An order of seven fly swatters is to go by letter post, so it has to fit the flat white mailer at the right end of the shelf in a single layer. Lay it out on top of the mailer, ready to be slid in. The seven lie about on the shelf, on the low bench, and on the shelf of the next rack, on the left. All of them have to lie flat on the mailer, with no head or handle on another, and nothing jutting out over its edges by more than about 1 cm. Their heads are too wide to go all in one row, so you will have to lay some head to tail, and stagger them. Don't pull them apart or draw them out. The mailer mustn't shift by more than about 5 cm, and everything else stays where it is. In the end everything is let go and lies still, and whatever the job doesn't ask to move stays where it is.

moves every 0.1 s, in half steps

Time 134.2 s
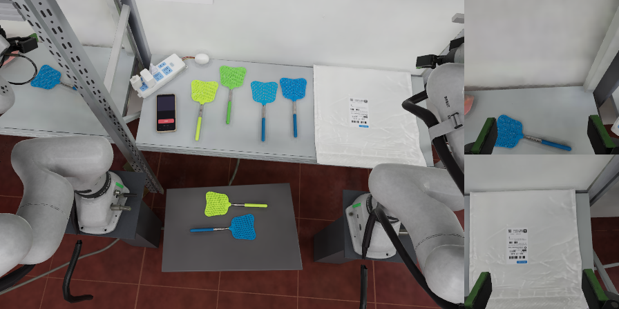C569 R649722404501588548600502494091e625678256 L349724427507556582600500491091e385688265

R483512505498500501489
R463524510496498499489
R425550520492498500479
R390568531488496501489
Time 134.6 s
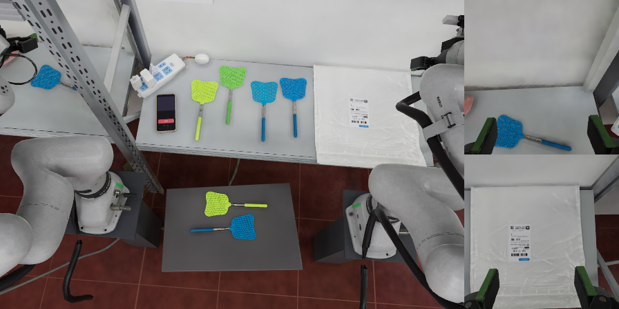C569 R643726405501589545600501495074e625676257 L349724427507556582600500491091e385688265

R363586536486496502479
R349596538484496502489
R343602533484498502478
R342604527484500502488
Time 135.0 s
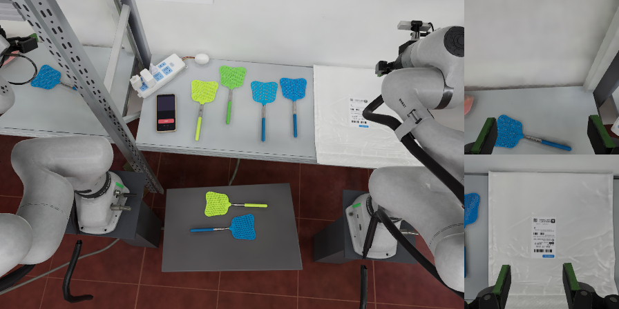C569 R622740408501593538600500498052e628669265 L349724427507556582600500491091e385688265

R342604521484500502477
R341604517484500502487
R340604511482502503489
R335602510483502505500
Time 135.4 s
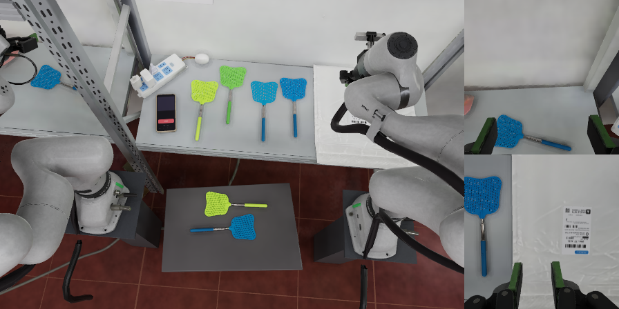C569 R599756409501595530600499499034e626660280 L349724427507556582600500491091e385688265

R330600507481502505500
R328602506479502506500
R327604502477504506500
R324604501476506504500
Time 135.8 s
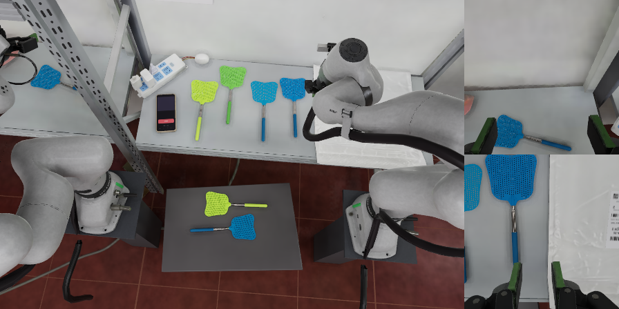C569 R575771407501598521600499499034e621653300 L349724427507556582600500491091e385688265

R329606502476506504500
R333608503476506504500
R338614503474506505500
R339620503474508505500
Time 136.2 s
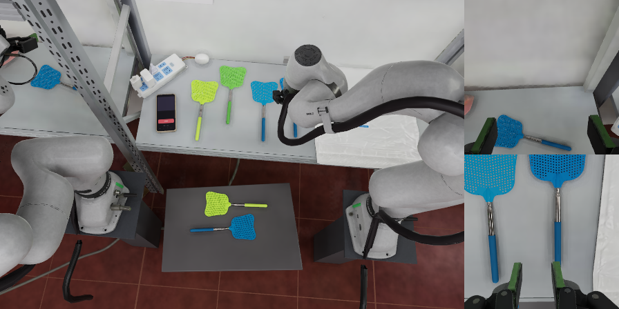C569 R553787404503599511600497499034e616653327 L349724427507556582600500491091e385688265

R360616504477508506500
R379610505479508506500
R414590504485506504500
R442570507490506503500
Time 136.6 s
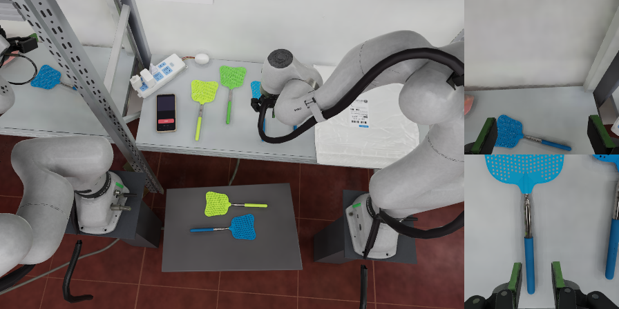C569 R538800403501600502600499497034e613660351 L349724427507556582600500491091e385688265

R466546511496504501500
R479528514
R487512514
R491502513
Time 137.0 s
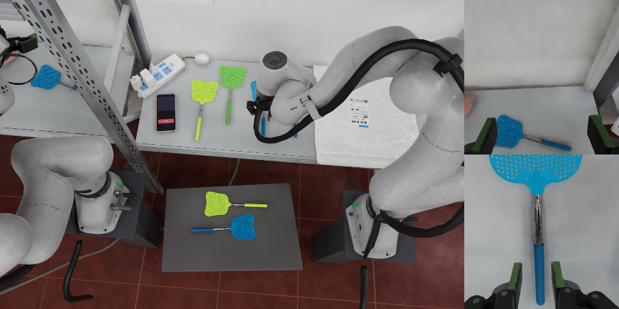C569 R535807403500600498600500497034e611665359 L349724427507556582600500491091e385688265

R492498510
R494496510
R494496510
R496498507
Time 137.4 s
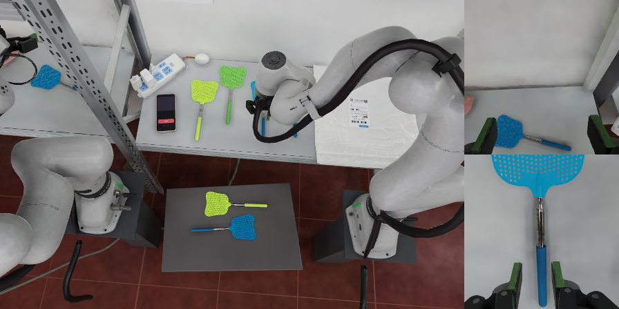C569 R534807403500600499600500496034e610665359 L349724427507556582600500491091e385688265

R499498504
hold
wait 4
R504504499
R505510497
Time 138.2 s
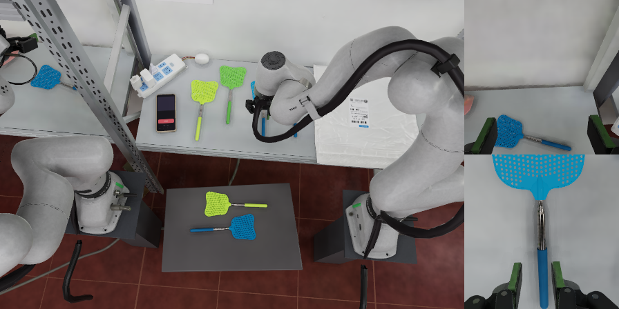C569 R534807404500600500600500495034e610665359 L349724427507556582600500491091e385688265

R505516495
R506520492
R508524490
R507526488
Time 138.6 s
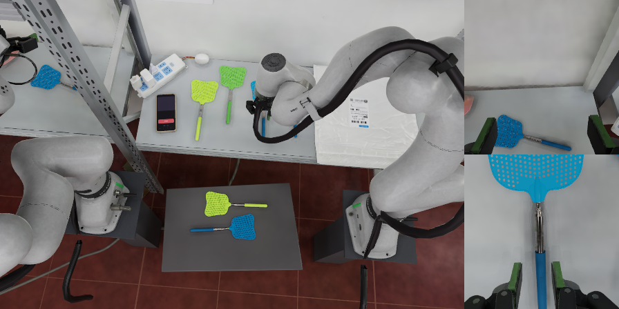C569 R535808404501600501600500495034e609666359 L349724427507556582600500491091e385688265

R507524488
R504524491
R502524491
R502524493
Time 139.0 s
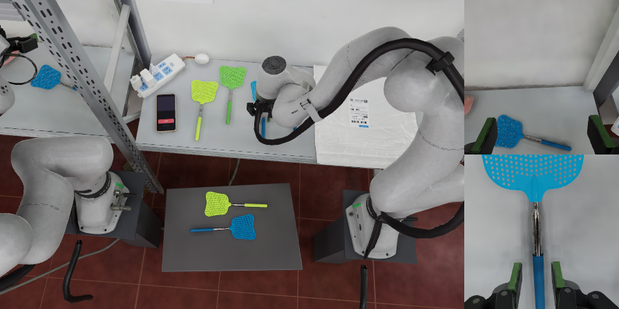C569 R535811404501600501600499495034e609667361 L349724427507556582600500491091e385688265

R502526493
R500526494
R500524494
R498524494
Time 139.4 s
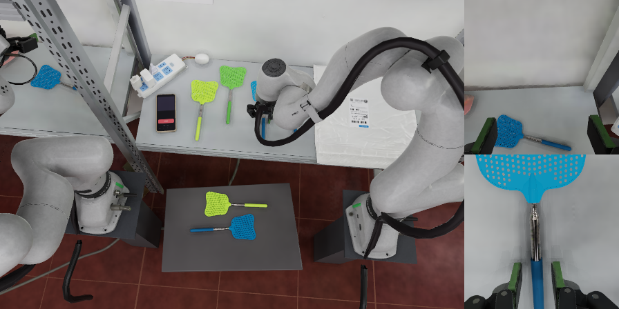C569 R536814403501600501600499495034e608668362 L349724427507556582600500491091e385688265

R498524494
R499524496
R497526497
R498520499
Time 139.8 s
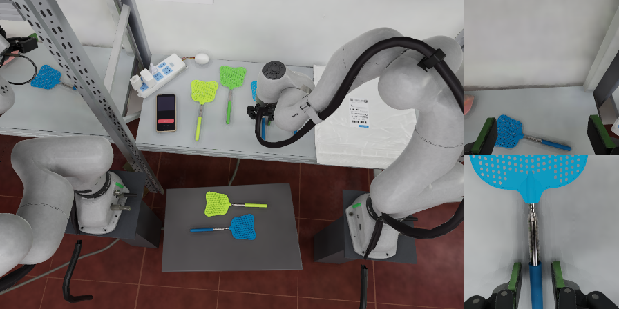C569 R536817403501600501600499496034e607669363 L349724427507556582600500491091e385688265

R496522499
R500500500
R500500500500500500500
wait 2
R500498500
R499496498496500501500
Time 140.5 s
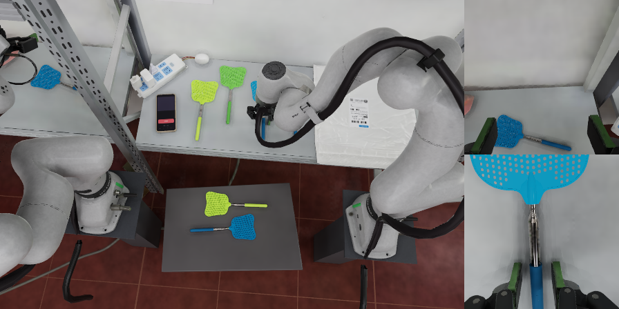C569 R536817403500600501600500496034e607669363 L349724427507556582600500491091e385688265

R499496498496500501466
R499496498496500501466
R499498498496500501468
R501498496496500501479
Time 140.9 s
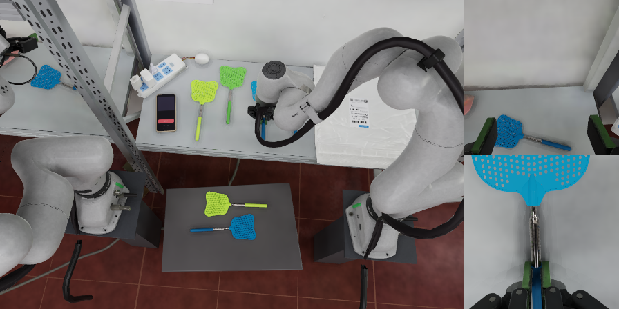C569 R536816403500600501600500495013e607669363 L349724427507556582600500491091e385688265

R501498496496498501488
R501498498498498499488
R501498498498498499488
hold
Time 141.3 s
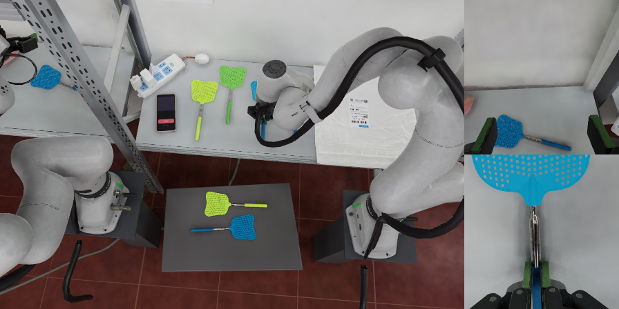C569 R535816403500600500600500495012e607669363 L349724427507556582600500491091e385688265

hold
hold
hold
R500494500
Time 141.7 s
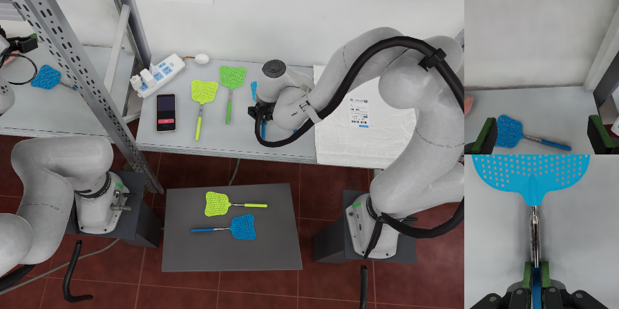C569 R536816403500600500600500496012e608669363 L349724427507556582600500491091e385688265

R500488500
R507462502
R516438504
R556414508
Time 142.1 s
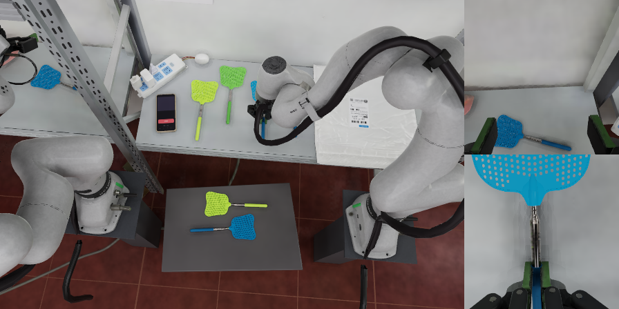C569 R536812403500600497600500496012e610667361 L349724427507556582600500491091e385688265

R596402510505500497490
R647416509507500494490
R683434505509500494490
R705456500508500492490
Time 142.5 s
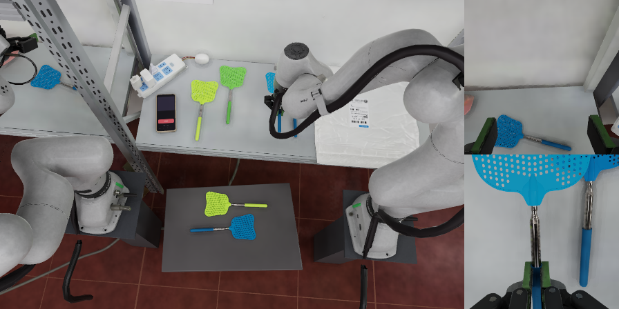C569 R553801406500600496600500496012e616658349 L349724427507556582600500491091e385688265

R709470494509500494490
R706476496509500494490
R700480499511498495490
R699480510512498497490
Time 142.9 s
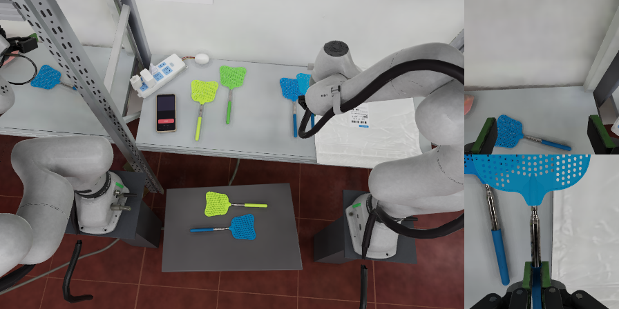C569 R583800405502600494600497496012e620653334 L349724427507556582600500491091e385688265

R697480516512496499490
R693482528513496501490
R688484537513496501490
R679496544511496501490
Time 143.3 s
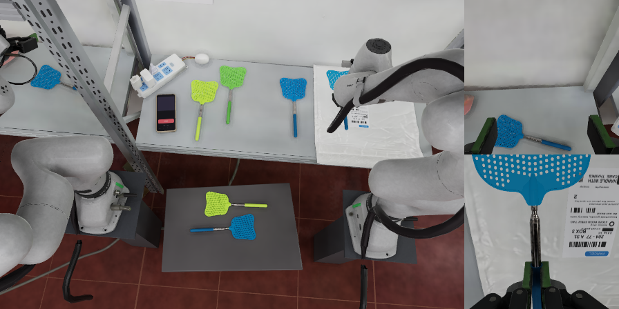C569 R611798408502600496600498498012e623652328 L349724427507556582600500491091e385688265

R670510550511496501490
R643532547509496502490
R615552542506494500490
R574564536506494500490
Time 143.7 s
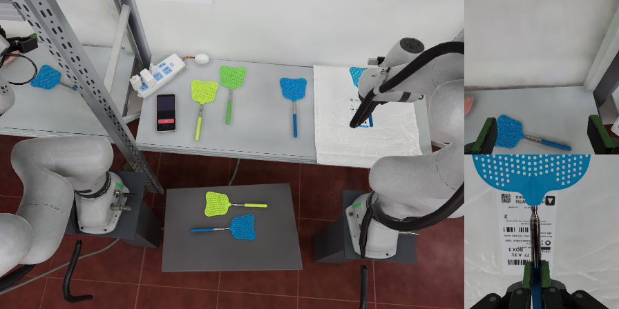C569 R632800412500600498600500498012e628652332 L349724427507556582600500491091e385688265

R548568535504496501490
R529562530
R519554526
R515542525506498498490
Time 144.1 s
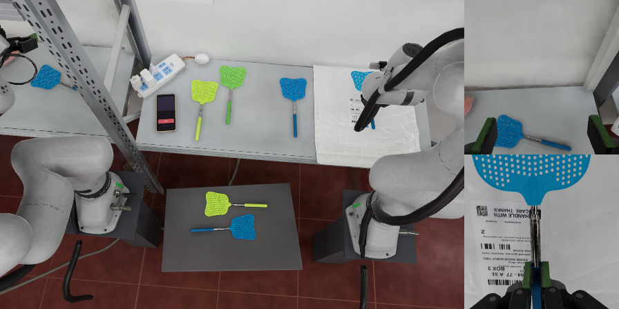C569 R637810414499600497600501501012e634655343 L349724427507556582600500491091e385688265

R512534522506500498490
R509526520508502498490
R509520518507502496490
R508514516507502496490
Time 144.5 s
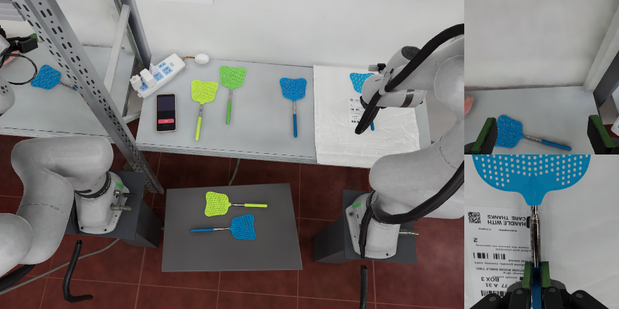C569 R637813415499600497600501502012e636657347 L349724427507556582600500491091e385688265

R507508517505504497490
R505504517506504498490
R504502515506504498490
R504502514505504497490
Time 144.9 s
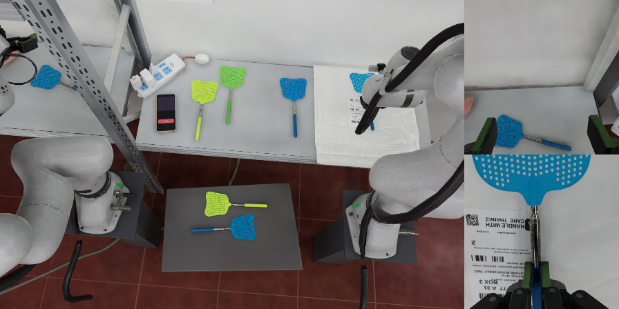C569 R638814415499600497600501502012e636657348 L349724427507556582600500491091e385688265

R505502513505504497490
R503502512505502497490
R500502508
R499502504
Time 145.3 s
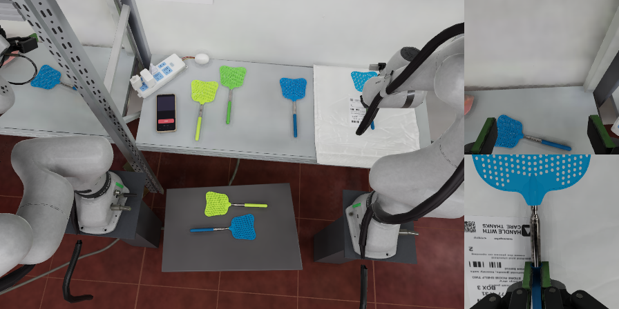C569 R638814416500600500600500501012e636657349 L349724427507556582600500491091e385688265

hold
hold
hold
hold
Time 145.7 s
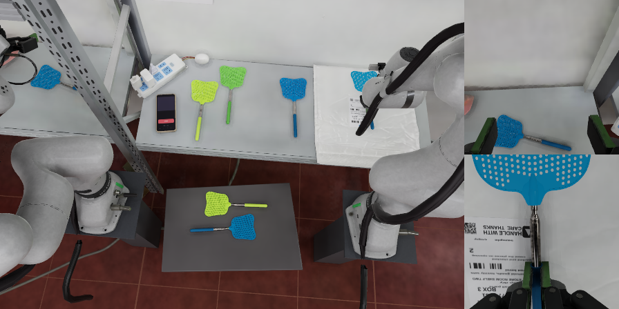C569 R638814417501600500600499501012e636658349 L349724427507556582600500491091e385688265

R500500500500500500522
R500500500500500500522
R500500500500500500522
R500500500500500500513
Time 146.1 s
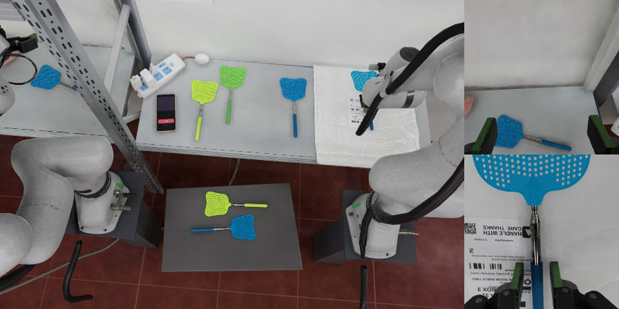C569 R638814417501600500600499501033e636657349 L349724427507556582600500491091e385688265

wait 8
R499494498
R499488498
R499474498
R499460498
R482442496500490500500
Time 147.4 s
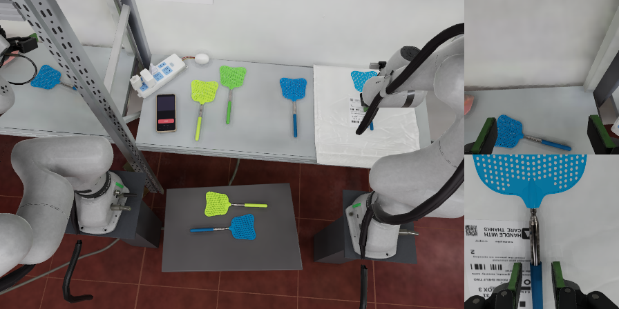C569 R638812418501600501600499500035e635657347 L349724427507556582600500491091e385688265

R463428493498476501500
R427428490496452501500
R399432487496434501500
R377444487496420501500
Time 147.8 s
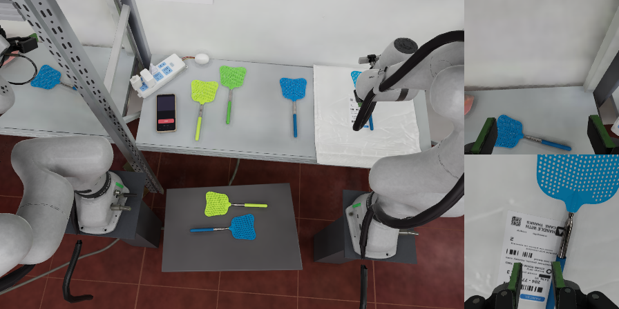C569 R628804419501600501597499523035e630654341 L349724427507556582600500491091e385688265

R368456485496412501500
R366466486496410501500
R369472489496408501500
R369478491496408501500
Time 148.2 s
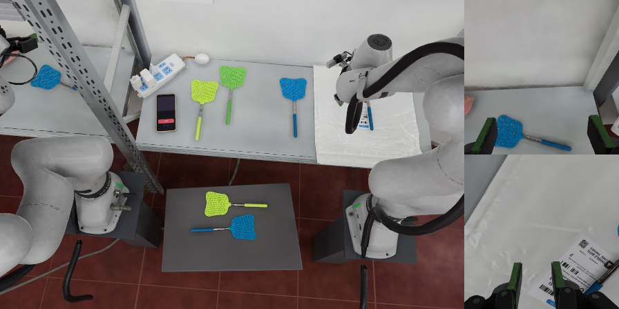C569 R607800419500600502577498563035e625653337 L349724427507556582600500491091e385688265

R370480493496408499500
R368484495496408499500
R369488497494406500500
R368494500494406500500
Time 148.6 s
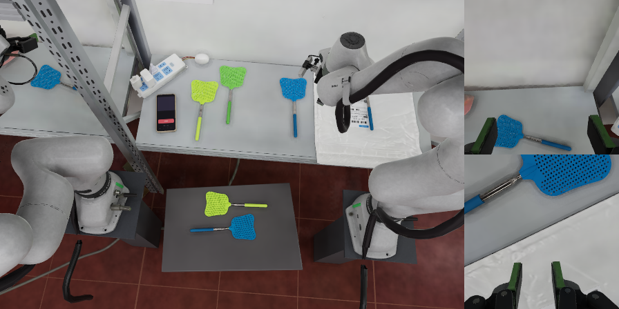C569 R586798418500600503541497591035e622654338 L349724427507556582600500491091e385688265

R368498502494406500500
R367500504494406500500
R367502504493406498500
R365502505493406498500
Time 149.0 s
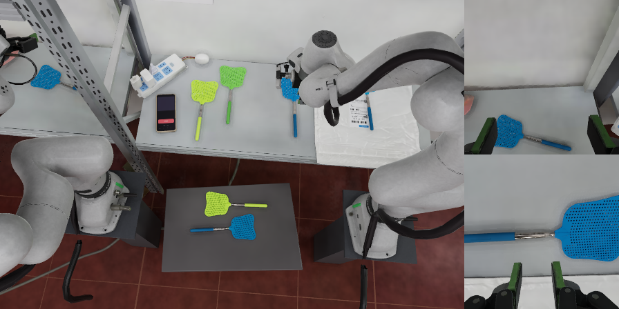C569 R569797419500600503501497600035e619656343 L349724427507556582600500491091e385688265

R363504505493406498500
R363504505493406498500
R361506506491406498500
R361506508492406500500
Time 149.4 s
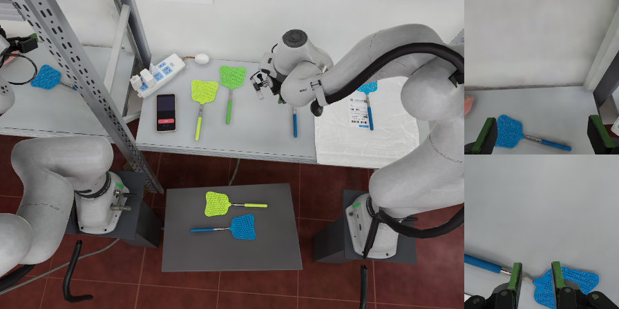C569 R548797419500600503455497589035e616660352 L349724427507556582600500491091e385688265

R359506508492406500500
R359510508494406500500
R357512509493406498500
R357518509493408498500
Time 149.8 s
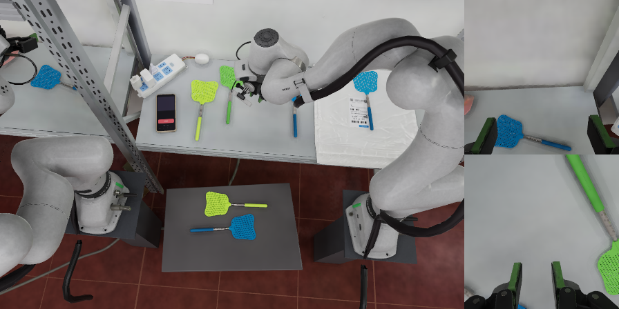C569 R525798419500600503416498555035e609668363 L349724427507556582600500491091e385688265

R357524509493408498500
R376534510493420498500
R395542509492432500500
R428544509492452500500
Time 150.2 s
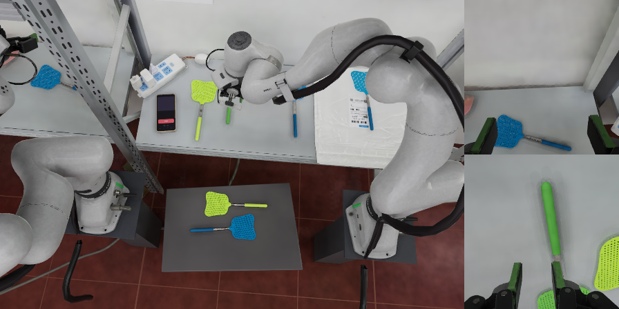C569 R508803419500600503402499519035e601679371 L349724427507556582600500491091e385688265

R453540508494466500500
R473530509494480500500
R485520506496486499500
R493506506498492499500
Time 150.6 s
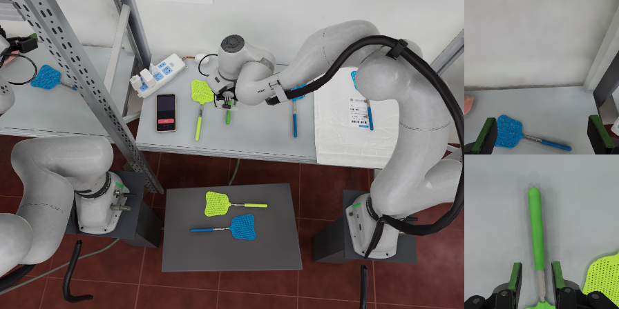C569 R504809420499600501401499510035e599685375 L349724427507556582600500491091e385688265

R495498505497494497500
R497494503498494499500
R499492502498494499500
R501494502498494499500
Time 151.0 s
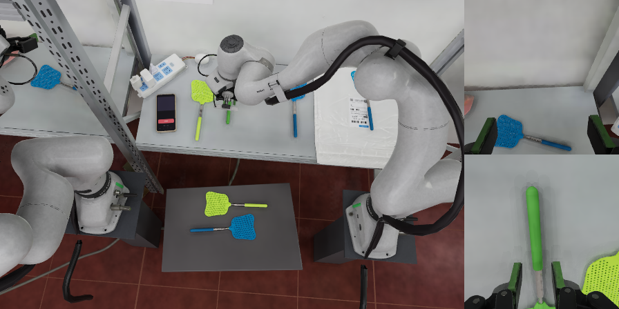C569 R503809420499600501400499510035e598686376 L349724427507556582600500491091e385688265

R501494502498494499500
R500494500
R499496498
R499498496
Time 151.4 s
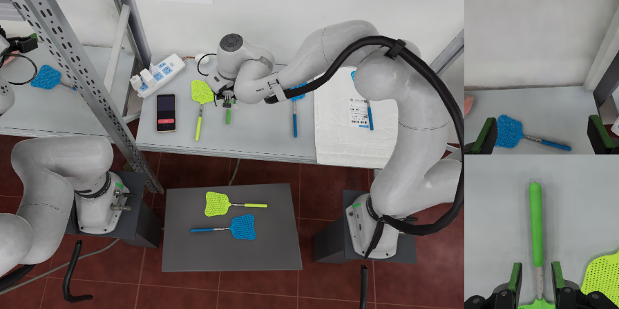C569 R503808421500600501400500507035e598686376 L349724427507556582600500491091e385688265

R498498494
R499500496
hold
hold
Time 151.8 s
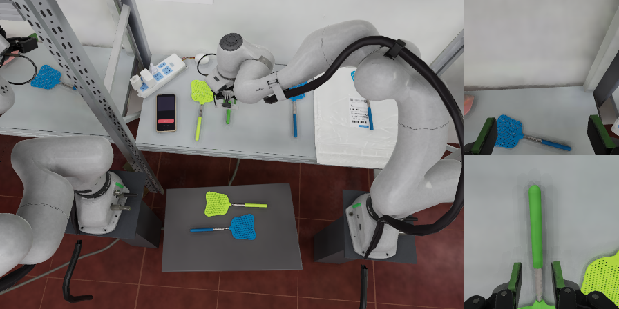C569 R503808421500600500400500507035e598686376 L349724427507556582600500491091e385688265

hold
R500520500
R500540500
R500550500
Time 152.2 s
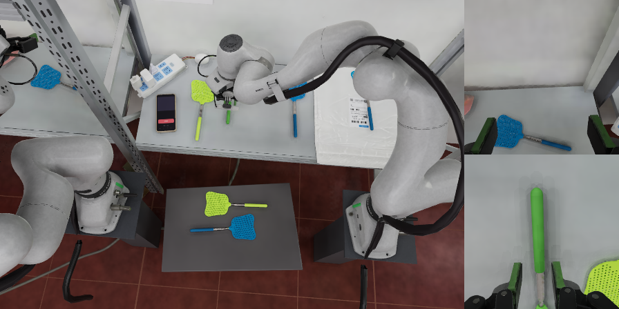C569 R504811420501600499400501507035e598687376 L349724427507556582600500491091e385688265

R497552503
R491536506
R490520511
R491506513505500503500
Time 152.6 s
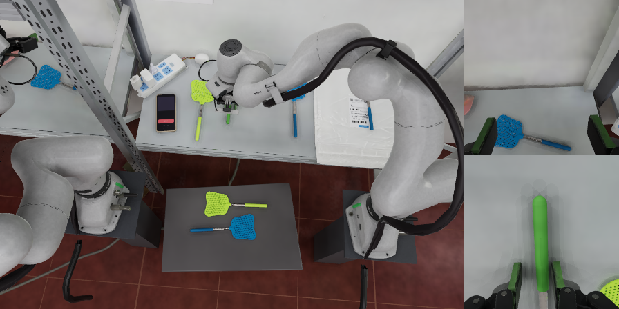C569 R504816419501600497400502508035e596690378 L349724427507556582600500491091e385688265

R491502513507500502500
R494500508
R497502503
hold
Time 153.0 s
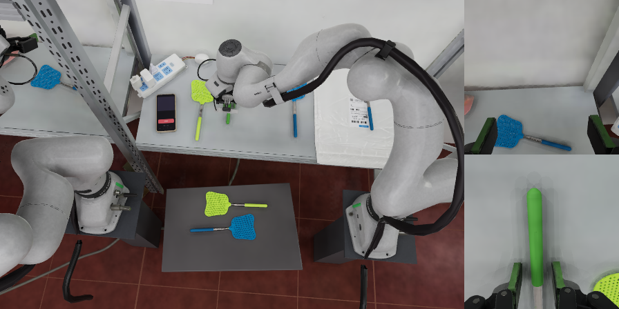C569 R503816421500600500400500507035e596690378 L349724427507556582600500491091e385688265

hold
hold
hold
hold
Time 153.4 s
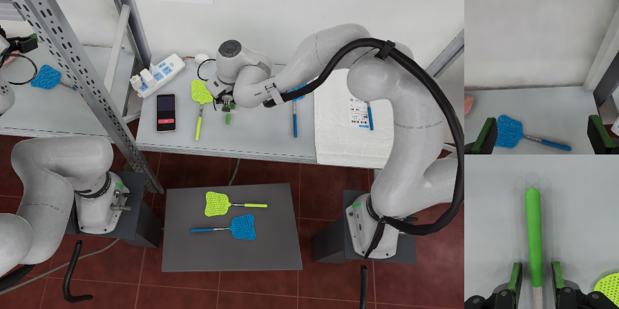C569 R503816421500600500400500508035e596690378 L349724427507556582600500491091e385688265

R501500498500500500466
R501500498500500500466
R501500498500500500468
R501500498500500500479
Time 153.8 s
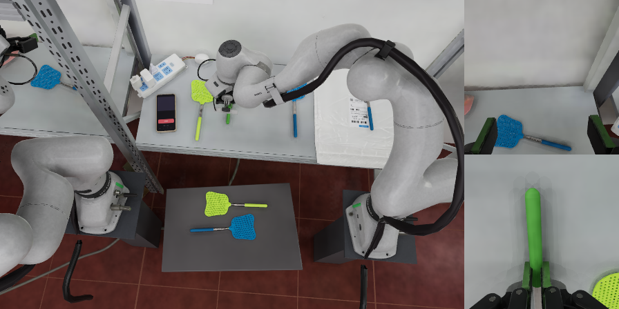C569 R503816421500600500400500508013e596690378 L349724427507556582600500491091e385688265

R501500498500500500488
R502500499500500500488
R502500499500500500488
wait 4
R502494499
R502488499
R512462497500504500490
R521438492500510500490
R559418482500532500490
R596404471500550500490
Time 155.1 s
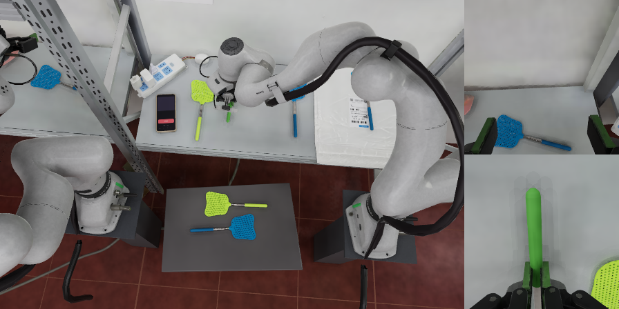C569 R506811420500600501401500517012e598685375 L349724427507556582600500491091e385688265

R632414461500568500490
R656426455499576498490
R667444450499582498490
R670456447501584498490
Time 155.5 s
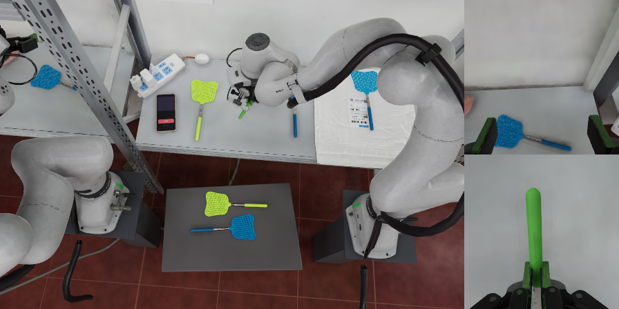C569 R525803417500600500415500553012e608671365 L349724427507556582600500491091e385688265

R669464449501584498490
R668468454501584498490
R665470461503584497490
R665472467503584497490
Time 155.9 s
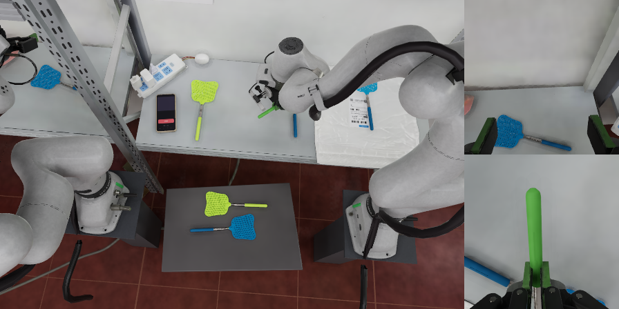C569 R546801412501600498441502581012e615661354 L349724427507556582600500491091e385688265

R663474474503584497490
R661474476504584499490
R659476483504584499490
R657478485504582499490
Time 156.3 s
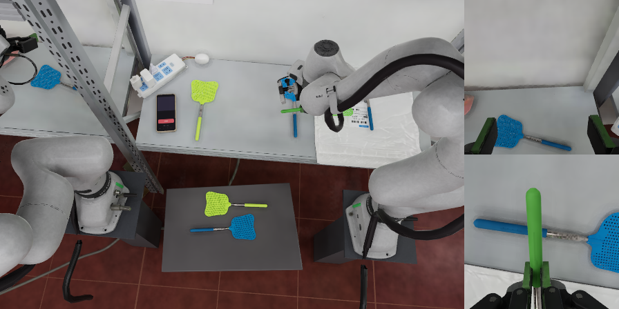C569 R574800409501600498488502599012e619654339 L349724427507556582600500491091e385688265

R657480490504582499490
R655480492504580499490
R653482493504580501490
R652482495504580501490
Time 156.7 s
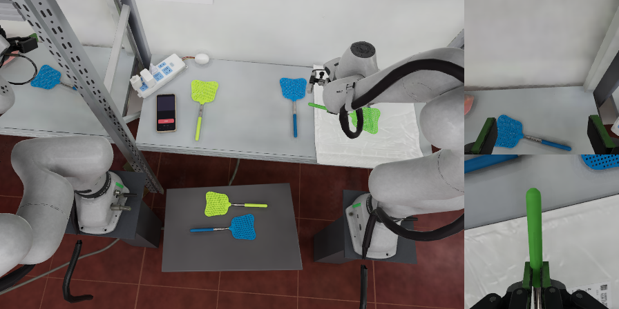C569 R599799408500600499531501595012e622652330 L349724427507556582600500491091e385688265

R651482493504580499490
R649482494502578499490
R649484492502578499490
R647486492502580501490
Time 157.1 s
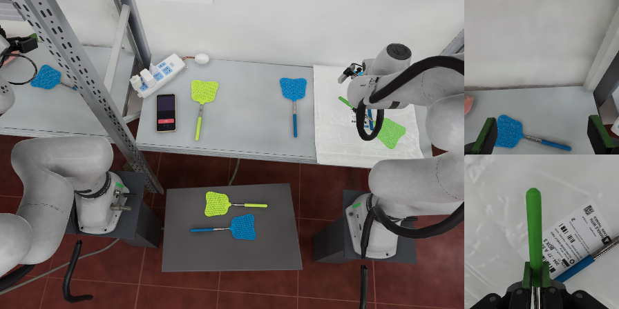C569 R624798407500600500567500574012e625651325 L349724427507556582600500491091e385688265

R647490492502580501490
R646494490500580500490
R643506491500576500490
R641518492500572500490
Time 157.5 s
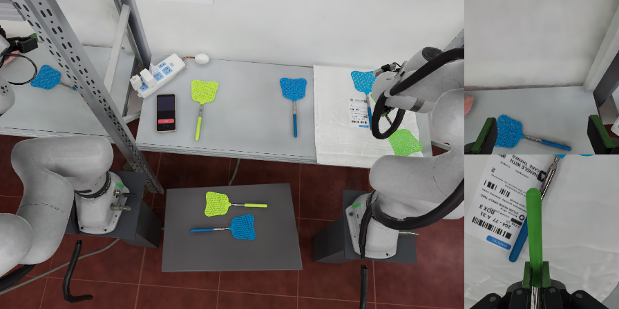C569 R644798406500600501590500544012e627651325 L349724427507556582600500491091e385688265

R618534494498560501490
R598550497496550501490
R567558503496536501490
R547560513496524501490
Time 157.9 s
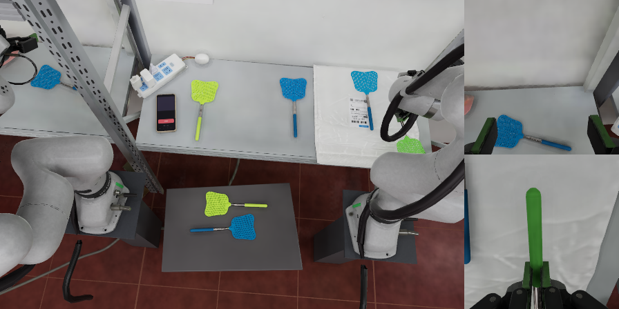C569 R662804402501600502599499513012e634652331 L349724427507556582600500491091e385688265

R527556518497514503490
R517550518497508503490
R513540517
R510532516
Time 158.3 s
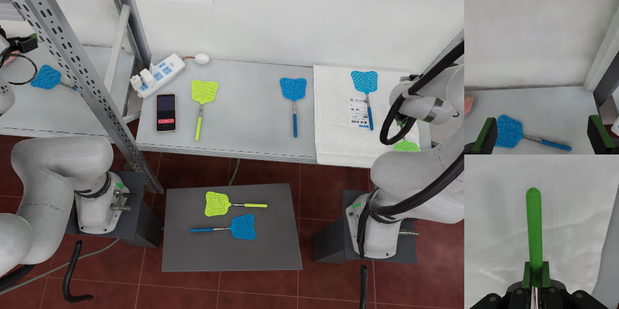C569 R664811402501600501600499507012e639654339 L349724427507556582600500491091e385688265

R508526516
R507520517
R506514515
R506510515
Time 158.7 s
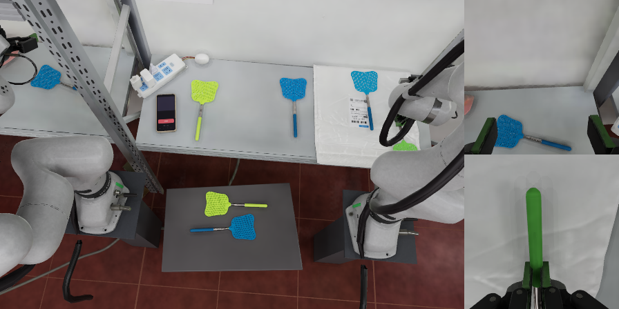C569 R665813403500600501600500507012e641655341 L349724427507556582600500491091e385688265

R506506515
R505504513
R505504513
R505504513
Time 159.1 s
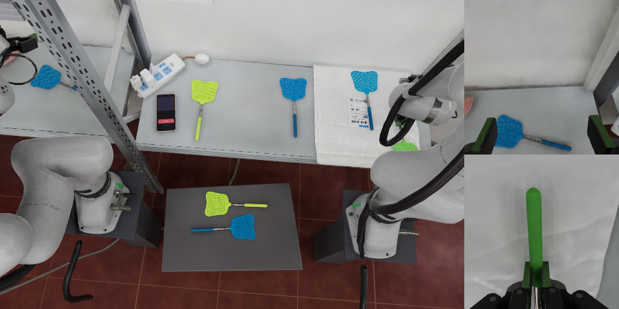C569 R665813403500600501600499507012e641656342 L349724427507556582600500491091e385688265

R505504511
R502504506
hold
hold
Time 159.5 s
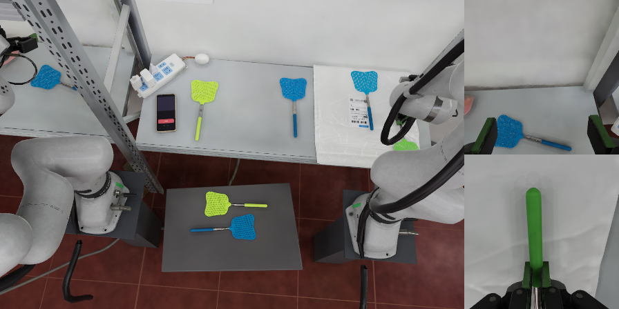C569 R666814405500600501600500508012e642656344 L349724427507556582600500491091e385688265

R495498497
R496496499
R498496499
R499496498
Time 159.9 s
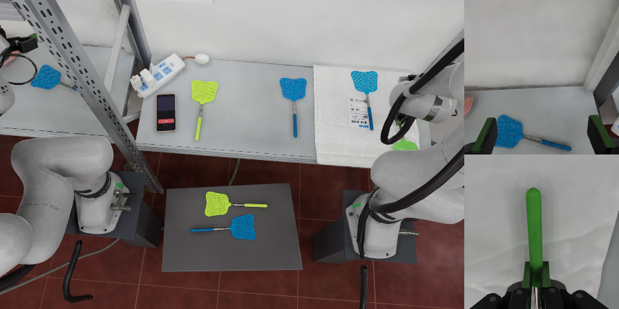C569 R665814405500600500600500508012e643656344 L349724427507556582600500491091e385688265

R499496498
R499496498
R499496498
R499496498
R499496498
R499496498
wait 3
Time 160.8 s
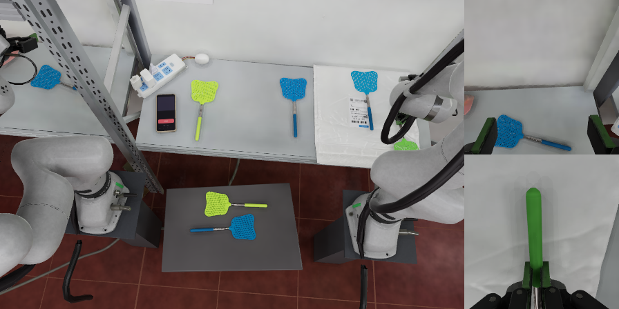C569 R665814405500600500600500508012e642656343 L349724427507556582600500491091e385688265

hold
hold
hold
hold
hold
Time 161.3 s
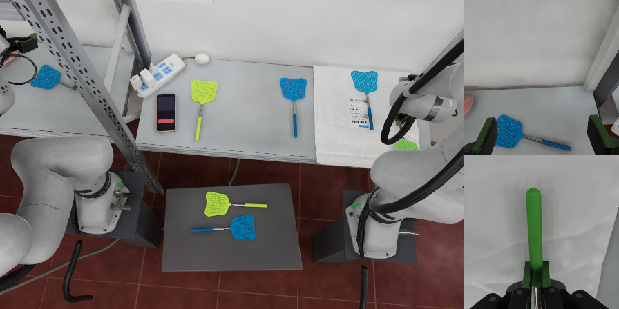C569 R665814404500600500600500508012e642656343 L349724427507556582600500491091e385688265

hold
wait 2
R501500502500502500522
R501500502500502500522
R501500502500500500522
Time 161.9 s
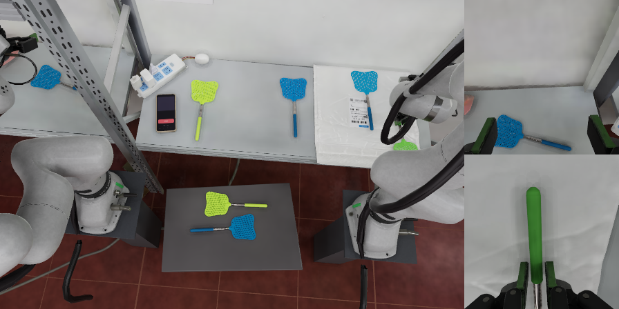C569 R665814404500600500600500508026e642656343 L349724427507556582600500491091e385688265

R501500502500500500513
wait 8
R501496502
R501490502
R500476500
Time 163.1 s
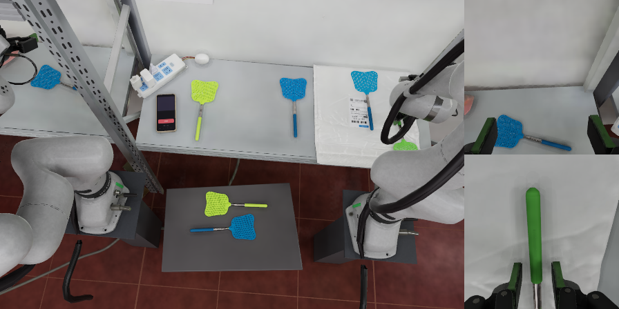C569 R665813404500600500600500508035e642656342 L349724427507556582600500491091e385688265

R500462500
R480448501500490500500
R459436501500480500500
R415436500500460500500
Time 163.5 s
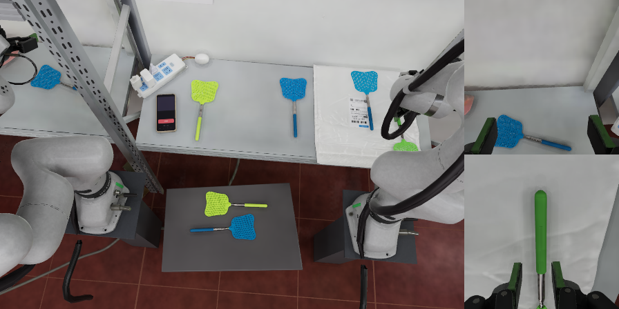C569 R664808405500600500600500509035e638654338 L349724427507556582600500491091e385688265

R379440495500444500500
R351450492502430499500
R340458488502424499500
R339468486502422499500
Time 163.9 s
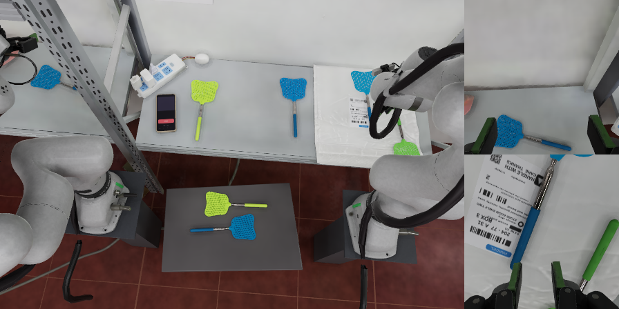C569 R640800407500600500590500543035e628651328 L349724427507556582600500491091e385688265

R342474488500422500500
R342480490500420500500
R343484494500420500500
R342488496501420502500
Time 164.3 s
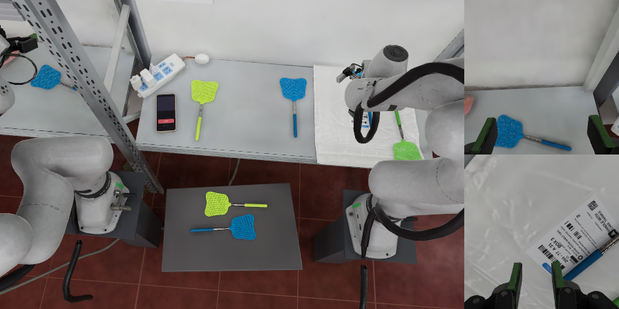C569 R615797405501600500566499575035e623651322 L349724427507556582600500491091e385688265

R341490501501420502500
R338492503499420502500
R336498506497420503500
R332506507497420503500
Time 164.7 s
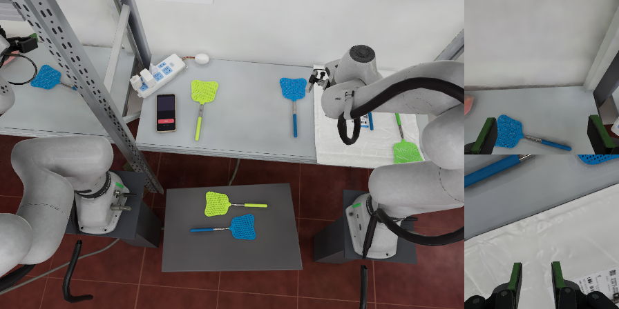C569 R591795405501600502532498595035e620651323 L349724427507556582600500491091e385688265

R333514509494420502500
R331518509494420502500
R329522510494420502500
R326522508492420502500
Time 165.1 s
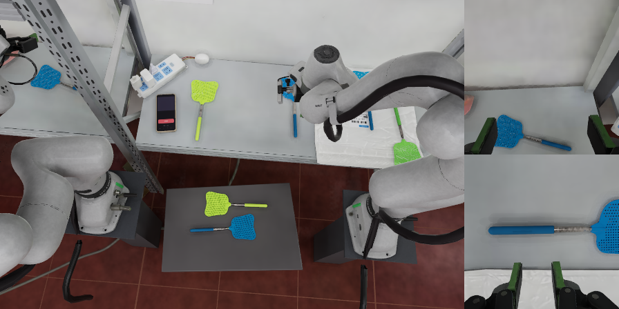C569 R566795404501600503493497600035e617653331 L349724427507556582600500491091e385688265

R325524509492420502500
R323524509492420502500
R321524510492422502500
R320524508492422502500
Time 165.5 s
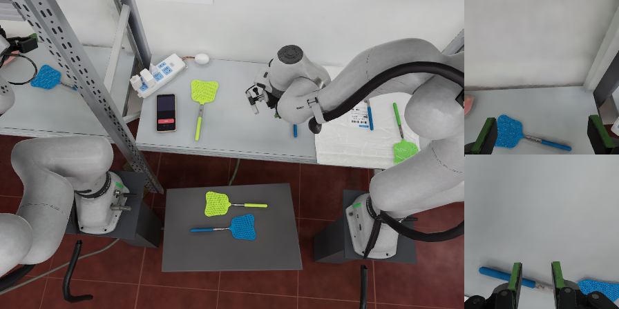C569 R542795403501600502455498589035e612657344 L349724427507556582600500491091e385688265

R318524509492422502500
R318526509494422502500
R317526511494422502500
R317530511494422500500
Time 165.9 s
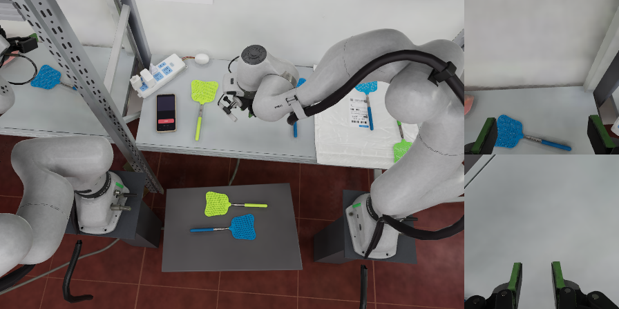C569 R516795403500600502424499565035e604665355 L349724427507556582600500491091e385688265

R317532511494422500500
R317540511494422500500
R319548510494422500500
R340558513494434500500
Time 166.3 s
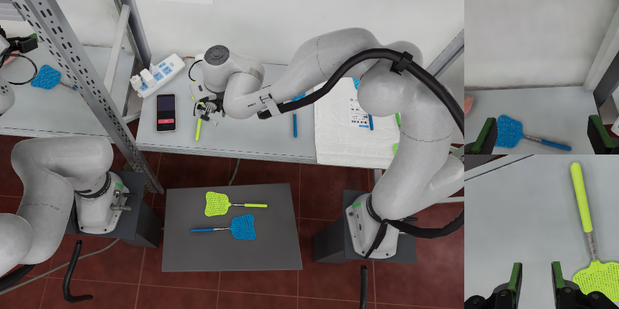C569 R491796402500600502405500532035e592677364 L349724427507556582600500491091e385688265

R361568514494444500500
R401572518494460500500
R432570518496472501500
R459562519498482501500
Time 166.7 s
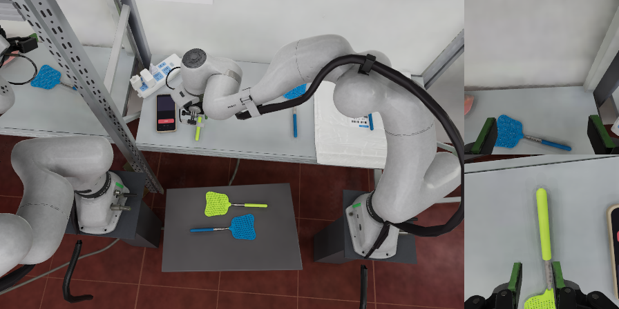C569 R478802401500600500401500514035e583689368 L349724427507556582600500491091e385688265

R478552518498488499500
R488540516499492498500
R491530515499492498500
R495526512501494498500
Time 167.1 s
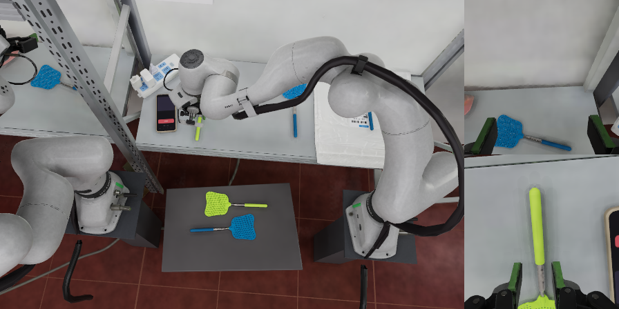C569 R475805402499600499401500512035e581693370 L349724427507556582600500491091e385688265

R497526511501494498500
R496526509
R499526511
R498524509
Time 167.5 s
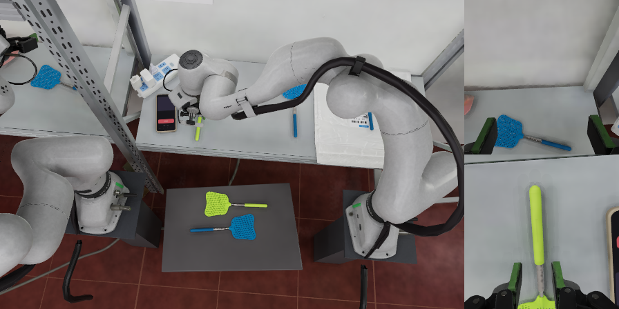C569 R475807403500600500400500510035e581694370 L349724427507556582600500491091e385688265

R497518505
R497508503
hold
R498496501
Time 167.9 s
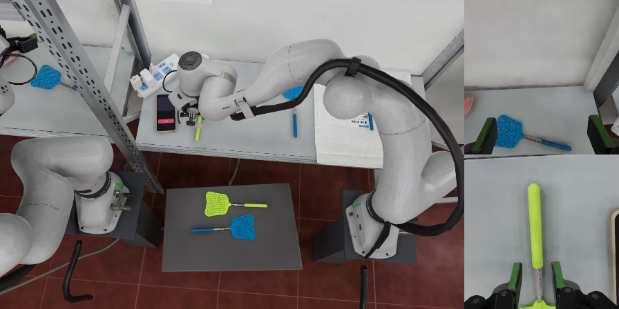C569 R475809403501600500400501509035e580696370 L349724427507556582600500491091e385688265

R500496500
hold
R504498499
R504498499
R504498499
R504498499
R504498499
R504498499
R504498499
R504498499
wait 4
R503518497
R505538495
R503548495
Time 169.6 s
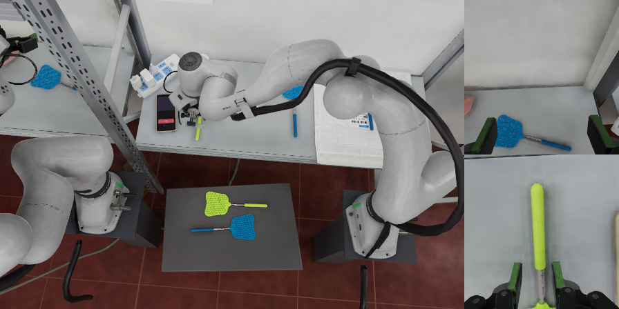C569 R476810403502600499400502509035e580696370 L349724427507556582600500491091e385688265

R497554497
R487542497
R483530498502500506500
R479520499502500508500
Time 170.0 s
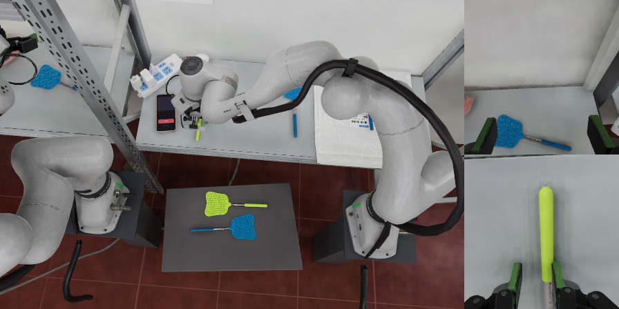C569 R478814403503600499400503508035e579698371 L349724427507556582600500491091e385688265

R482514501502502508500
R482514501502502506500
R484514500502502506500
R485512500
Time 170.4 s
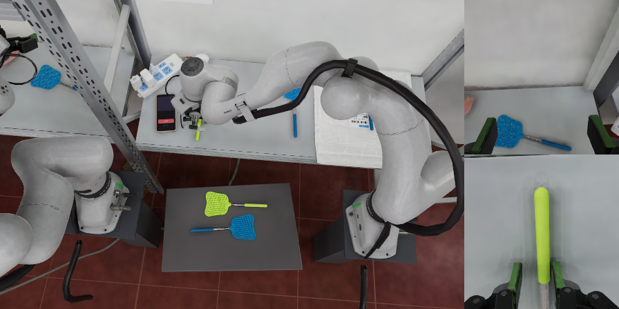C569 R477815403501600500400501508035e579698371 L349724427507556582600500491091e385688265

R490510501
R494506500
R496502501
R497498503
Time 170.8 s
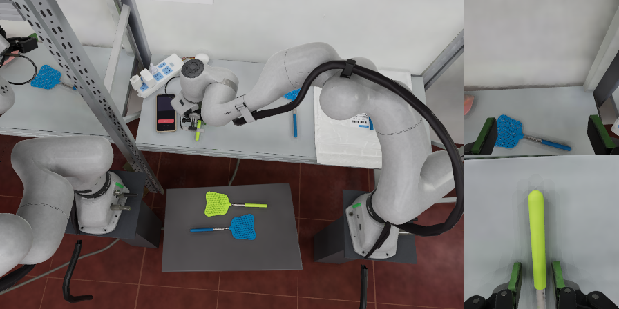C569 R475817403500600500400500509035e579699371 L349724427507556582600500491091e385688265

R497498503
R499498502
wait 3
R500500500500500500466
R500500500500500500466
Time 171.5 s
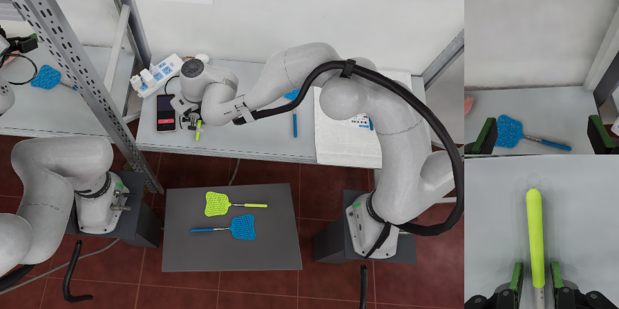C569 R475816403500600500400500509027e578699371 L349724427507556582600500491091e385688265

R500500500500500500468
R500500500500500500479
R500500500499500498488
R500500500499500498488
R500500500499500498488
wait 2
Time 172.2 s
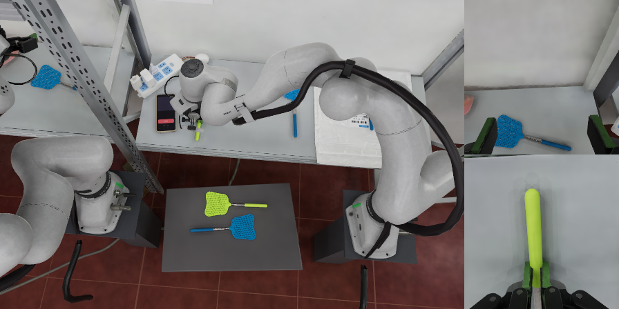C569 R475816403500600500400500509012e578699371 L349724427507556582600500491091e385688265

hold
hold
hold
R502494499
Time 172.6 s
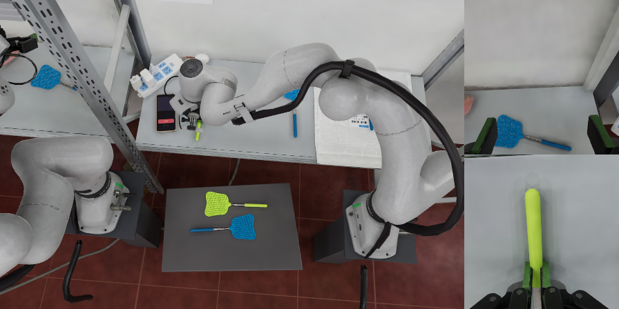C569 R475816403500600500400500509012e578699371 L349724427507556582600500491091e385688265

R502488499
R512462499498506501490
R522438498498510501490
R565420497498532501490
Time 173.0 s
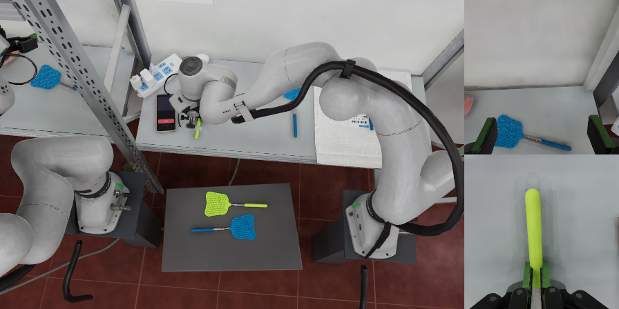C569 R475815404500600501401500511012e578699370 L349724427507556582600500491091e385688265

R607408497498552501490
R649418494498570501490
R675430491500578500490
R687450486500584500490
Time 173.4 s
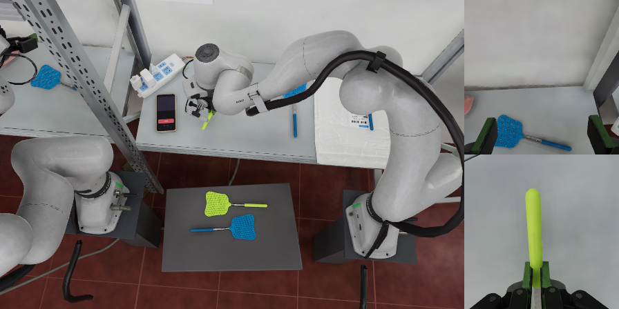C569 R490803407501600499411501545012e589684368 L349724427507556582600500491091e385688265

R692464483502586499490
R694474482502588501490
R692478483504588501490
R690478483504588501490
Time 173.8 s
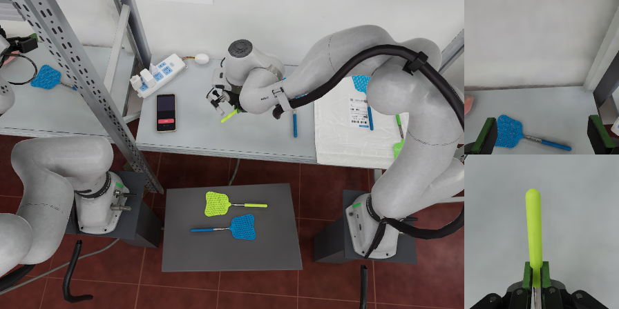C569 R514801408502600498439503579012e601670361 L349724427507556582600500491091e385688265

R688480484506588500490
R686480484506588500490
R684482485507590502490
R682484485507590502490
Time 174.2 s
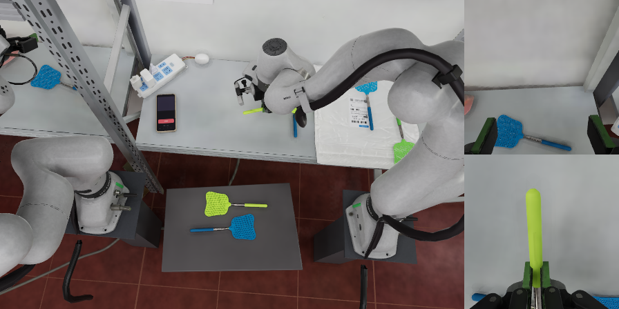C569 R539800408502600497480503598012e609661352 L349724427507556582600500491091e385688265

R682484485506590500490
R680486486506588500490
R678488484508588500490
R675488483508588500490
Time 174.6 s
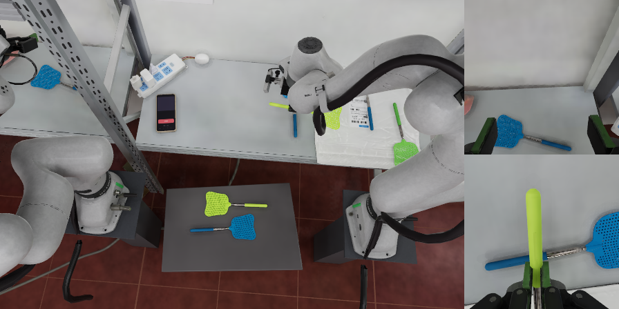C569 R563799409501600497525503597012e616656342 L349724427507556582600500491091e385688265

R675488481508590500490
R675488481508590500490
R673488481508590500490
R672488479508588500490
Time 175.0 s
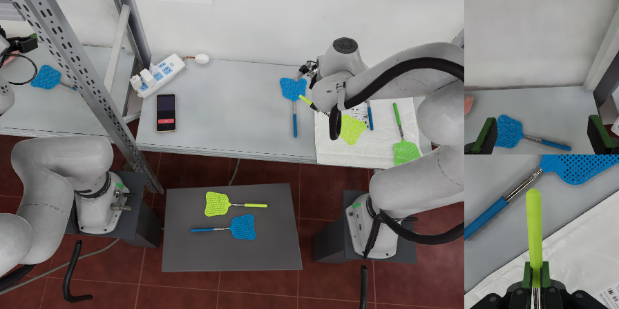C569 R584799409501600497561502579012e620653335 L349724427507556582600500491091e385688265

R670490478508588500490
R670490478508588500490
R668492477506590498490
R665496475506590498490
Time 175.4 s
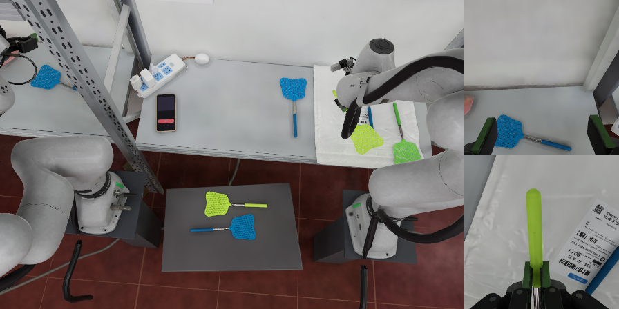C569 R612798409500600497592501539012e625651328 L349724427507556582600500491091e385688265

R663500476506590498490
R657512475506586498490
R653522476506584498490
R632536476506572498490
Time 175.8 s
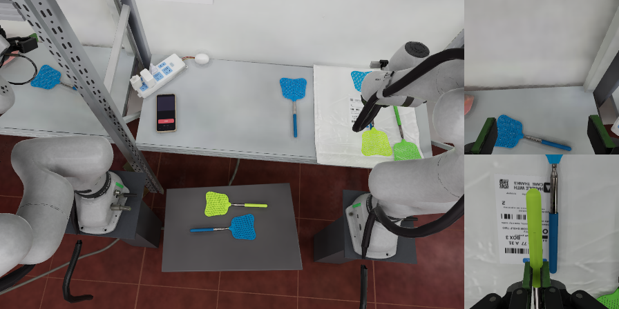C569 R635799408499600499600501496012e629651328 L349724427507556582600500491091e385688265

R612548479503562497490
R582558481501546498490
R558564483501534498490
R536560486501522498490
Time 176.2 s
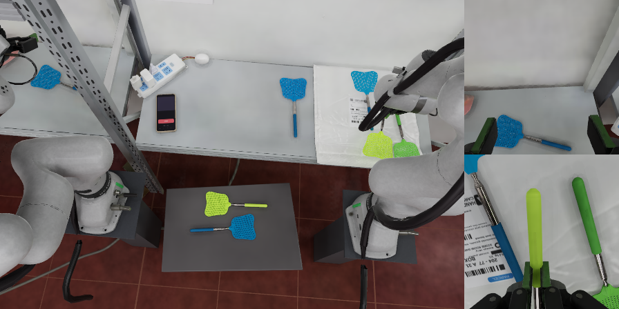C569 R648806406499600500596500472012e633652334 L349724427507556582600500491091e385688265

R524554490501514498490
R516544492501508498490
R514536492
R513528493
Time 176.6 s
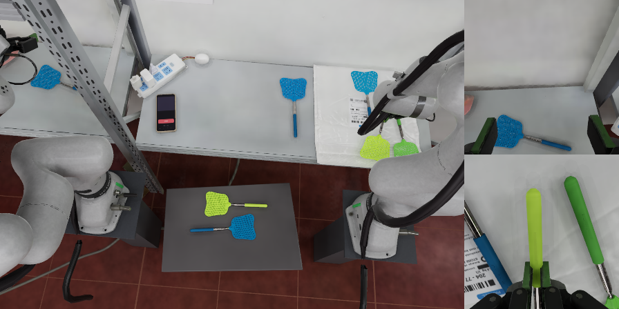C569 R649812406500600499595500468012e635654341 L349724427507556582600500491091e385688265

R511522493
R511514493
R509510494
R508506492
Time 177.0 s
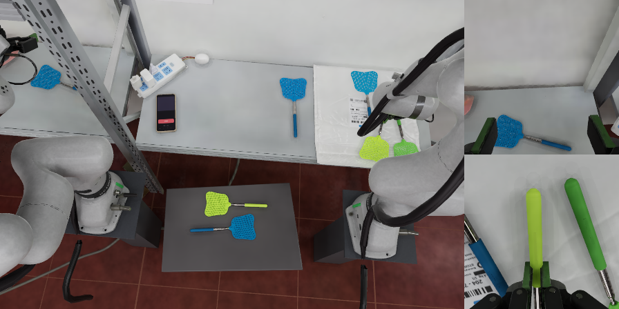C569 R649813406500600499595500468012e636655343 L349724427507556582600500491091e385688265

R508504492
R508502490
R508502490
R506504490
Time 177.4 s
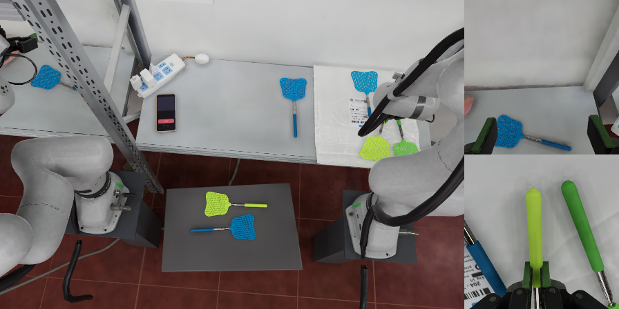C569 R650814407500600500595500468012e636655343 L349724427507556582600500491091e385688265

R503502489
R497502490
R497500495
R495498497
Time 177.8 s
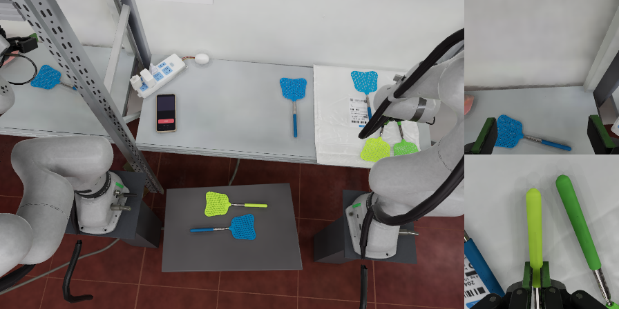C569 R651814405501600500595499467012e636655344 L349724427507556582600500491091e385688265

R496496501
hold
hold
hold
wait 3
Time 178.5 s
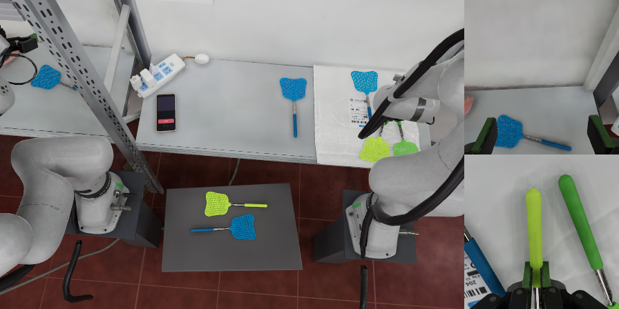C569 R650814405501600500595500468012e636655343 L349724427507556582600500491091e385688265

hold
hold
hold
hold
hold
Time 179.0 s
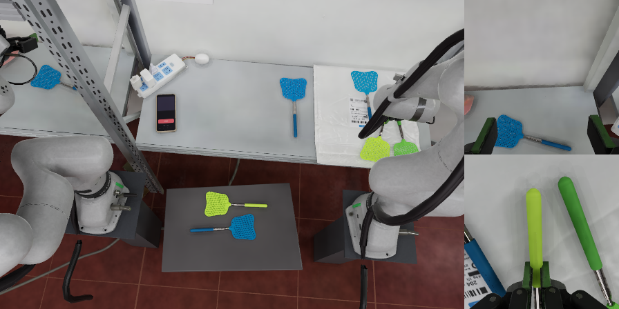C569 R650814406501600501595500468012e636655343 L349724427507556582600500491091e385688265

R499502496498500501521
R499502496498500501521
R499502496498500501521
R499500498498500501512
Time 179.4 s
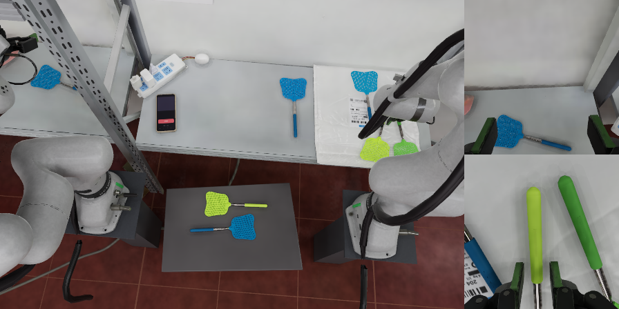C569 R650814405501600501595500468032e636655343 L349724427507556582600500491091e385688265

hold
hold
hold
hold
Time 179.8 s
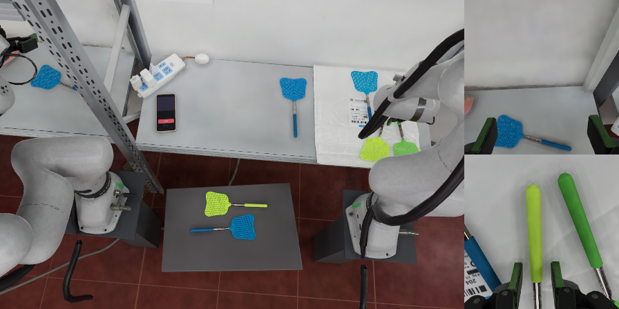C569 R650814405501600500595499468034e636655343 L349724427507556582600500491091e385688265

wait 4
R501494502
R501490502
R501476502
R501464502
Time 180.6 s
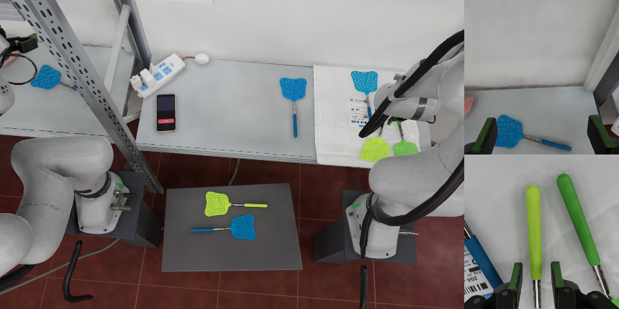C569 R650812405501600499595499467034e635654341 L349724427507556582600500491091e385688265

R480448501501496502500
R459438501501490502500
R410438495501476502500
R367442490498464501500
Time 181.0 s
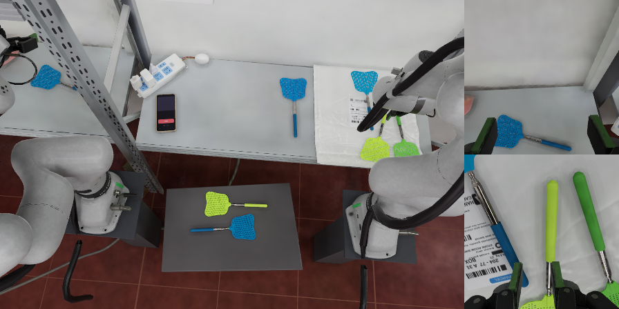C569 R643804406500600498596499472034e631652333 L349724427507556582600500491091e385688265

R335456477498456501500
R320466469498452501500
R320476459498452501500
R324482453498452501500
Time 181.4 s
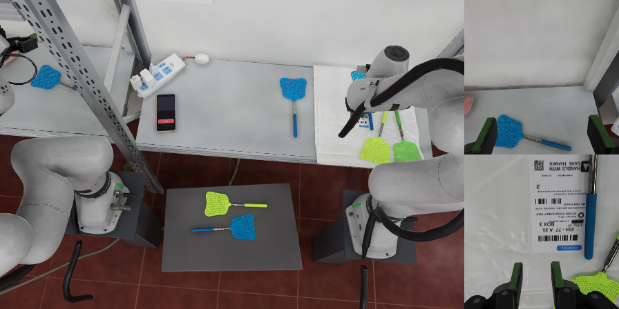C569 R616799403501600496600499498034e625651324 L349724427507556582600500491091e385688265

R330486443500454500500
R332490435500454500500
R337492421502454499500
R340494412502454501500
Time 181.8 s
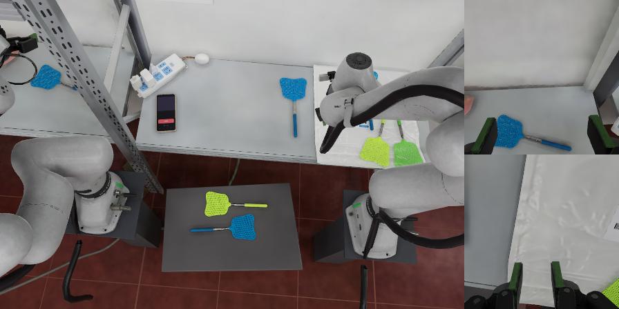C569 R590797393503600496597498523034e621651318 L349724427507556582600500491091e385688265

R348498401502454501500
R354502394503456503500
R359510388505456503500
R360516386505454505500
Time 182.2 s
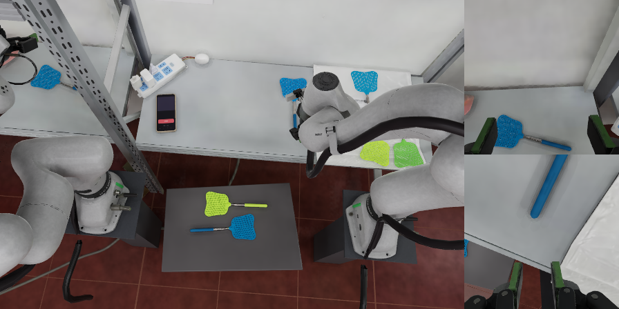C569 R568797377504600498589498546034e619651314 L349724427507556582600500491091e385688265

R360528386503454505500
R356538387502452508500
R353556390500452508500
R349570391496450509500
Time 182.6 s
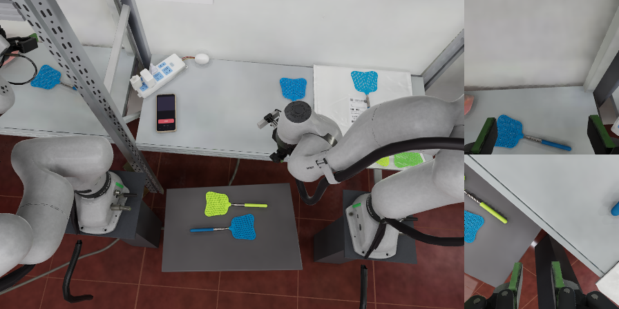C569 R552800362505600502576495565034e616652314 L349724427507556582600500491091e385688265

R349590391492450508500
R346604387486450510500
R348620385484452508500
R352632386483454507500
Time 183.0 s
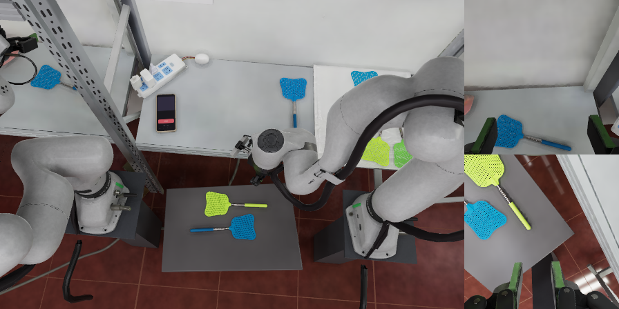C569 R531812346502600505552495585034e602658335 L349724427507556582600500491091e385688265

R360644392484454502500
R365654395486454502500
R369662402490454501500
R374668407492454502500
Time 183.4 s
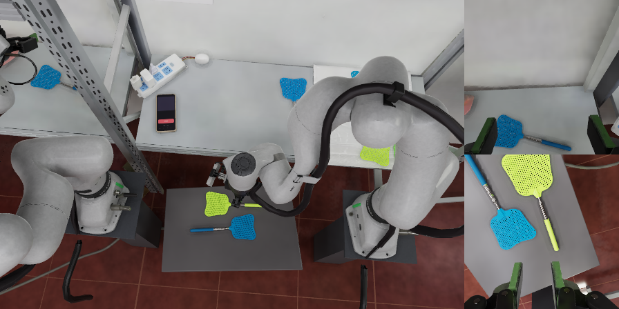C569 R513828332501600501529499596034e581674346 L349724427507556582600500491091e385688265

R382674411494456502500
R386680414496456501500
R394686420498456501500
R400692427498456501500
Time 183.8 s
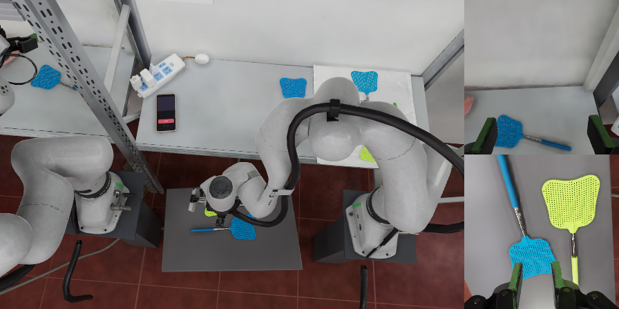C569 R497848319500600500510500600034e564694345 L349724427507556582600500491091e385688265

R418682441500462500500
R436670453500468500500
R459640469502476499500
R474614480502482501500
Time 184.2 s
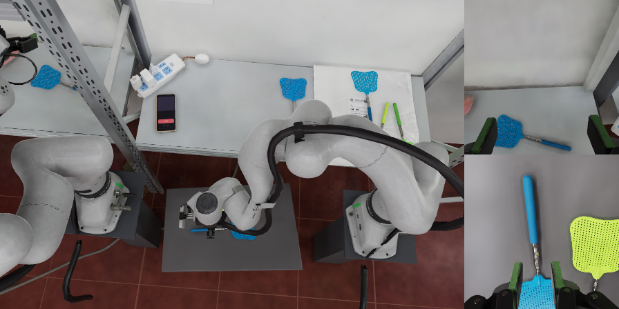C569 R487867313500600499497501600034e554713342 L349724427507556582600500491091e385688265

R487586489502486501500
R496566493502490499500
R502550493502490499500
R509542494502492499500
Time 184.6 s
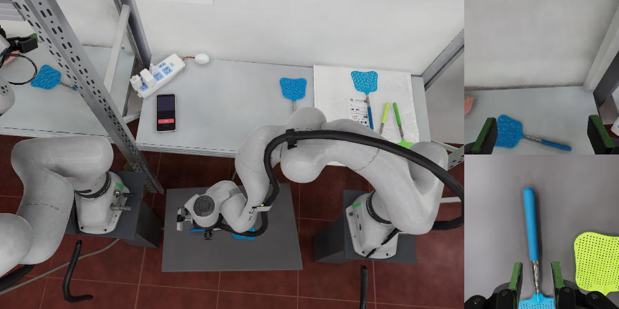C569 R485873313500600499496501600034e553720341 L349724427507556582600500491091e385688265

R512536491502492499500
R514534490502492499500
R516534490502492499500
R516534492502492499500
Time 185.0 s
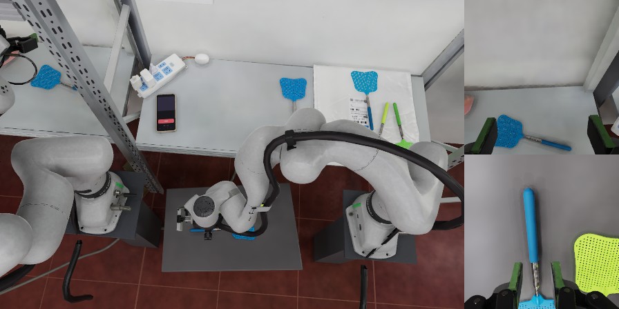C569 R485874313500600500495500600034e552721340 L349724427507556582600500491091e385688265

R514530490500492500500
R506522492
R498510494
R496502499
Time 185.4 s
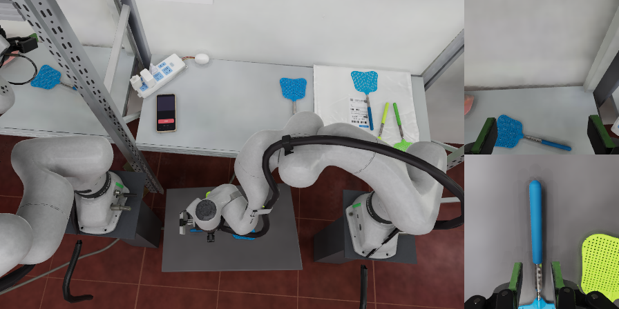C569 R487877311501600500492500600034e551723339 L349724427507556582600500491091e385688265

R496498501
R498496501
hold
hold
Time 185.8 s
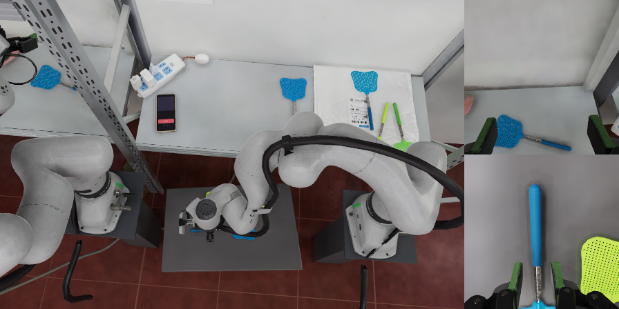C569 R486877312500600500491500600034e551723339 L349724427507556582600500491091e385688265

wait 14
R499502498
R498508499500502500500
R497514497
R495520497
R495526495
R493528496
R491532496
R487534497
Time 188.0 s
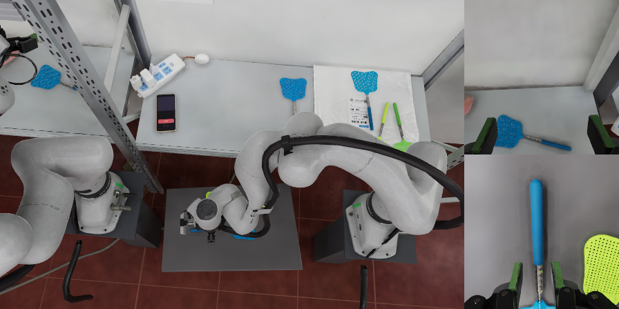C569 R487879311500600500492500600034e551724339 L349724427507556582600500491091e385688265

R485536498
R482538496
R482534496
R482534496
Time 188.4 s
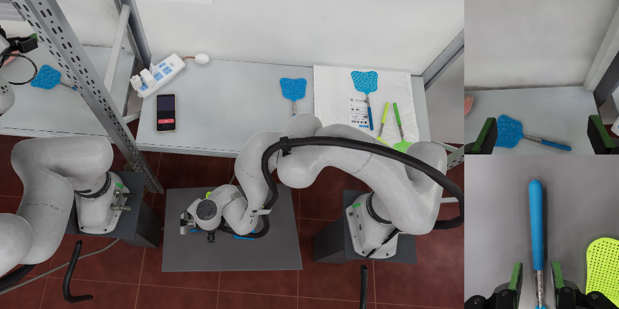C569 R487881311501600499492501600034e551726339 L349724427507556582600500491091e385688265

R482534496
R484534496
R485532498
R485532498
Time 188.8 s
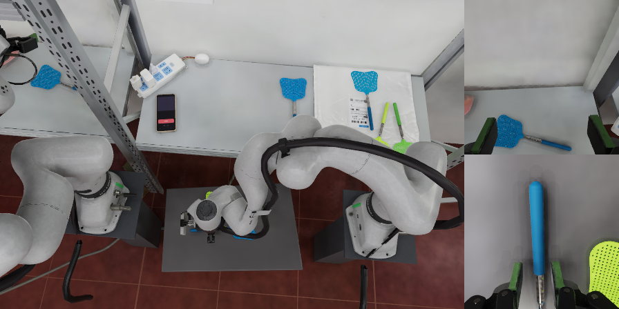C569 R487883311501600499493501600034e551728339 L349724427507556582600500491091e385688265

R485530498
R485530498
R485530500
R485532500
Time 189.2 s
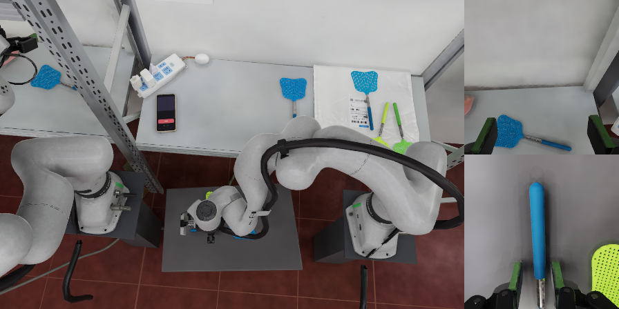C569 R487885311501600499493501600034e551730339 L349724427507556582600500491091e385688265

R485532500
R485532500
R485532500
R486530502
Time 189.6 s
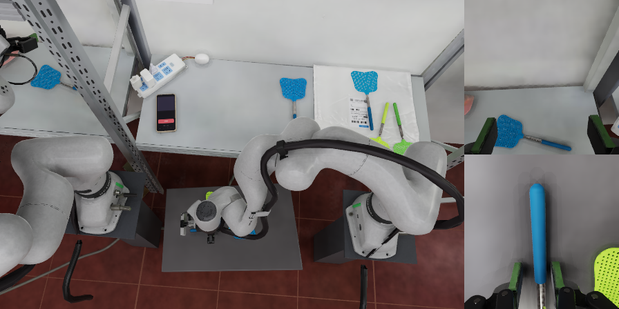C569 R487886311501600498493502600034e551731339 L349724427507556582600500491091e385688265

R488530501
R488530501
R488532501
R488534501
R488538501
R488540501
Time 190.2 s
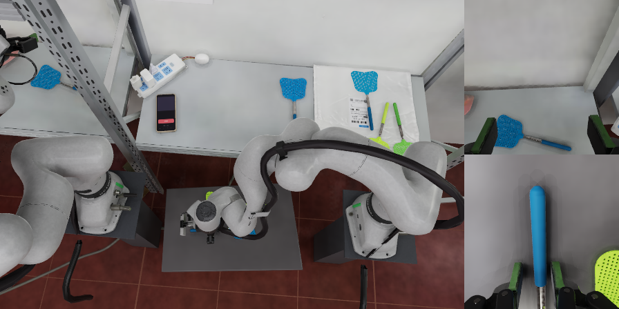C569 R486887311500600499493501600034e551732339 L349724427507556582600500491091e385688265

R500500500500500500500
hold
hold
hold
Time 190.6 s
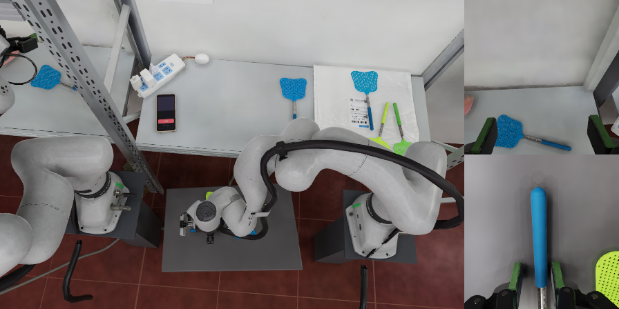C569 R486886310500600498493502600034e551732339 L349724427507556582600500491091e385688265

hold
R502498506502500499500
R501496510504500499500
R499496511504500501467
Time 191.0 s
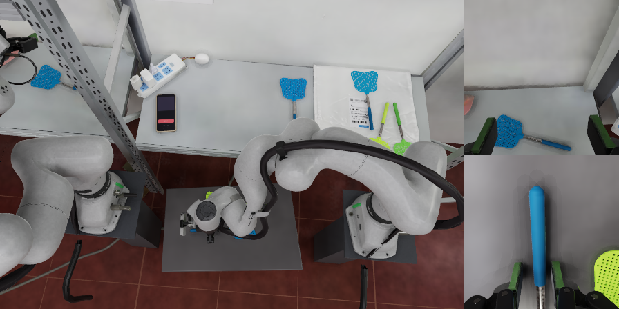C569 R486886311500600498493502600034e551732339 L349724427507556582600500491091e385688265

R500498506504500499467
R499500504504500499470
R501500502504500499480
R501502502504500499488
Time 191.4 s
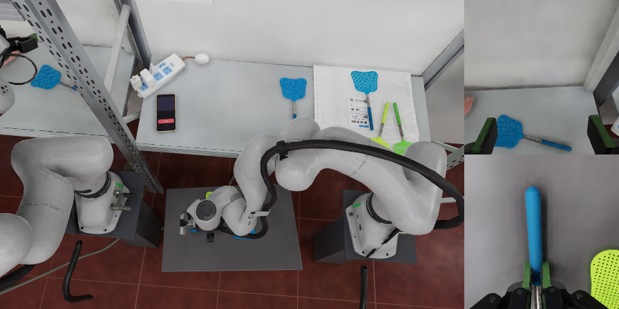C569 R486886312500600499493501600012e551731339 L349724427507556582600500491091e385688265

R501502502504500499488
R500502500504500499488
hold
hold
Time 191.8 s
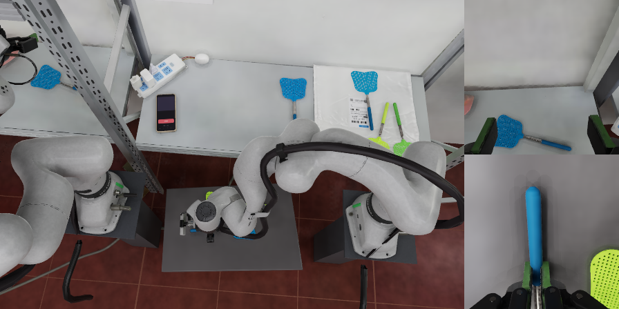C569 R486886312500600500492500600012e551731337 L349724427507556582600500491091e385688265

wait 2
R501496502
R501490502
R501462502
R503434503
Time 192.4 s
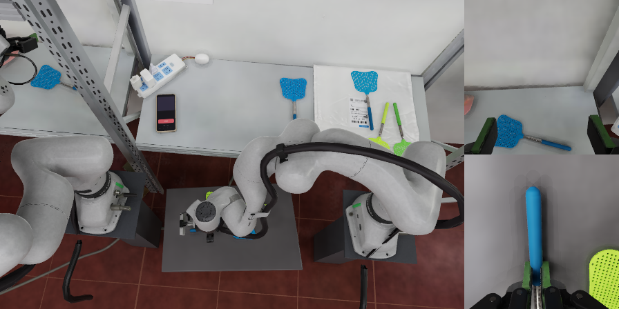C569 R486885312500600500492500600012e551729337 L349724427507556582600500491091e385688265

R508386508500504500490
R518348512499506498490
R532318520499510498490
R546302527501510496490
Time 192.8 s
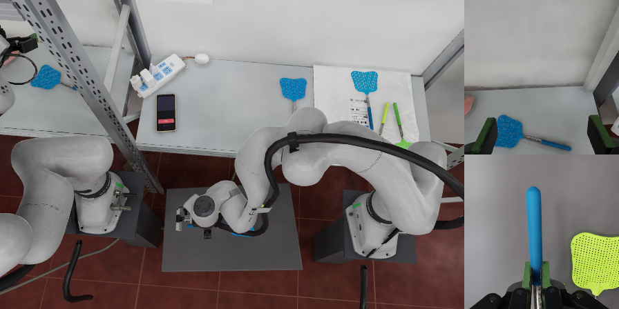C569 R484866313498600501495499600012e554713339 L349724427507556582600500491091e385688265

R565300541501514496490
R577304548500516494490
R592314560500518494490
R599324569501520496490
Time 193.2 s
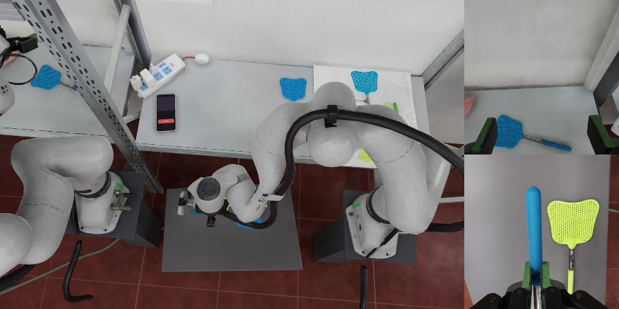C569 R491839321500600501505499600012e566689343 L349724427507556582600500491091e385688265

R611338583501522496490
R617348591501524498490
R624364602501526498490
R627374607503528497490
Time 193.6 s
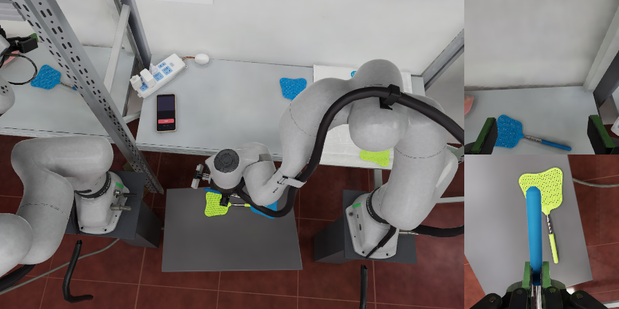C569 R505819335501600500522500598012e584670343 L349724427507556582600500491091e385688265

R633388612503530497490
R635398613506530498490
R638410615506532498490
R640418616506532498490
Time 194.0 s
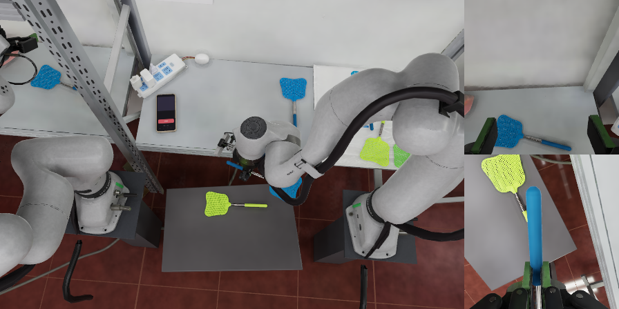C569 R521807350502600499539501592012e600659338 L349724427507556582600500491091e385688265

R642426616506534498490
R642432616508534498490
R645440613508534498490
R647446610508536498490
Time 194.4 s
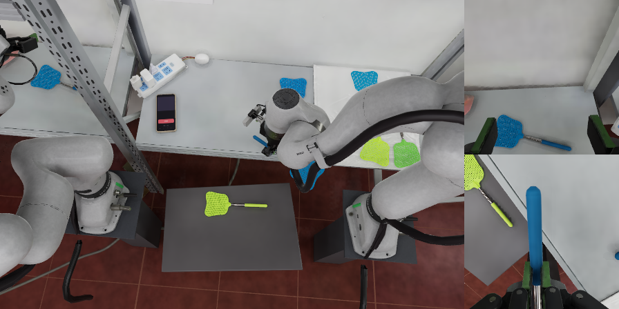C569 R545798369502600499561500579012e614652323 L349724427507556582600500491091e385688265

R649456610506536498490
R648462608504538499490
R648470606502538499490
R647474604502540499490
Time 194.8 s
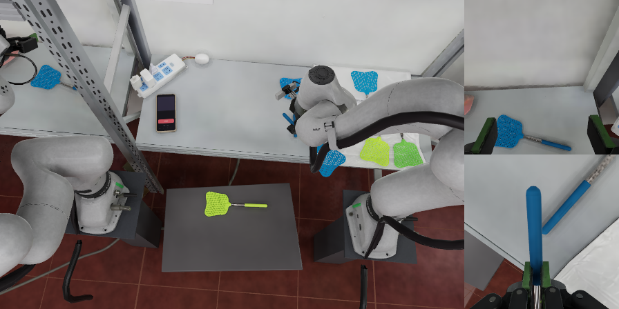C569 R568794386502600500578499562012e620651316 L349724427507556582600500491091e385688265

R645482604500540500490
R643486605500540500490
R643492609500540500490
R642496614499540498490
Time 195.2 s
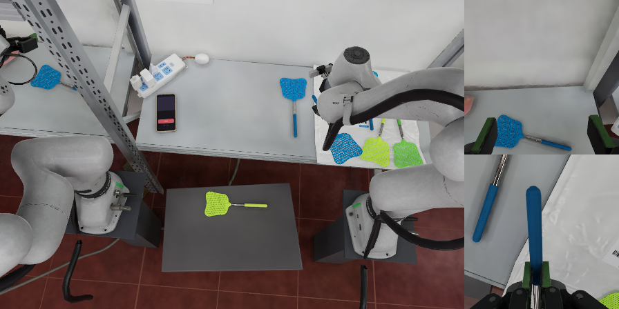C569 R590792401500600500592500540012e623651318 L349724427507556582600500491091e385688265

R634504626499540498490
R627512636499542498490
R614534644498542499490
R603552649498542499490
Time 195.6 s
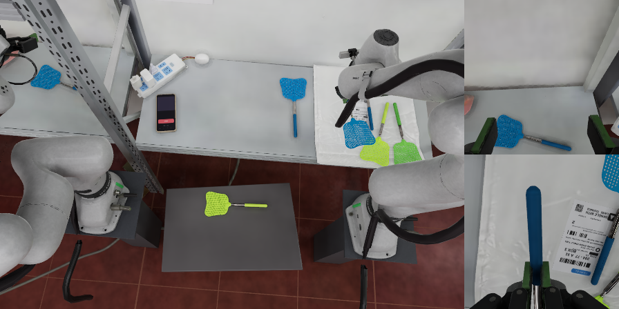C569 R609791415499600501598500520012e625651325 L349724427507556582600500491091e385688265

R576574631498534499490
R555590614498526499490
R531594585498516499490
R515588566499508498490
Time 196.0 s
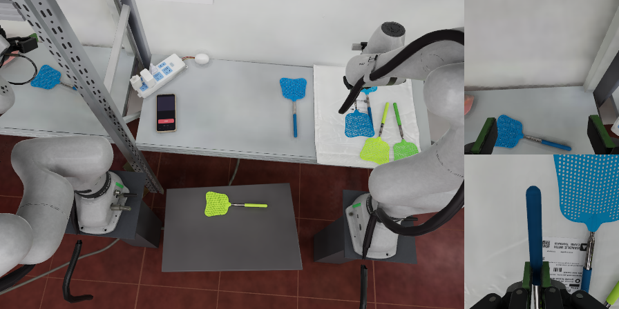C569 R620802429500600499600500502012e628656345 L349724427507556582600500491091e385688265

R507574550
R504560540
R503546534
R502538531502498499490
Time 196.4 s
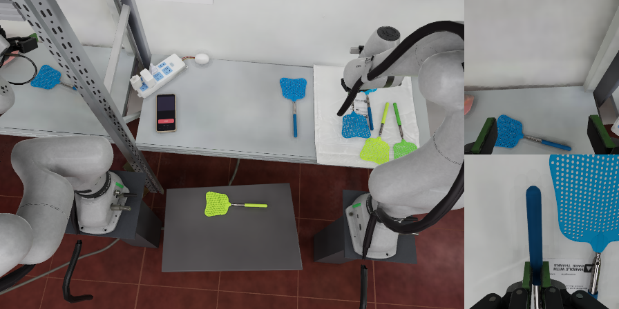C569 R621810431500600499600500500012e629660354 L349724427507556582600500491091e385688265

R499530529
R499526527
R498520525
R500516525
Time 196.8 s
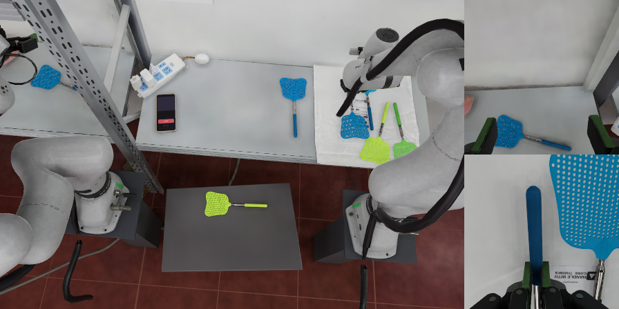C569 R621813432499600498600501499012e630661357 L349724427507556582600500491091e385688265

R500512523
R500510523
R500510523
R500510523
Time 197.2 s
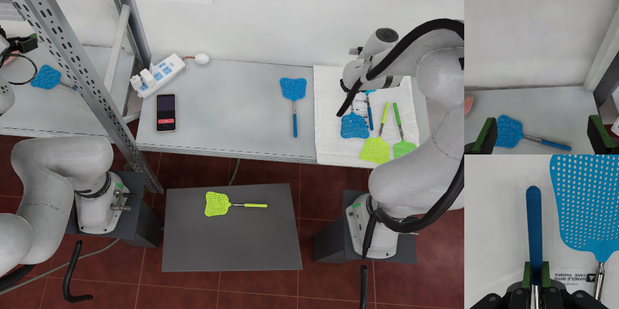C569 R621813433500600499600500500012e630661357 L349724427507556582600500491091e385688265

R499510519
R499508513
R500506508
hold
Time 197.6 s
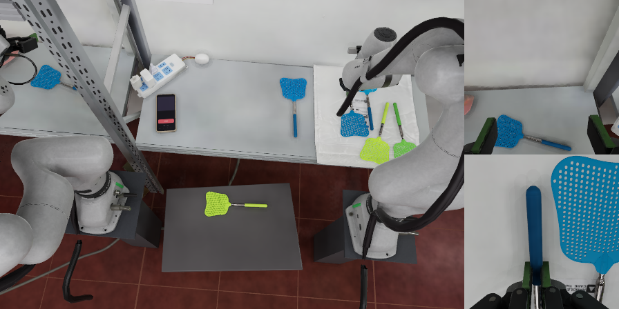C569 R621814435500600499600500501012e630663359 L349724427507556582600500491091e385688265

hold
R497496497
R497496497
R499496496
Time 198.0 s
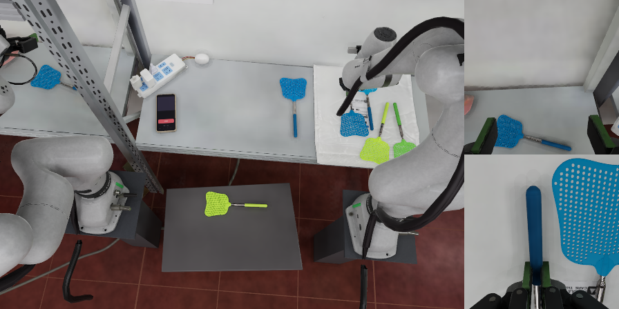C569 R621815435500600500600500501012e630663360 L349724427507556582600500491091e385688265

R499496496
R501496496
R501496496
R501496496
R501496496
R501496496
R501496496
R501496496
R501498496
hold
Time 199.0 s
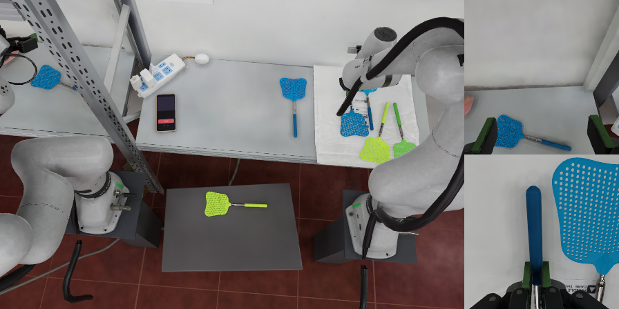C569 R621814435500600500600500501012e630663359 L349724427507556582600500491091e385688265

hold
hold
hold
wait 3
R500500500500500500516
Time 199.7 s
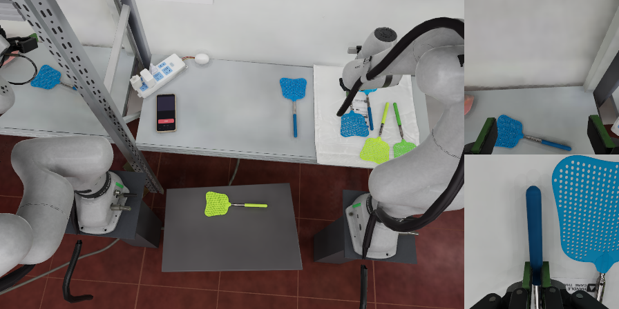C569 R621814435500600500600500501012e630662359 L349724427507556582600500491091e385688265

R500500500500500500516
R500500500500500500516
R500500500500500500507
hold
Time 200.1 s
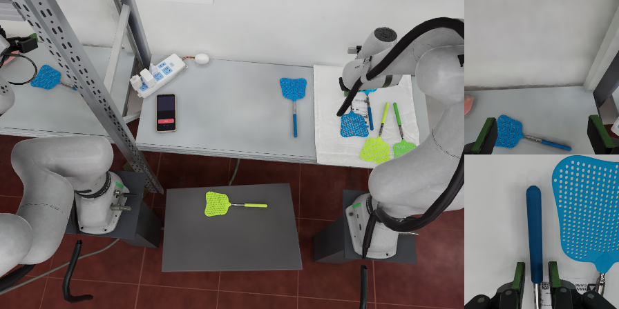C569 R621814435500600500600500501028e630662359 L349724427507556582600500491091e384688265

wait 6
R500494500 L503518503494510502491
R500488500 L506536507490520501491
R500474500 L510574514479542506483
R499464498 L511604520471560508491
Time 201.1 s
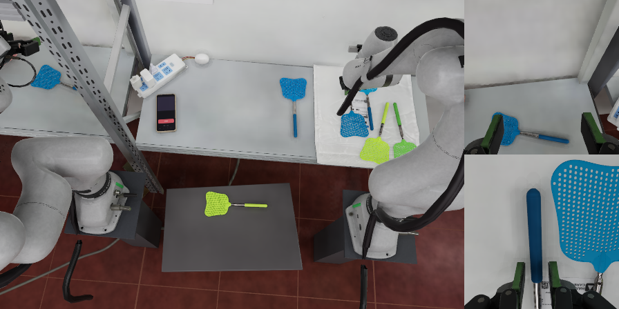C569 R621812435500600501600500501028e630662358 L351729427516561578598500480076e379687267

R483448482498496499500 L509626527466576513483
R468436463498492499500 L506638531463584518491
R429436426498482499500 L500644531463588524483
R400440394498474499500 L494646531464590528491
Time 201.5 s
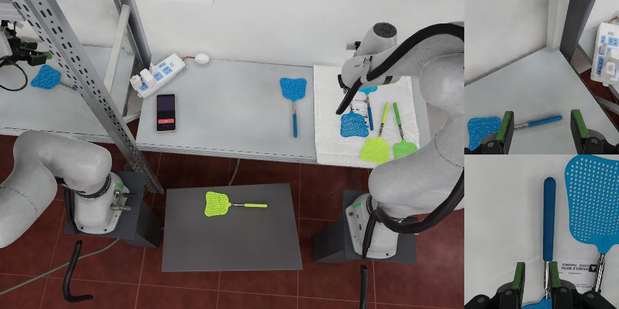C569 R615805431501600501600499505028e628658350 L355748430540573556582500442057e359680281

R378454367498466499500 L486642526466590536483
R371462354497462497500 L481640522467592540491
R372470350499460496505 L478634518471592547492
R376474353499460496505 L475628515474592550500
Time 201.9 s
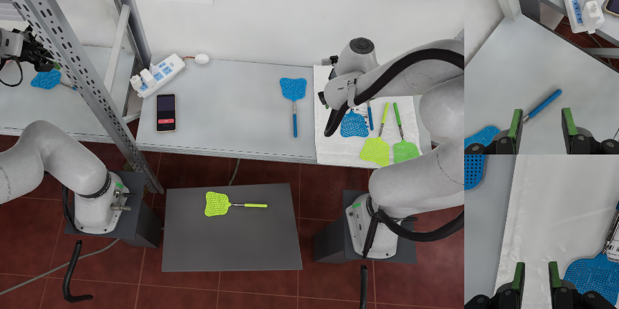C569 R595801411502600500597498524031e622653335 L356769433544586525547501412044e346672306

R379476354499458498506 L472624512479590555500
R381478355499458498500 L469622508482590558500
R383482355499456498500 L469624506489590559500
R383486355500454500500 L467624507495588559500
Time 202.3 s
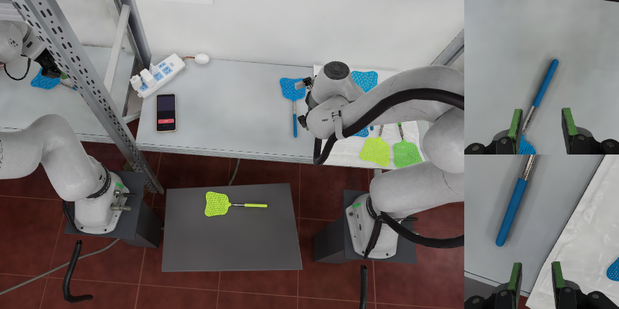C569 R578799392502600500591498541035e619651323 L355785435528596503509501400044e345666327

R386494356498452501500 L468618511501576551500
R386502356498450501500 L471612508505566544500
R386518358496446501500 L478592504506548531500
R385532361494444502500 L485574498505532519500
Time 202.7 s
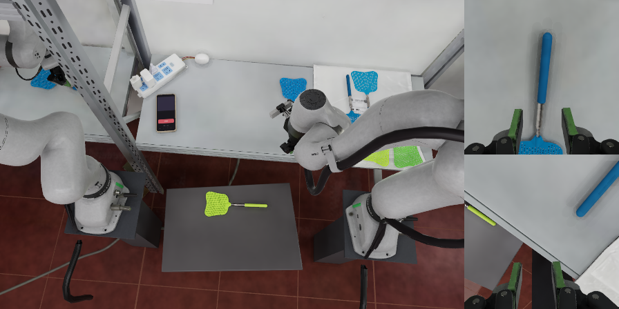C569 R559800367503600501576497565035e617651316 L352803437503600498473499404044e348665345

R384558367493442504500 L491550496504518509500
R382584372491440504500 L495536497505510505500
R381616386489442505500 L498524499504506501500
R381642395485444506500 L501516498
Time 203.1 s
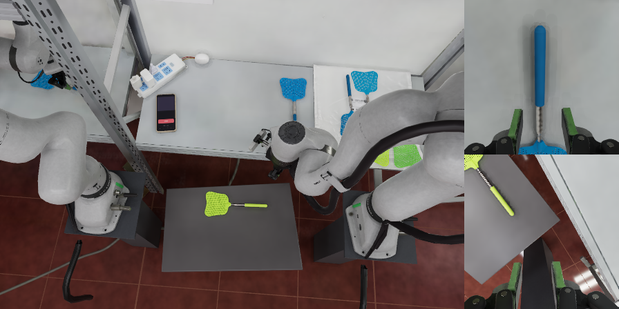C569 R548808352504600504555494583035e612653322 L350807436500600498468499405044e348665349

R388670412483448505500e324616687 L506512498
R398694426484448502500e297646647 L506510498
R413716444487452499500 L506510498
R424724464493454498500 L506510498
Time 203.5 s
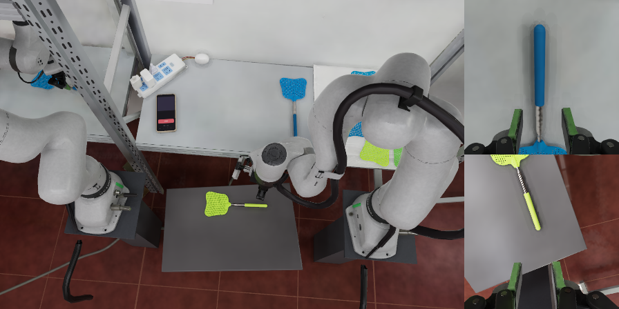C569 R536828340500600500530500595035e590666343 L350807436500600499467499406044e348666349

R433726480499458498500 L508510498
R438728492502462499500 L508508498
R448708499504468501500 L506504498
R457688503504474501500 L504502501
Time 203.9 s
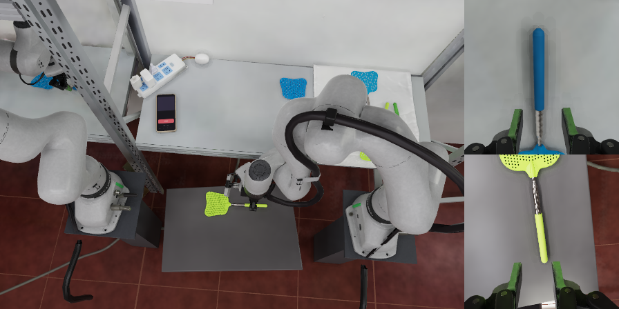C569 R528859337501600499511501599035e564692344 L351808436500600500466500406044e348666349

R469648506504480501500
R475614509502486501500
R482580509503490503500
R486558510503494503500
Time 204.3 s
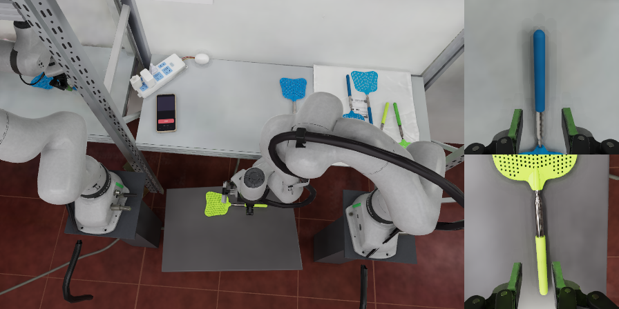C569 R526874337501600499505501600035e556707341 L351808436501600500466500406044e348666349

R491540506502494501500
R495530503
R497522503
R499520502
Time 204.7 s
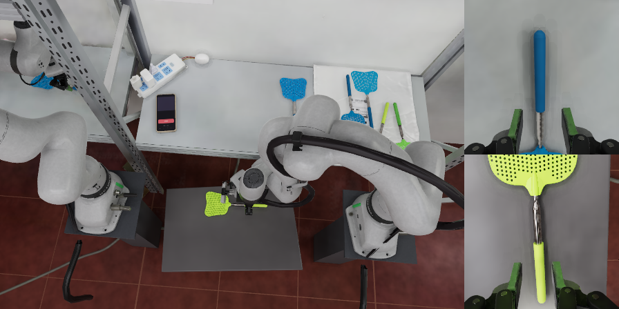C569 R525875338500600500505500600035e555709340 L351809436501600500466500406044e348666349

R501520502
R501520502
R501518502
R501514502
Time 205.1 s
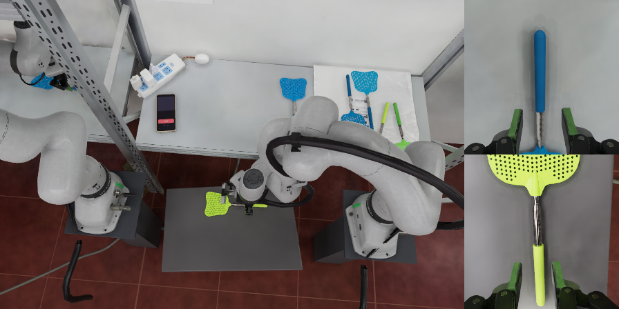C569 R525877338501600500503500600035e555710340 L351808436501600500467500406044e348666349

R498508501
hold
hold
hold
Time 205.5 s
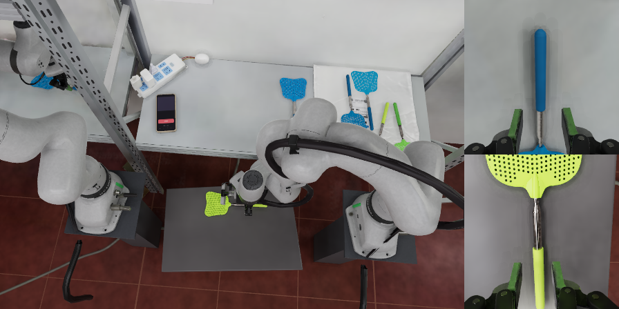C569 R524878338501600501503499600035e554712340 L351808436501600500467500406044e348666349

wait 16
R501504502 L500504500
R501510502 L501510502
R501518502 L501514504500502500500
R499524502 L504518507
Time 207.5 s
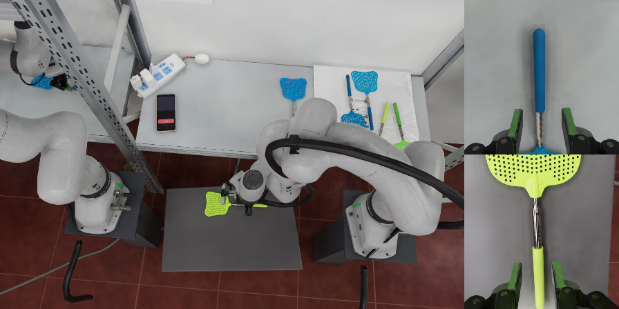C569 R525878338501600501503499600035e554712340 L351809436500600500466500406044e347667350

R498528501 L504518509500504500500
R496534501 L504518509
R494536502 L504516509
R492538502 L503516510
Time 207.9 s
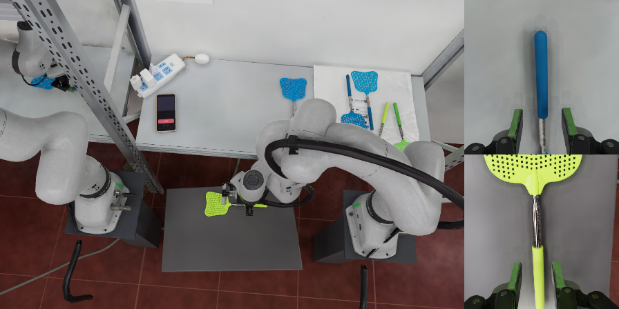C569 R525879338501600500503500600035e554712340 L351812437500600499464499407044e345668351

R490540503 L501518510
R490542501 L501518510
R490542501 L501520510
R490538501 L503516510
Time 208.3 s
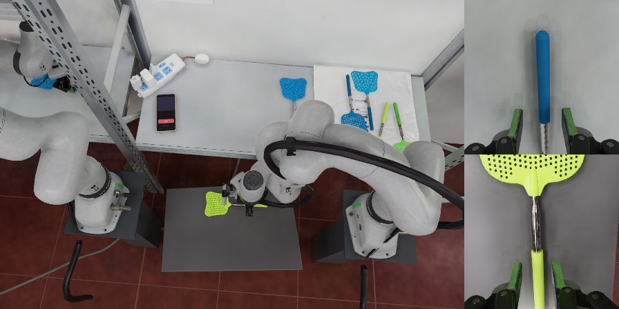C569 R525882338501600500503500600035e553715340 L351815437500600499464499407044e343670353

R490532501 L503516510
R490528501 L502516508
R490524501 L500516508
R490522501 L502514508
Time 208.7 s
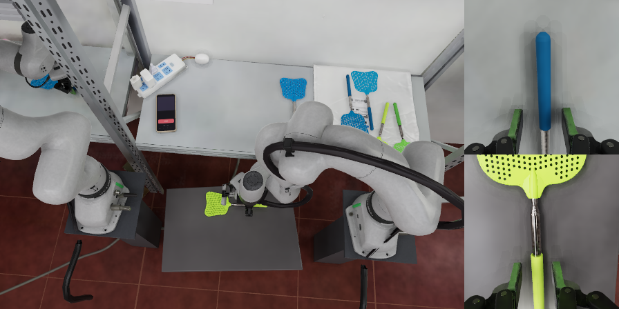C569 R525884338501600500503500600035e553717340 L351817437500600498464498407044e342672355

R492520500 L503512510
R496516499 L503512510
R498510501 L503512510
L502516508
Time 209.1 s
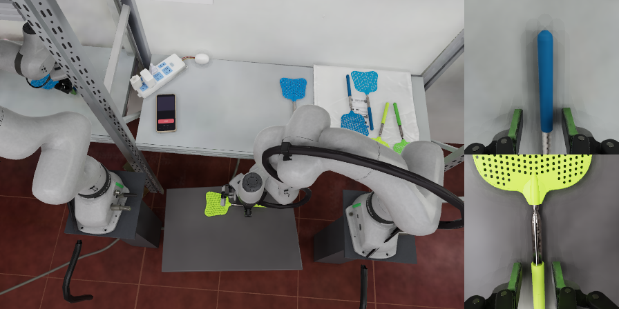C569 R524886338501600500503500600035e552719339 L351818438499600499464498407044e341673355

R500500500 L500500500500500500500
R500500500 L500500500
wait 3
R502498499 L498498494
R502496499 L497494490501498498500
R502496499498498501466 L497494490501498498460
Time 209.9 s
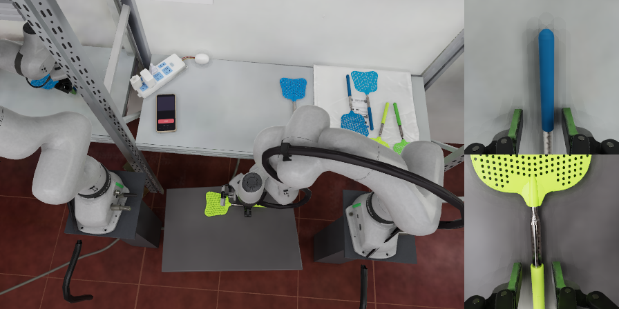C569 R524886338500600500503500600034e552720339 L351818438499600499464499407043e341673355

R502496499498498501466 L497494490501500498460
R502496499498498501468 L499494490501500498460
R502496501500498500478 L499496488499500498469
R504496501500498500488 L500492484499500498479
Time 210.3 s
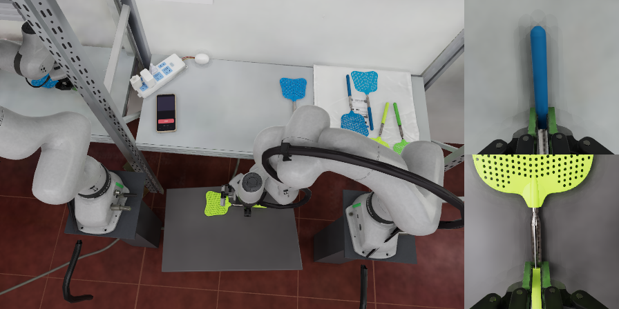C569 R524886338500600500503500600012e552720339 L351817439499600500464500407012e341673355

R500500500500500500500 L500500500500500500500
hold
R500500500500500500514
L502500501500500500514
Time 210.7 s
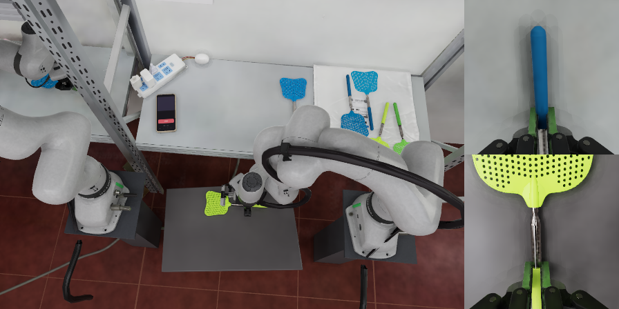C569 R524886338500600500503500600016e552720339 L350817439499600500465500406012e341673355

R500494500500500500488 L502494501500500500488
R500488500500500500480 L502488501500500500488
R502460499500500500477 L500460492500500500481
R502432499500498500487 L498432484499498498488
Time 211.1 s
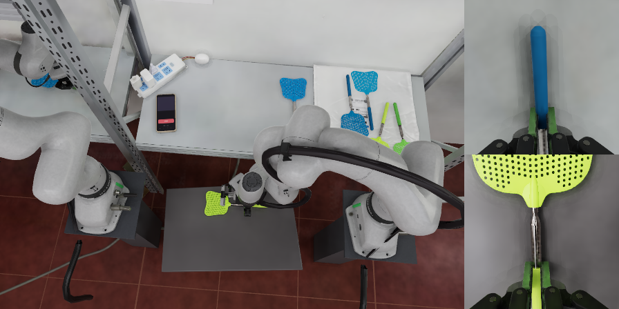C569 R523885338500600500503500600012e552718339 L351816440500600501465501406012e342672353

R506380498502496499488 L489402449501492496488
R508390498502496499488 L483416436499494498488
R516360498503492497488 L475418412498494499490
R522392498503494495490 L482440408494496500490
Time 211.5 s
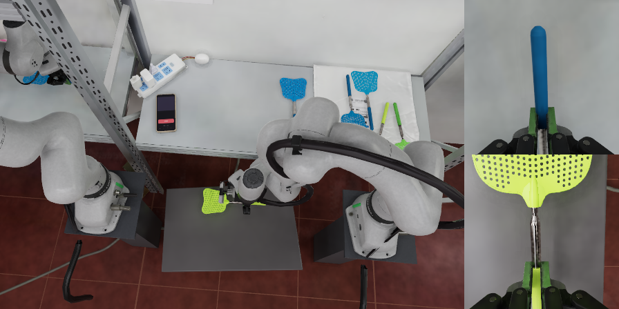C569 R522874338498600500503500600012e554709338 L349804437504600504471505405012e345666342

R529366501503492495490 L488440398495496497490
R530396503503492495490 L491450401495496497490
R533366506505490495490 L488434377496490493490
R538338511507488494490 L489420356499486488490
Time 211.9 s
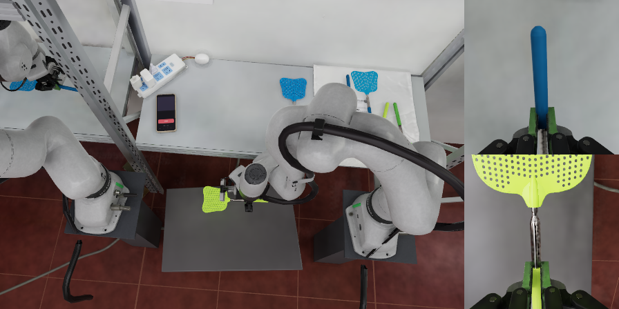C569 R523858337498600500500500600012e563692342 L345793422504600503477503403012e353662322

R541308514507488496490 L495400340504484482490e550568233
R552288526507490496490 L501382332509482481490e573606204
R565282535509492496490 L511370336516484481490
R584290552511496495490 L526362346519488485490
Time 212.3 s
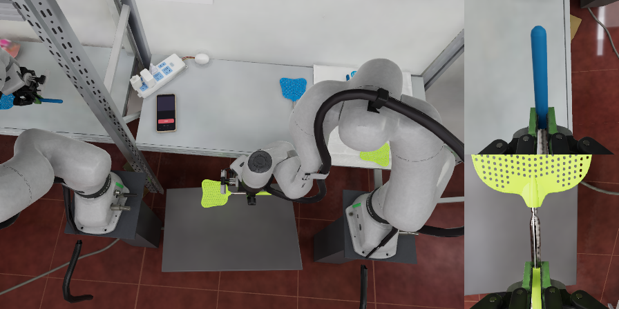C569 R524831338497600500497500600012e583672344 L339776399508600503489504401012e364672289

R598300565511500495490 L538358355518490489490
R618322589511510495490 L550356367515494496490
R633342606511518493490e671406292 L556356376513498501490
R650368624510528491490e645436296 L567356385509500504490
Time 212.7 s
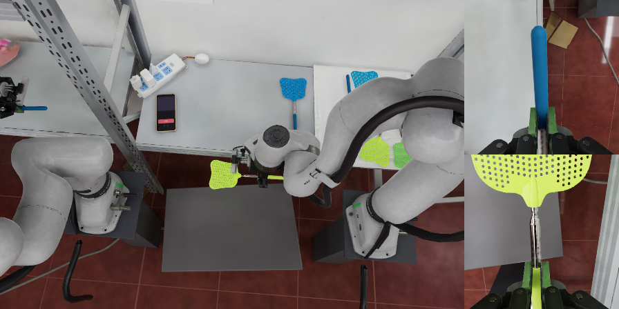C569 R534809348497600499505501600012e606656331 L342753379509599511497511401012e383693263

R660384636508536490490e627460316 L575356393505502505490
R664404635506544490490 L588358402500506506490
R662424627501548489490 L598360410496508507490
R663448610495552489490 L618370421491510506490
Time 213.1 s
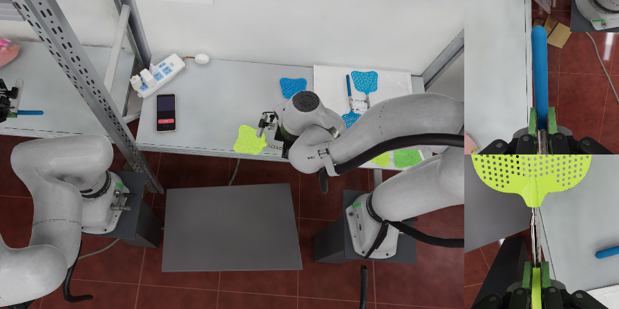C569 R556796369501600500529499596012e619651313 L353730364506599513496513401012e394708256

R662462598491556490490 L633380430489508505490e557500504
R664474587489556490490 L652398439484506502490e556484510
R665480578487556491490 L662410449482506501490
R671486569488552493490 L673428457480504501490
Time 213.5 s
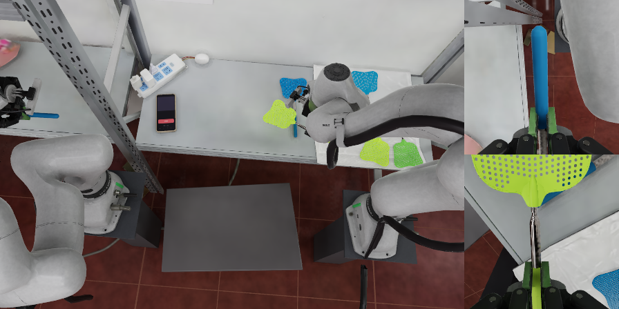C569 R579793384503600494557503582012e623651311 L375713354504599510492510401012e400710255

R676488565490550494490 L679440463480502501490
R681490558495546495490 L684456470480500501490
R682492554495544495490 L688466475480498503490
R683494549497542497490 L689480481481494505490
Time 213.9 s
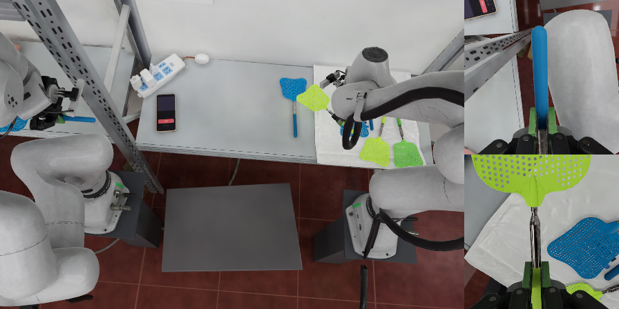C569 R602793393501600491575505566012e625651313 L399706349503600506491507401012e406709256

R683496545499540496490 L690488485481492507490e547464523
R682502545501538498490 L692500491484488508490e545462523
R681508550503536497490 L692508493484488508490
R680516554506534498490 L690520500484488508490
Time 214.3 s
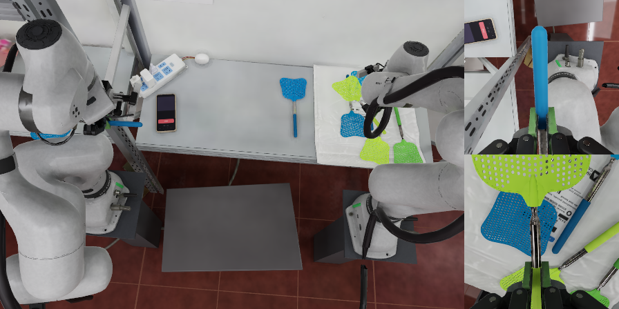C569 R633794401499600493590504544012e628651317 L432706345498600504495504400012e413710258

R681524558506534498490 L689528504484490510490
R676538557506532498490 L685544518484492510490e553448536
R672548556505530497490 L683554526484494510490e552442540
R647558548503524497490 L674572541486498508490
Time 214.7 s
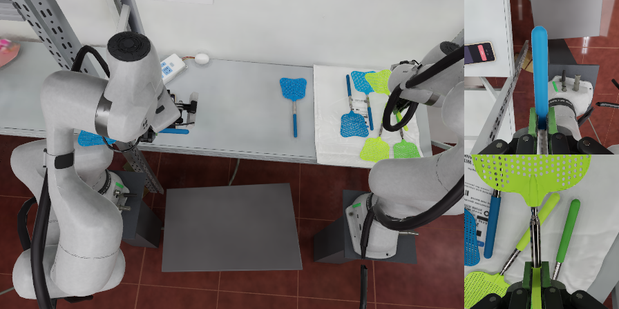C569 R658798408499600498597502526012e634652329 L459713344491600503497503400012e421710260

R625564542503518497490 L669582555488504503490
R592566534501512498490 L658600572490510501490
R567562528501508498490 L646614584491514498490e555456543
R543554524 L630626594491516496490e555460543
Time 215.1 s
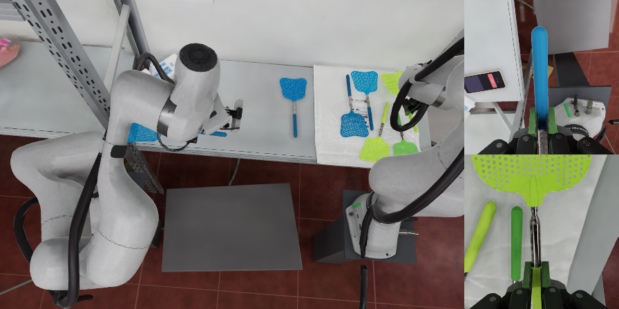C569 R672807411500600500598500518012e640655342 L482728352488599504490503401012e428709264

R530546519 L619634597490516492490
R521536515 L607640600489518490490
R518528512501500502490 L598642605489518488490
R513522509 L591646610491514488490
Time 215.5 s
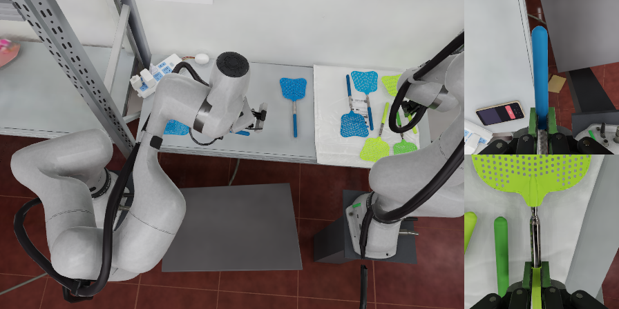C569 R674812412500600500599500517012e642658348 L496746362490599505483503401012e435710268

R510516508 L588648613491510488490e578478570
R508510508 L586648614491504488490e585480579
R506504509 L587648611489500488490
R506502509 L586648608488496487490
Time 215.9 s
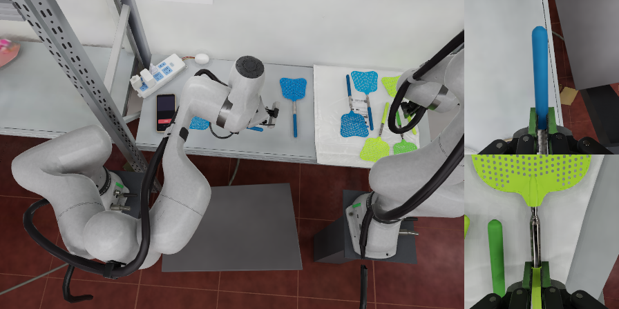C569 R675814412500600499599500516012e643659350 L508769377492600505480504402012e447712275

R506500509 L586648608488492487490
R506500507 L581650605490488486490
R503500505 L578652601493484487490
L565642588495484489490
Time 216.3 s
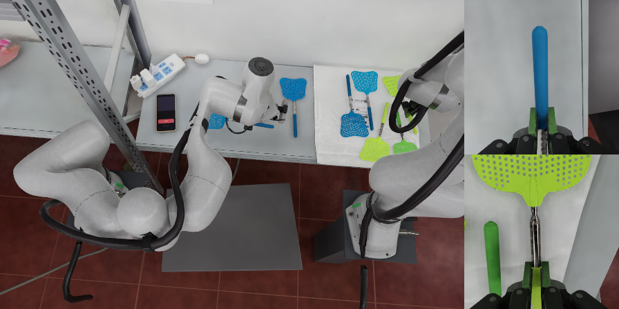C569 R676814413500600500599500517012e643659350 L521795391496600501484500401012e460718289

L553634577497482490490e555530585
L536604559498484492490e538520565
L526578543498486492490
L518548530500490492490
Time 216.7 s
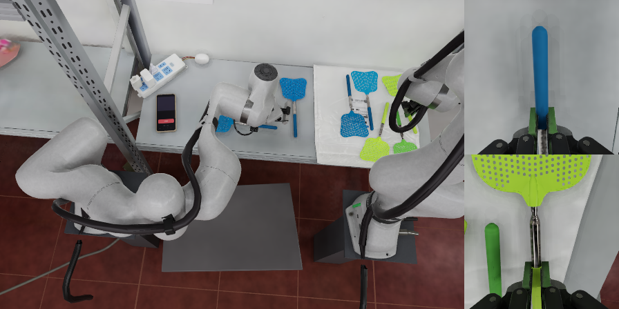C569 R675814413500600500598500517012e644659350 L526811397496600500488499401012e465723297

L515530525500490492490
L510516524500490492490
L507510525499490490490e508484521
L505506528499492490490e508482521
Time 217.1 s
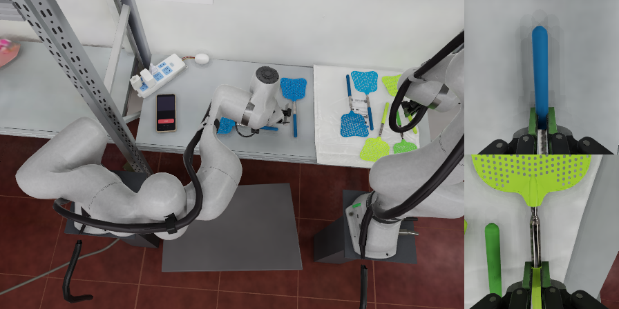C569 R675814413500600500599500517012e644659350 L527813397496600501488500401012e466724298

L505504526499492490490
L504504524497492490490
L504502522497492490490
L503502518496492493490
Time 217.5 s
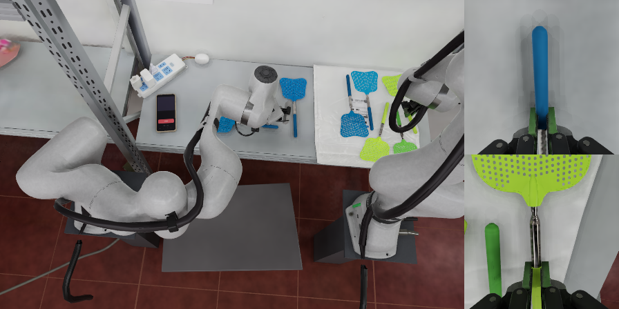C569 R675814413500600500599500517012e644659350 L527814399498600502490501401012e466724299

L502498508496494493490
L504496499497496495490
L504496493
L502498491
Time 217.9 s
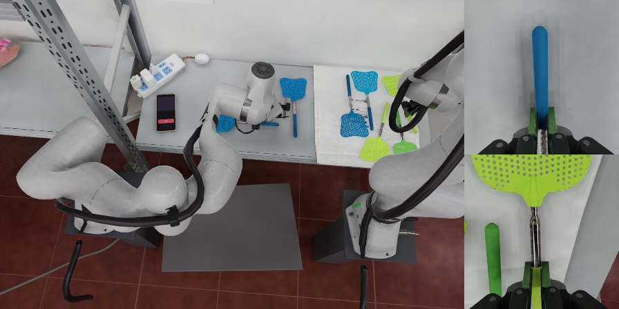C569 R675814413500600500599500517012e644659350 L528814400501600500492500400012e467722300

L497500495
L494502500
L492502502
L494502502
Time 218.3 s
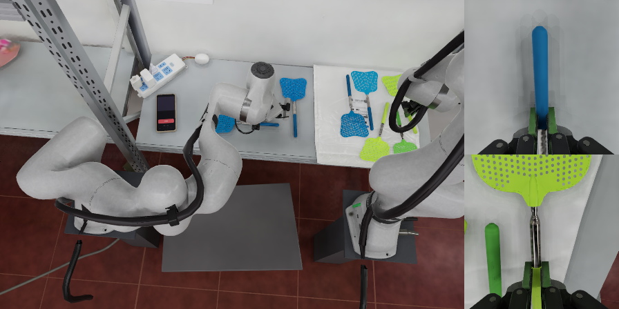C569 R675814413500600500599500517012e644659350 L527814400501600499492499400012e467721300

hold
hold
hold
hold
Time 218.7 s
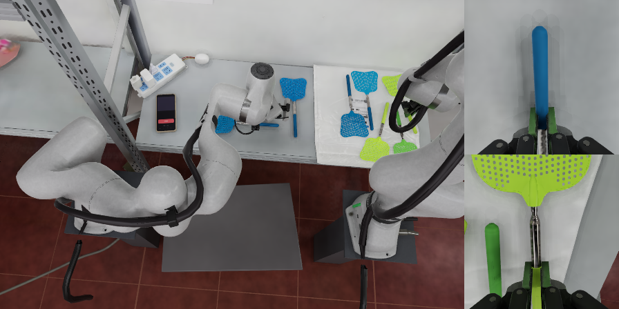C569 R675814413500600500599500517012e644659350 L527814399501600499492499400012e466721300

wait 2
L499506502
L499512502
R500498500500500500517 L499512502501502502532
R500498500500500500517 L499510502501502502532
R500498500500500500517 L501508504501500502531
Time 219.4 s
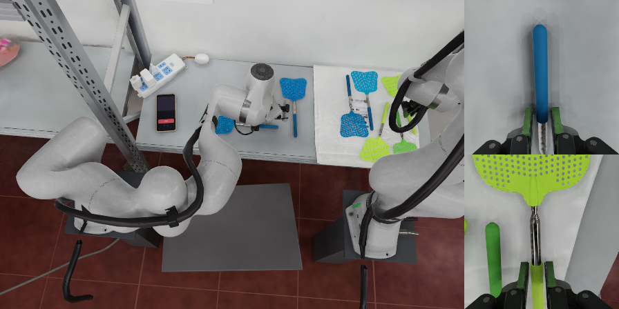C569 R675815413500600500599500517021e644659350 L527815399500600499492499400022e466722300

R500498500500500500508 L501506504500500500522
L503506503500500500512
L503504503
L503504503
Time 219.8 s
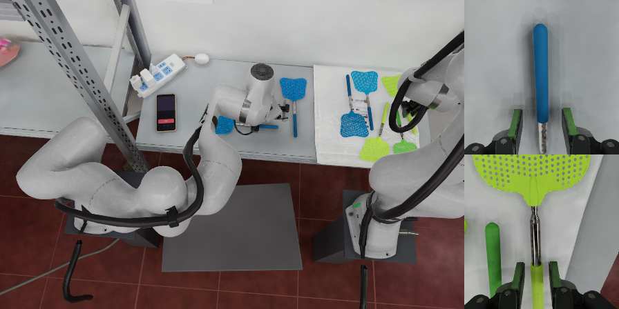C569 R675815413500600500599500517029e644659350 L527815399500600500492500400044e466722300

L503504503
L503504503
L504502501
L504502501
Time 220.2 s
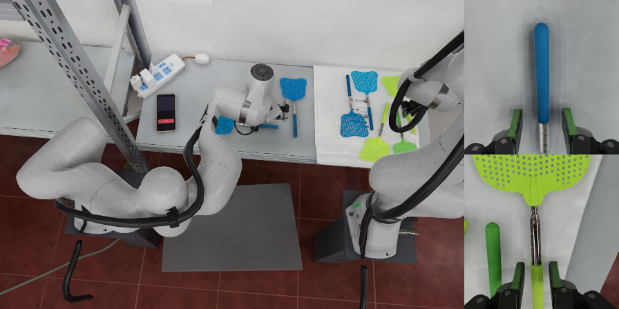C569 R675814413500600500599500517029e644659350 L527815400500600500492500400044e466722300

L504500501
hold
R500494500 L502494501
R500488500 L500488500
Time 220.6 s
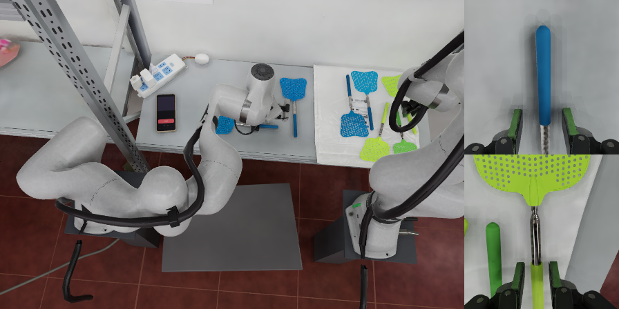C569 R675814413500600500599501517029e643659350 L527815400500600500492500400044e467722300

R500476500 L499474498
R500464500 L499460498
R481448499 L487426491
R462434498499502498500 L472398480
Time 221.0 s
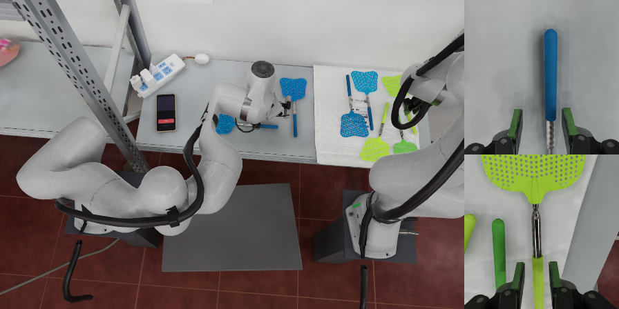C569 R675809414499600500599501517029e642657346 L528811402501600502492502400044e466721299

R411434492499504498500 L434368455
R366440488501506496500 L399352431495500503500e430396423
R330456483501508496500 L367350411493500504494e409386404
R314468479501508496500 L346360396488500503494
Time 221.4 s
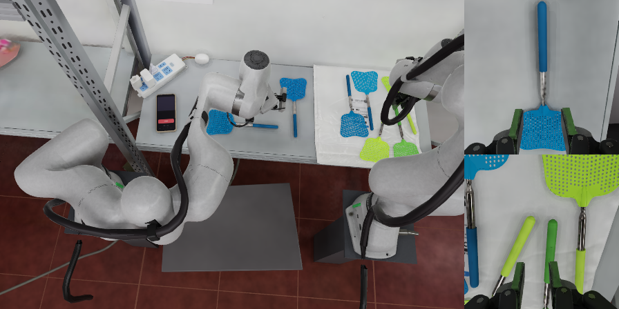C569 R656801414499600499599501514029e635653336 L519790398500600506493506400040e459713291

R311478475501510496504 L334372389486502502493
R318484476501510496500 L328384390486504502500
R320488477501512498505 L327390394488504501500
R321492479501512498500 L328394396488504501500
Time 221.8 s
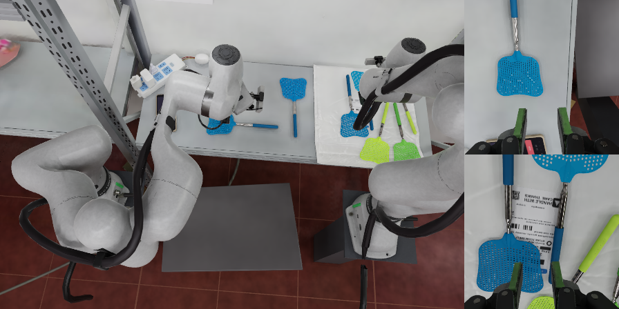C569 R628798412500600499599500511034e628652330 L498769385500600505494505400036e443703276

R319494481501512498500 L328394398490504501500
R317496482500512500500 L329396402490506503500e356476424
R316500484500514500500 L331396406492506502500e359494429
R315502489500514500500 L333398409492506502500
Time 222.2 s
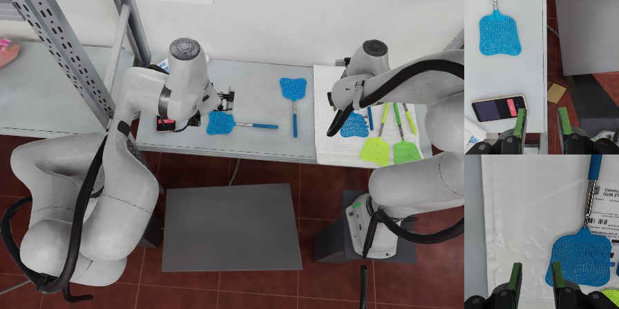C569 R601797409501600500600499506035e623652328 L477751373501600503494503400036e424699266

R314512493500514500500 L339404414492506502500
R313524496498512501500 L344408419495504503500
R340544499498510501500 L369432433495504503500
R364558501496508501500 L395452445495506503500e429520475
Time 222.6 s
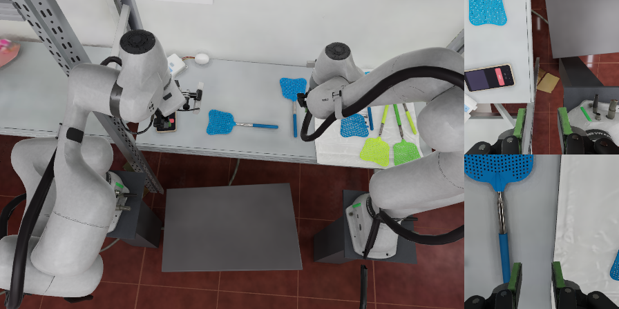C569 R578797407501600502600499501035e619653332 L460736365502600503494503400036e411701260

R406566504497508503500 L428482461495506503500e446508485
R434566507497506503500 L449502472493506504500
R457556509 L463514479491504504500
R467546509 L468518481489504507500
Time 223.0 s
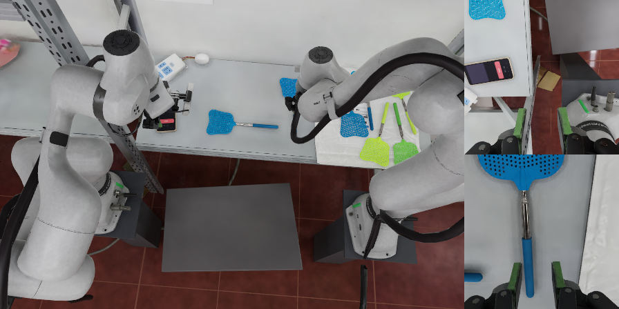C569 R569805406502600499600498499035e617656343 L454731362502600504493504400036e406702258

R475532509 L471516483491504506500
R477522508 L471516483491504506500
R479516508 L477512483491504504500
R479514508 L484508488494504502500
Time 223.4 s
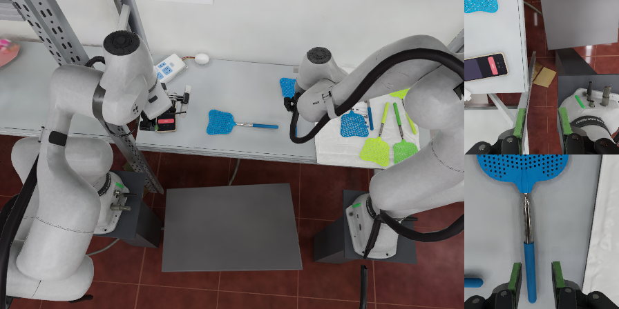C569 R568806407502600498600498498035e616657346 L451733361500600501493501400036e405702258

R481514505 L492504492
R481514505 L497500497
R484514502
R488510503
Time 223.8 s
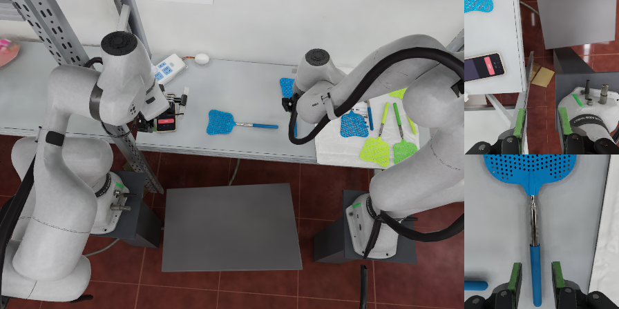C569 R566808407501600499600499498035e616658347 L450734360500600500491500400036e404702258

R494506502
hold
hold
hold
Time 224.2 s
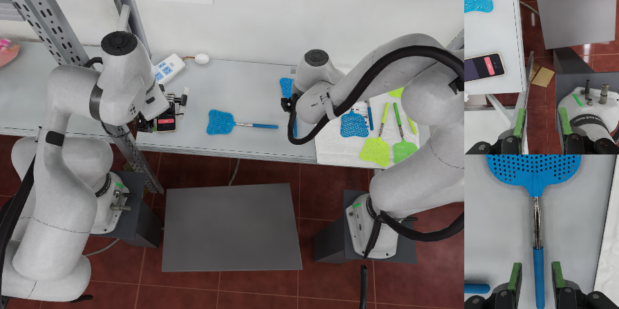C569 R565808408500600500600500498035e616658348 L450733360500600500491500400036e404702258

hold
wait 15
R501520498
R502540499
R501550502
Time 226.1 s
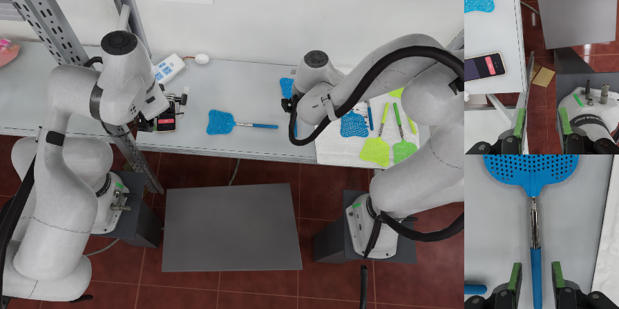C569 R566809407501600500600499499035e615658349 L450733360500600500492500400036e404702258

R497558503
R495548503
R491534504
R489522507
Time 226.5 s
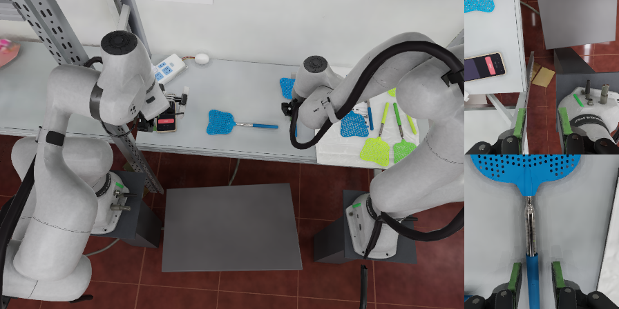C569 R567814406501600500600499499035e615660352 L450733360500600500492500400036e404702258

R490514509
R490512511
R490512511
R492512510
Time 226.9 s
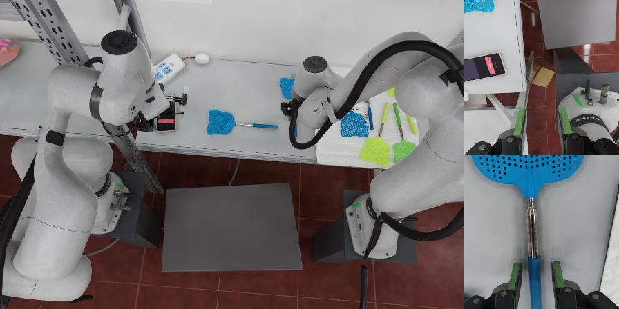C569 R566815407501600500600499498035e614661353 L450733360500600500492500400036e404702258

R494510508
R495508505
R499504502
hold
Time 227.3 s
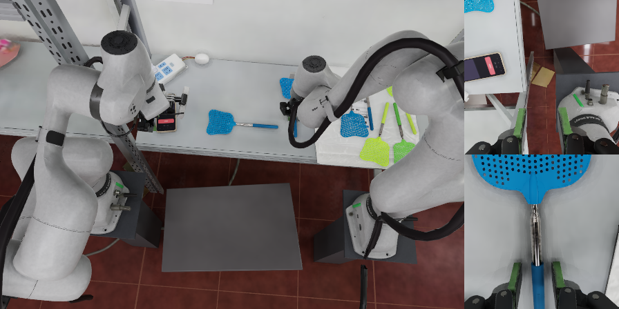C569 R566816408500600499600500498035e614662355 L451733360500600500492500400036e404702258

hold
R501496498
R501496498
R501496498
R502496499
R502496499
R502496499
R502496499
R502496499
R502496499
R502496499
hold
R503498497
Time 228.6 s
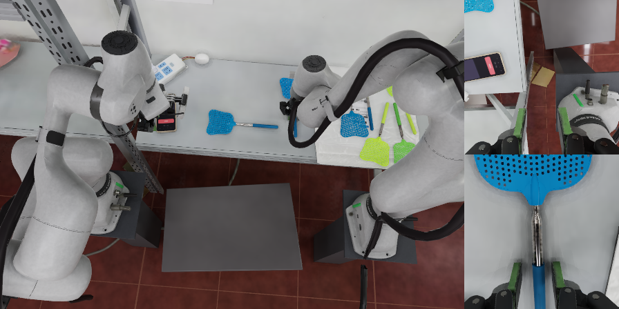C569 R565816408500600500600500498035e614662355 L451733360500600500492500400036e404702258

R503500495
R503500495
R503500495
hold
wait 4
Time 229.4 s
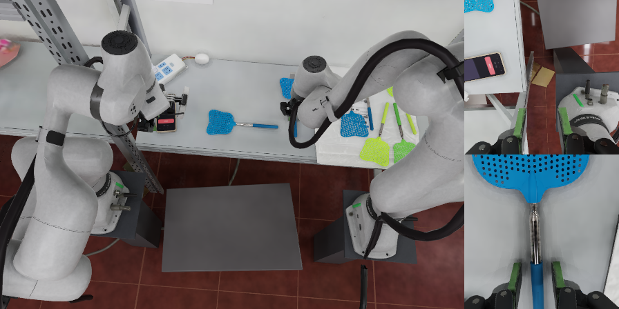C569 R566816408500600500600500498035e614662355 L451733360500600500492500400036e404702258

R498500501500500500466
R498502501500500500466
R498502501500500500468
R498502501500500500479
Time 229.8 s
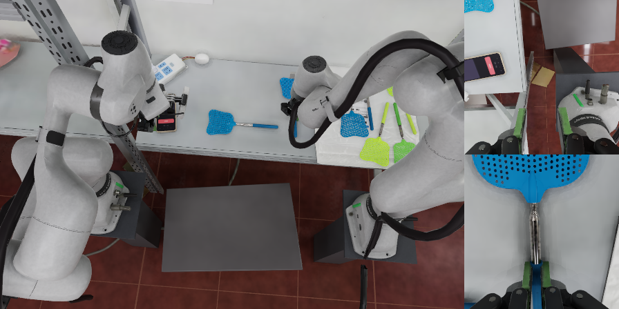C569 R566816408500600500600500498012e614662354 L451733360500600500492500400036e404702258

R498502501500500500488
R498502501500500500489
R500502500500500500489
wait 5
R501494502
R501488502
R504462501
R508436500
R534418495
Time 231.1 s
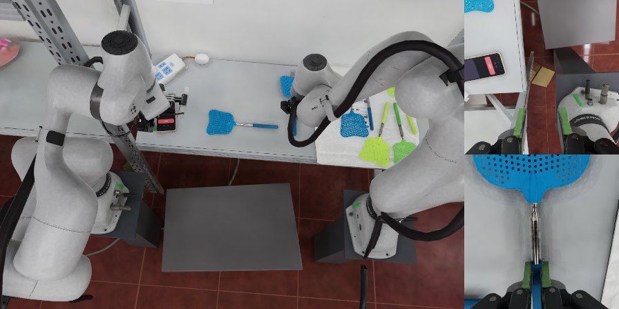C569 R565812408500600500600500497012e615660352 L451733360500600500492500400036e404702258

R563410490
R614424499499494496490
R649440508501492496490
R663460530499492498490
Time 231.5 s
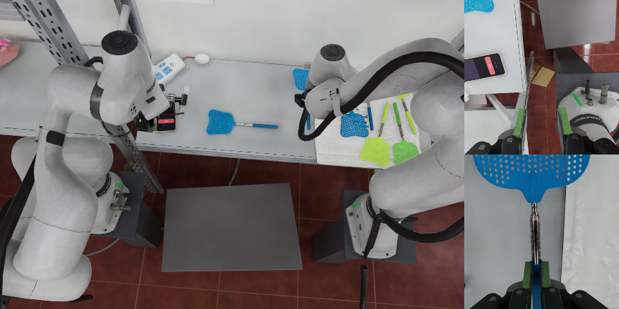C569 R579803410501600501600499498012e619655341 L451733360500600500492500400036e404702258

R663472544498492501490
R632500546498494501490
R600526544497494503490
R560544530497494503490
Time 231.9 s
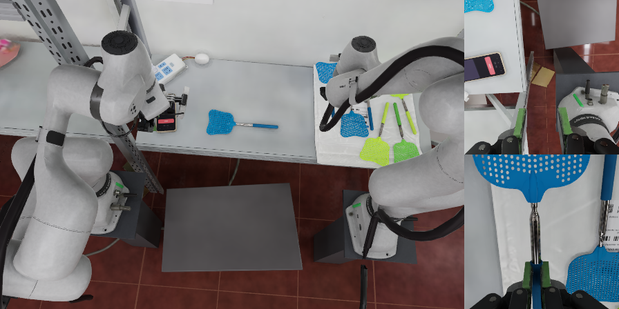C569 R600802417501600501600499498012e624654339 L451733360500600500492500400036e404702258

R531558525497492503490
R512558522499492502490
R503554520499494502490
R501544520
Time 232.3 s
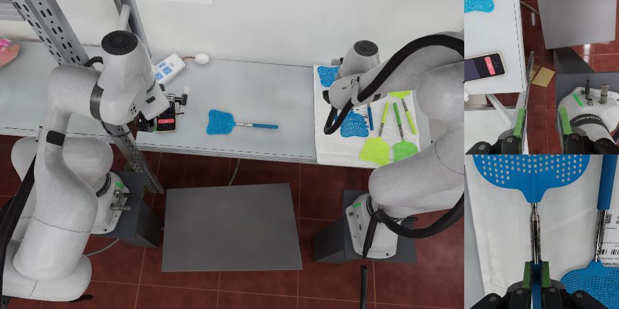C569 R603809417501600500600499500012e625656346 L451733360500600500492500400036e404702258

R501536520
R499528519
R498522517
R496516518
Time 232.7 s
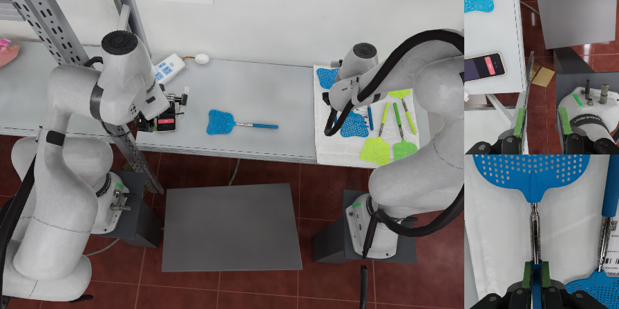C569 R604813418501600499600499501012e625658350 L451733360500600500492500400036e404702258

R496512516
R496508516
R496506516
R498506515
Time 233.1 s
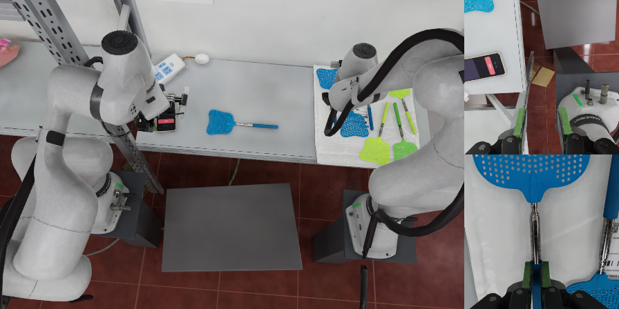C569 R603813418501600499600499501012e625658351 L451733360500600500492500400036e404702258

R497506513
R497506511
R498506509
R499504504
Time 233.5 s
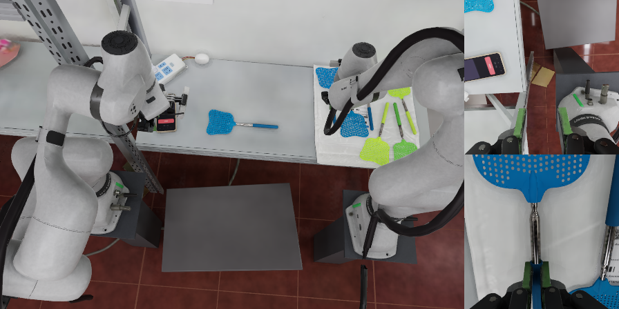C569 R603814420500600500600500501012e625659352 L451733360500600500492500400036e404702258

hold
hold
hold
hold
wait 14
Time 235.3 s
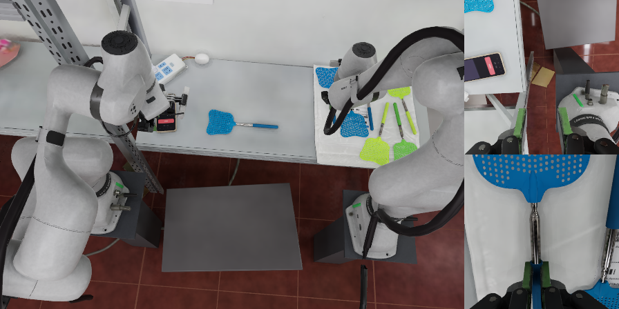C569 R603814420500600500600500501012e625659353 L451733360500600500491500400036e404702258

R499498498500500500522
R499498498500500500523
R501498498500500500522
R501500496500500500513
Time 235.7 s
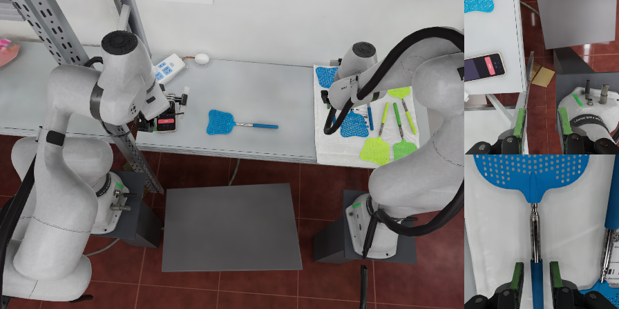C569 R603814420500600500600500501033e625659353 L451733360500600500491500400036e404702258

R501500496
hold
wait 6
R498494501
R498488501
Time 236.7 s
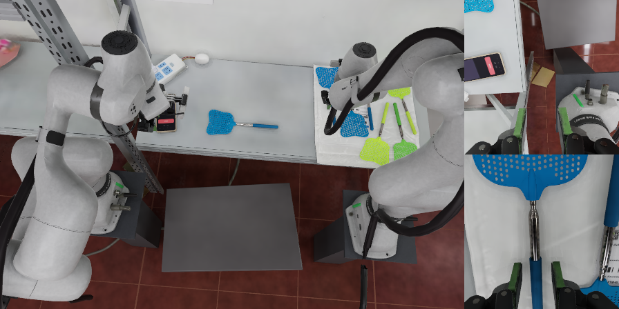C569 R603814420501600500600499501034e625659352 L451733360500600500491500400036e404702258

R498476501
R499464498
R482446494498510501500
R466432490496518501500
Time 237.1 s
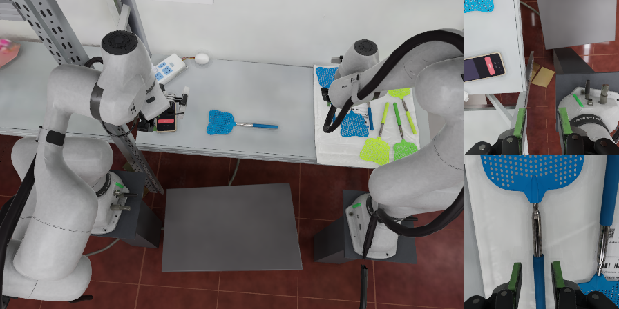C569 R602809421500600502600500498034e625657348 L451733360500600500491500400036e404702258

R426434484496540499500
R393442479496560499500
R361462475494576500500
R346478474494584500500
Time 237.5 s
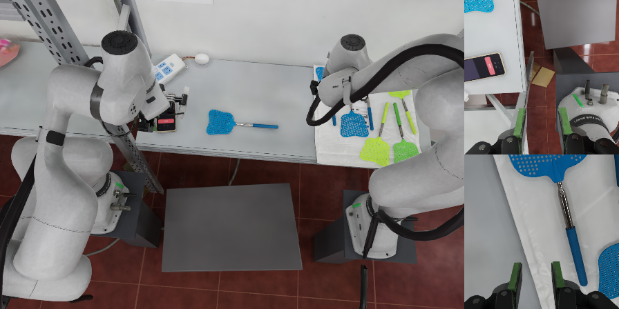C569 R588801418501600502595500469034e621655342 L451733360500600500491500400036e404702258

R344496473492588502500
R348508472492590502500
R351520469492590502500
R354526464492590502500
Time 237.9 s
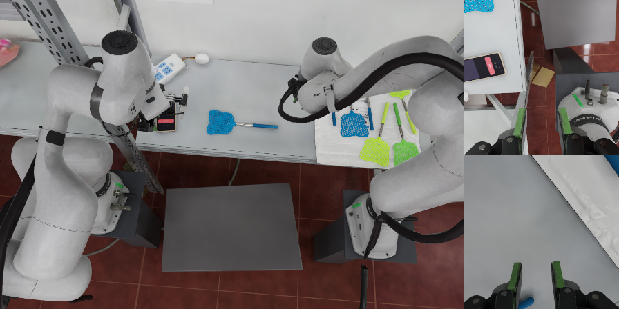C569 R565800413499600503571503430034e616656342 L451733360500600500491500400036e404702258

R357522459492590500500
R360516456492592500500
R364510455493592498500
R370506454493592496500
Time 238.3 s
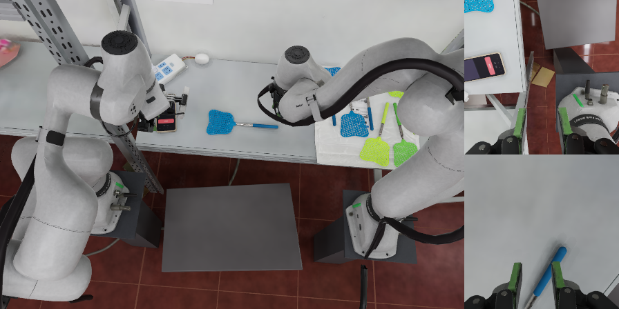C569 R545800405497600502531503405034e610658344 L451733360500600500491500400036e404702258

R388518459495580495500
R406530467495570495500
R437546481494550493500
R461556494494532493500
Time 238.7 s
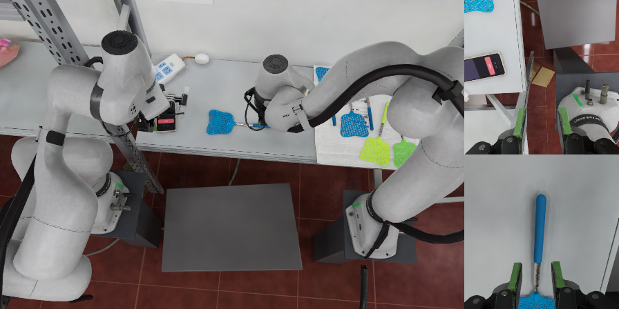C569 R531802398498600502498502400034e605660345 L451733360500600500491500400036e404702258

R478552504494518493500
R486546508495510495500
R488534509497506497500
R487524507e471516510
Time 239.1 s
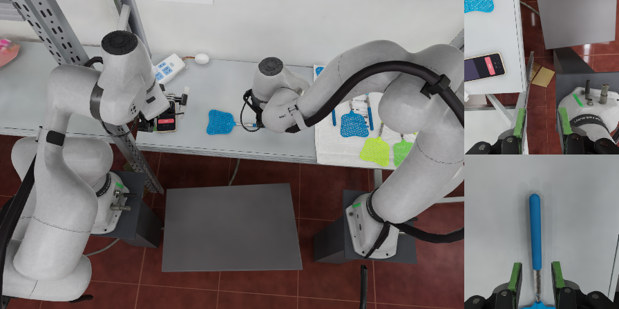C569 R531806399500600500493500400034e602662348 L451733360500600500491500400036e404702258

R487518505e474512505
R485516504
R484514502
R484514502
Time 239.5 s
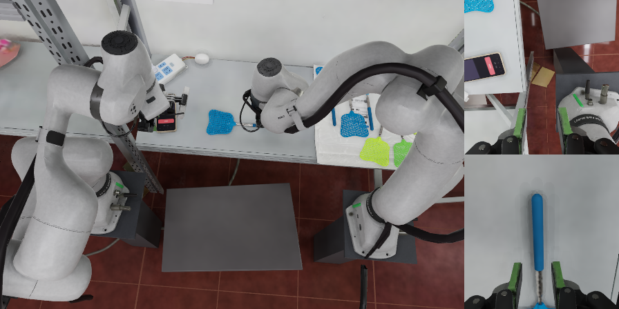C569 R531806399500600501493501400034e601663348 L451733360500600500491500400036e404702258

R488514501
R490512501
R496508501
hold
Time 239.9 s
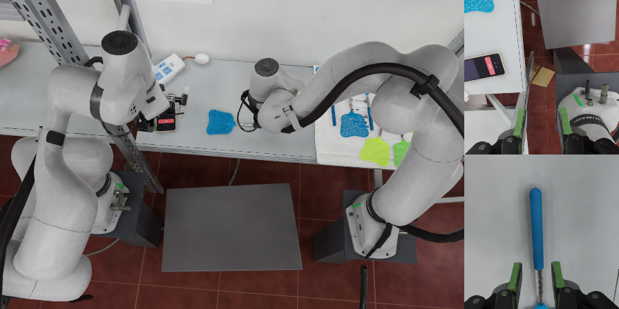C569 R529808399500600500491500400034e599664349 L451733360500600500491500400036e404702258

hold
R502496499
R501496498
R501496498
R501496498
R501496498
R501496498
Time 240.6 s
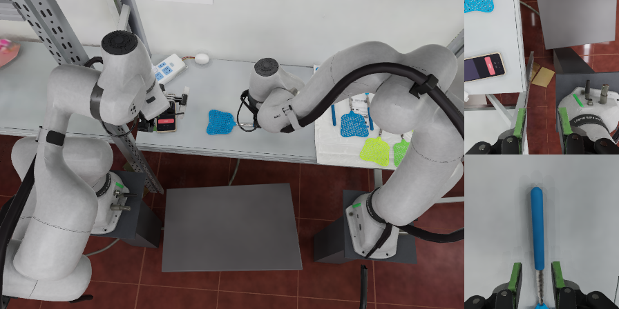C569 R529808399500600500492500400034e599664349 L451733360500600500491500400036e404702258

R501496498
R501496498
R501496498
R501496498
R501496498
R503498497
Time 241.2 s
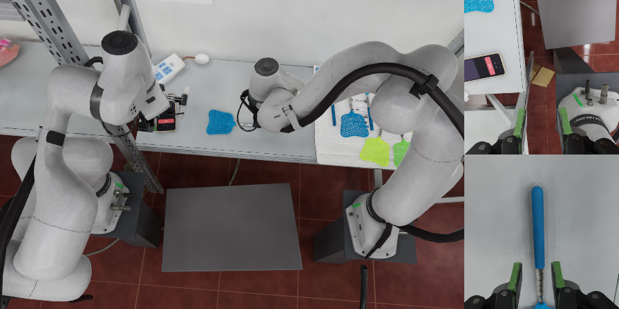C569 R529808400500600500492500400034e599664349 L451733360500600500491500400036e404702258

R503500497
R503500497
R503500497
R501520496
R498540494
R497552495
R494558502
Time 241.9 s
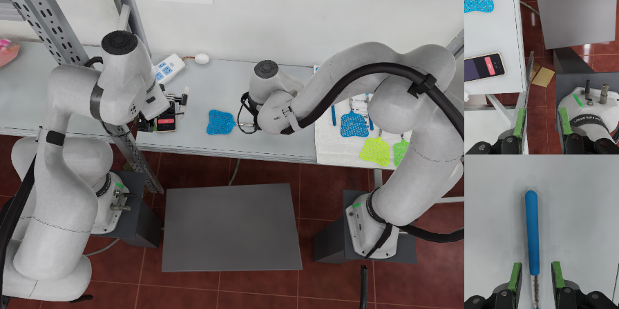C569 R529811398501600499493499400034e598665350 L451733360500600500491500400036e404702258

R494548508e467524515
R493536512e471520510
R491522513
R488514511
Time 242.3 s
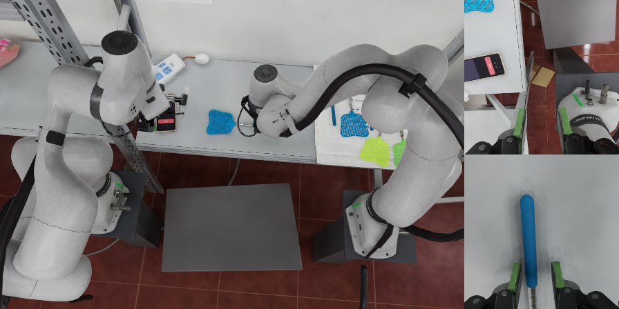C569 R530815397501600499492499400034e595666351 L451733360500600500491500400036e404702258

R491512513
R491512515
R493512512
R492512508
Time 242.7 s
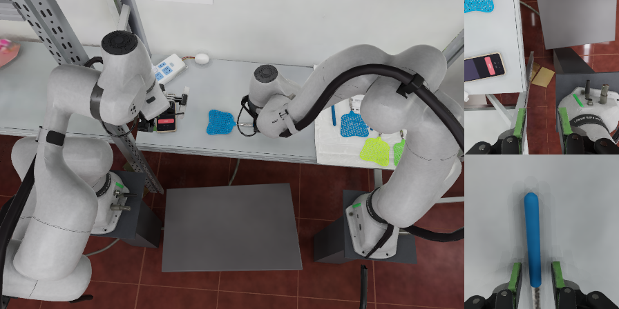C569 R529815398501600500492500400034e595667351 L451733360500600500491500400036e404702258

R493508504
R496504501
hold
hold
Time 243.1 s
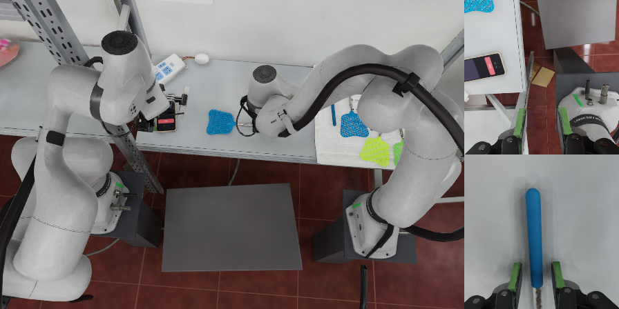C569 R528816399500600500492500400034e594668352 L451733360500600500491500400036e404702258

hold
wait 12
R502498499500500500466
R502498499500500500466
R502498499500500500469
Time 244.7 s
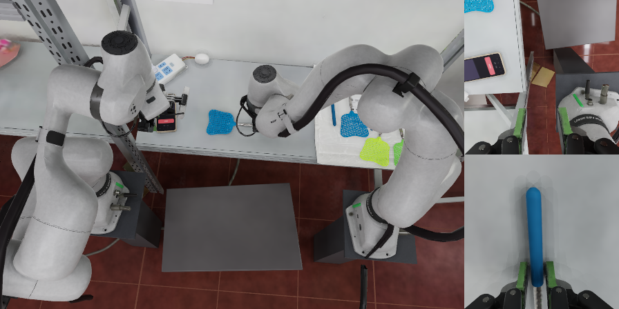C569 R528816399500600500492500400017e594668352 L451733360500600500491500400036e404702258

R502498499500500500479
R502500499500500500488
R502500499500500500488
R502500499500500500488
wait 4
R500494500
R500488500
R504462501500496500490
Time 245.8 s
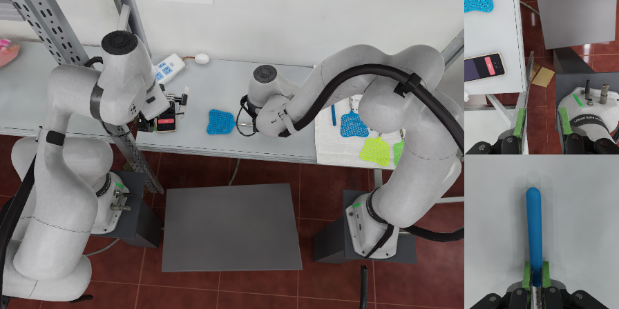C569 R528816399500600500492500400012e594667351 L451733360500600500491500400036e404702258

R511438501500494500490
R537418507498474499490
R562408507498456499490
R591424509498436499490
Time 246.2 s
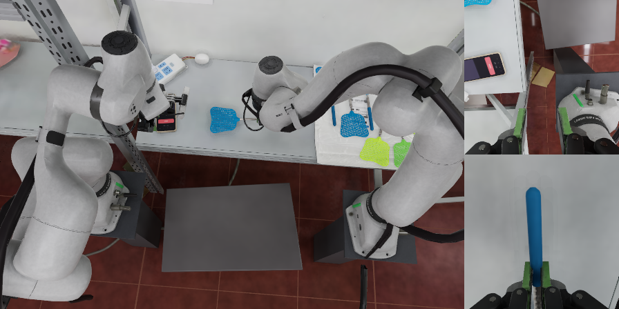C569 R533805402500600501508501400012e601662347 L451733360500600500491500400036e404702258

R610444510498422499490
R620468508497414497490
R619484506495410497490
R615492505496408499490
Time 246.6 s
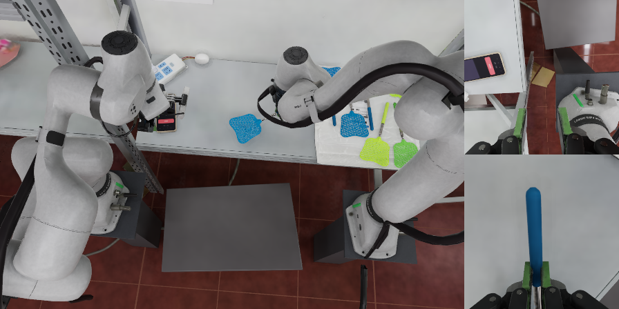C569 R551801405501600501550500413012e610657342 L451733360500600500491500400036e404702258

R611494506496408499490
R607492507498408501490
R603490508501406502490
R601486507501406502490
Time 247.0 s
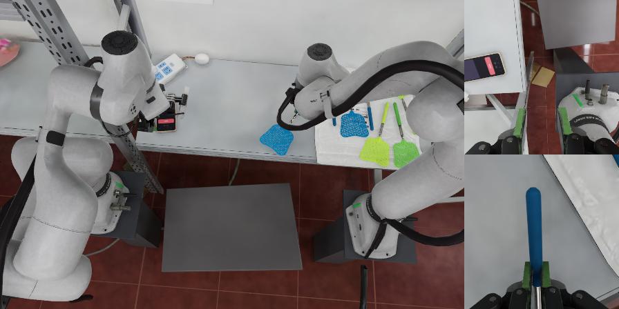C569 R567800407502600499581498442012e615655339 L451733360500600500492500400036e404702258

R601482508501406502490
R600488509501410504490
R598498509501412504490
R581520508503426503490
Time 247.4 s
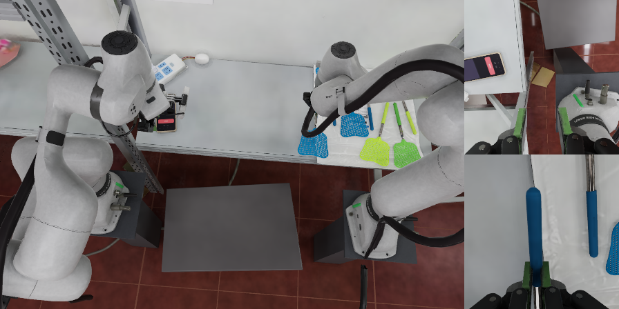C569 R585800408502600499600498491012e620653334 L451733360500600500492500400036e404702258

R564540506503440503490
R539552506501458504490
R522558507501472502490
R507558511501484502490
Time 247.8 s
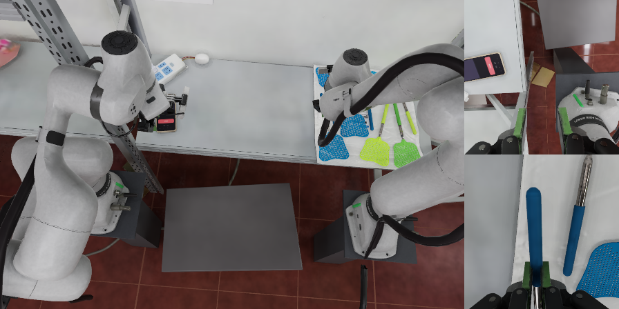C569 R592806407501600500599499513012e621654337 L451733360500600500492500400036e404702258

R502554514501490502490
R498546515
R500538516
R498530517
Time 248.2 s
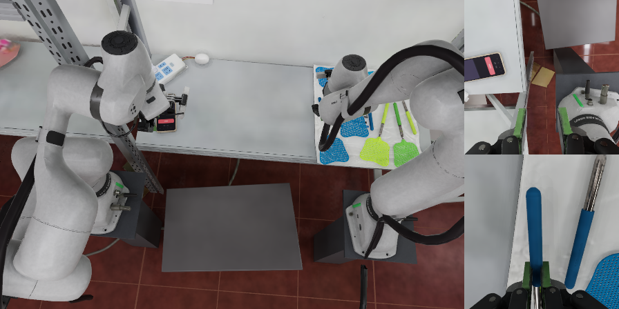C569 R593811406500600500599500516012e620655342 L451733360500600500492500400036e404702258

R499524519
R497518519
R497514521
R497510521
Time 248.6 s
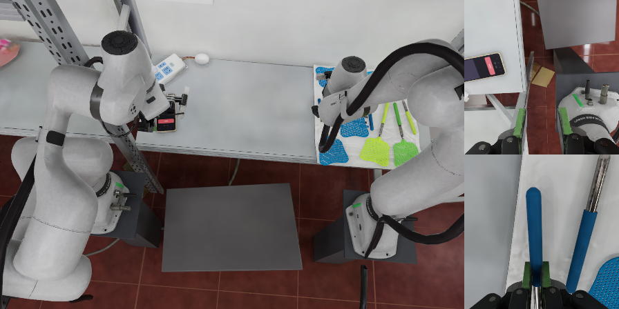C569 R593813406500600500599500516012e619656344 L451733360500600500492500400036e404702258

R497510521
R497508521
R497508521
R498508517
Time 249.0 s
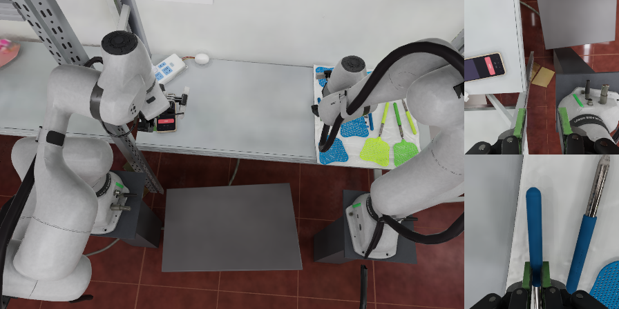C569 R593813407500600500599500517012e619656345 L451733360500600500492500400036e404702258

R499508513
R498506507
hold
hold
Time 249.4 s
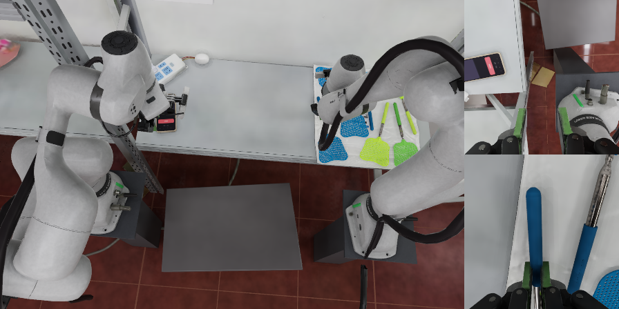C569 R593814409500600500599500517012e619657347 L451733360500600500492500400036e404702258

hold
R499496498
R499496498
R499496498
R499496498
R499496498
R499496498
R499496498
R499496498
R499496498
R499496496
R501498496
R501498496
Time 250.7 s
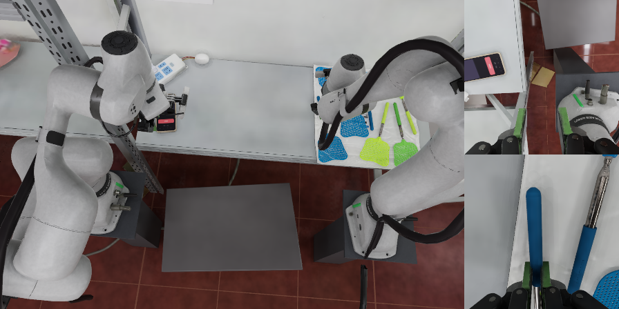C569 R592814409500600501599500517012e619657347 L451733360500600500492500400036e404702258

R500500494
R500500494
R501500496
hold
R499500498499500498516
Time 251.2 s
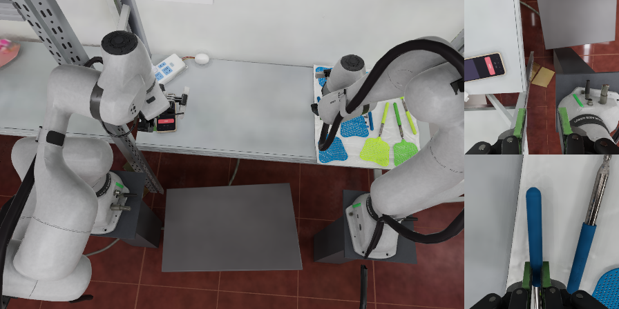C569 R593814409500600500599500517012e619657347 L451733360500600500492500400036e404702258

R498500499499500498516
R499500498500500500516
R499500498500500500508
hold
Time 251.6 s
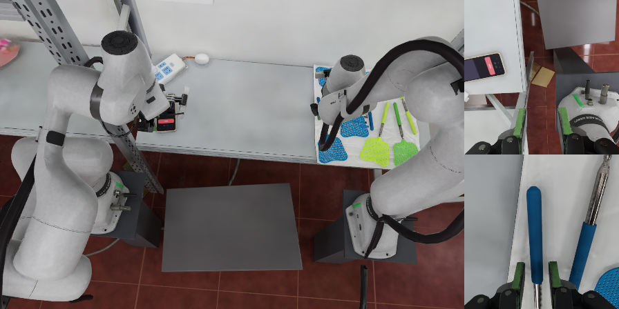C569 R593814409500600501599500517029e619657346 L451733360500600500492500400036e404702258

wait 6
R501494502
R501488502
R501474502
R502464499
R510432499
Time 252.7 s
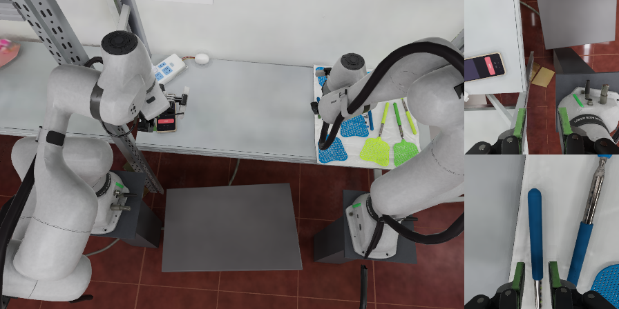C569 R593811409500600501599500516029e620656343 L451733360500600500492500400036e404702258

R516404500502502501500
R543366505511504501500
R568340507518504504500
R597326508524508504500
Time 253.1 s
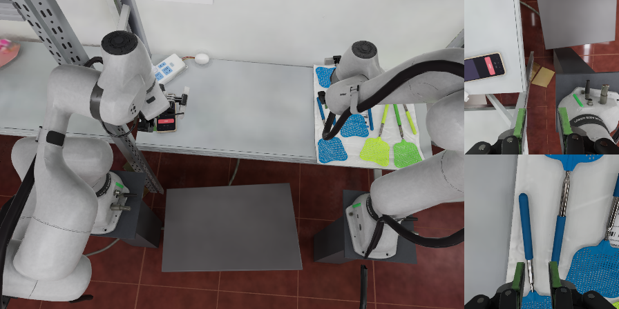C569 R597793412500600507599499512029e625652326 L451733360500600500492500400036e404702258

R615324505528508503500
R624328500530510503505
R629334497531510500505
R632338490529510499505
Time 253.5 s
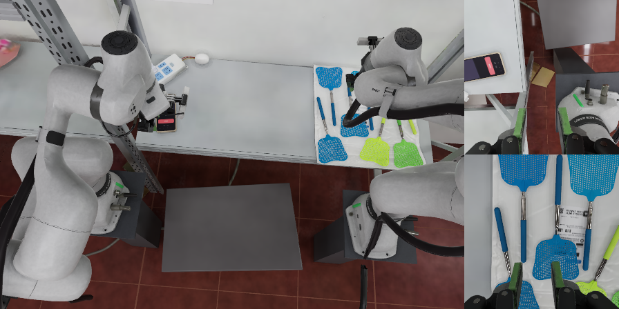C569 R614768415498598521600501504034e634653297 L451733360500600500492500400036e404702258

R632342484528508497500
R635346471528508495500e491582323
R636350460528510495500e477592332
R635362446528510495500
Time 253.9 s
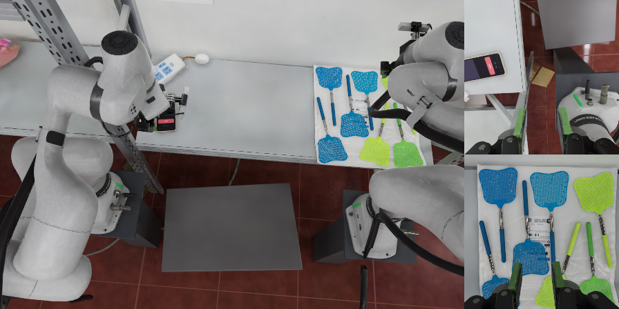C569 R632745412499594534600502497034e635664273 L451733360500600500492500400036e404702258

R632372436529510492500
R606402441525506493500
R585428447519504493500
R553460465511500493500
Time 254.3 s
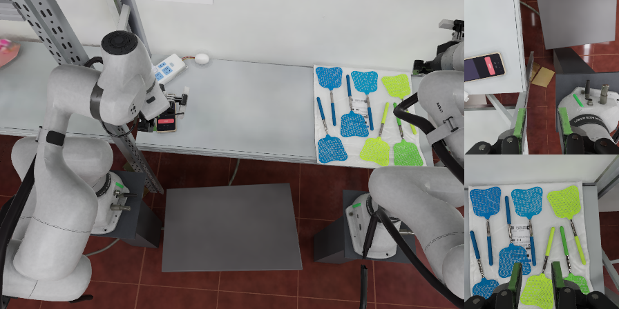C569 R646730405501589546600503492034e632677256 L451733360500600500492500400036e404702258

R534482481504498493500
R523494492502498491500
R522500496500498492500
R522498498498498492500
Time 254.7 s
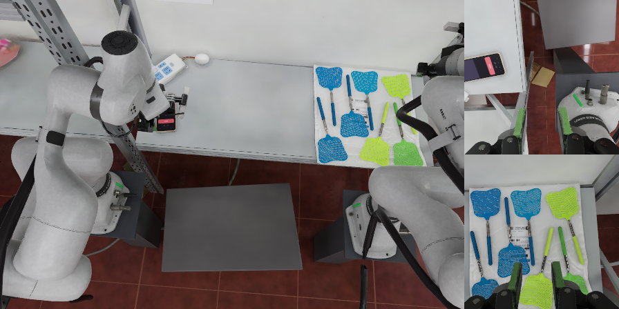C569 R647729403501588548600503493034e632681253 L451733360500600500492500400036e404702258

R523496500498498492500
R521496501498500492500
R517496502
R509496504
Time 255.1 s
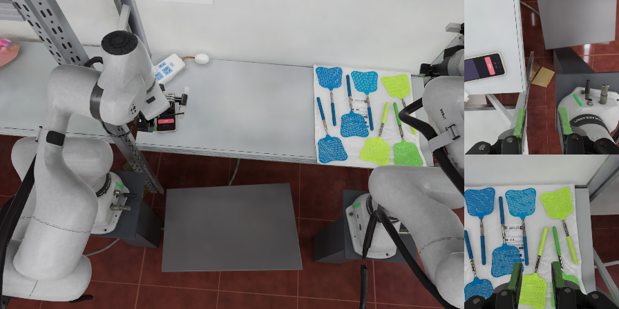C569 R649729402503588547600500493034e630681253 L451733360500600500492500400036e404702258

R503496503
R499496504
R499496504
hold
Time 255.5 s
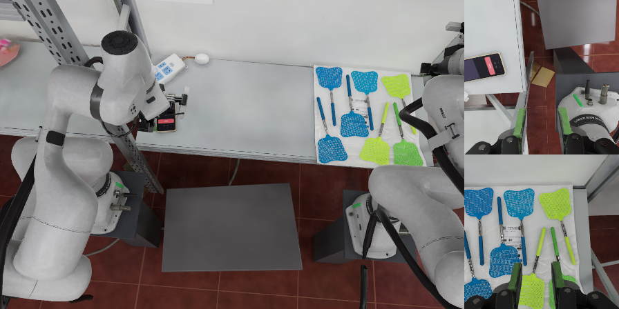C569 R650728403504588547600499493034e630680254 L451733360500600500492500400036e404702258

hold
hold
hold
hold
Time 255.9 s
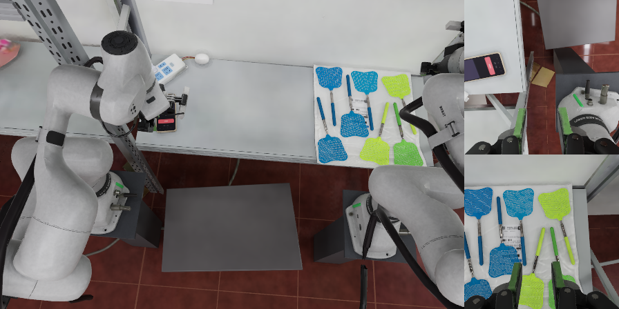C569 R650728403504588547600499493034e630679254 L451733360500600500492500400036e404702258

hold
hold
hold
hold
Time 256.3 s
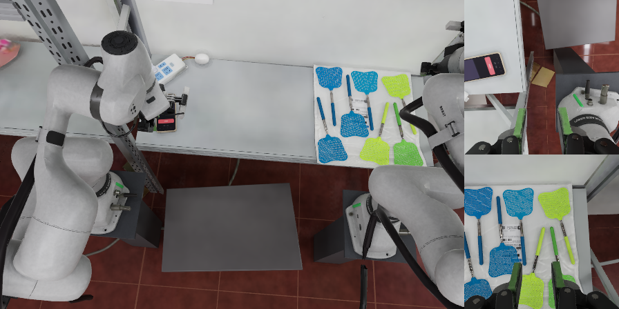C569 R650728403504588546600499493034e630679254 L451733360500600500492500400036e404702258

hold
hold
hold
hold
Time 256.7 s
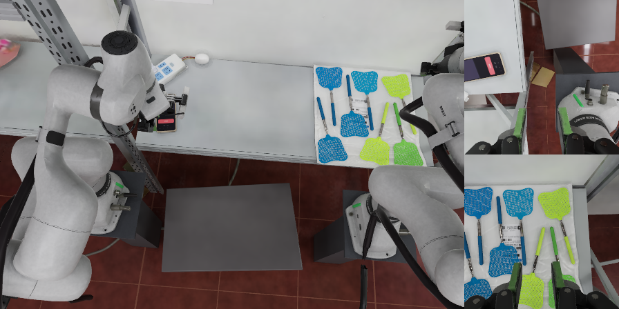C569 R650728403504588546600499493034e630679254 L451733360500600500492500400036e404702258

hold
hold
hold
hold
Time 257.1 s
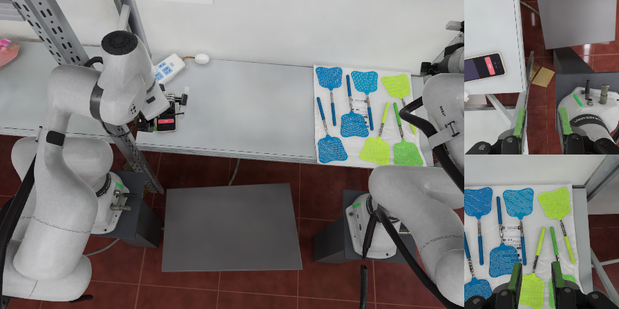C569 R650728403504588546600499493034e630679254 L451733360500600500492500400036e404702258

done
